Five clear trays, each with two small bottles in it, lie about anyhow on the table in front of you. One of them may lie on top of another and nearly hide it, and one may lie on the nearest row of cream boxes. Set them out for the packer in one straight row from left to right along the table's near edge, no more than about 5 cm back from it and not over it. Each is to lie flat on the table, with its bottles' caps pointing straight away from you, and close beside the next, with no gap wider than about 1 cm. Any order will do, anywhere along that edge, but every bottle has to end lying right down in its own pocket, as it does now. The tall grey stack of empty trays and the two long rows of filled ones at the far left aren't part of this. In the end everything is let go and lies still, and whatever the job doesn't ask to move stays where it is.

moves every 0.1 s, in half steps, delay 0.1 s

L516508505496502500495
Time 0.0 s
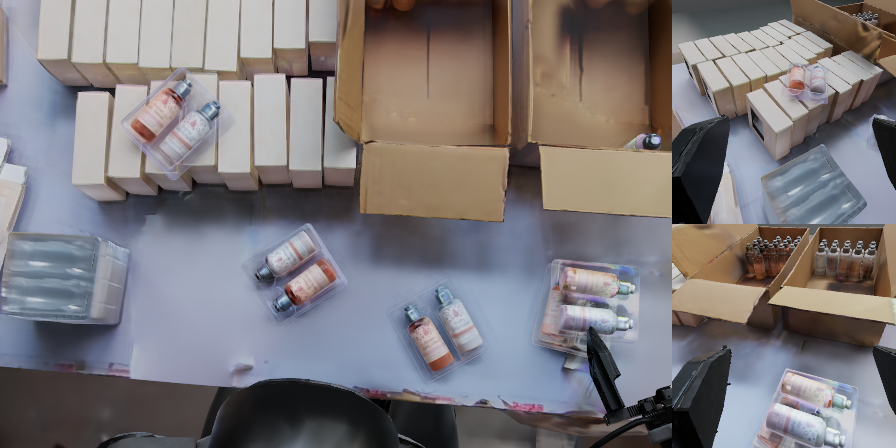C580 R566690260472524593596506528080e546699196 L414673272557527578581493442080e417680208

L533516512490504503495
L553524519486508503491
L565528520486508503491e500494494
L571528522486510501491e500494496
L573530519484510501491
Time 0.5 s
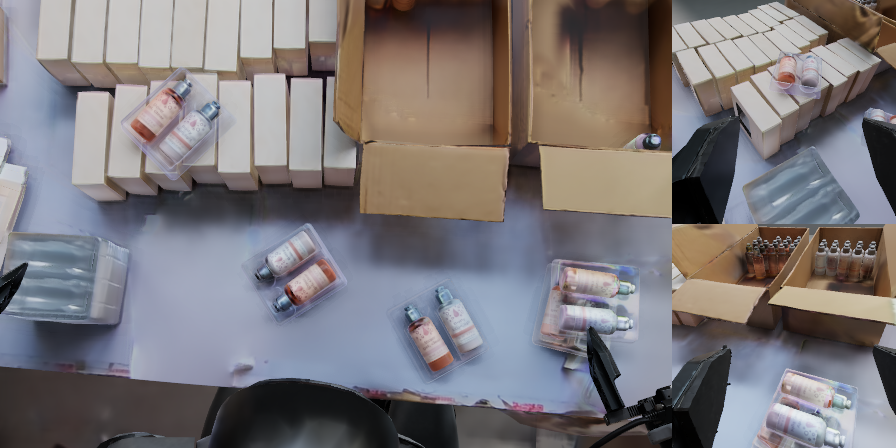C580 R566690260472524593596506528080e546699196 L422677276558535573580491441067e417681208

L573530521484510501491
L573532519484510503491
L571534518484510503491
L571536516484510503494
L571538516482510501500
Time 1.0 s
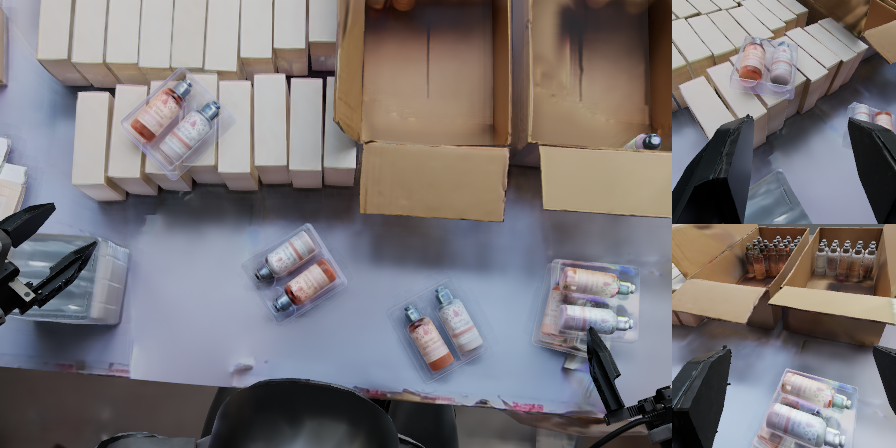C580 R566690260472524593596506528080e546699196 L439685281562545564576486437050e416681213

L571540514482510501500
L569544510482510503500
L567546508482510503500
L566548504482510503500
L564550502480510503500
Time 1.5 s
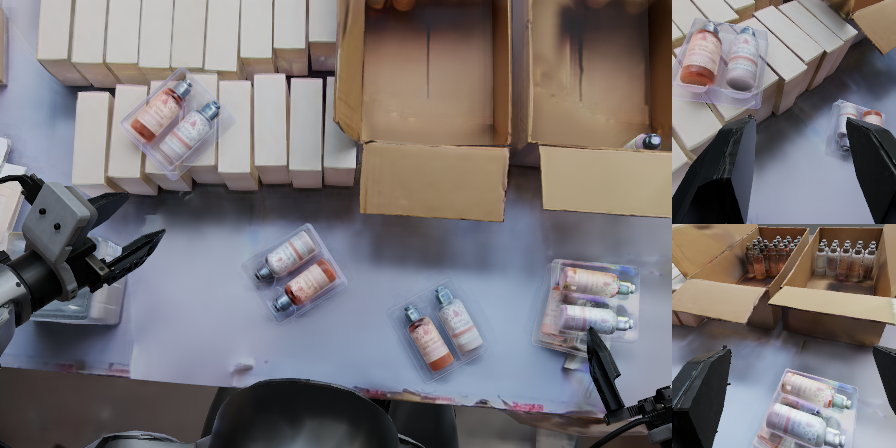C580 R566690260472524593596506528080e546699196 L452692284564553556573482434050e415683221

L560552496480512503500
L556552493480512505500e498494528
L547550489482512505500e497492520
L545546489484512503500
L537540490486510501500
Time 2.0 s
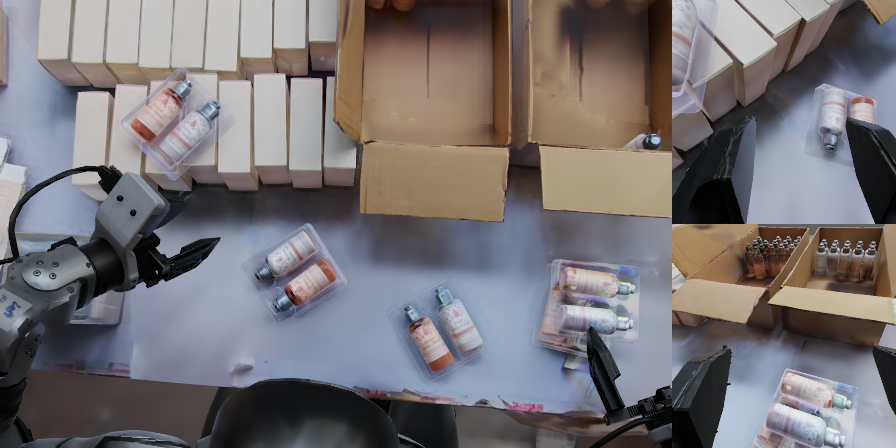C580 R566690260472524593596506528080e546699196 L463704284565563543568476431050e416683228

L531538486486510503500
L525534484486510503500
L521530487486510503500
L515528487484510505500
L511526489486510507500e497484522
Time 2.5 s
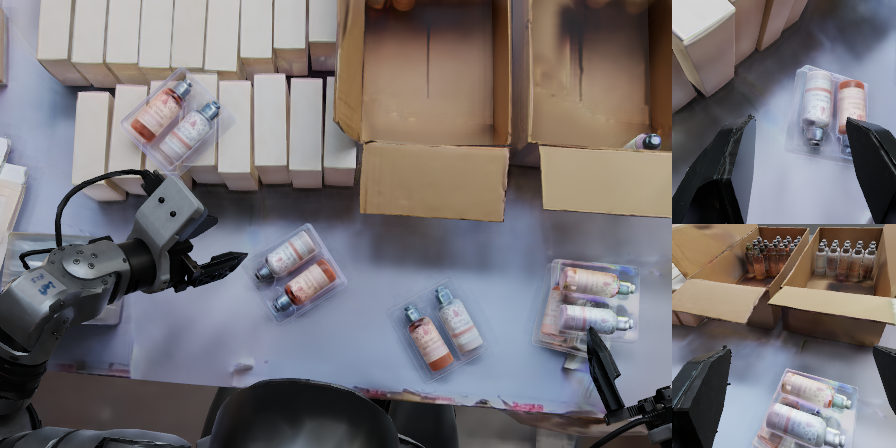C580 R566690260472524593596506528080e546699196 L469711281566568531564470429050e417684232

L507522490486512507500e495480522
L509516489486512505500
L513510491486512501500
L507512492486512505500
L505512492484512505500
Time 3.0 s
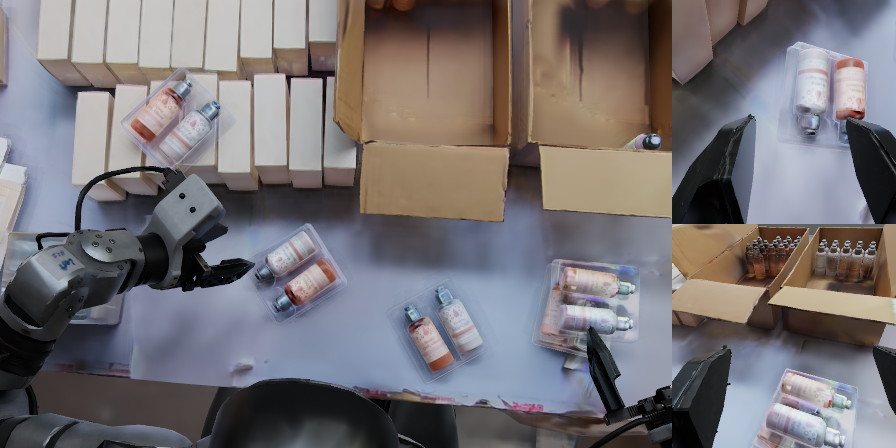C580 R566690260472524593596506528080e546699196 L471716278565574518559466427050e417681238

L504512494486512507500
L502510496486510507500e502480528
L500510496488510507500e502478526
L506508498492506502500
L514508497496504498500
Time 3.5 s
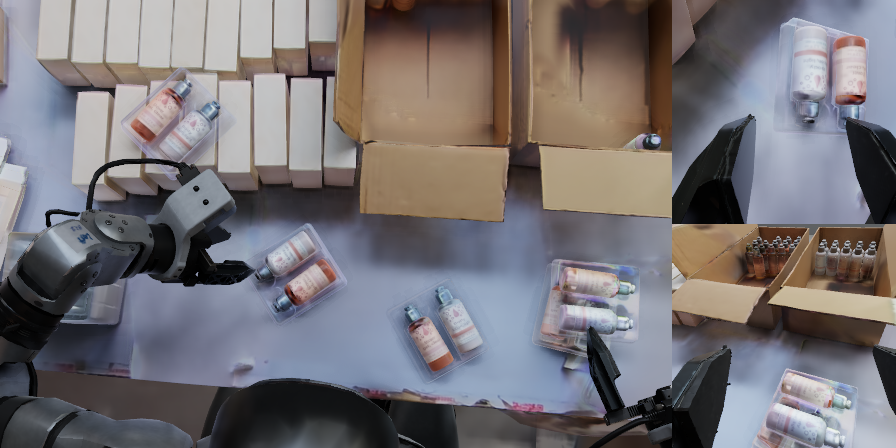C580 R566690260472524593596506528080e546699196 L471719277561579505555462426050e417679243

L512506503
L508502505
L506498508
L504496508e498490504
L504494508e498490504
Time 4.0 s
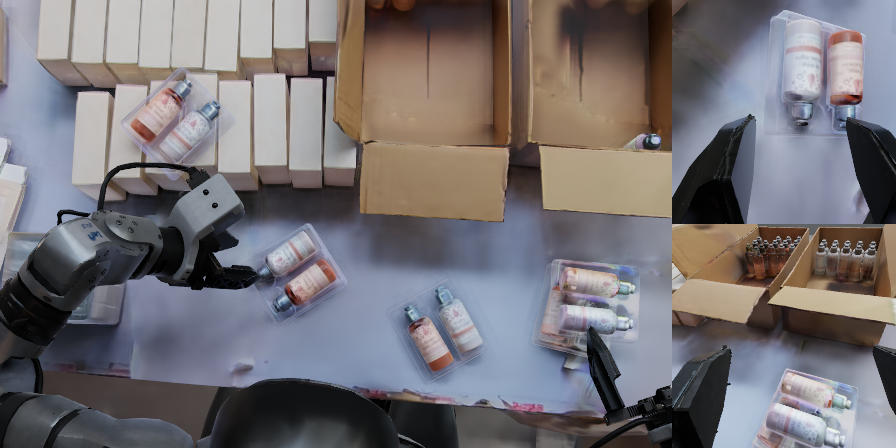C580 R566690260472524593596506528080e546699196 L473721276561579503554460426050e418680244

L504492506
L508492503
L504492506
L502494506
L500496504
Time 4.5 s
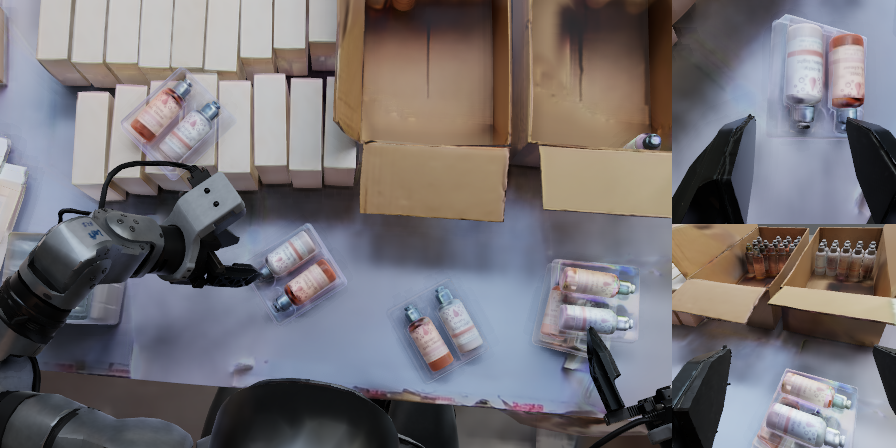C580 R566690260472524593596506528080e546699196 L473720277562579503554461426050e418679244

hold
hold
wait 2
L521514509
L541528517500504500500
L543544513
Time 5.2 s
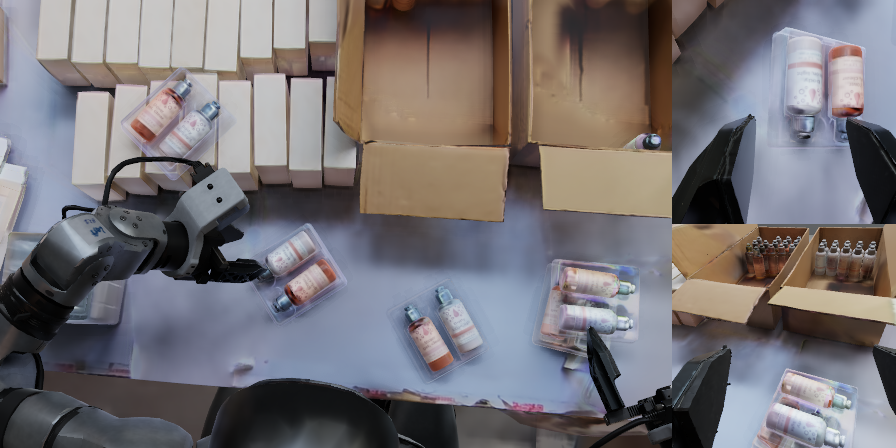C580 R566690260472524593596506528080e546699196 L476720278564577504553460425050e419680246

L528554504498502506500
L516542499
L512526501
L504516502500500504495
L502510502500500502495
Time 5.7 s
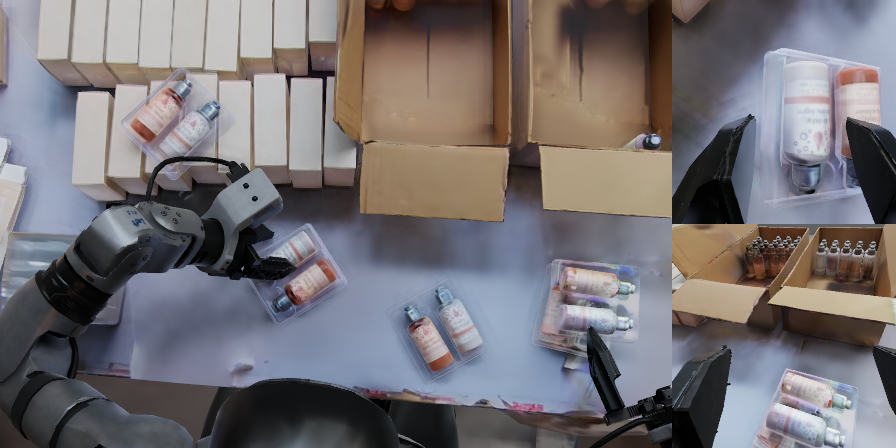C580 R566690260472524593596506528080e546699196 L482727279563578502552459425049e424686249

L500508502502500502491
L502508500502500502491
L504508498500500502491
L502508498500502502491
L500508496500502502491e498494500
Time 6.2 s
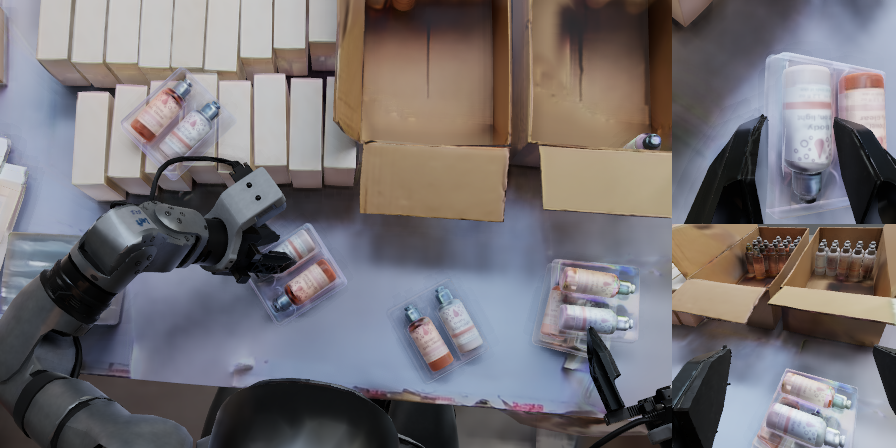C580 R566690260472524593596506528080e546699196 L483728280563577502552460425035e425686250

L498508498500500502491
L498500496500500502495
L498492498500500504495
L498456496500500504495
L498422498500500502506
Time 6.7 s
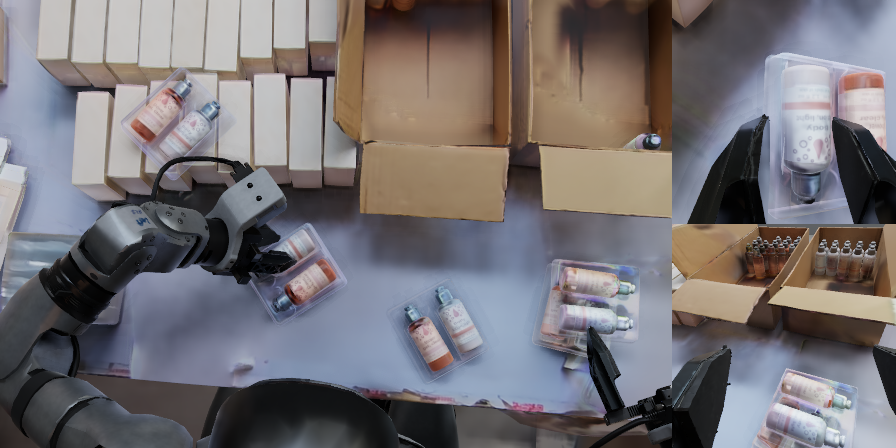C580 R566690260472524593596506528080e546699196 L482727280562579503553461425034e424685250

L506434494
L505466492498504496500e494482506
L504490494e494488502
L506494498
L510496495
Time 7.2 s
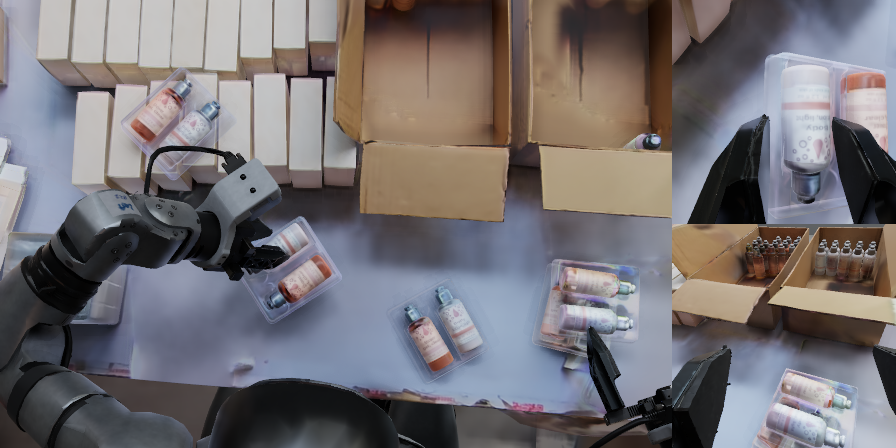C580 R566690260472524593596506528080e546699196 L481719280560580503554462425034e424682252

L506496500
L504496500
L502496500
hold
hold
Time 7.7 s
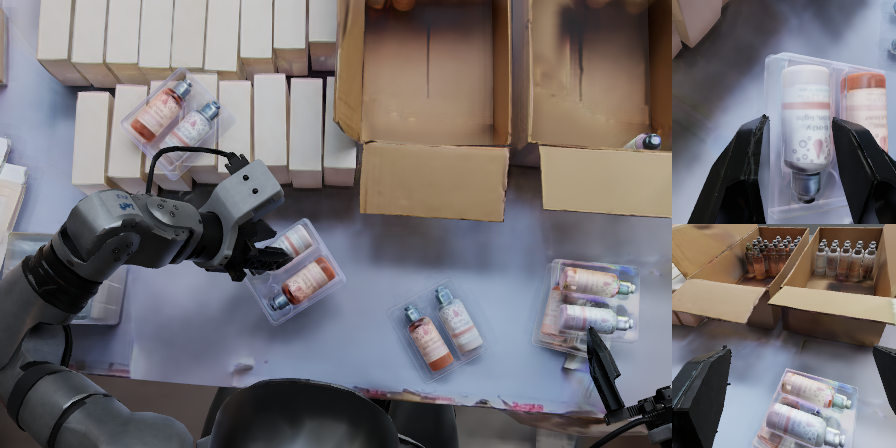C580 R566690260472524593596506528080e546699195 L482718279562579502553461425034e424681253

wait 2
R500500500500500500495 L498502496500514500500
R500500500500500500495 L494502492500528500500
R500500500500500500491 L481508491504538502500
R500500500500500500491e503488482 L475510484502542502500
R500504498494490494491e520474475 L475512478502546502500
R498506498487478489491 L474512476502546502500
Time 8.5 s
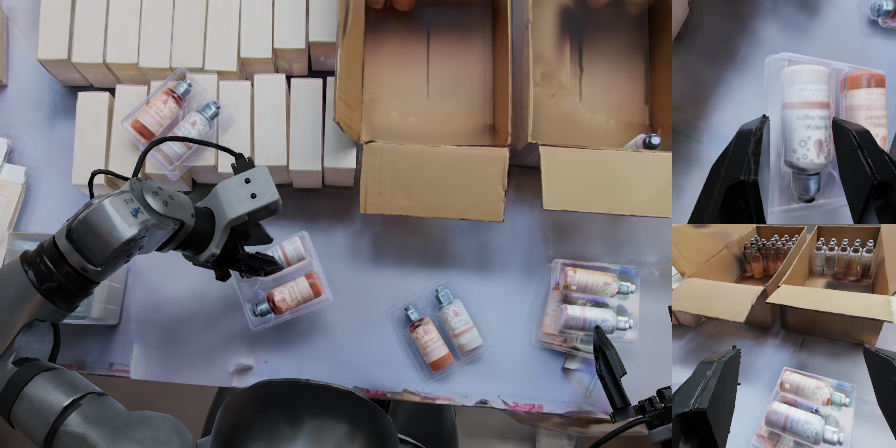C580 R566691260472525593596506528068e547698194 L480718276562577487533459415034e422677253

R504514498483470481491 L470514474502548502500
R505524492479468479491 L468512474502548502500
R511532487478470475491e541454483 L469512478504546502500
R511532487480470475491e539450484 L469512478502546502500
R509528489482470475494 L469512478502546502500
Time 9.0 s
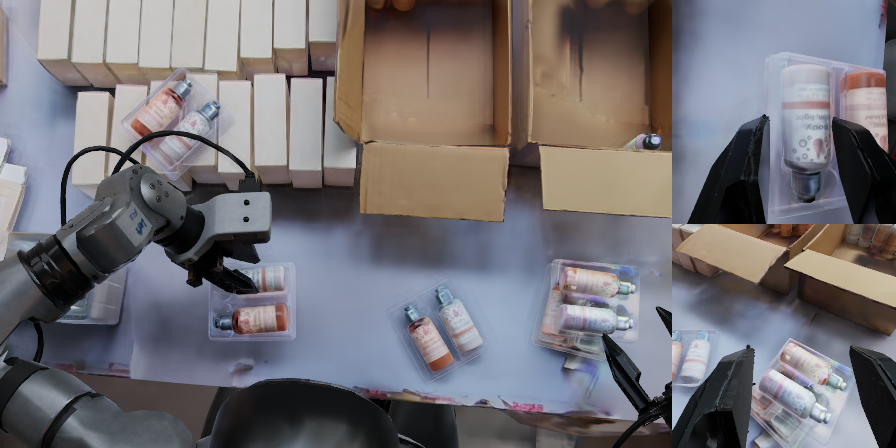C580 R567695259457543579587497549051e556690192 L475720270555577466501459409034e421673253

R507524492486470475500 L469510480502546504500
R509524489486472471500 L469510480504546504500
R513524489486472471500e528458498 L471510480504546502500
R513522489488472469500e528452498 L473510480502548502500
R511520491490472471500 L473510484502546502500
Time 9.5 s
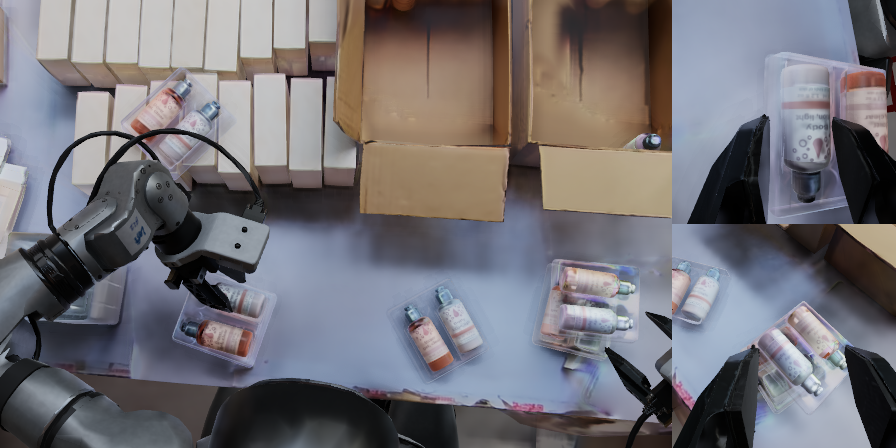C580 R569702256451564559570488571047e563681192 L468721264538577449466460415034e422672254

R508514496494474470500 L475510486502546502500
R512516495494474468500 L473510486502546502500
R512514493496474466500e516460501 L477508485502548502500e509488515
R514514495496474466500e516454499 L477508485502546504500e511484517
R510510497500474468500 L477508483500546504500
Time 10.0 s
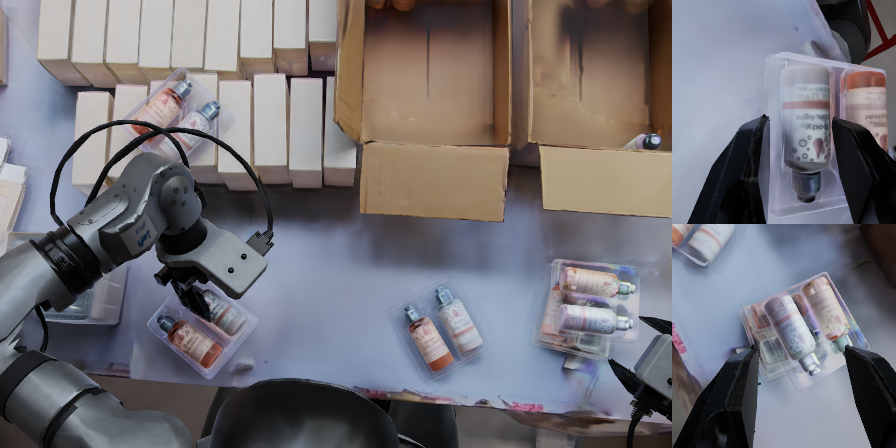C580 R570706254455576547552479583047e566675192 L464722262520578441441462429034e423672256

R508506501504476470500 L477512479496546502500
R512506499504478468500 L479508487500546502500
R510506499504476466500e506468498 L479506489500546502500
R510504499506476466500e506466496 L481508487500546504500
R508504499508476467500 L483510487498546504500
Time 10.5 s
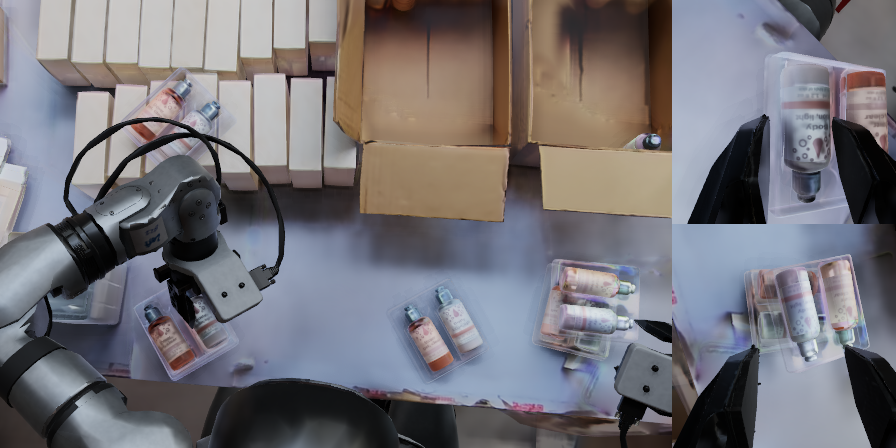C580 R571709253467586538527470591047e568670192 L460723258496578438418462457034e426669261

R508500505512478469500 L483508489500546504500
R508498505510480471500 L483508489500546502500
R506504506507488482500 L483506491500546502500
R505506510505494490500 L488506493498544502500
R504508508 L490504497500532502500
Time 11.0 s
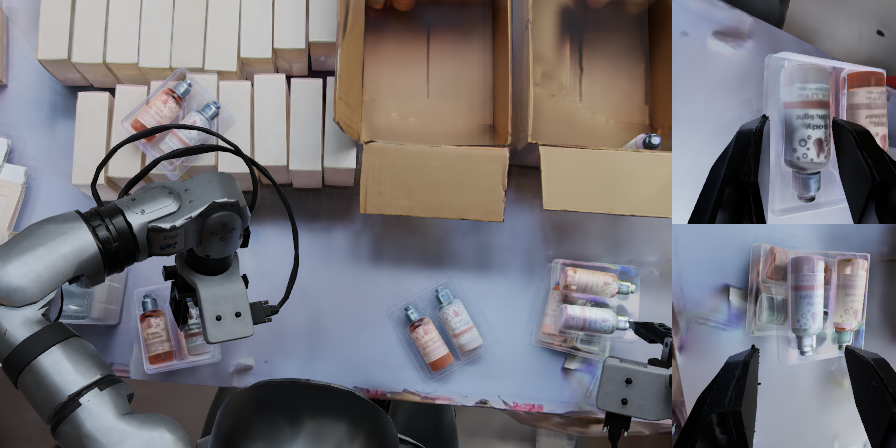C580 R571710253475589539510463592047e568668191 L458723257478579442409462483034e430667264

R504502506 L490506495500530504500
R506498504 L490504497500534502500e519488515
R506496504 L492508499500526502500
R506496504 L492512499500512502500
R506494504 L494516498
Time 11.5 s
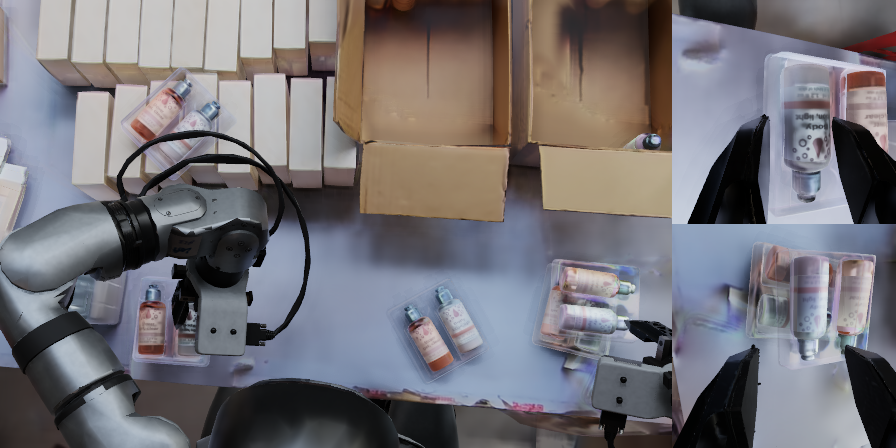C580 R571711253476589538508462592047e568668191 L456724256465578448408462504034e434665267

R506494504 L498516500e515490511
R504496504 L498514500e519484513
L496508498
L496506492
L498504496
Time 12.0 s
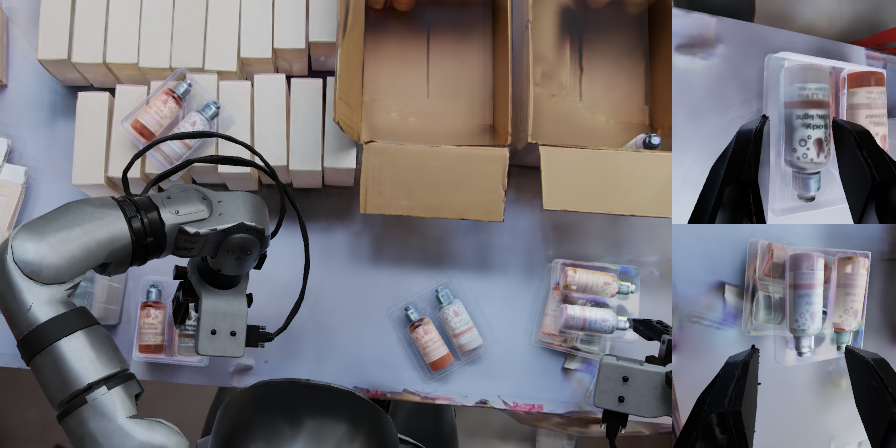C580 R572711254477589540509461592047e568668191 L456726256465579449408461505034e436664269

hold
hold
hold
hold
hold
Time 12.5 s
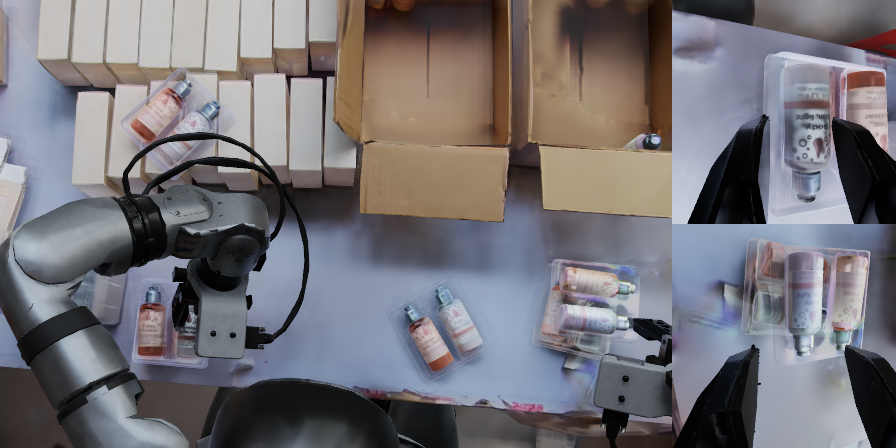C580 R572711254477589540509461592047e568668192 L456726256464578449408461505034e436664269

R481520511500502500500 L498506502
R461540522500504500500 L498510502
R461552524 L498510500
R473556520 L498508498e514488507
R487542511 L496506500500502500516e517482509
R492530504 L496502498498500502516
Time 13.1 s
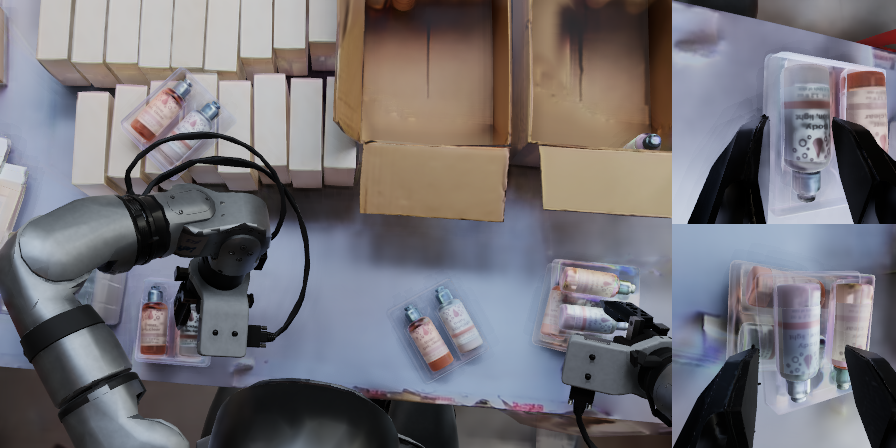C580 R566718259478588541510460591047e569671194 L456727257464579450408461504036e437663269

R496518498496500500495 L496502494496498500510
R496512498498500500495
R498510498498500500491 L504488508
R496508500500500500491 L511476515e518472507
R496506500500500500491 L514456527504496496500e512456503
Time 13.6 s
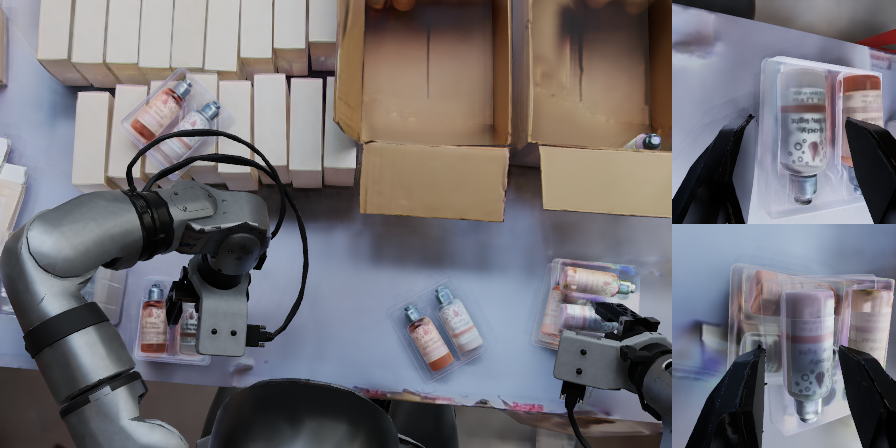C580 R566721260478589540511461591038e569673195 L456727257464578449408461505049e438661270

R498506500500500500491 L514446531503494490500
R498506498498500500495 L492446527507488480500
R498506498498500500495 L471446524512486471500
R498498496498500500495 L461446524518484467500
R498488496498500500506 L459446523518488467500
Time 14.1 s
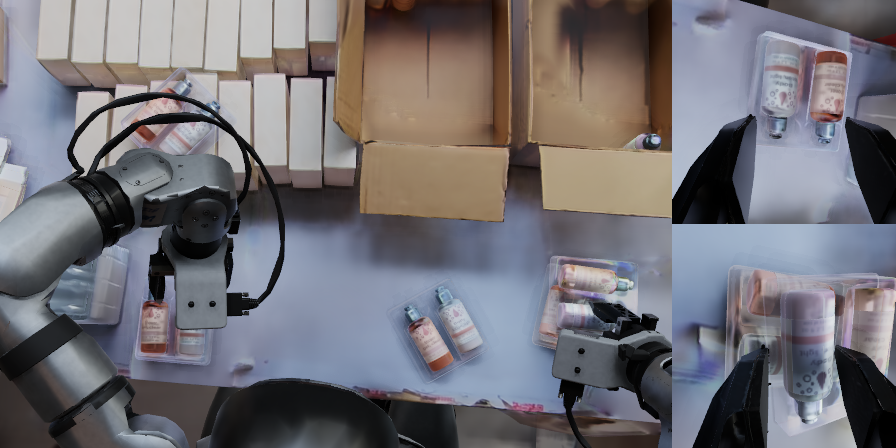C580 R565722260478588541511461591036e569672195 L453714264483587453403476490049e432651264

R498468498 L457448525520488469500
R496450500 L458446527522486469500e458480440
R494458504 L460444529522484469500e467484446
R494478504 L457448525522482471500
R494492504 L455452521520480473500
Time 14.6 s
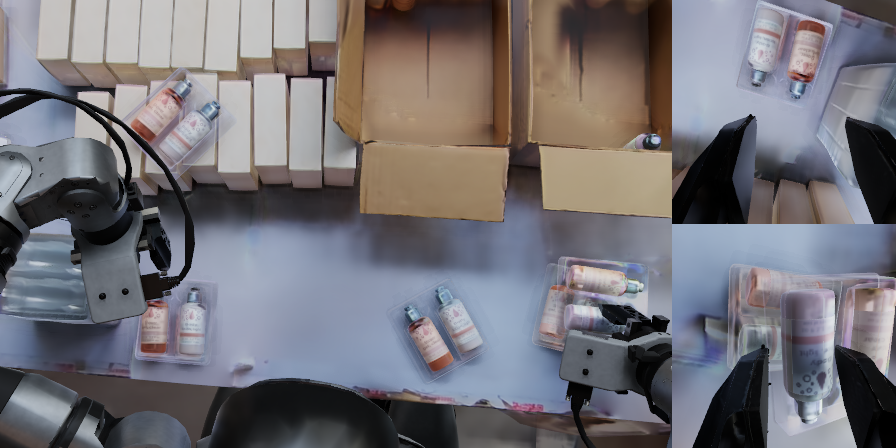C580 R566716259479589540512462592036e569671194 L444703270507594467403500477049e421647251

R496496502 L459452523521482477500
R494496502 L473466518515488483500
R494496502 L479472515513488485500
R496496502 L479474515513490487500
L481474515513488489500
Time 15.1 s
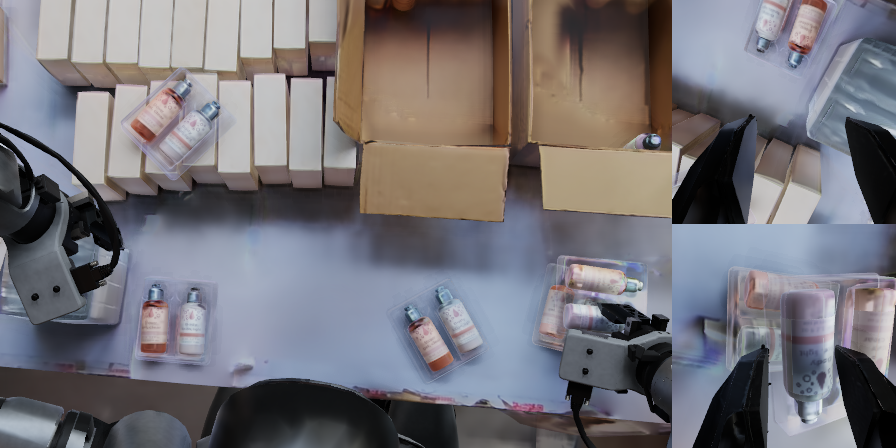C580 R566716259478589540511462592036e569670194 L437695273524595482407517467049e417648244

L483478513509490491500
L487482509507492492500
L486490505504492494500
L490496503504492494500
L490496503506492494500
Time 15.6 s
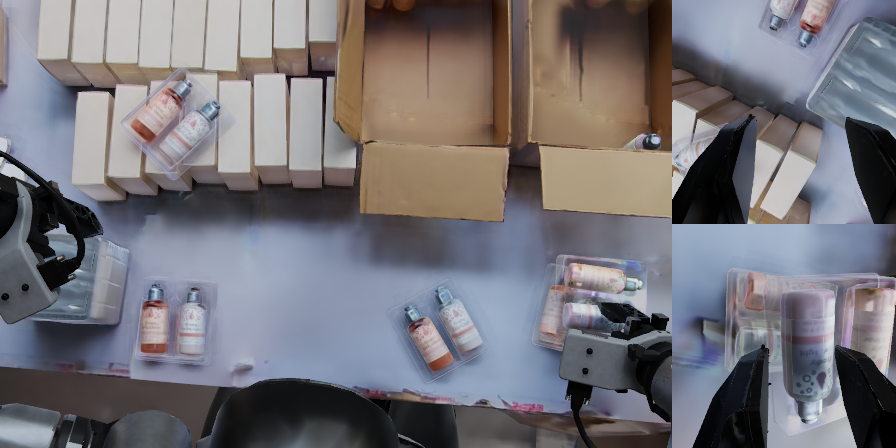C580 R566715260478589540511462592036e569670195 L433690276532594492412527462049e417648241

L492492504508492494500
L492490506508492494500
L492490506506492496500
L494496504
hold
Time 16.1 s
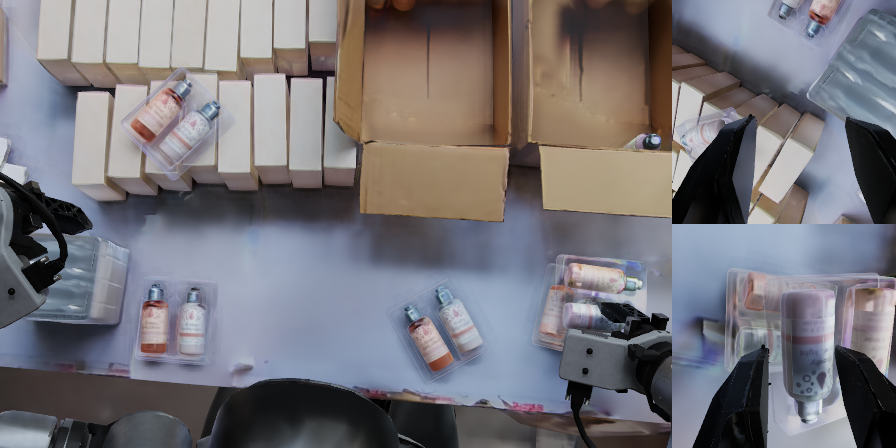C580 R566715260478589540511462592036e569670195 L432688276537593499415533459049e416648240

hold
hold
hold
R484500499500488500500
R466500498500476500500
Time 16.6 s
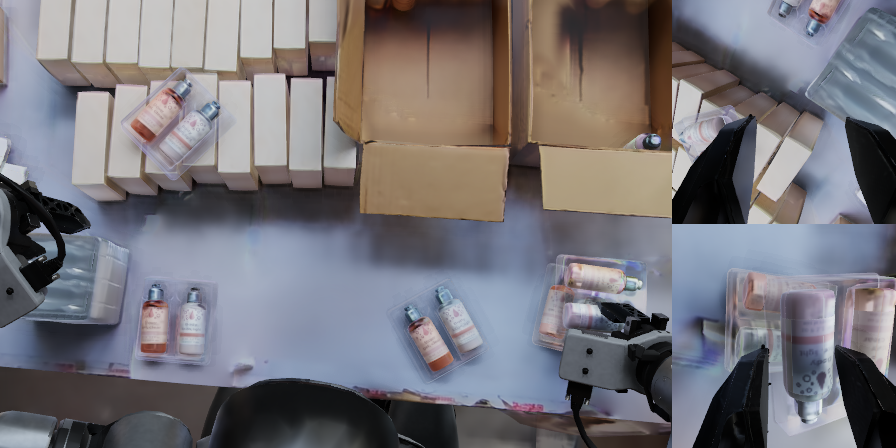C580 R565715260478589540510461592036e569670195 L432689276537593499415533458049e416648239

R442500498500466500500
R426502495500462502500
R419504493500460500500
R417504493500460500500
R417504493498458500500
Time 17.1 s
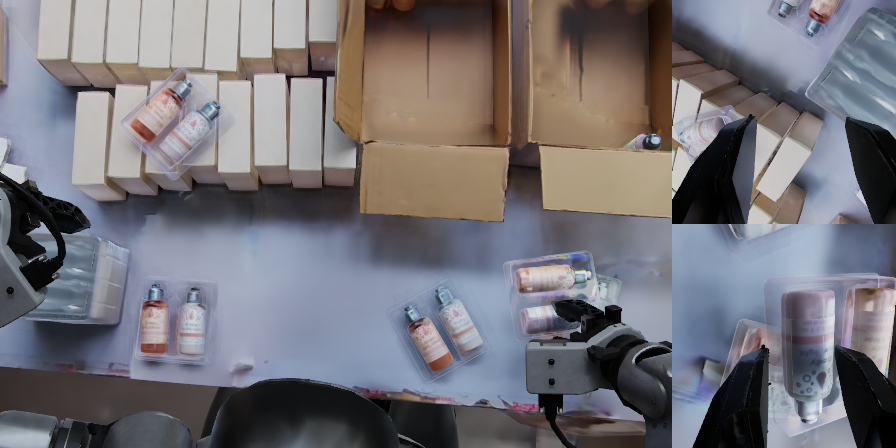C580 R551715260467589533484460591036e571670198 L432689277537593498415533458049e416648240

R417504493498460500500
R419506491498462500500
R417508489498462500500
R417508487496462500500
R419508485496462500500
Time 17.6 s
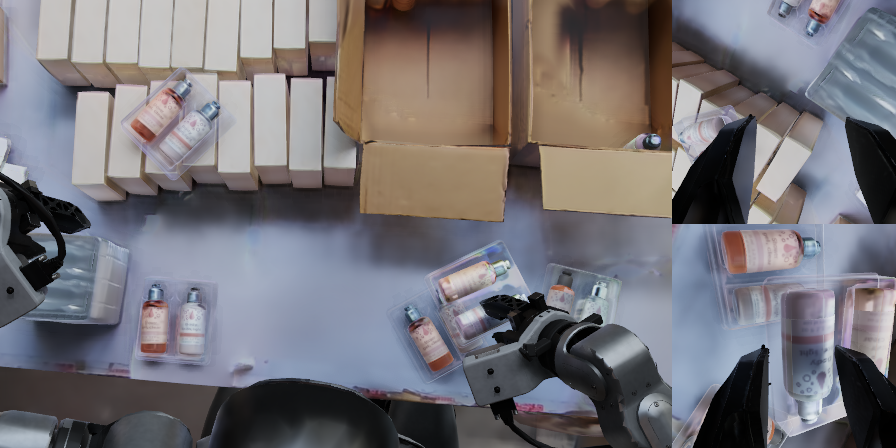C580 R533714260459588523457459581036e573671208 L432689277537593498415533458049e416648240

R421510483494462500500
R421512481494462500500
R419512481494460500500
R421514479492460499500
R423512481494460496500
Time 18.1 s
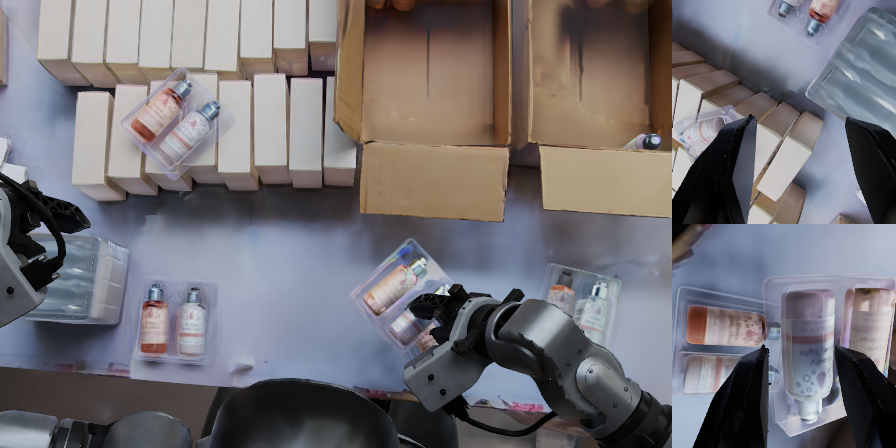C580 R517713260454588511438458566036e572677223 L432689277537593498415533458049e416648240

R425512481494460496500
R427512483496462496500
R429512486496462496500e453512581
R427510489498462496500e449500583
R427512489496460496500
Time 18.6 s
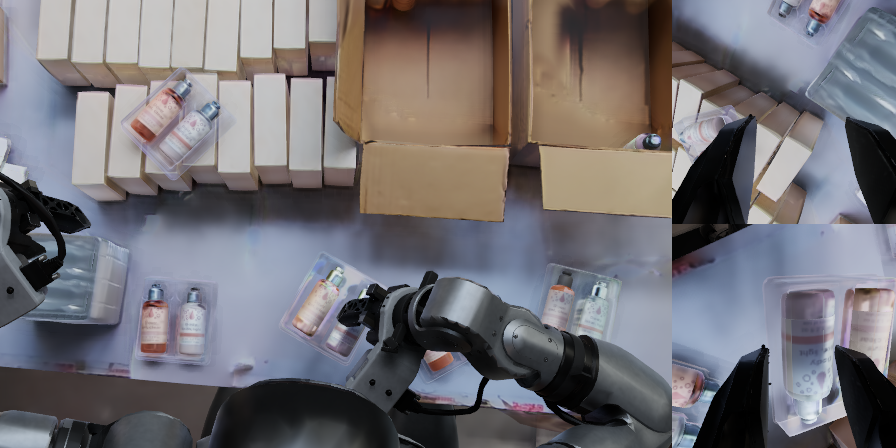C580 R499714259454589496419460542036e561685242 L432689277537593498415533458049e416648240

R425510483494460498500
R431510486496460496500
R439508490498460496500e442474560
R445506491500460498500e445466556
R465518490498468498500
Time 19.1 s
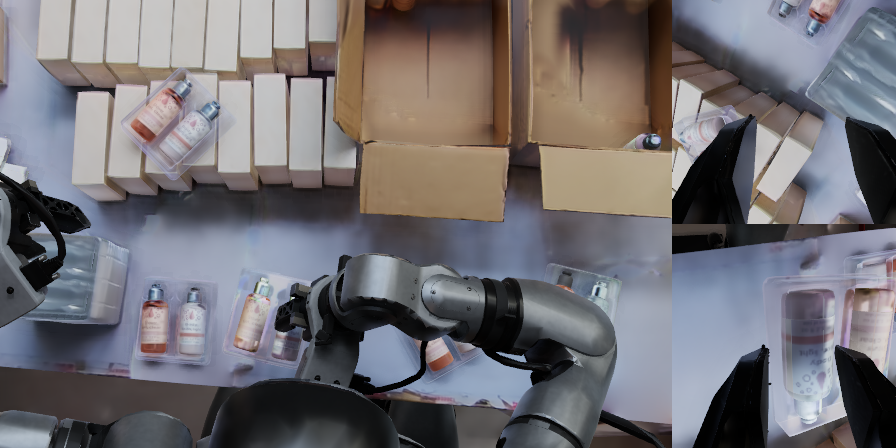C580 R484715257458589483410461520036e550684255 L432689277537593498415533458049e416648240

R475528488496476500500
R490530493500486500500
R492528499502492500500
R494524498e496496504
R494524498e496496504
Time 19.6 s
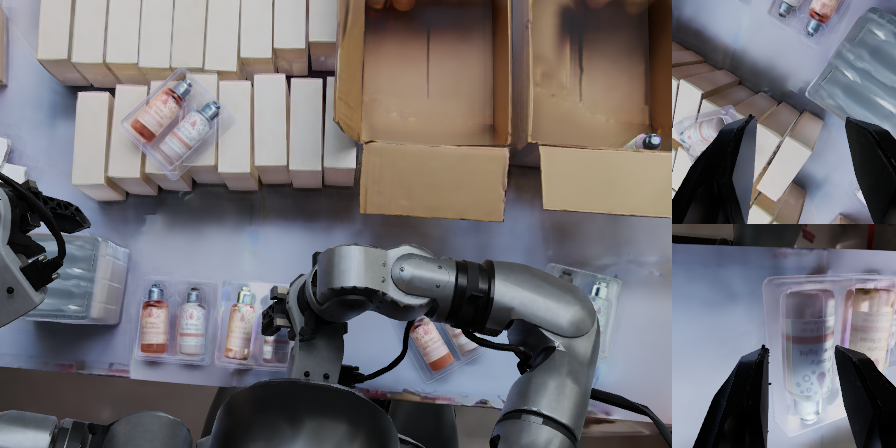C580 R481720256461589476408462510036e545682258 L432689277537593498415533458049e416648240

R494518496
R496518498
R494514496
R494512496
R494510496
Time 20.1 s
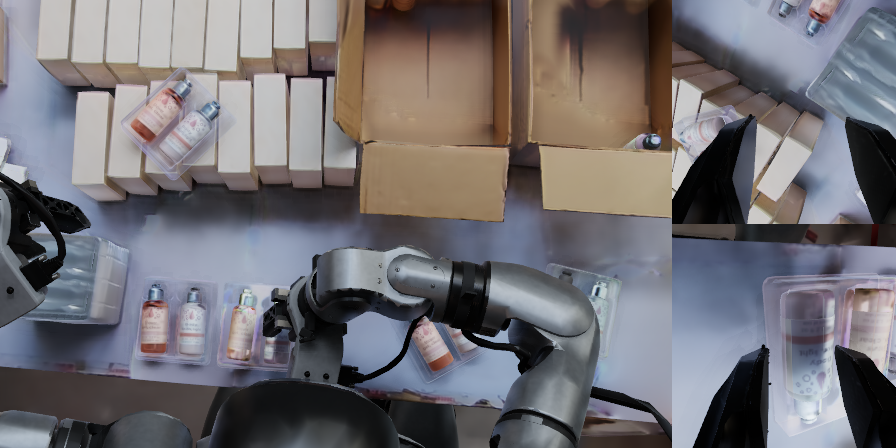C580 R481725256461589476408462510036e545682258 L432689277537593498415533458049e416648240

R494508496
R492508497
R492510497
R492510497
R492510497
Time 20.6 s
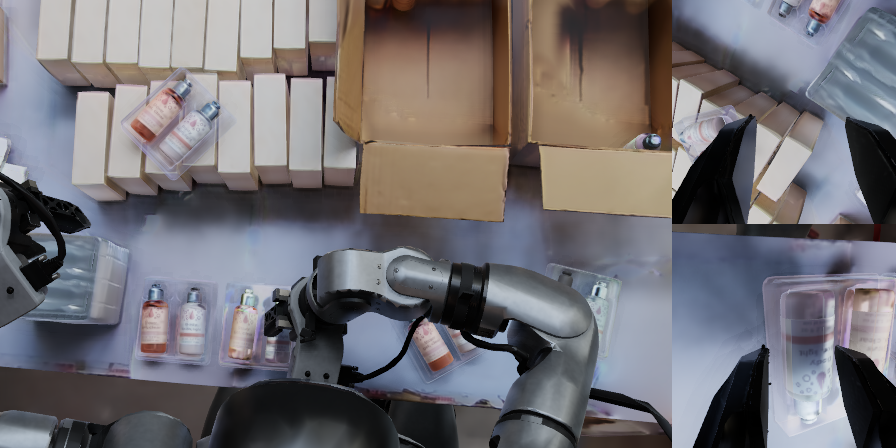C580 R481727256461589476408462510036e545683258 L432689277537593499415533458049e416648240

R492506497
R492502497
R494500496
R492498497
R492498497
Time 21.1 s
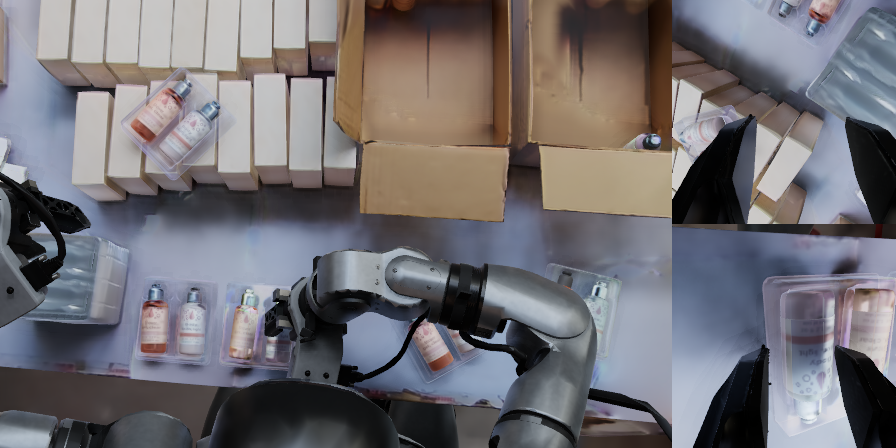C580 R481729256461589476408462510036e545684257 L432689277537593499415533458049e416648240

R494498496
R494498498
R496498500
hold
hold
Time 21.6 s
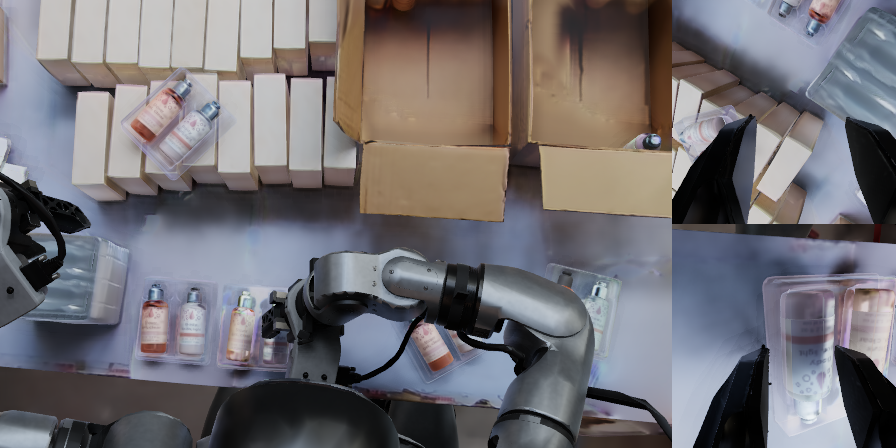C580 R480728256461589476408462508036e544684258 L432689277537593499415533458049e416648240

hold
R496504500
R494508500
R496510502
R498508502
R500504502500502500514
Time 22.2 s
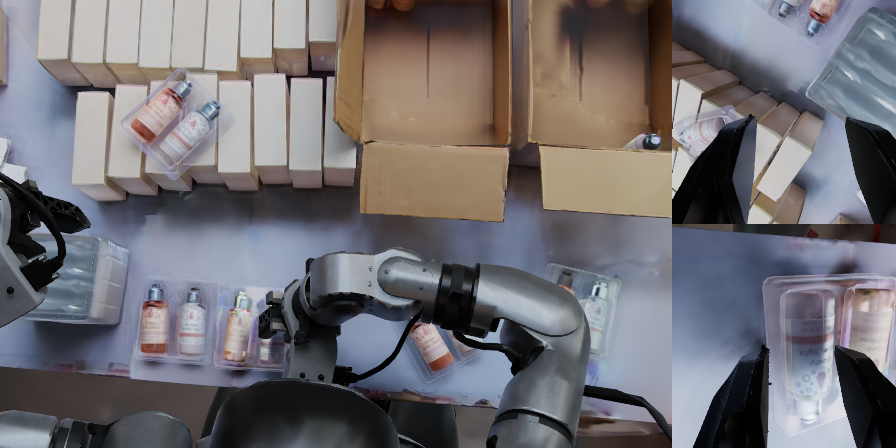C580 R480729256461589476408461508036e543684258 L432689277537593499415533458049e416648240

R500502500500502500511
R504502500500502498506
R504502500
R510486501
R516470507
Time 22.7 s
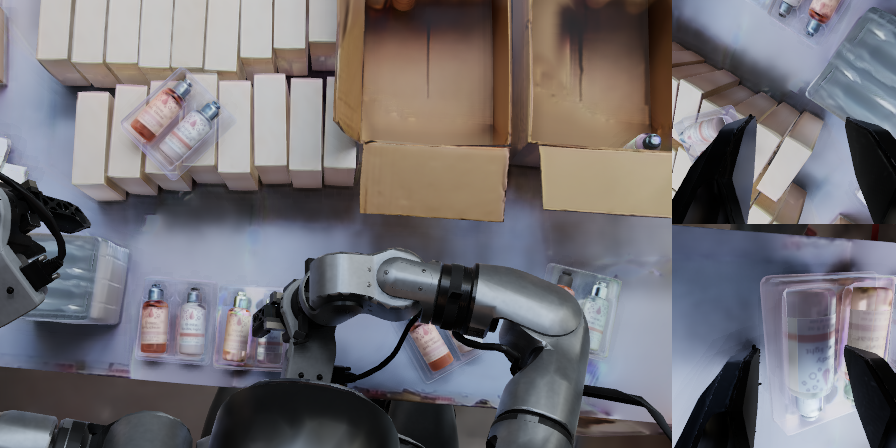C580 R479729256461589477408461508047e544684258 L432689277537593499415533458049e416648240

R517448517500504502500
R514436527500508502500
R497440540502514502500
R483448553504518502500
R476456562504520500500
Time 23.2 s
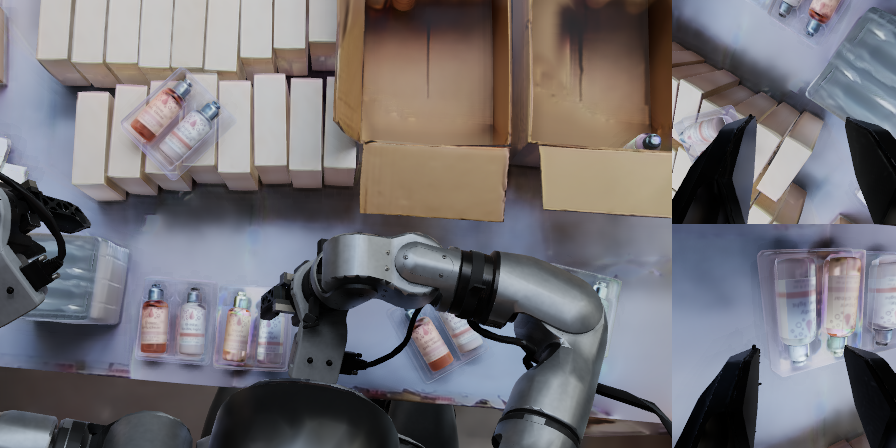C580 R482719262460589480408461511047e546679260 L432689277537593499415533458049e416648240

R472458566504522500500
R474460568504524500500
R474460568504524500500
R474460570504524500500
R474458570504524500500
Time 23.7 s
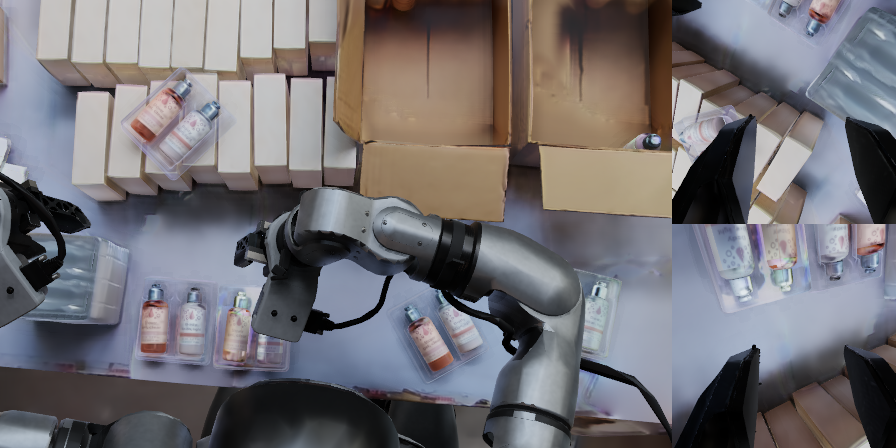C580 R474710276458590491411461523047e538672265 L432689277537593499415533458049e416648240

R476458570504524498500e465456518
R476458570504524498500e463454514
R478462566504524500500
R482468561502524500500
R483468555504524500500
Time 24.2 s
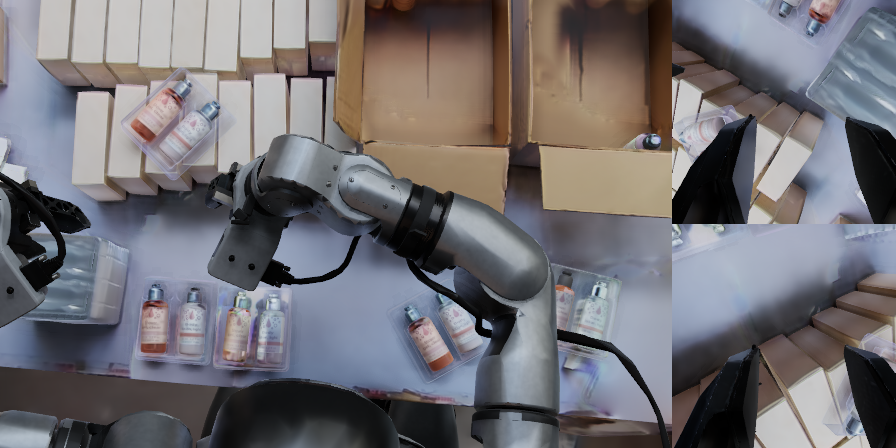C580 R469703288459591500414462533047e530665268 L432689277537593499415533458049e416648240

R485468551504524500500
R489472545504524500500
R493474543506524498500
R494478536506524498500
R496480534506524498500
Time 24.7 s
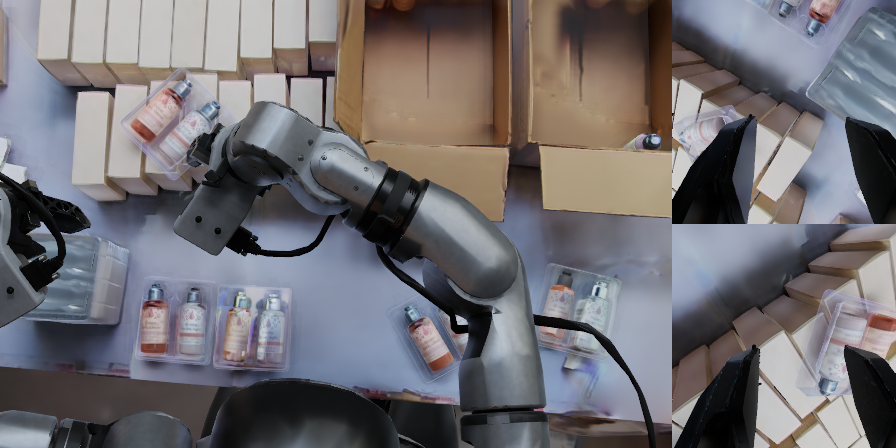C580 R465698297461592509420462546047e523661268 L432689277537593499415533458049e416648240

R498482530506524498500
R498482528508524498500
R498484526508524498500
R500484524508524496500e486476497
R502486524508524496500e486476497
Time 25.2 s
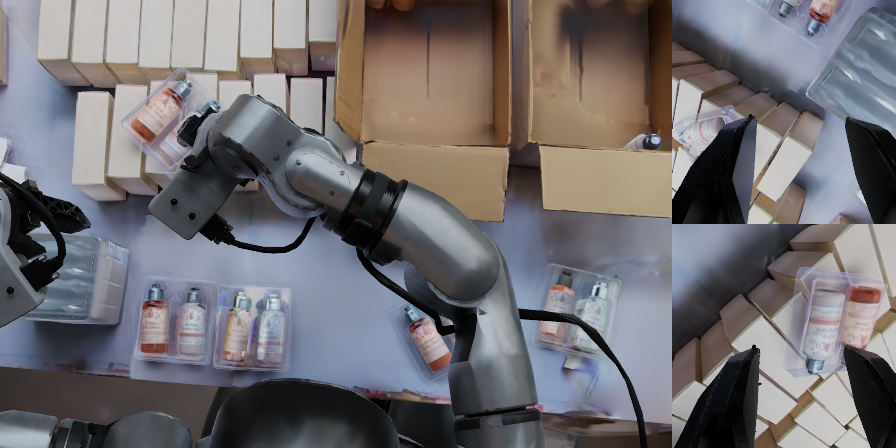C580 R463695300465592517426462555047e519658267 L432689277537593499415533458049e416648240

R503490520506524496500
R503492518504524498500
R503490518506522498500
R503494516504516498500
R503500516504510500500
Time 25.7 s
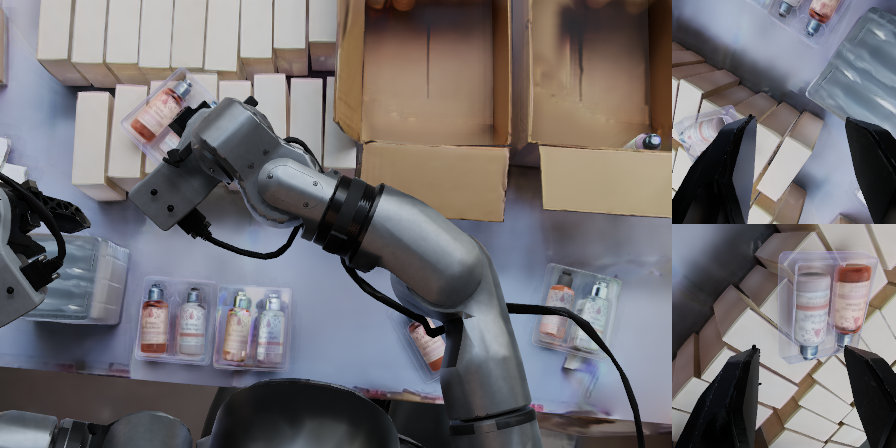C580 R463695302471593524433462564047e516656267 L432689277537593499415533458049e416648240

R503502516504506500500
R503502516
R505502514
R505498512
R505496510
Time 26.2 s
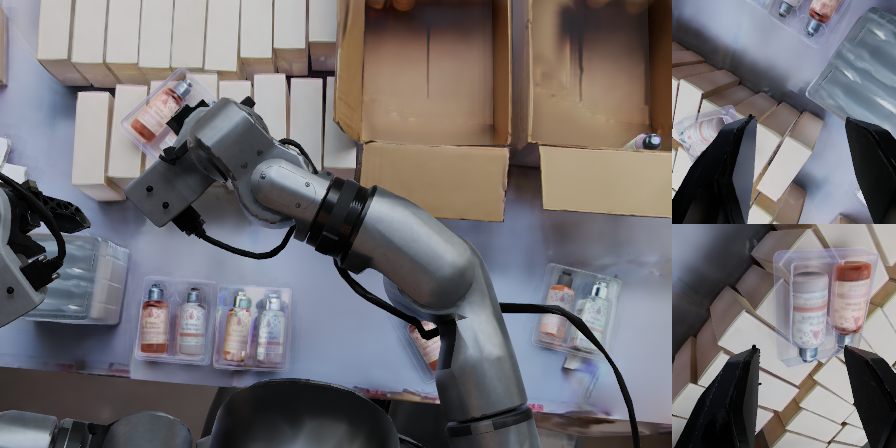C580 R462696303471592525434462565047e514656266 L432689277537593499415533458049e416648240

R507496510
R507496512
R507496512
R507496512
R504496506
R502496504
hold
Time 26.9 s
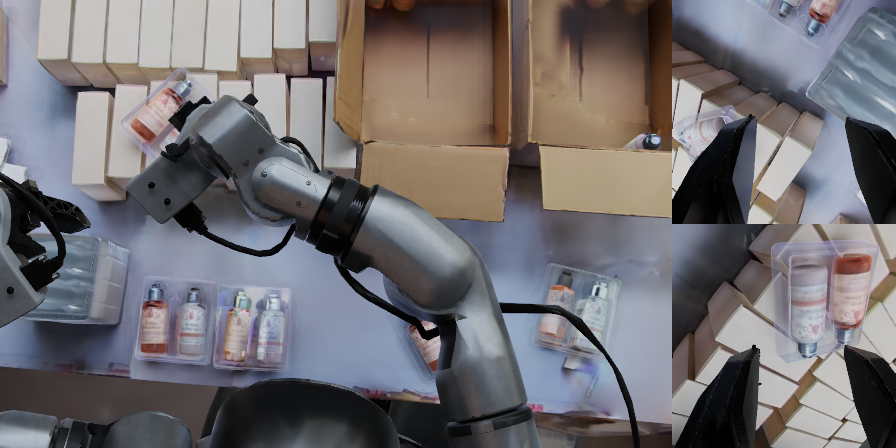C580 R463696304472592526435462565047e514656266 L432689277537593499415533458049e416648240

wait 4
R486518503
R476534503500504500500
R476538505
R487536509
R493534510
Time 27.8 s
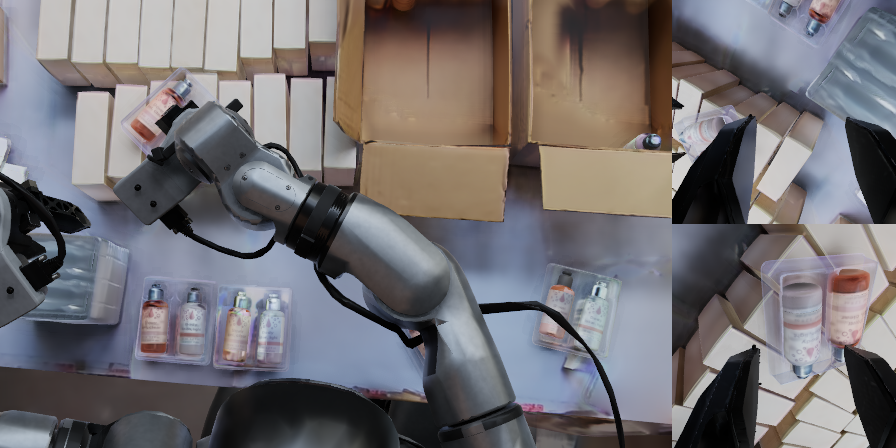C580 R459700305472592527436461566047e510658265 L432689277537593499415533458049e416648240

R495532508
R496526506
R498522506
R500518502
R500516502
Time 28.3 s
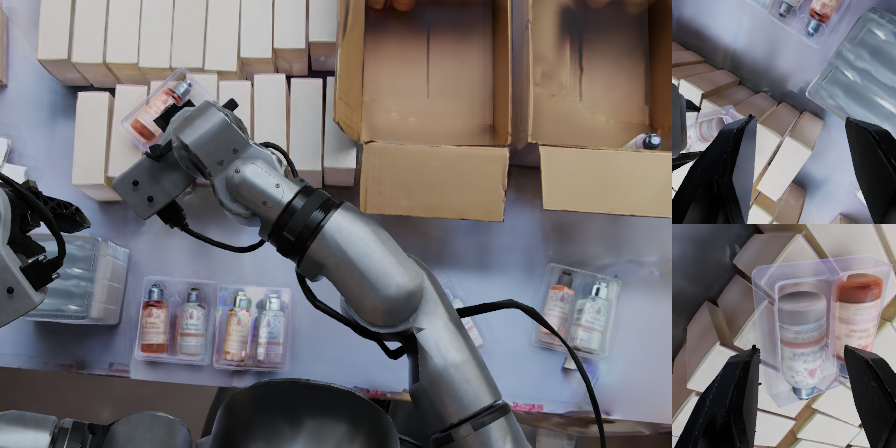C580 R457704307472592527437461567047e505660262 L432689277537593499415533458049e416648240

R498514500
R500514502
R500512500
R500514500
R498512498
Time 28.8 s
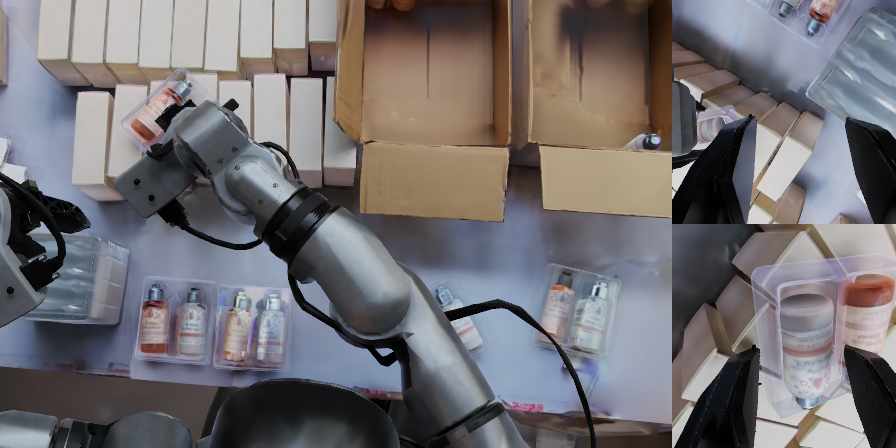C580 R457707307472592527437461567047e503660261 L432689277537593499415533458049e416648240

R500510498
R500508498
R500508496
R502508496
R500508494
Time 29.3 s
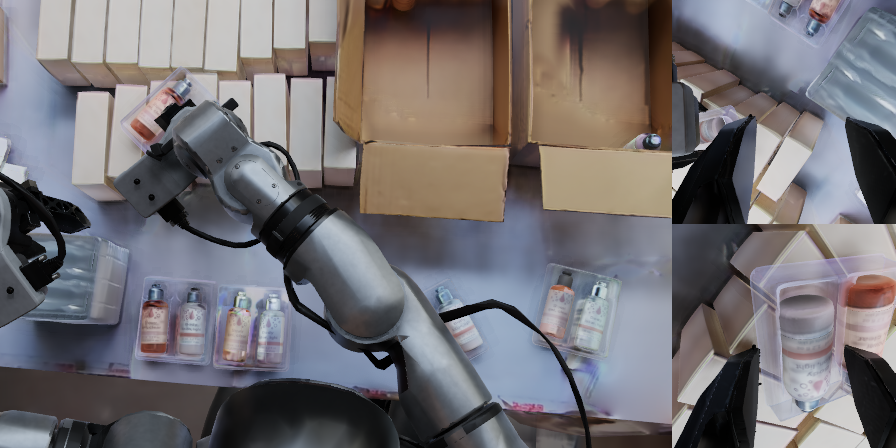C580 R457707307472592528437460567047e502660260 L432689277537593499415533458049e416648240

R500508496
R502508496
R500506496
R500506496
R502506498
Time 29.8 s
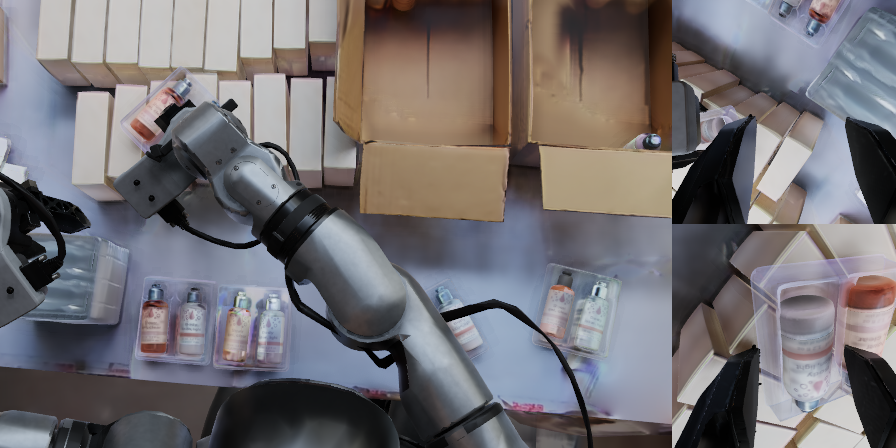C580 R457707307472592528436460566047e502661260 L432689277537593499415533458049e416648240

R500506496
R502506496
R502506496
R502492494
R504480494
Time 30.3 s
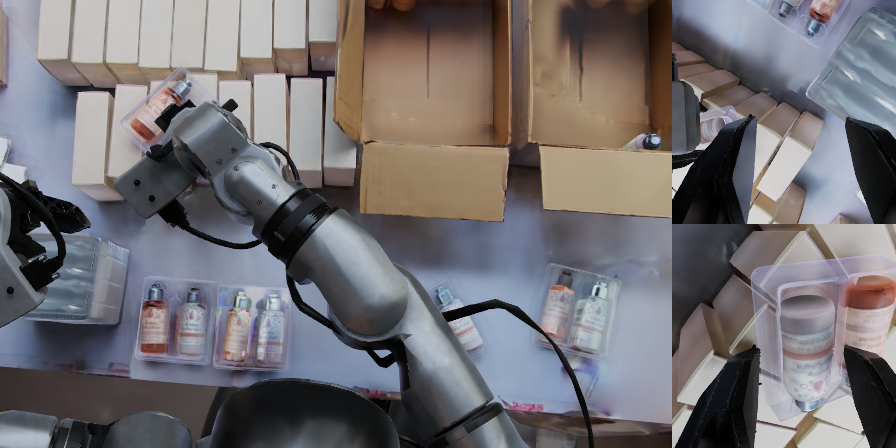C580 R457707307472592528436460566046e503661261 L432689277537593499415533458049e416648240

R500486494498500500495
R496496498500500500495
R496500500500500500491
R496498502500500502491
R498496504502500502491
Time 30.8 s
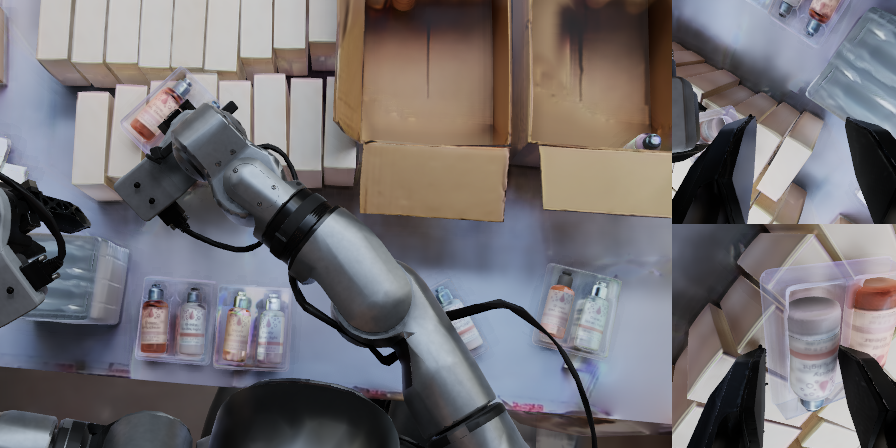C580 R457707307473592527436462567037e503661261 L432689277537593499415533458049e416648240

R496496502500500502491
R496496502500500502495
R498498502500500502495
R498488500500500502495
R498480500500500502506
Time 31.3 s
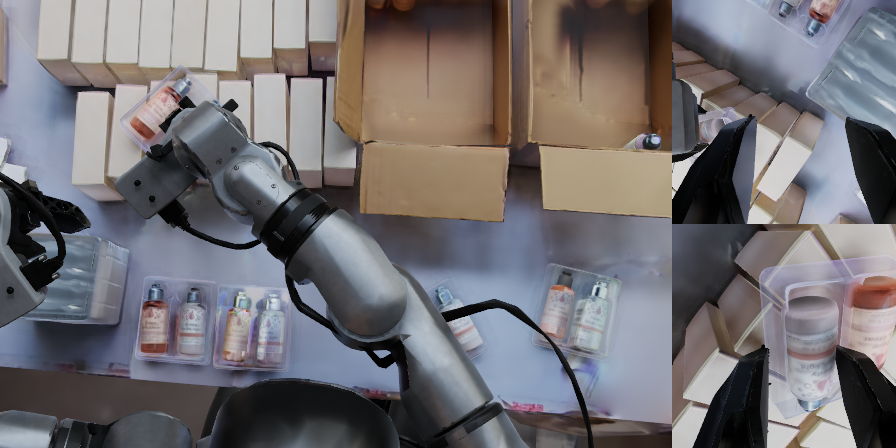C580 R457707307473592527436462567036e502660261 L432689277537593499415533458049e416648240

R498462500
R498446500
R496456500
R496478498
R496490500
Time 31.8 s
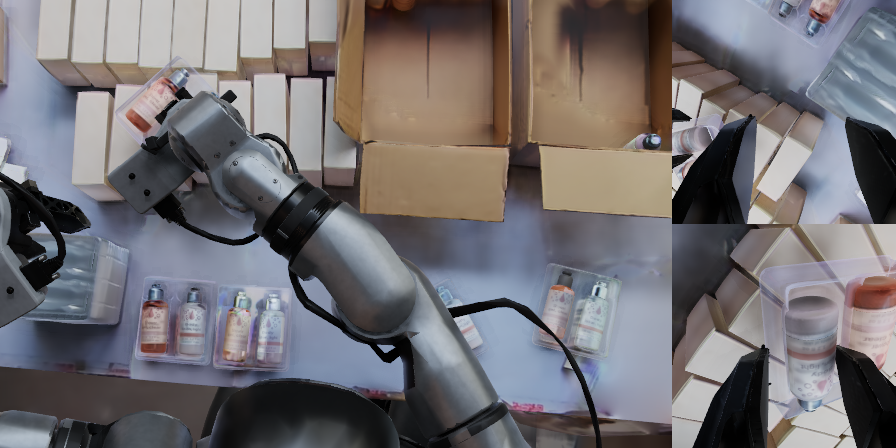C580 R458701307473592527436462567036e504657261 L432689277537593499415533458049e416648240

R496490500
R498490500
R498490500
R498492502
R498496502
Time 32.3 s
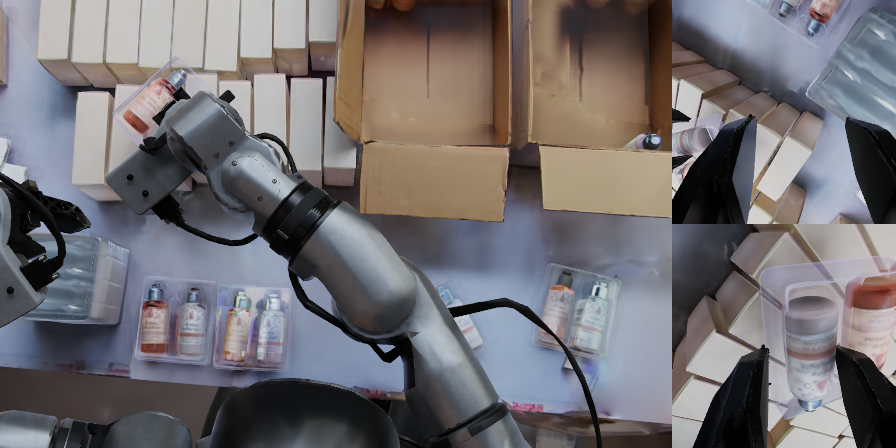C580 R457700307473592527436462567036e504657261 L432689277537593499415533458049e416648240

hold
hold
hold
hold
R510500493500494500500
R521500487502486500500
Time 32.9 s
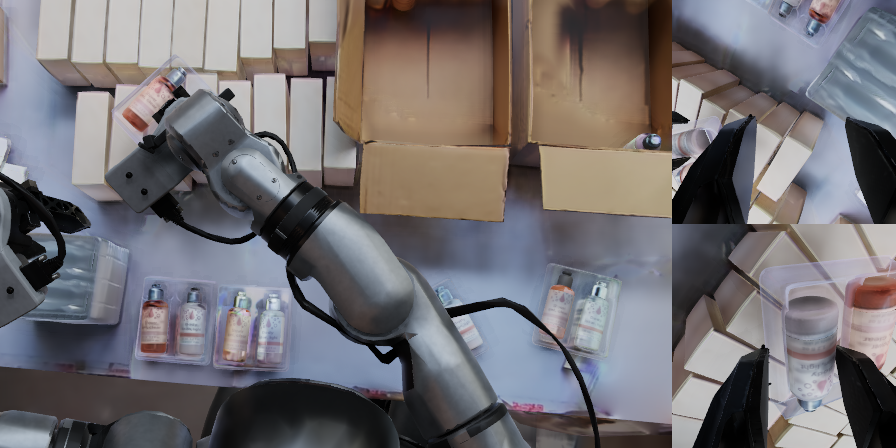C580 R457699307472592527436461566036e507657262 L432689277537593499415533458049e416648240

R534502472502480498500
R540502459502474498500
R543500453500474498500
R543500451500472500500
R541498447500474500500
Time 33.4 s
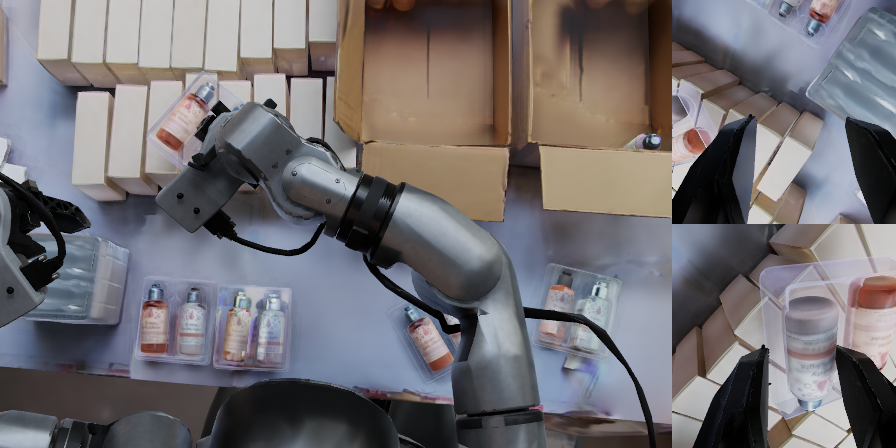C580 R469700301469593522427462557036e524659268 L432689277537593499415533458049e416648240

R541496445502474502500
R541494443502474502500
R540494441502474502500
R538492439500474504500
R536490436500472504500
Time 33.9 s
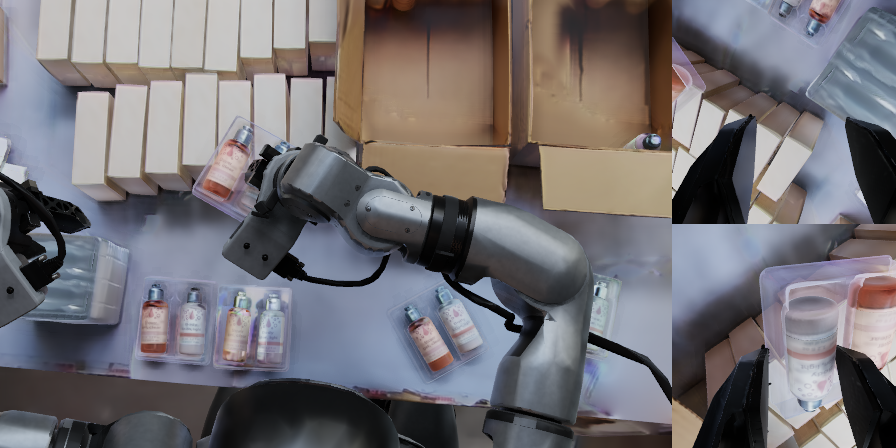C580 R480701292468593518419463546036e539660267 L432689277537593499415533458049e416648240

R534490434500472504500
R532490434500474504500
R532490434500474506500
R532490434500474506500
R530490432502474504500
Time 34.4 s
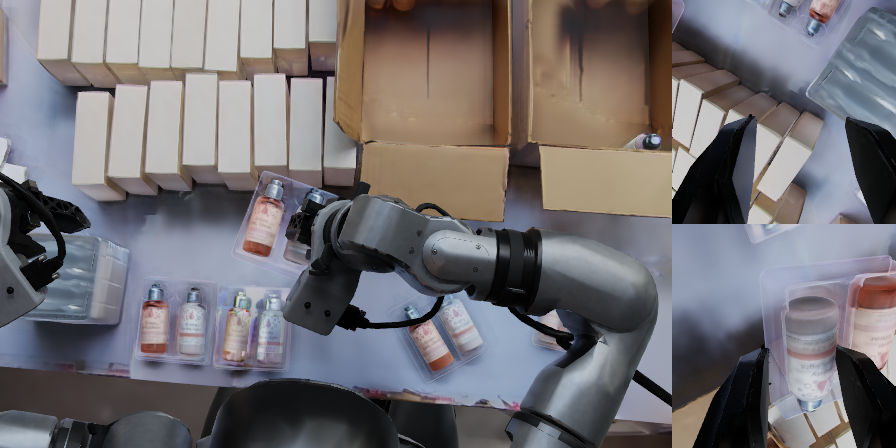C580 R490700278465593511412463531036e552660262 L432689277537593499415533458049e416648240

R528492430502474504500
R530494430500474504500
R532494432500476504500
R530496432500476504500
R528498430500474504500
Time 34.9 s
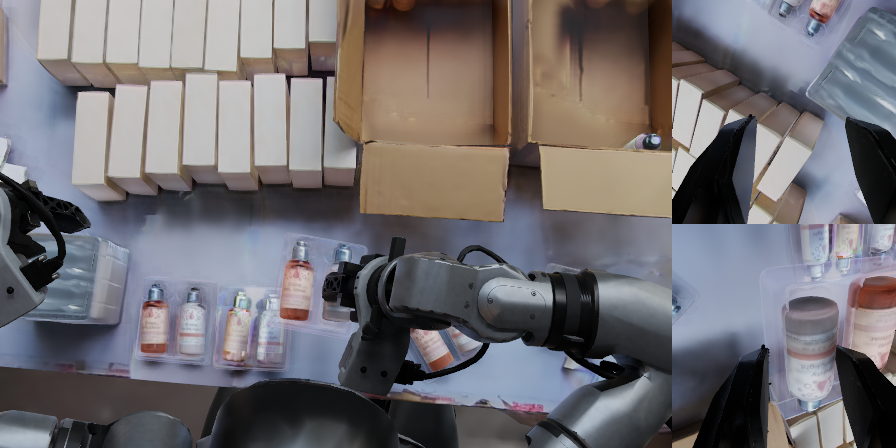C580 R500700263463593505408463514036e562660253 L432689277537593499415533458049e416648240

R519522447500478504500
R510544465500484504500
R501560486502490504500
R502564496
R500560500
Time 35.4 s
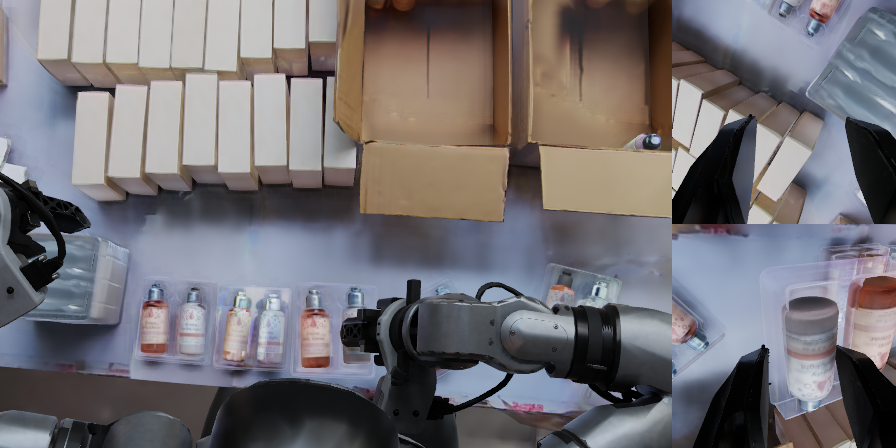C580 R502707256461592500408461505036e567663248 L432689277537593499415533458049e416648240

R500554502
R498546502
R498540500e496538492
R498534498e497536490
R498530498
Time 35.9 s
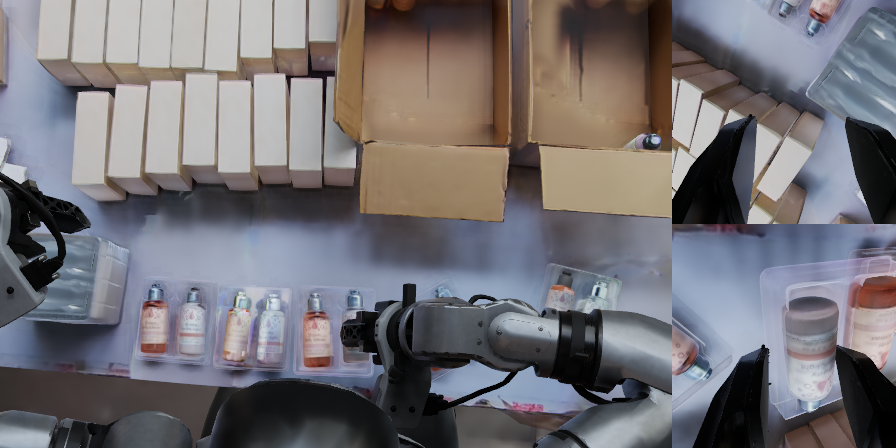C580 R502718255461592500408461505036e566669247 L432689277537593499415533458049e416648240

R498524502
R498522498
R498520496
R498518496
R496514494
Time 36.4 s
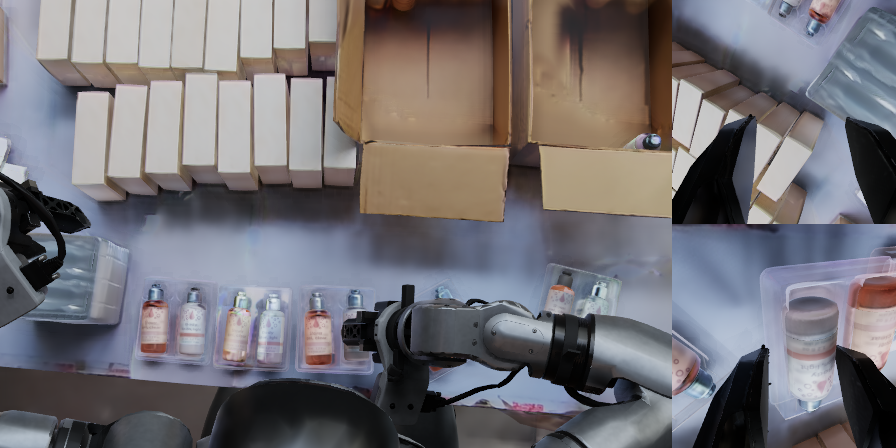C580 R503723256461592502408461504036e566673245 L432689277537593499415533458049e416648240

R496512494
R496512492
R496512492
R496512494
R496512494
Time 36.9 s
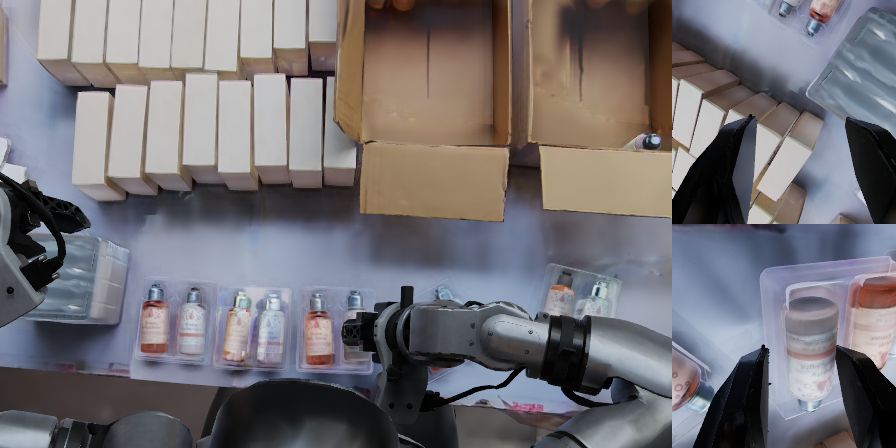C580 R503726256462592502408462504036e566675245 L432689277537593499415533458049e416648240

R496512494
R494512492
R494508492
R496504492
R496502494
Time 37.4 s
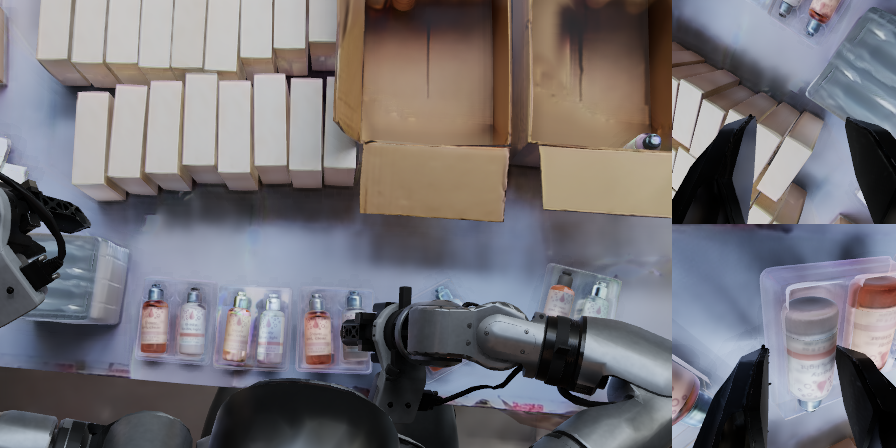C580 R503728256462592502408462504036e565676245 L432689277537593499415533458049e416648240

R496502492
R496502492
R496500492
R496498494
R496498496
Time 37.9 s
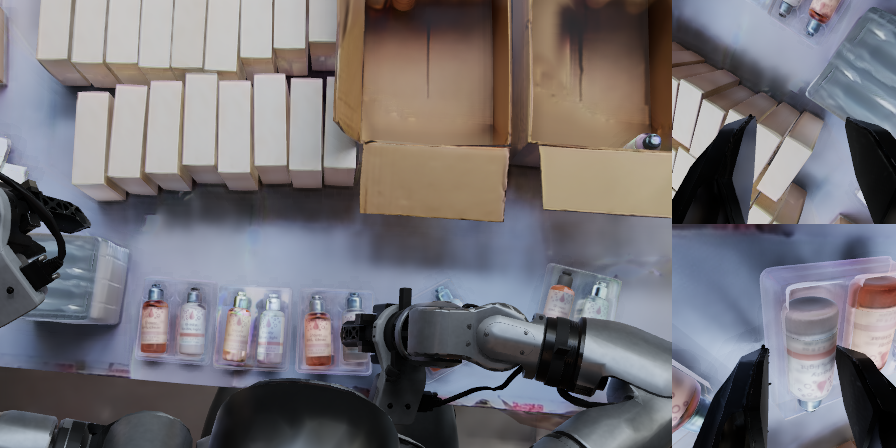C580 R503728256461592501408461504036e565676245 L432689277537593499415533458049e416648240

hold
hold
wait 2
R496504502
R490510503
R492510502
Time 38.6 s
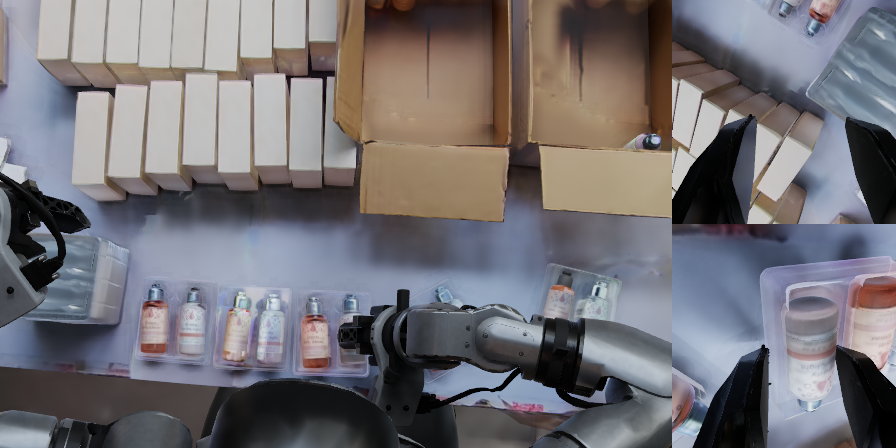C580 R501728255460592501408460503036e565677245 L432689277537593499415533458049e416648240

R498510502
R504506502498502496514
R504506502498502496513
R506504502500502496508
R506504502
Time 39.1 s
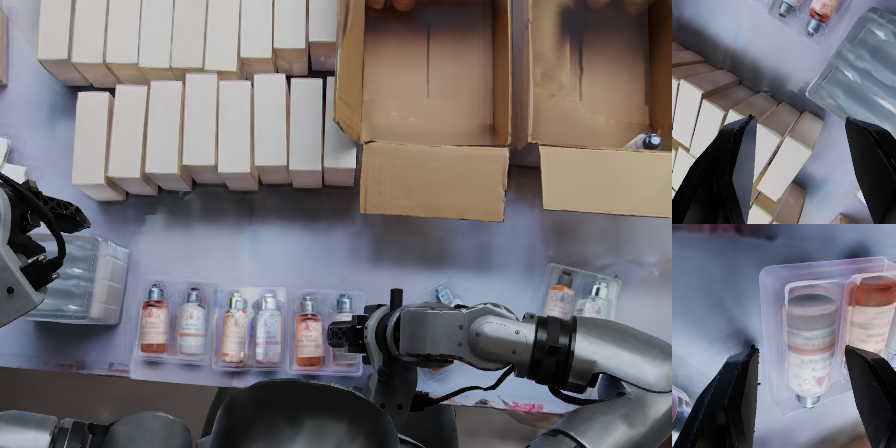C580 R500729256460592501408460504048e564677245 L432689277537593499415533458049e416648240

R510488499
R516472499
R526442498498498500500
R534424500498494502500
R544434503498488502500
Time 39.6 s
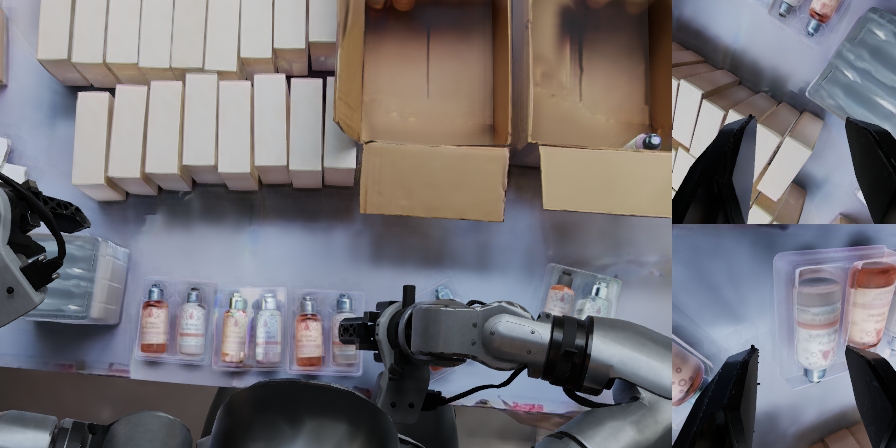C580 R505723257462593502408462504048e567673244 L432689277537593499415533458049e416648240

R549452507496482504500
R555474513496480504500
R561488518496482504500
R559496516498482502500
R557498518500484500500
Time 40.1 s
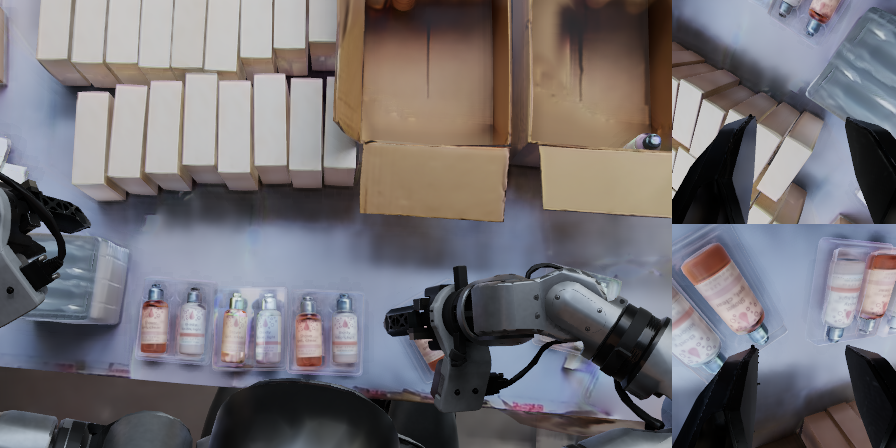C580 R517716259461592496408461493048e572661240 L432689277537593499415533458049e416648240

R551498519500484500500e502502496
R547498519500484500500e500506500
R541498517502484500500
R537496516502484500500
R531496514502484500500
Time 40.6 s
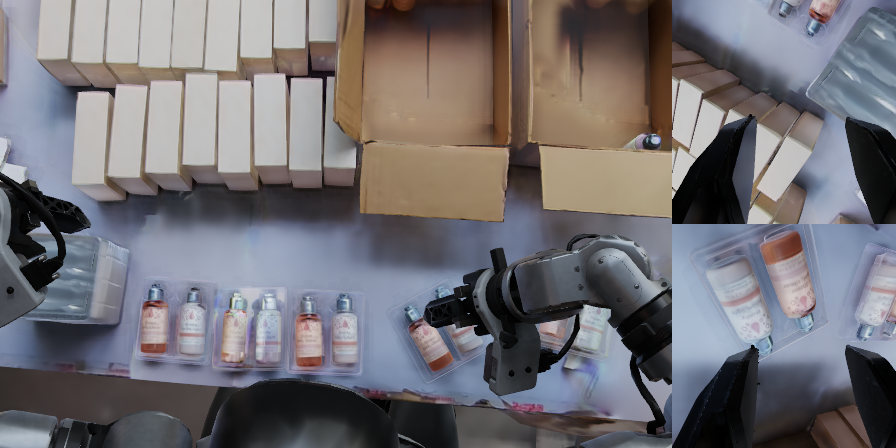C580 R527716262462592490410461479048e572661239 L432689277537593499415533458049e416648240

R529496514502484500500
R525496512502486500500
R523496513502486500500
R521496511502486500500
R519496511502486500500
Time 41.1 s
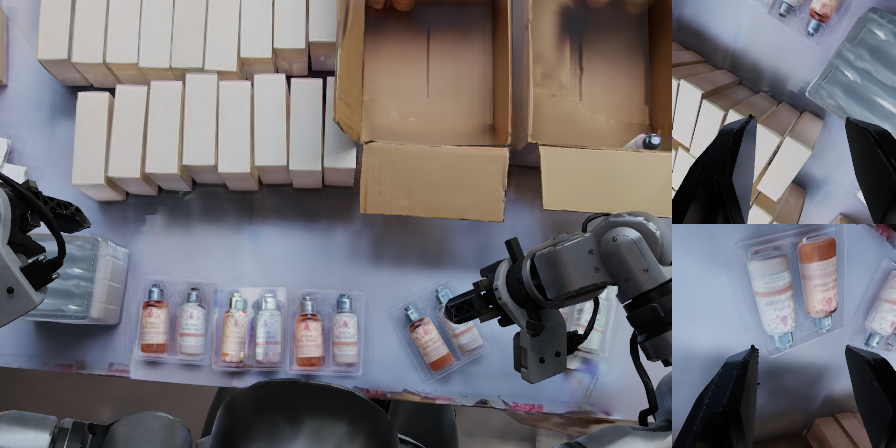C580 R531716263463592485414460469048e571662241 L432689277537593499415533458049e416648240

R517498509500486500500
R516498507500486500500e493496512
R516498507500486498500e497484510
R517498509502488498500
R512506503500492498500
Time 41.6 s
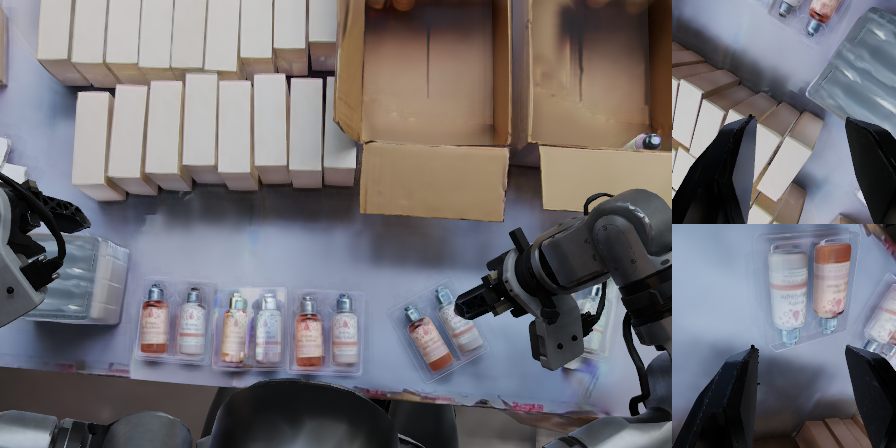C580 R534716265464591481419459458048e569663244 L432689277537593499415533458049e416648240

R506508502
R500508502e502486500
R498508500e502482498
R500506500
R500504500
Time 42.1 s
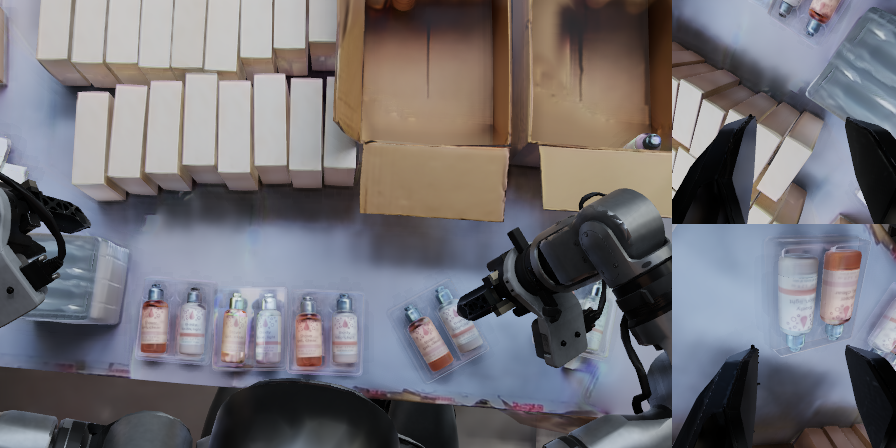C580 R534717264466592480420460455048e569661245 L432689277537593499415533458049e416648240

R500498504
R500496506
R500496504
R502496506
R502498504
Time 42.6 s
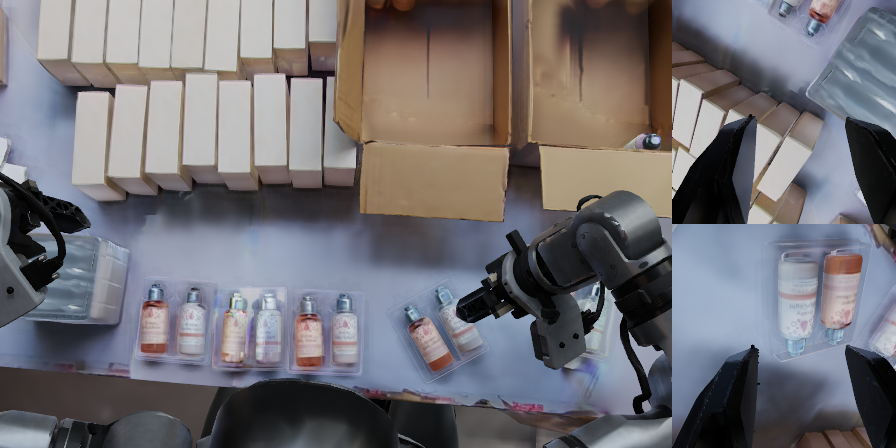C580 R534718264466592479420460456048e569661245 L432689277537593499415533458049e416648240

R502498504
R502500504
hold
hold
hold
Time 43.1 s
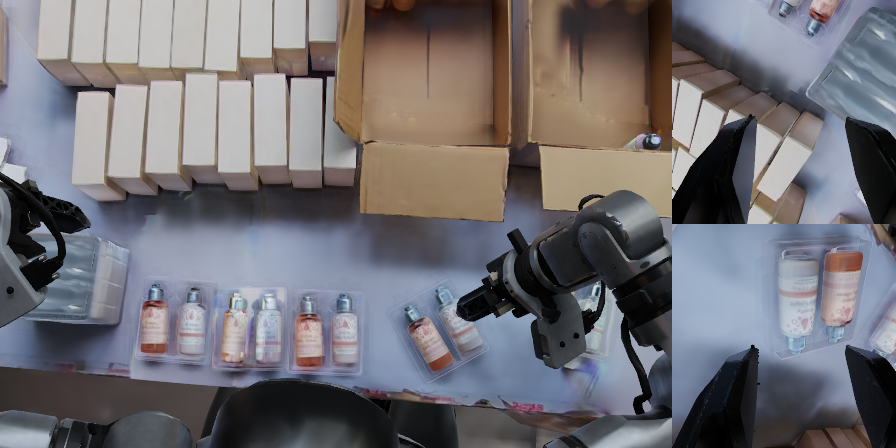C580 R534718265466592480420460456048e569661244 L432689277537593499415533458049e416648240

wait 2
R499524486500506500500
R498548474500510500500
R488558473500508500500
R479554483
R482536493
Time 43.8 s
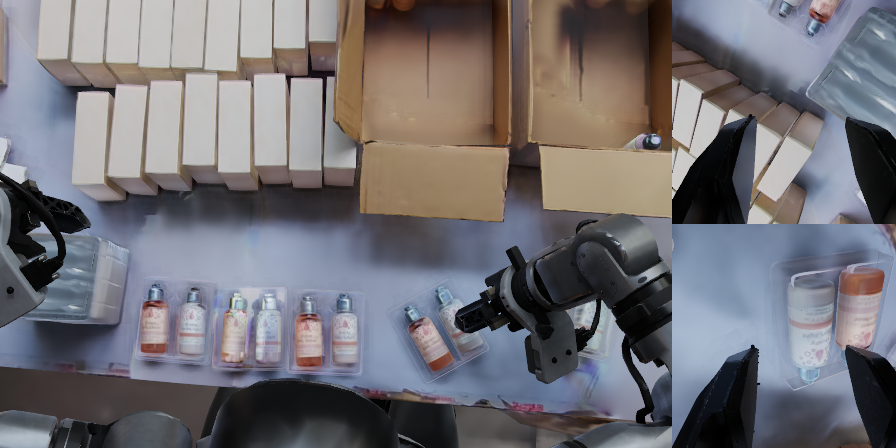C580 R534725261465592482417461460048e570663242 L432689277537593499415533458049e416648240

R488524493
R496514494500498500495
R496512492500498500495
R496508492498498500491e498494504
R496508492498498500491e498494506
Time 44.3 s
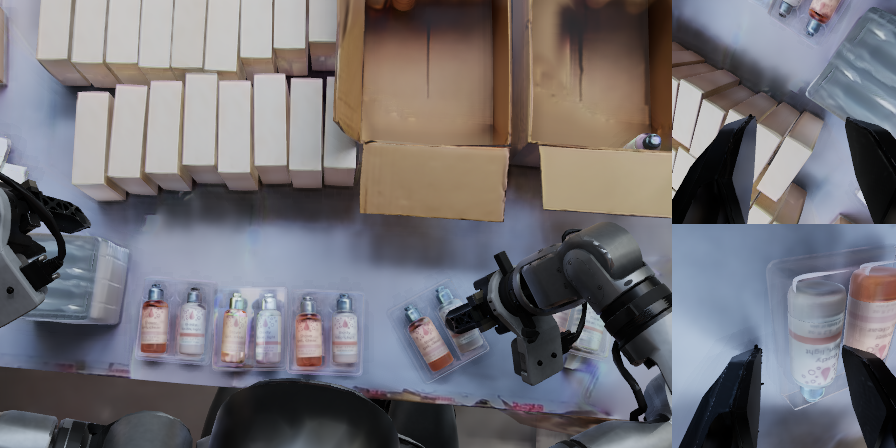C580 R532729261465592483417461460043e570666242 L432689277537593499415533458049e416648240

R498508492498498500491
R499508492498500500491
R499506492498498500491
R499506492496498500495
R499498492496498498495
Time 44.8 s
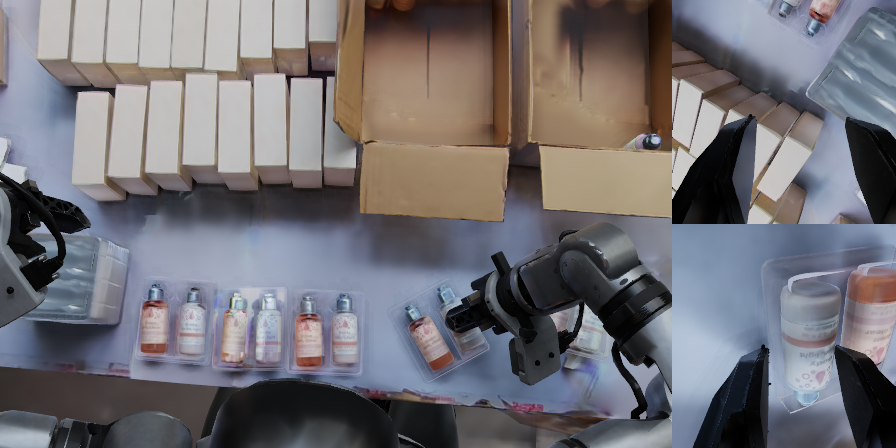C580 R532730261464592483418461459036e570665242 L432689277537593499415533458049e416648240

R499490492498500498495
R498454492498500500506
R496422492
R492436493
R489470491496498504500
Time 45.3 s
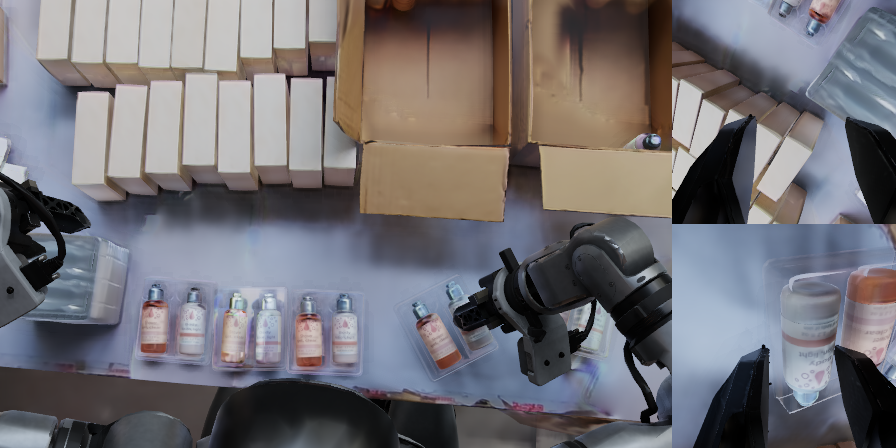C580 R533722262466593484416463460036e571661242 L432689277537593499415533458049e416648240

R492494493
R494496496
R494496498
R494496498
R496496498
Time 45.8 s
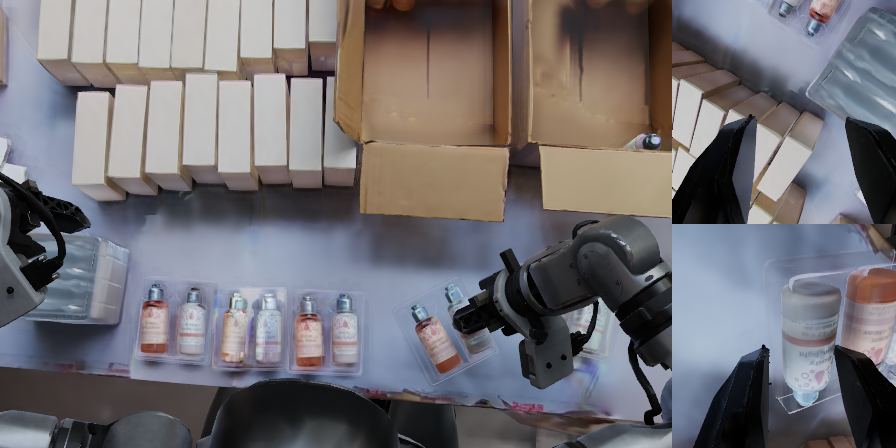C580 R532720261466592483417462460036e571659242 L432689277537593499415533458049e416648240

R496498498
R496498498
hold
hold
hold
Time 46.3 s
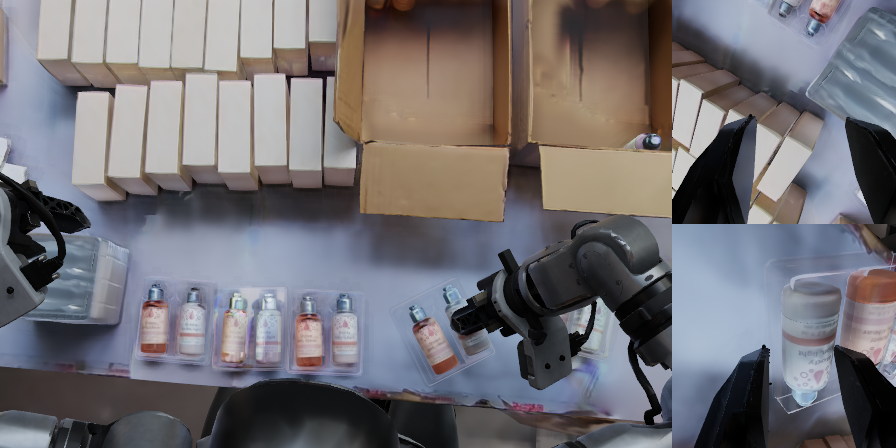C580 R532720260465592482417461460035e571659241 L432689277537593499415533458049e416648240

hold
R495500484500510500500
R490500467500520500500
R481500451498530502500
R475500449498532502500
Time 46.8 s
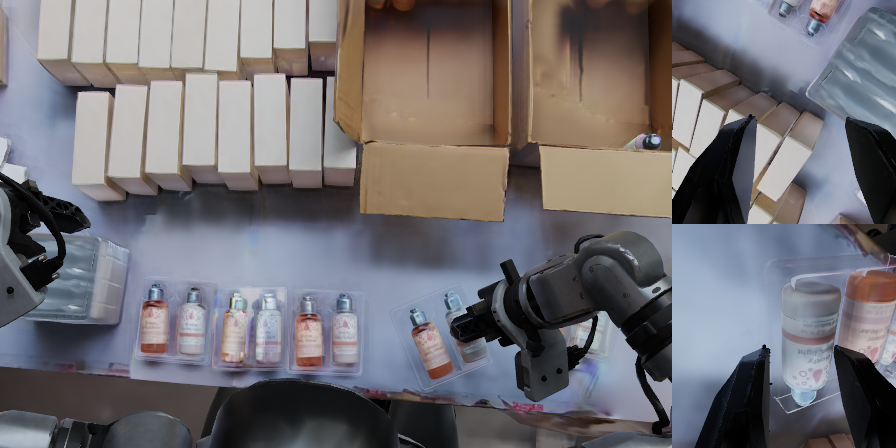C580 R531720256465593486413462468035e572657238 L432689277537593499415533458049e416648240

R470500466498534502500
R467500484498536502500
R474506502498536502500
R483510511498538502500
R493518512498538500500
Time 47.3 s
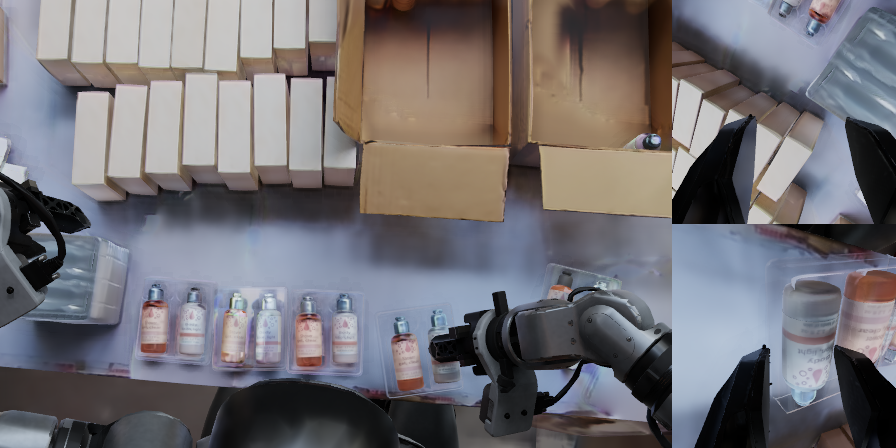C580 R525720253461592496408461491035e574656232 L432689277537593499415533458049e416648240

R496520506498536500500
R500522500498526500500
R500520498498516500500
R502518498498506500500
R500516496
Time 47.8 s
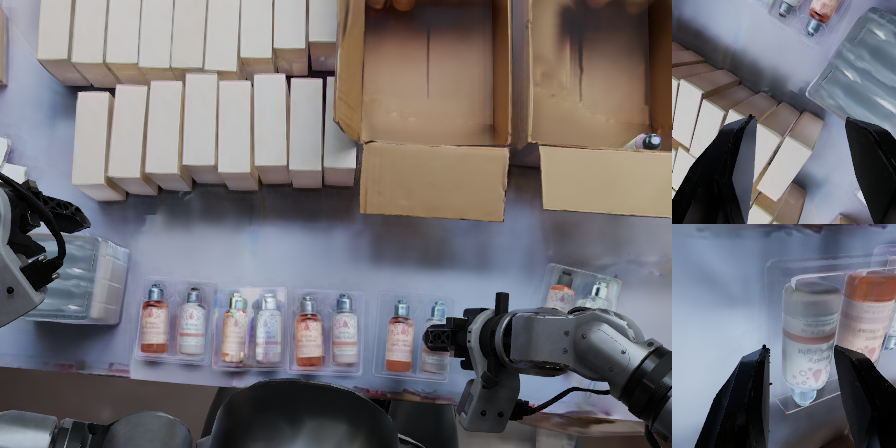C580 R525723255460592503409460507035e574657231 L432689277537593499415533458049e416648240

R502516494
R502516494
R502516494
R502516494
R502516494
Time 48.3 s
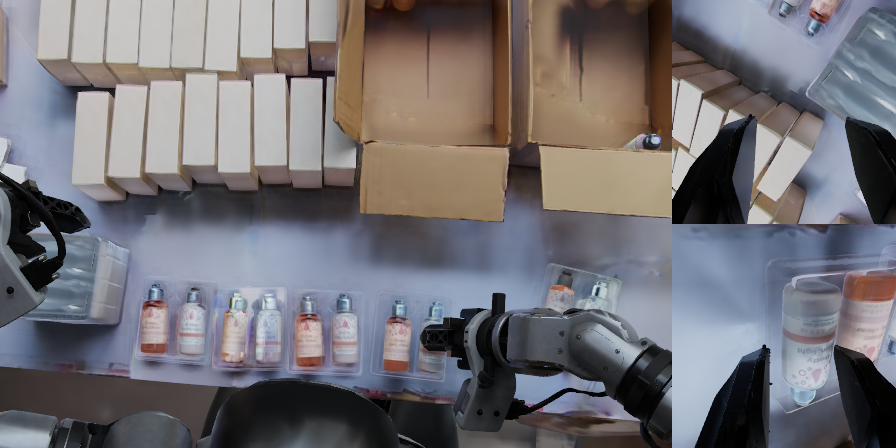C580 R524726255460592503409460508035e574659231 L432689277537593499415533458049e416648240

R502516494
R502514494
R502510494
R502506494
R502506494
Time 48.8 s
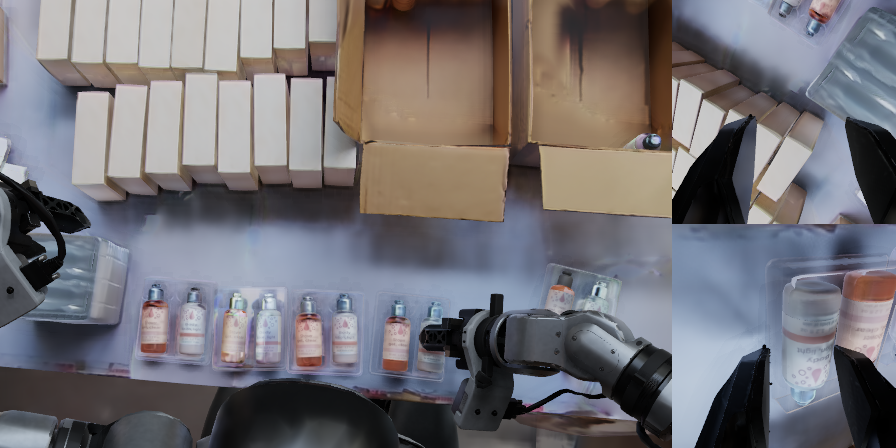C580 R524727255460592503409460508035e574660232 L432689277537593499415533458049e416648240

R502506494
R502506494
R502504496
hold
hold
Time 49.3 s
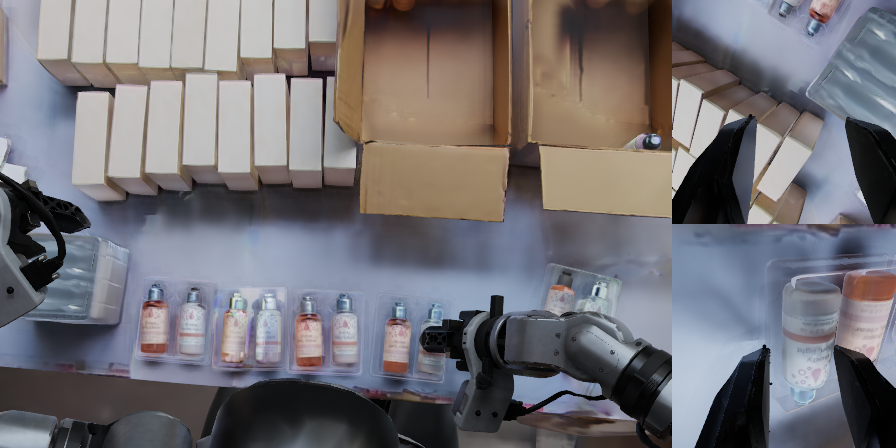C580 R525728255460592502409460508035e574660231 L432689277537593499415533458049e416648240

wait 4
R500504500
R500510500
R500510500
R502508502
R502504500500500498514
R504504500500500498512
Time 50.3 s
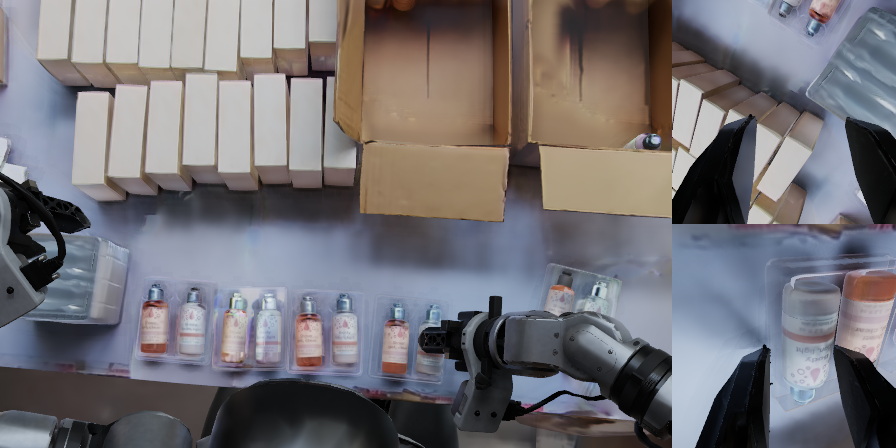C580 R524729254460592502409460507039e574661232 L432689277537593499415533458049e416648240

R504502500500502498506
hold
R510484499
R516468499
R524450502
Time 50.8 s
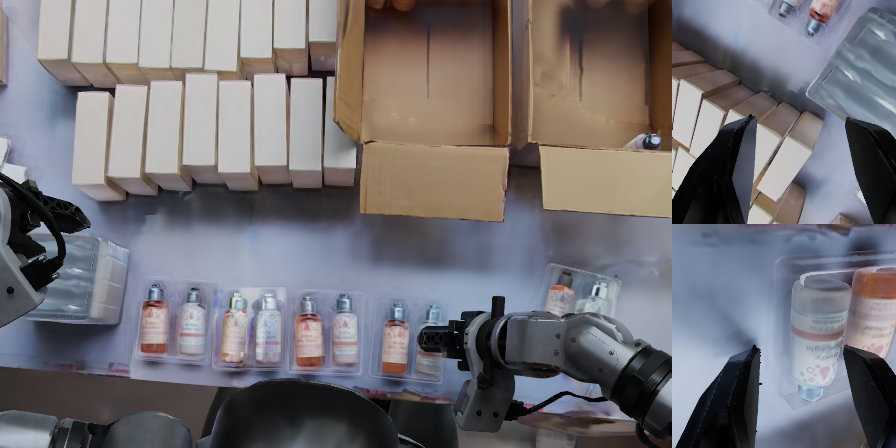C580 R526729254461592503408461508046e574660231 L432689277537593499415533458049e416648240

R529442508
R540456524498500504507
R546476535496502504508
R555488543496504502505
R559490546
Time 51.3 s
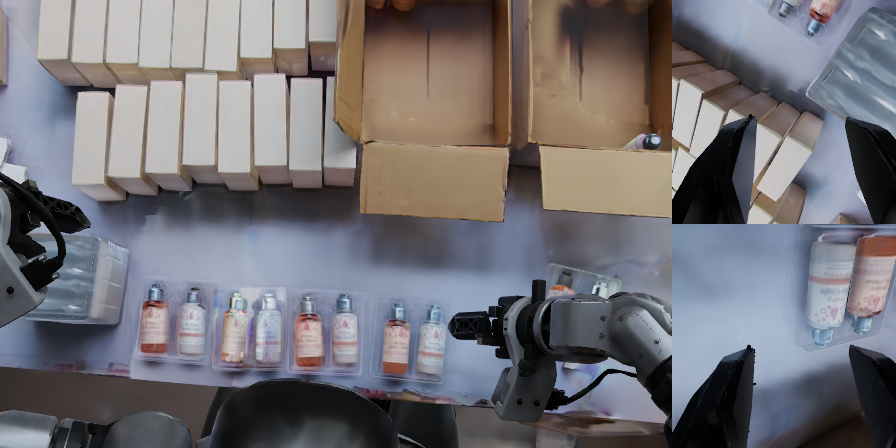C580 R534720258461592502408461508053e574653229 L432689277537593499415533458049e416648240

R567492546498502500500
R569492544498502500500
R574490535498504500500
R576488531
R578488523498506498500
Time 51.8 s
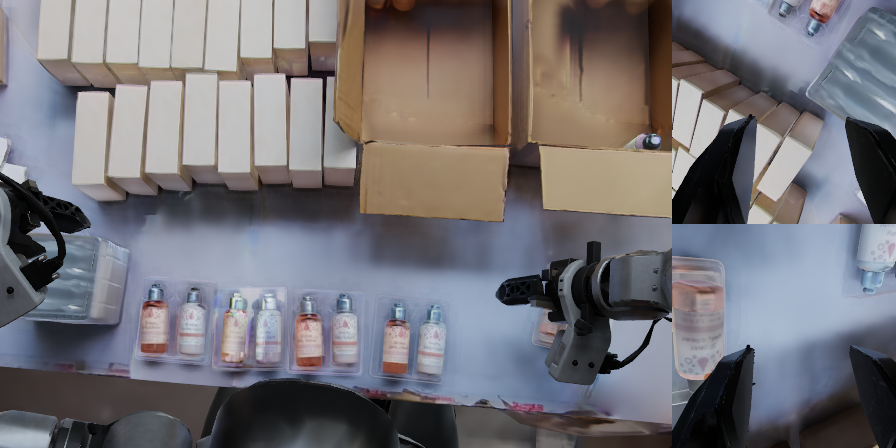C580 R548720267460591499409460510053e574655234 L432689277537593499415533458049e416648240

R579488517
R577488507498506498500
R572490501
R564492498
R558494492498504496500
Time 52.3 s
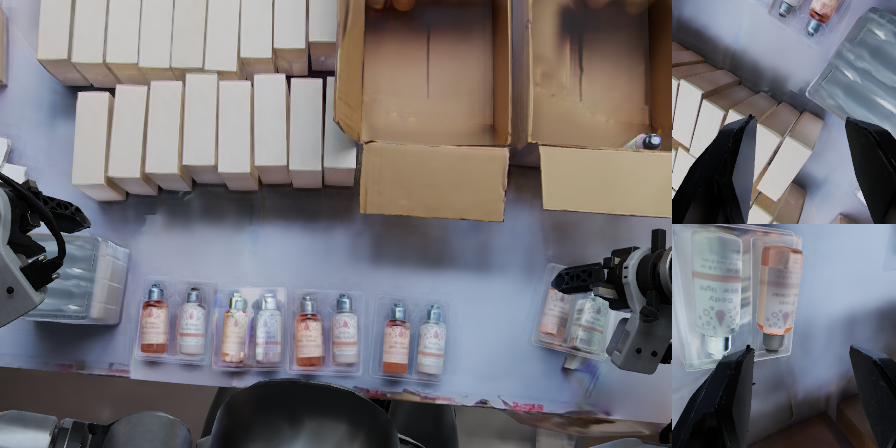C580 R563718268458591498410459513053e573656237 L432689277537593499415533458049e416648240

R548494491
R544494491
R536494492498504498500
R538492494498506496500
R534494494498506496500e497484508
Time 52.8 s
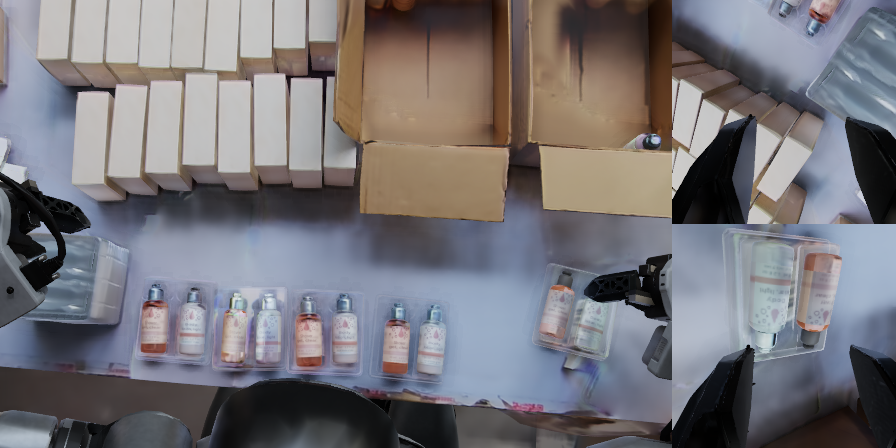C580 R570717266458591497410459515053e572656237 L432689277537593499415533458049e416648240

R528496494e495484508
R521498491
R521502487496506500500
R520498493498506500500
R520496497498506498500
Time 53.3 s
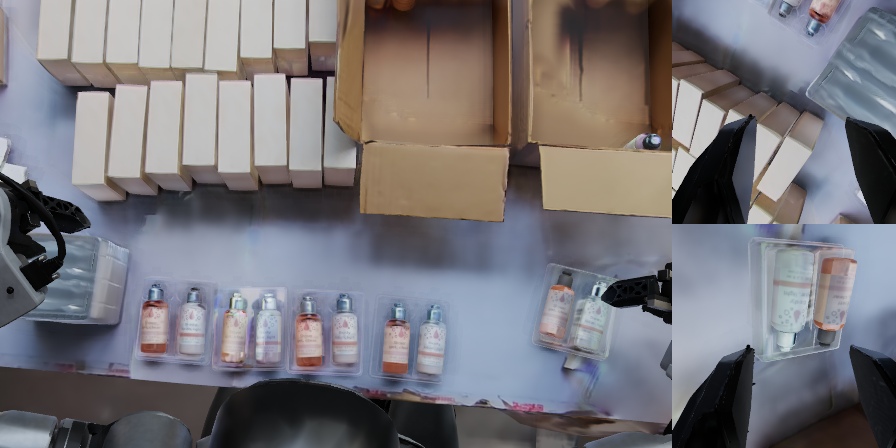C580 R574717265458591496410459517053e572654239 L432689277537593499415533458049e416648240

R518496497
R516496499498504498500
R512500501e495490510
R510504499e495490510
R504508500
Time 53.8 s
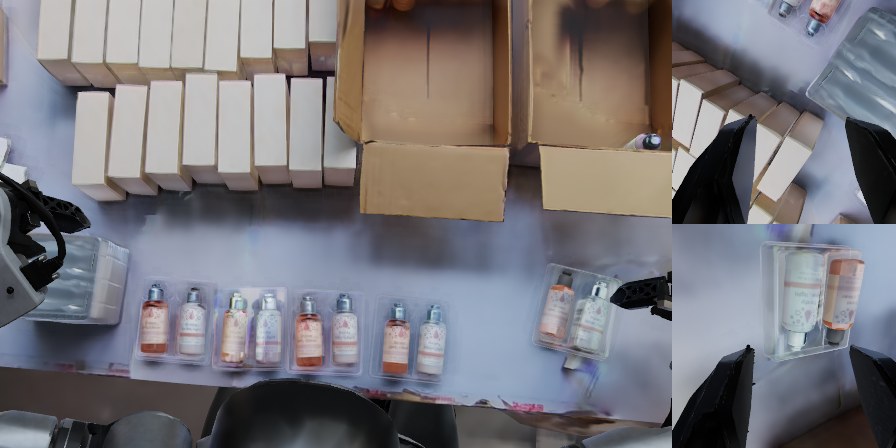C580 R576717264458591495410460519053e571654240 L432689277537593499415533458049e416648240

R504512496
R504506500
R504502500
R504500502
R506498502
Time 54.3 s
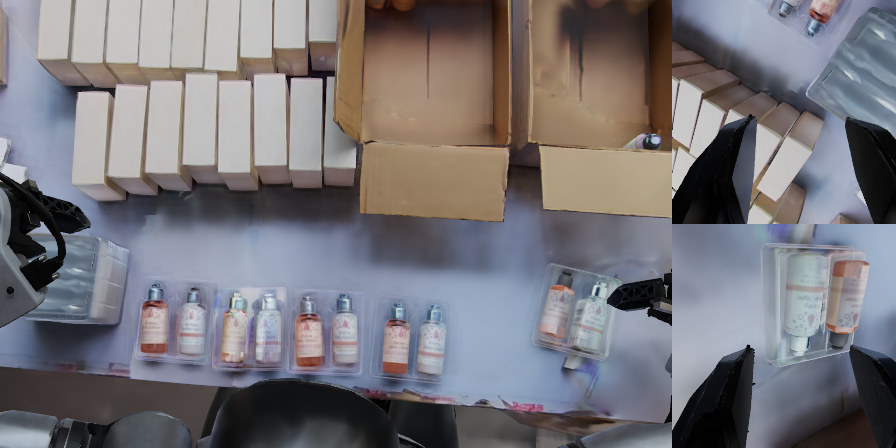C580 R576718264458591495411460520053e571654241 L432689277537593499415533458049e416648240

R506498502
R506498502
R504498502
R504498502
hold
hold
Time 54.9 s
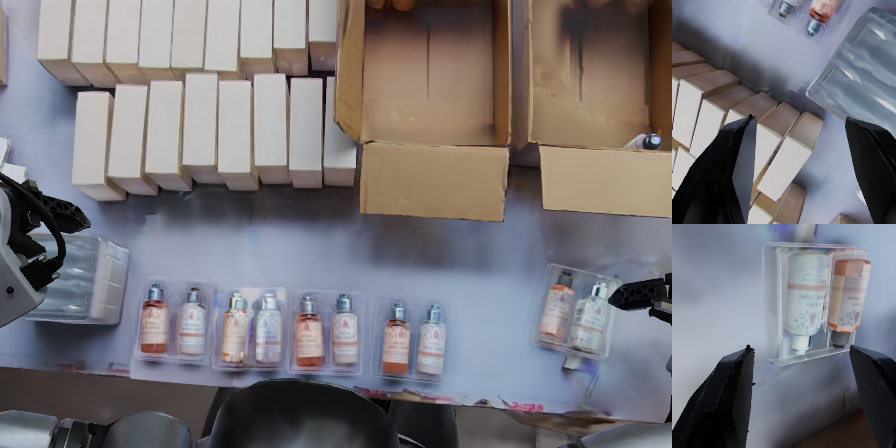C580 R576718264459591495411460520053e571654240 L432689277537593499415533458049e416648240

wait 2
R487524487500508500500
R474548474500516498500
R463556482502514502500
R462548502504506504500
R475534510
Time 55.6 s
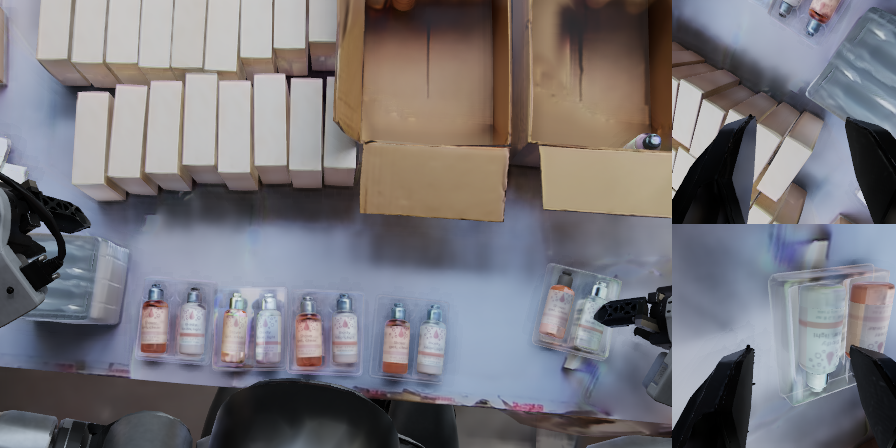C580 R574726259460592497411463528053e573655237 L432689277537593499415533458049e416648240

R482522507
R490512505502500502495
R492508502502498502495
R494506500502498502491
R492508501500498502491
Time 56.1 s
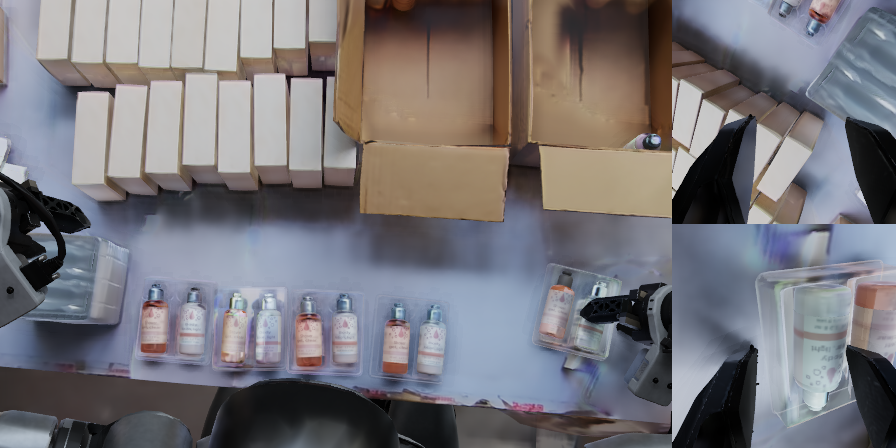C580 R571730261460592499412462527046e572657237 L432689277537593499415533458049e416648240

R492508499500500502491
R494508498500500502491
R496506496500500500491
R498506496498500500491
R498498496498498500495
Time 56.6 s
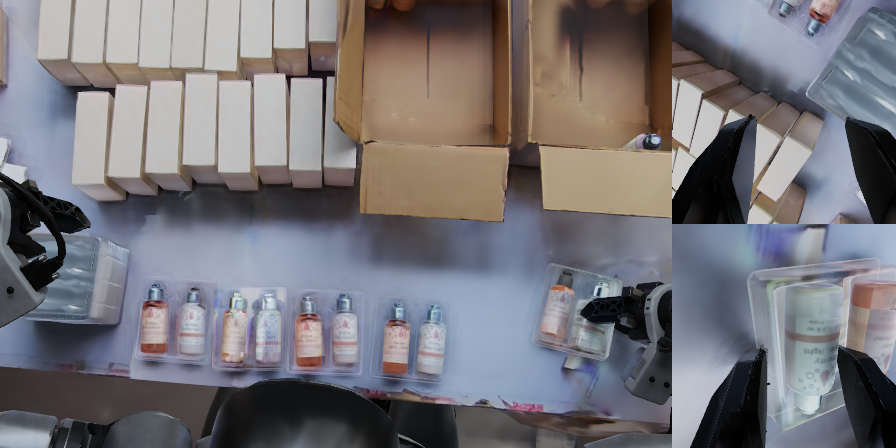C580 R571730261459591500412461527037e573657237 L432689277537593499415533458049e416648240

R498488496498498500495
R498454496498498500495
R498422496500500500506
R498440496
R492474495
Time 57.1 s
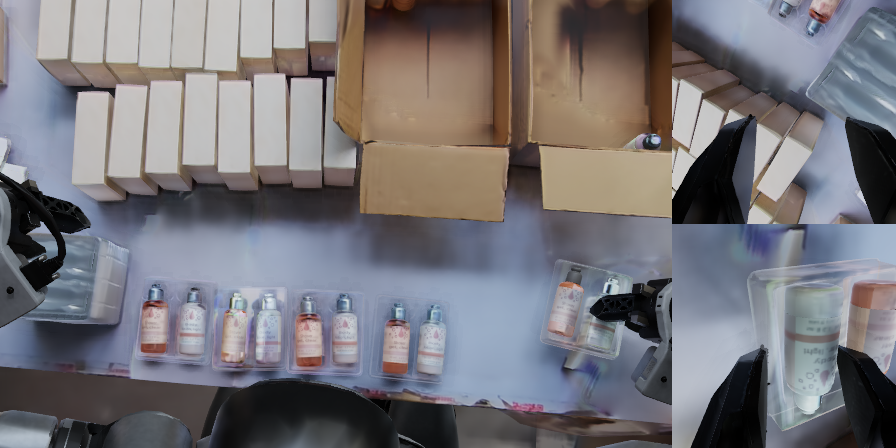C580 R571720261460592500412461527037e573653235 L432689277537593499415533458049e416648240

R496496496
R498496500
hold
R498496502
hold
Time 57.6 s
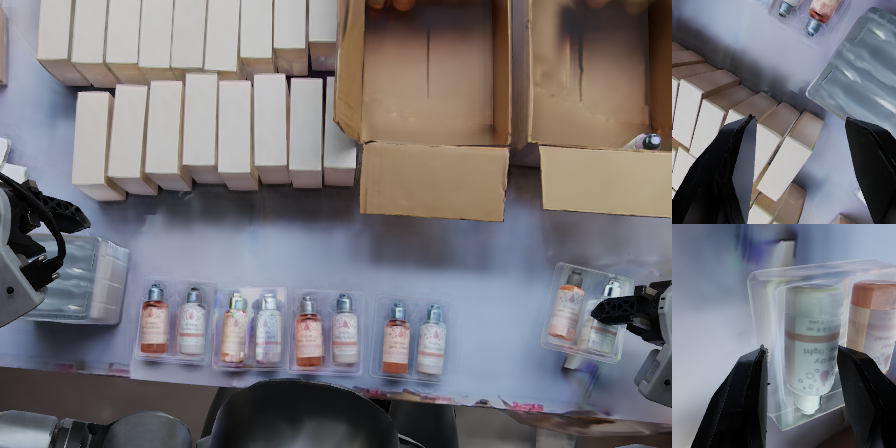C580 R570720260460591499412461527037e573651234 L432689277537593499415533458049e416648240

hold
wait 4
R486504495500498500500
R471508490500496500500
R449514483500494502500
R437518480500492504500
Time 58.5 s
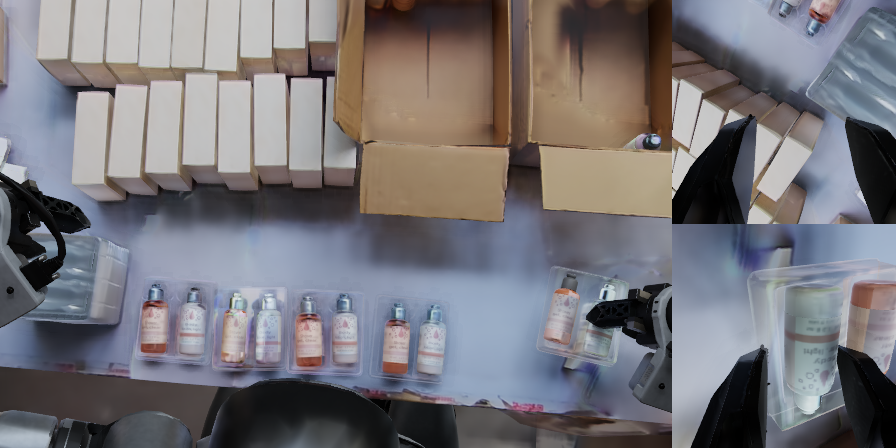C580 R568721259461592498411463525037e573651233 L432689277537593499415533458049e416648240

R435516482500494504500
R439514486500494504500
R447512487500494504500
R453512485500494502500
R461512484500494502500
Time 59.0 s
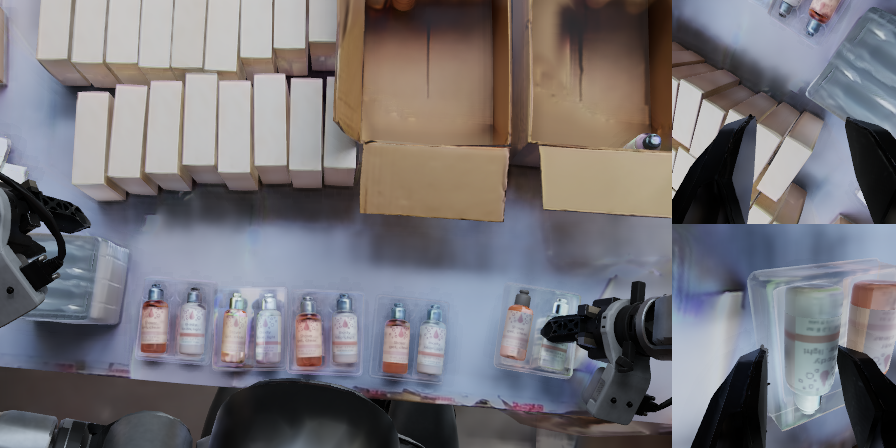C580 R557724256460592496410462520037e574650229 L432689277537593499415533458049e416648240

R465510486498494502500
R469508488498494502500
R473508490498494502500
R473508490498494504500
R477508489498494502500
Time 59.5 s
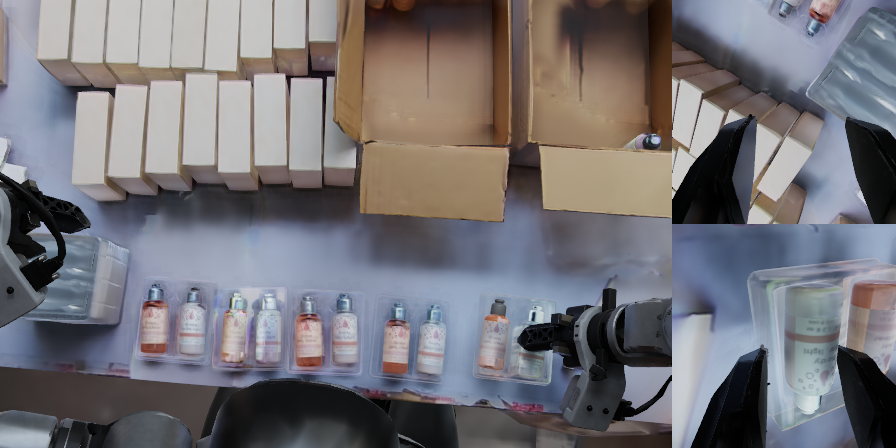C580 R551725254461592495409462515037e574650229 L432689277537593499415533458049e416648240

R477506489496494502500
R479506491496494502500
R481506491496494502500
R481504491498494502500
R484506493
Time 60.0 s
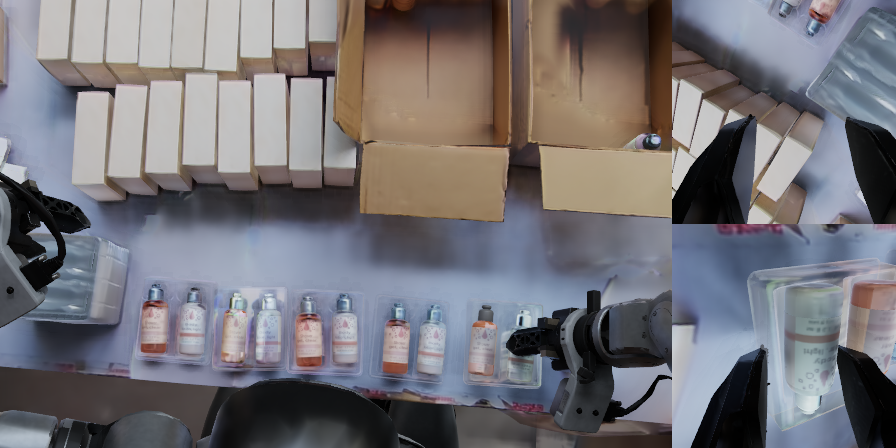C580 R548726253461592493408462511037e574650230 L432689277537593499415533458049e416648240

R488510495
R492514497
R492516495
R494512494
R496508496
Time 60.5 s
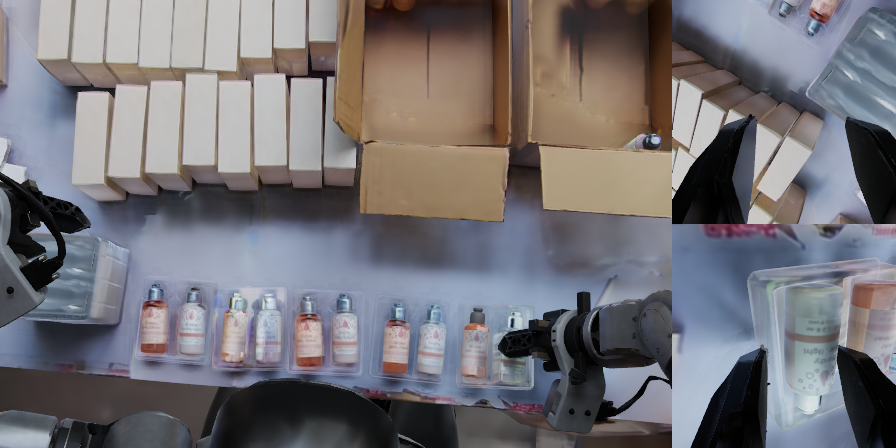C580 R547728252460592492408461509037e574651231 L432689277537593499415533458049e416648240

R496504496
R496504496
R496504494
R496504494
R498502496
hold
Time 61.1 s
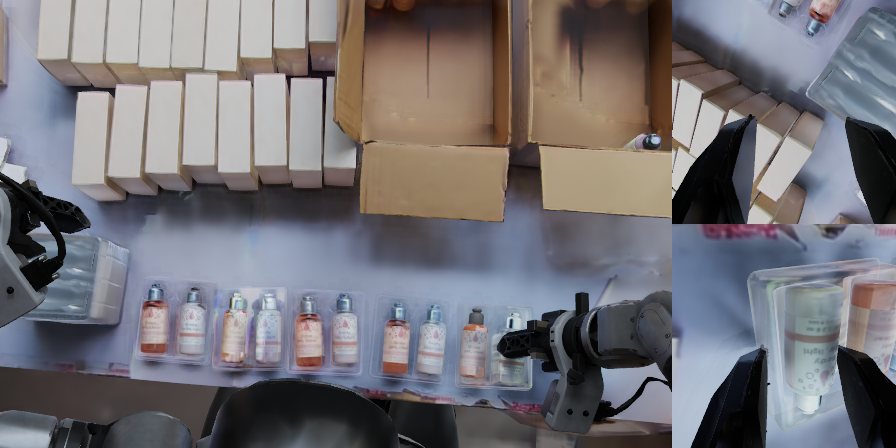C580 R546729252460591492408461509037e574652231 L432689277537593499415533458049e416648240

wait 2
R494504500
R492506501
R490506503
R490506503
R492502502
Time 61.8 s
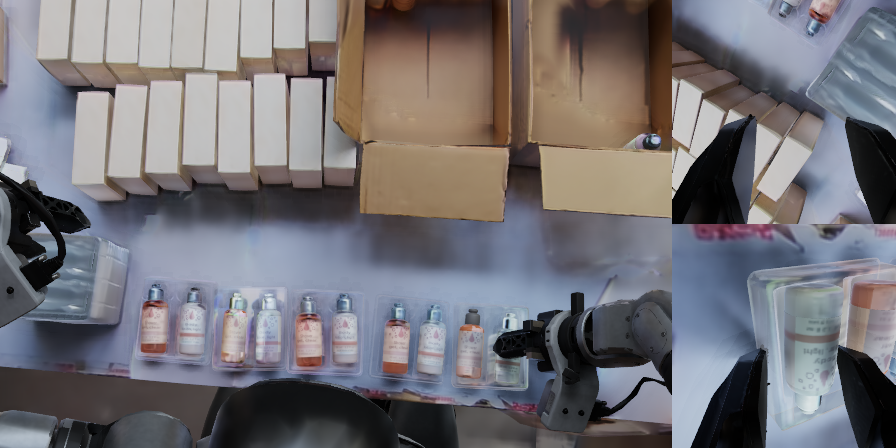C580 R545730252460591491408461510037e574652232 L432689277537593499415533458049e416648240

R490502501
R488500501
R488500501
R488500501
R486500501
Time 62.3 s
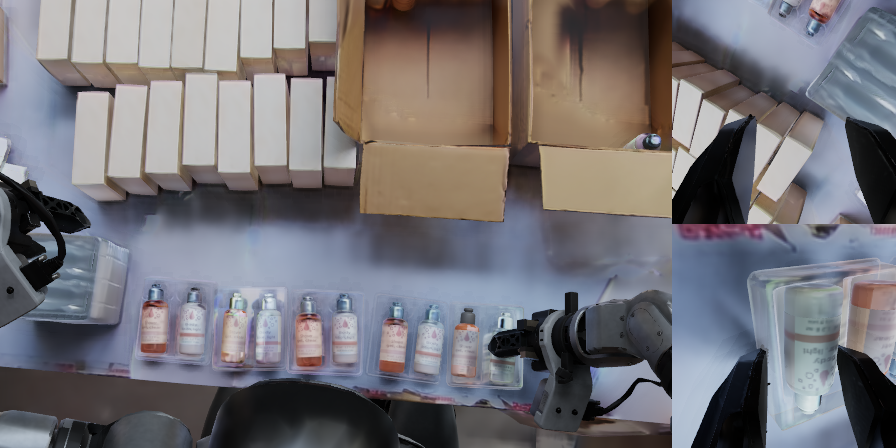C580 R544730252461592492408462510037e574653232 L432689277537593499415533458049e416648240

R488502501
R490502501
R492502501
R494502500
R494502500
R494502500
R494502500
R494502500
R494502500
R494502500
R494502500
R494502500
R494502500
R494502500
R494502500
R494502500500498502517
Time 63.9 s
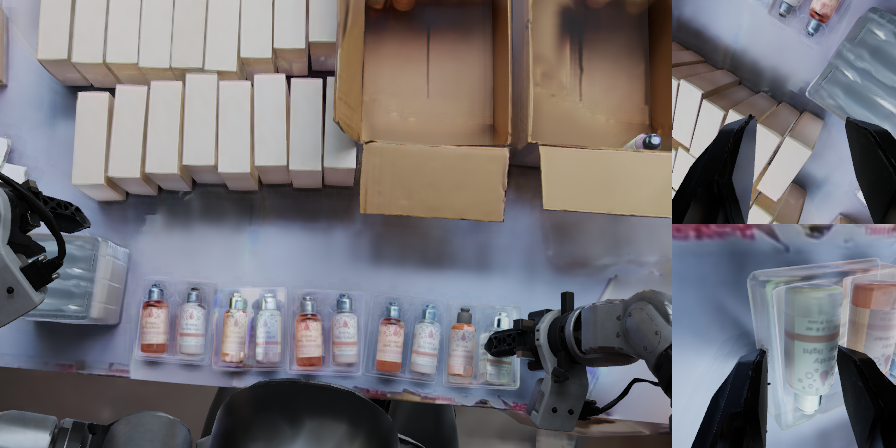C580 R543730252461592492408462510037e574653232 L432689277537593499415533458049e416648240

R494502500500498502517
R498502500500498500511
R504506498
R510494499
R514482501
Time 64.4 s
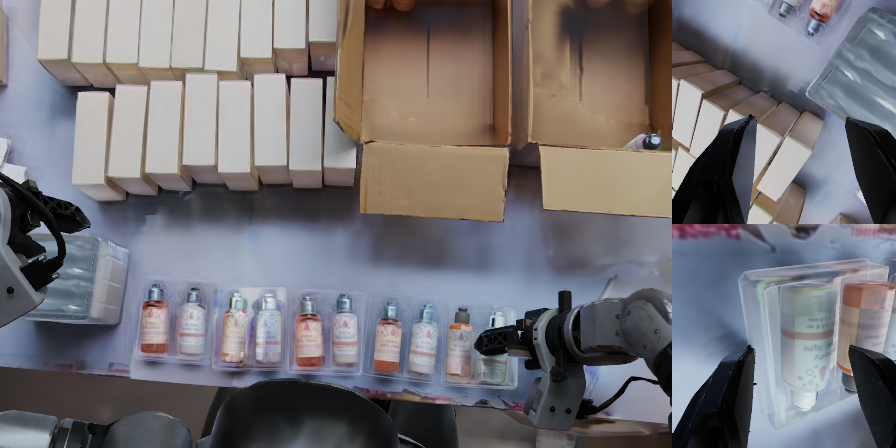C580 R542729252458590491409459510052e574652232 L432689277537593499415533458049e416648240

R524458504
R529438508
R519434523500500500512
R510442529498500502512
R504446538498502500507
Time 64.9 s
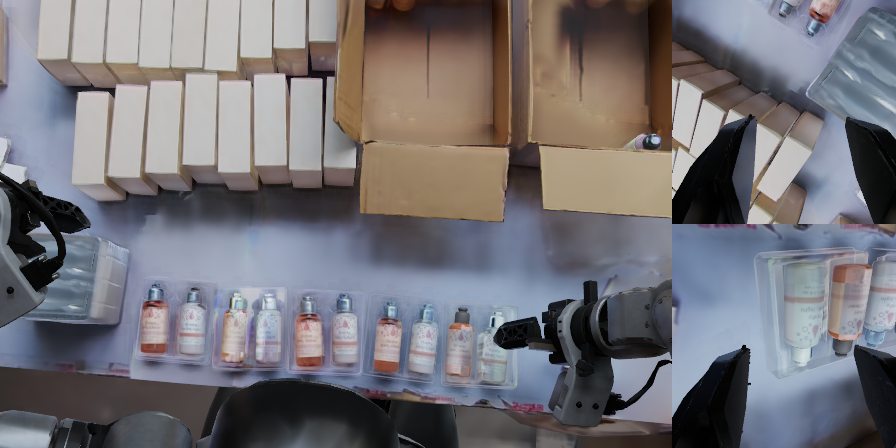C580 R546719255460591491408461509061e573648230 L432689277537593499415533458049e416648240

R505444544
R502452538
R504462530
R503478518
R501488512
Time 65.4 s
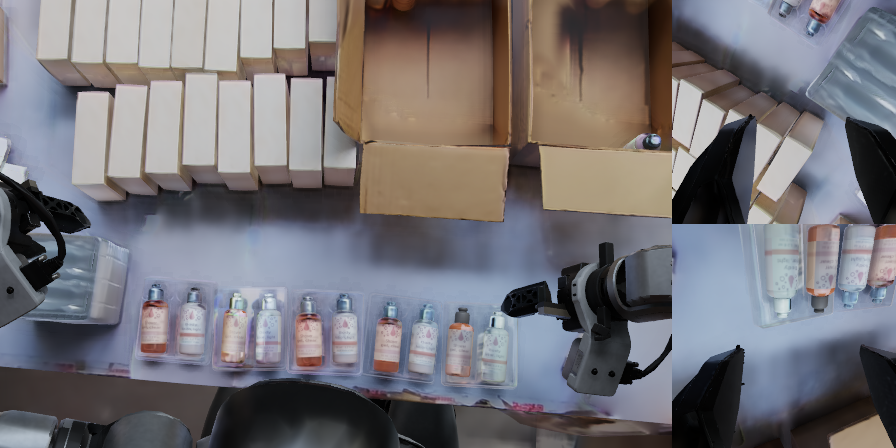C580 R547710262460591490408461510065e572647234 L432689277537593499415533458049e416648240

R500494506
R498494506
R500496506
R500496506
R500496506
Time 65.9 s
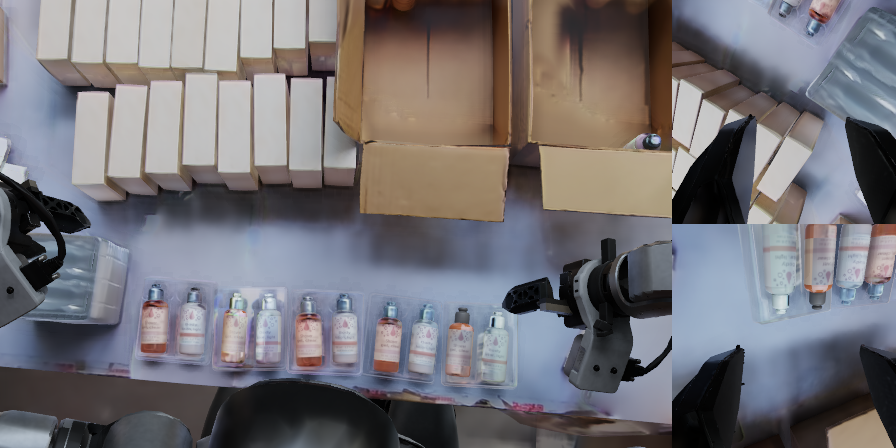C580 R547709262460591490408461510065e572647235 L432689277537593499415533458049e416648240

R500498504
hold
hold
hold
hold
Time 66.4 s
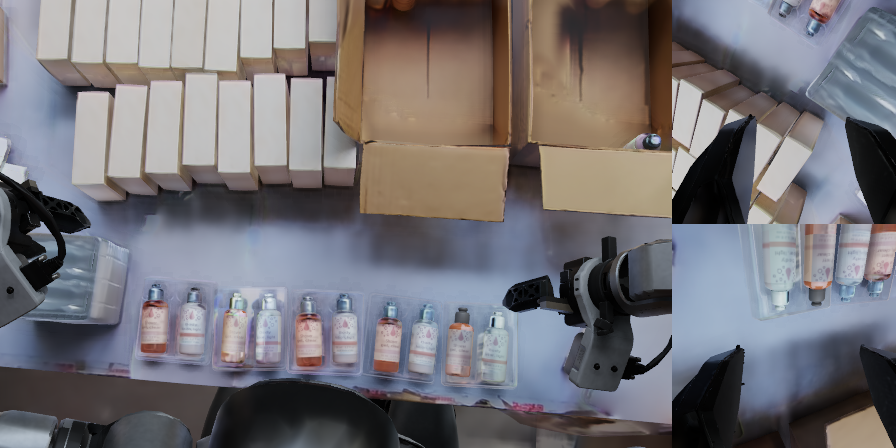C580 R547709263460591491408461510065e572647235 L432689277537593499415533458049e416648240

hold
hold
hold
hold
hold
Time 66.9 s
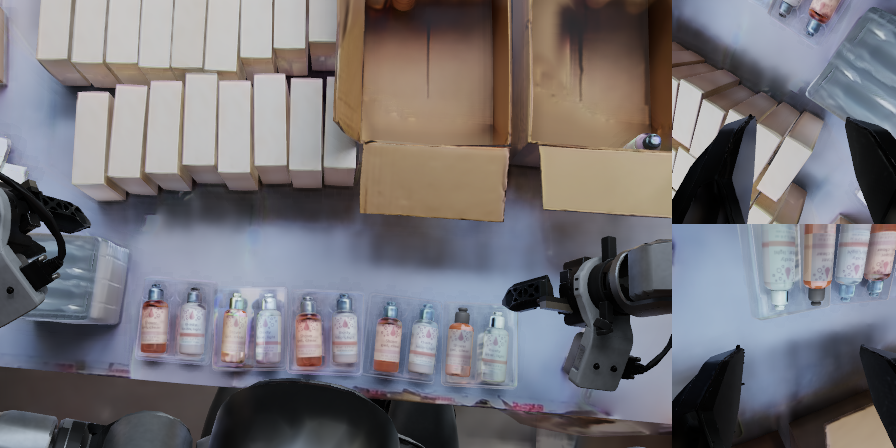C580 R547709263460591491408461510065e572647235 L432689277537593499415533458049e416648240

hold
hold
hold
hold
hold
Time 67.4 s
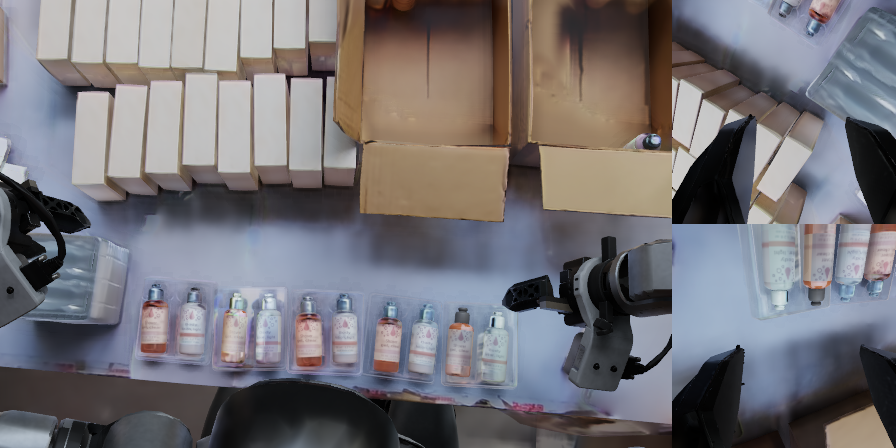C580 R547709263460591491408461510065e572647235 L432689277537593499415533458049e416648240

done
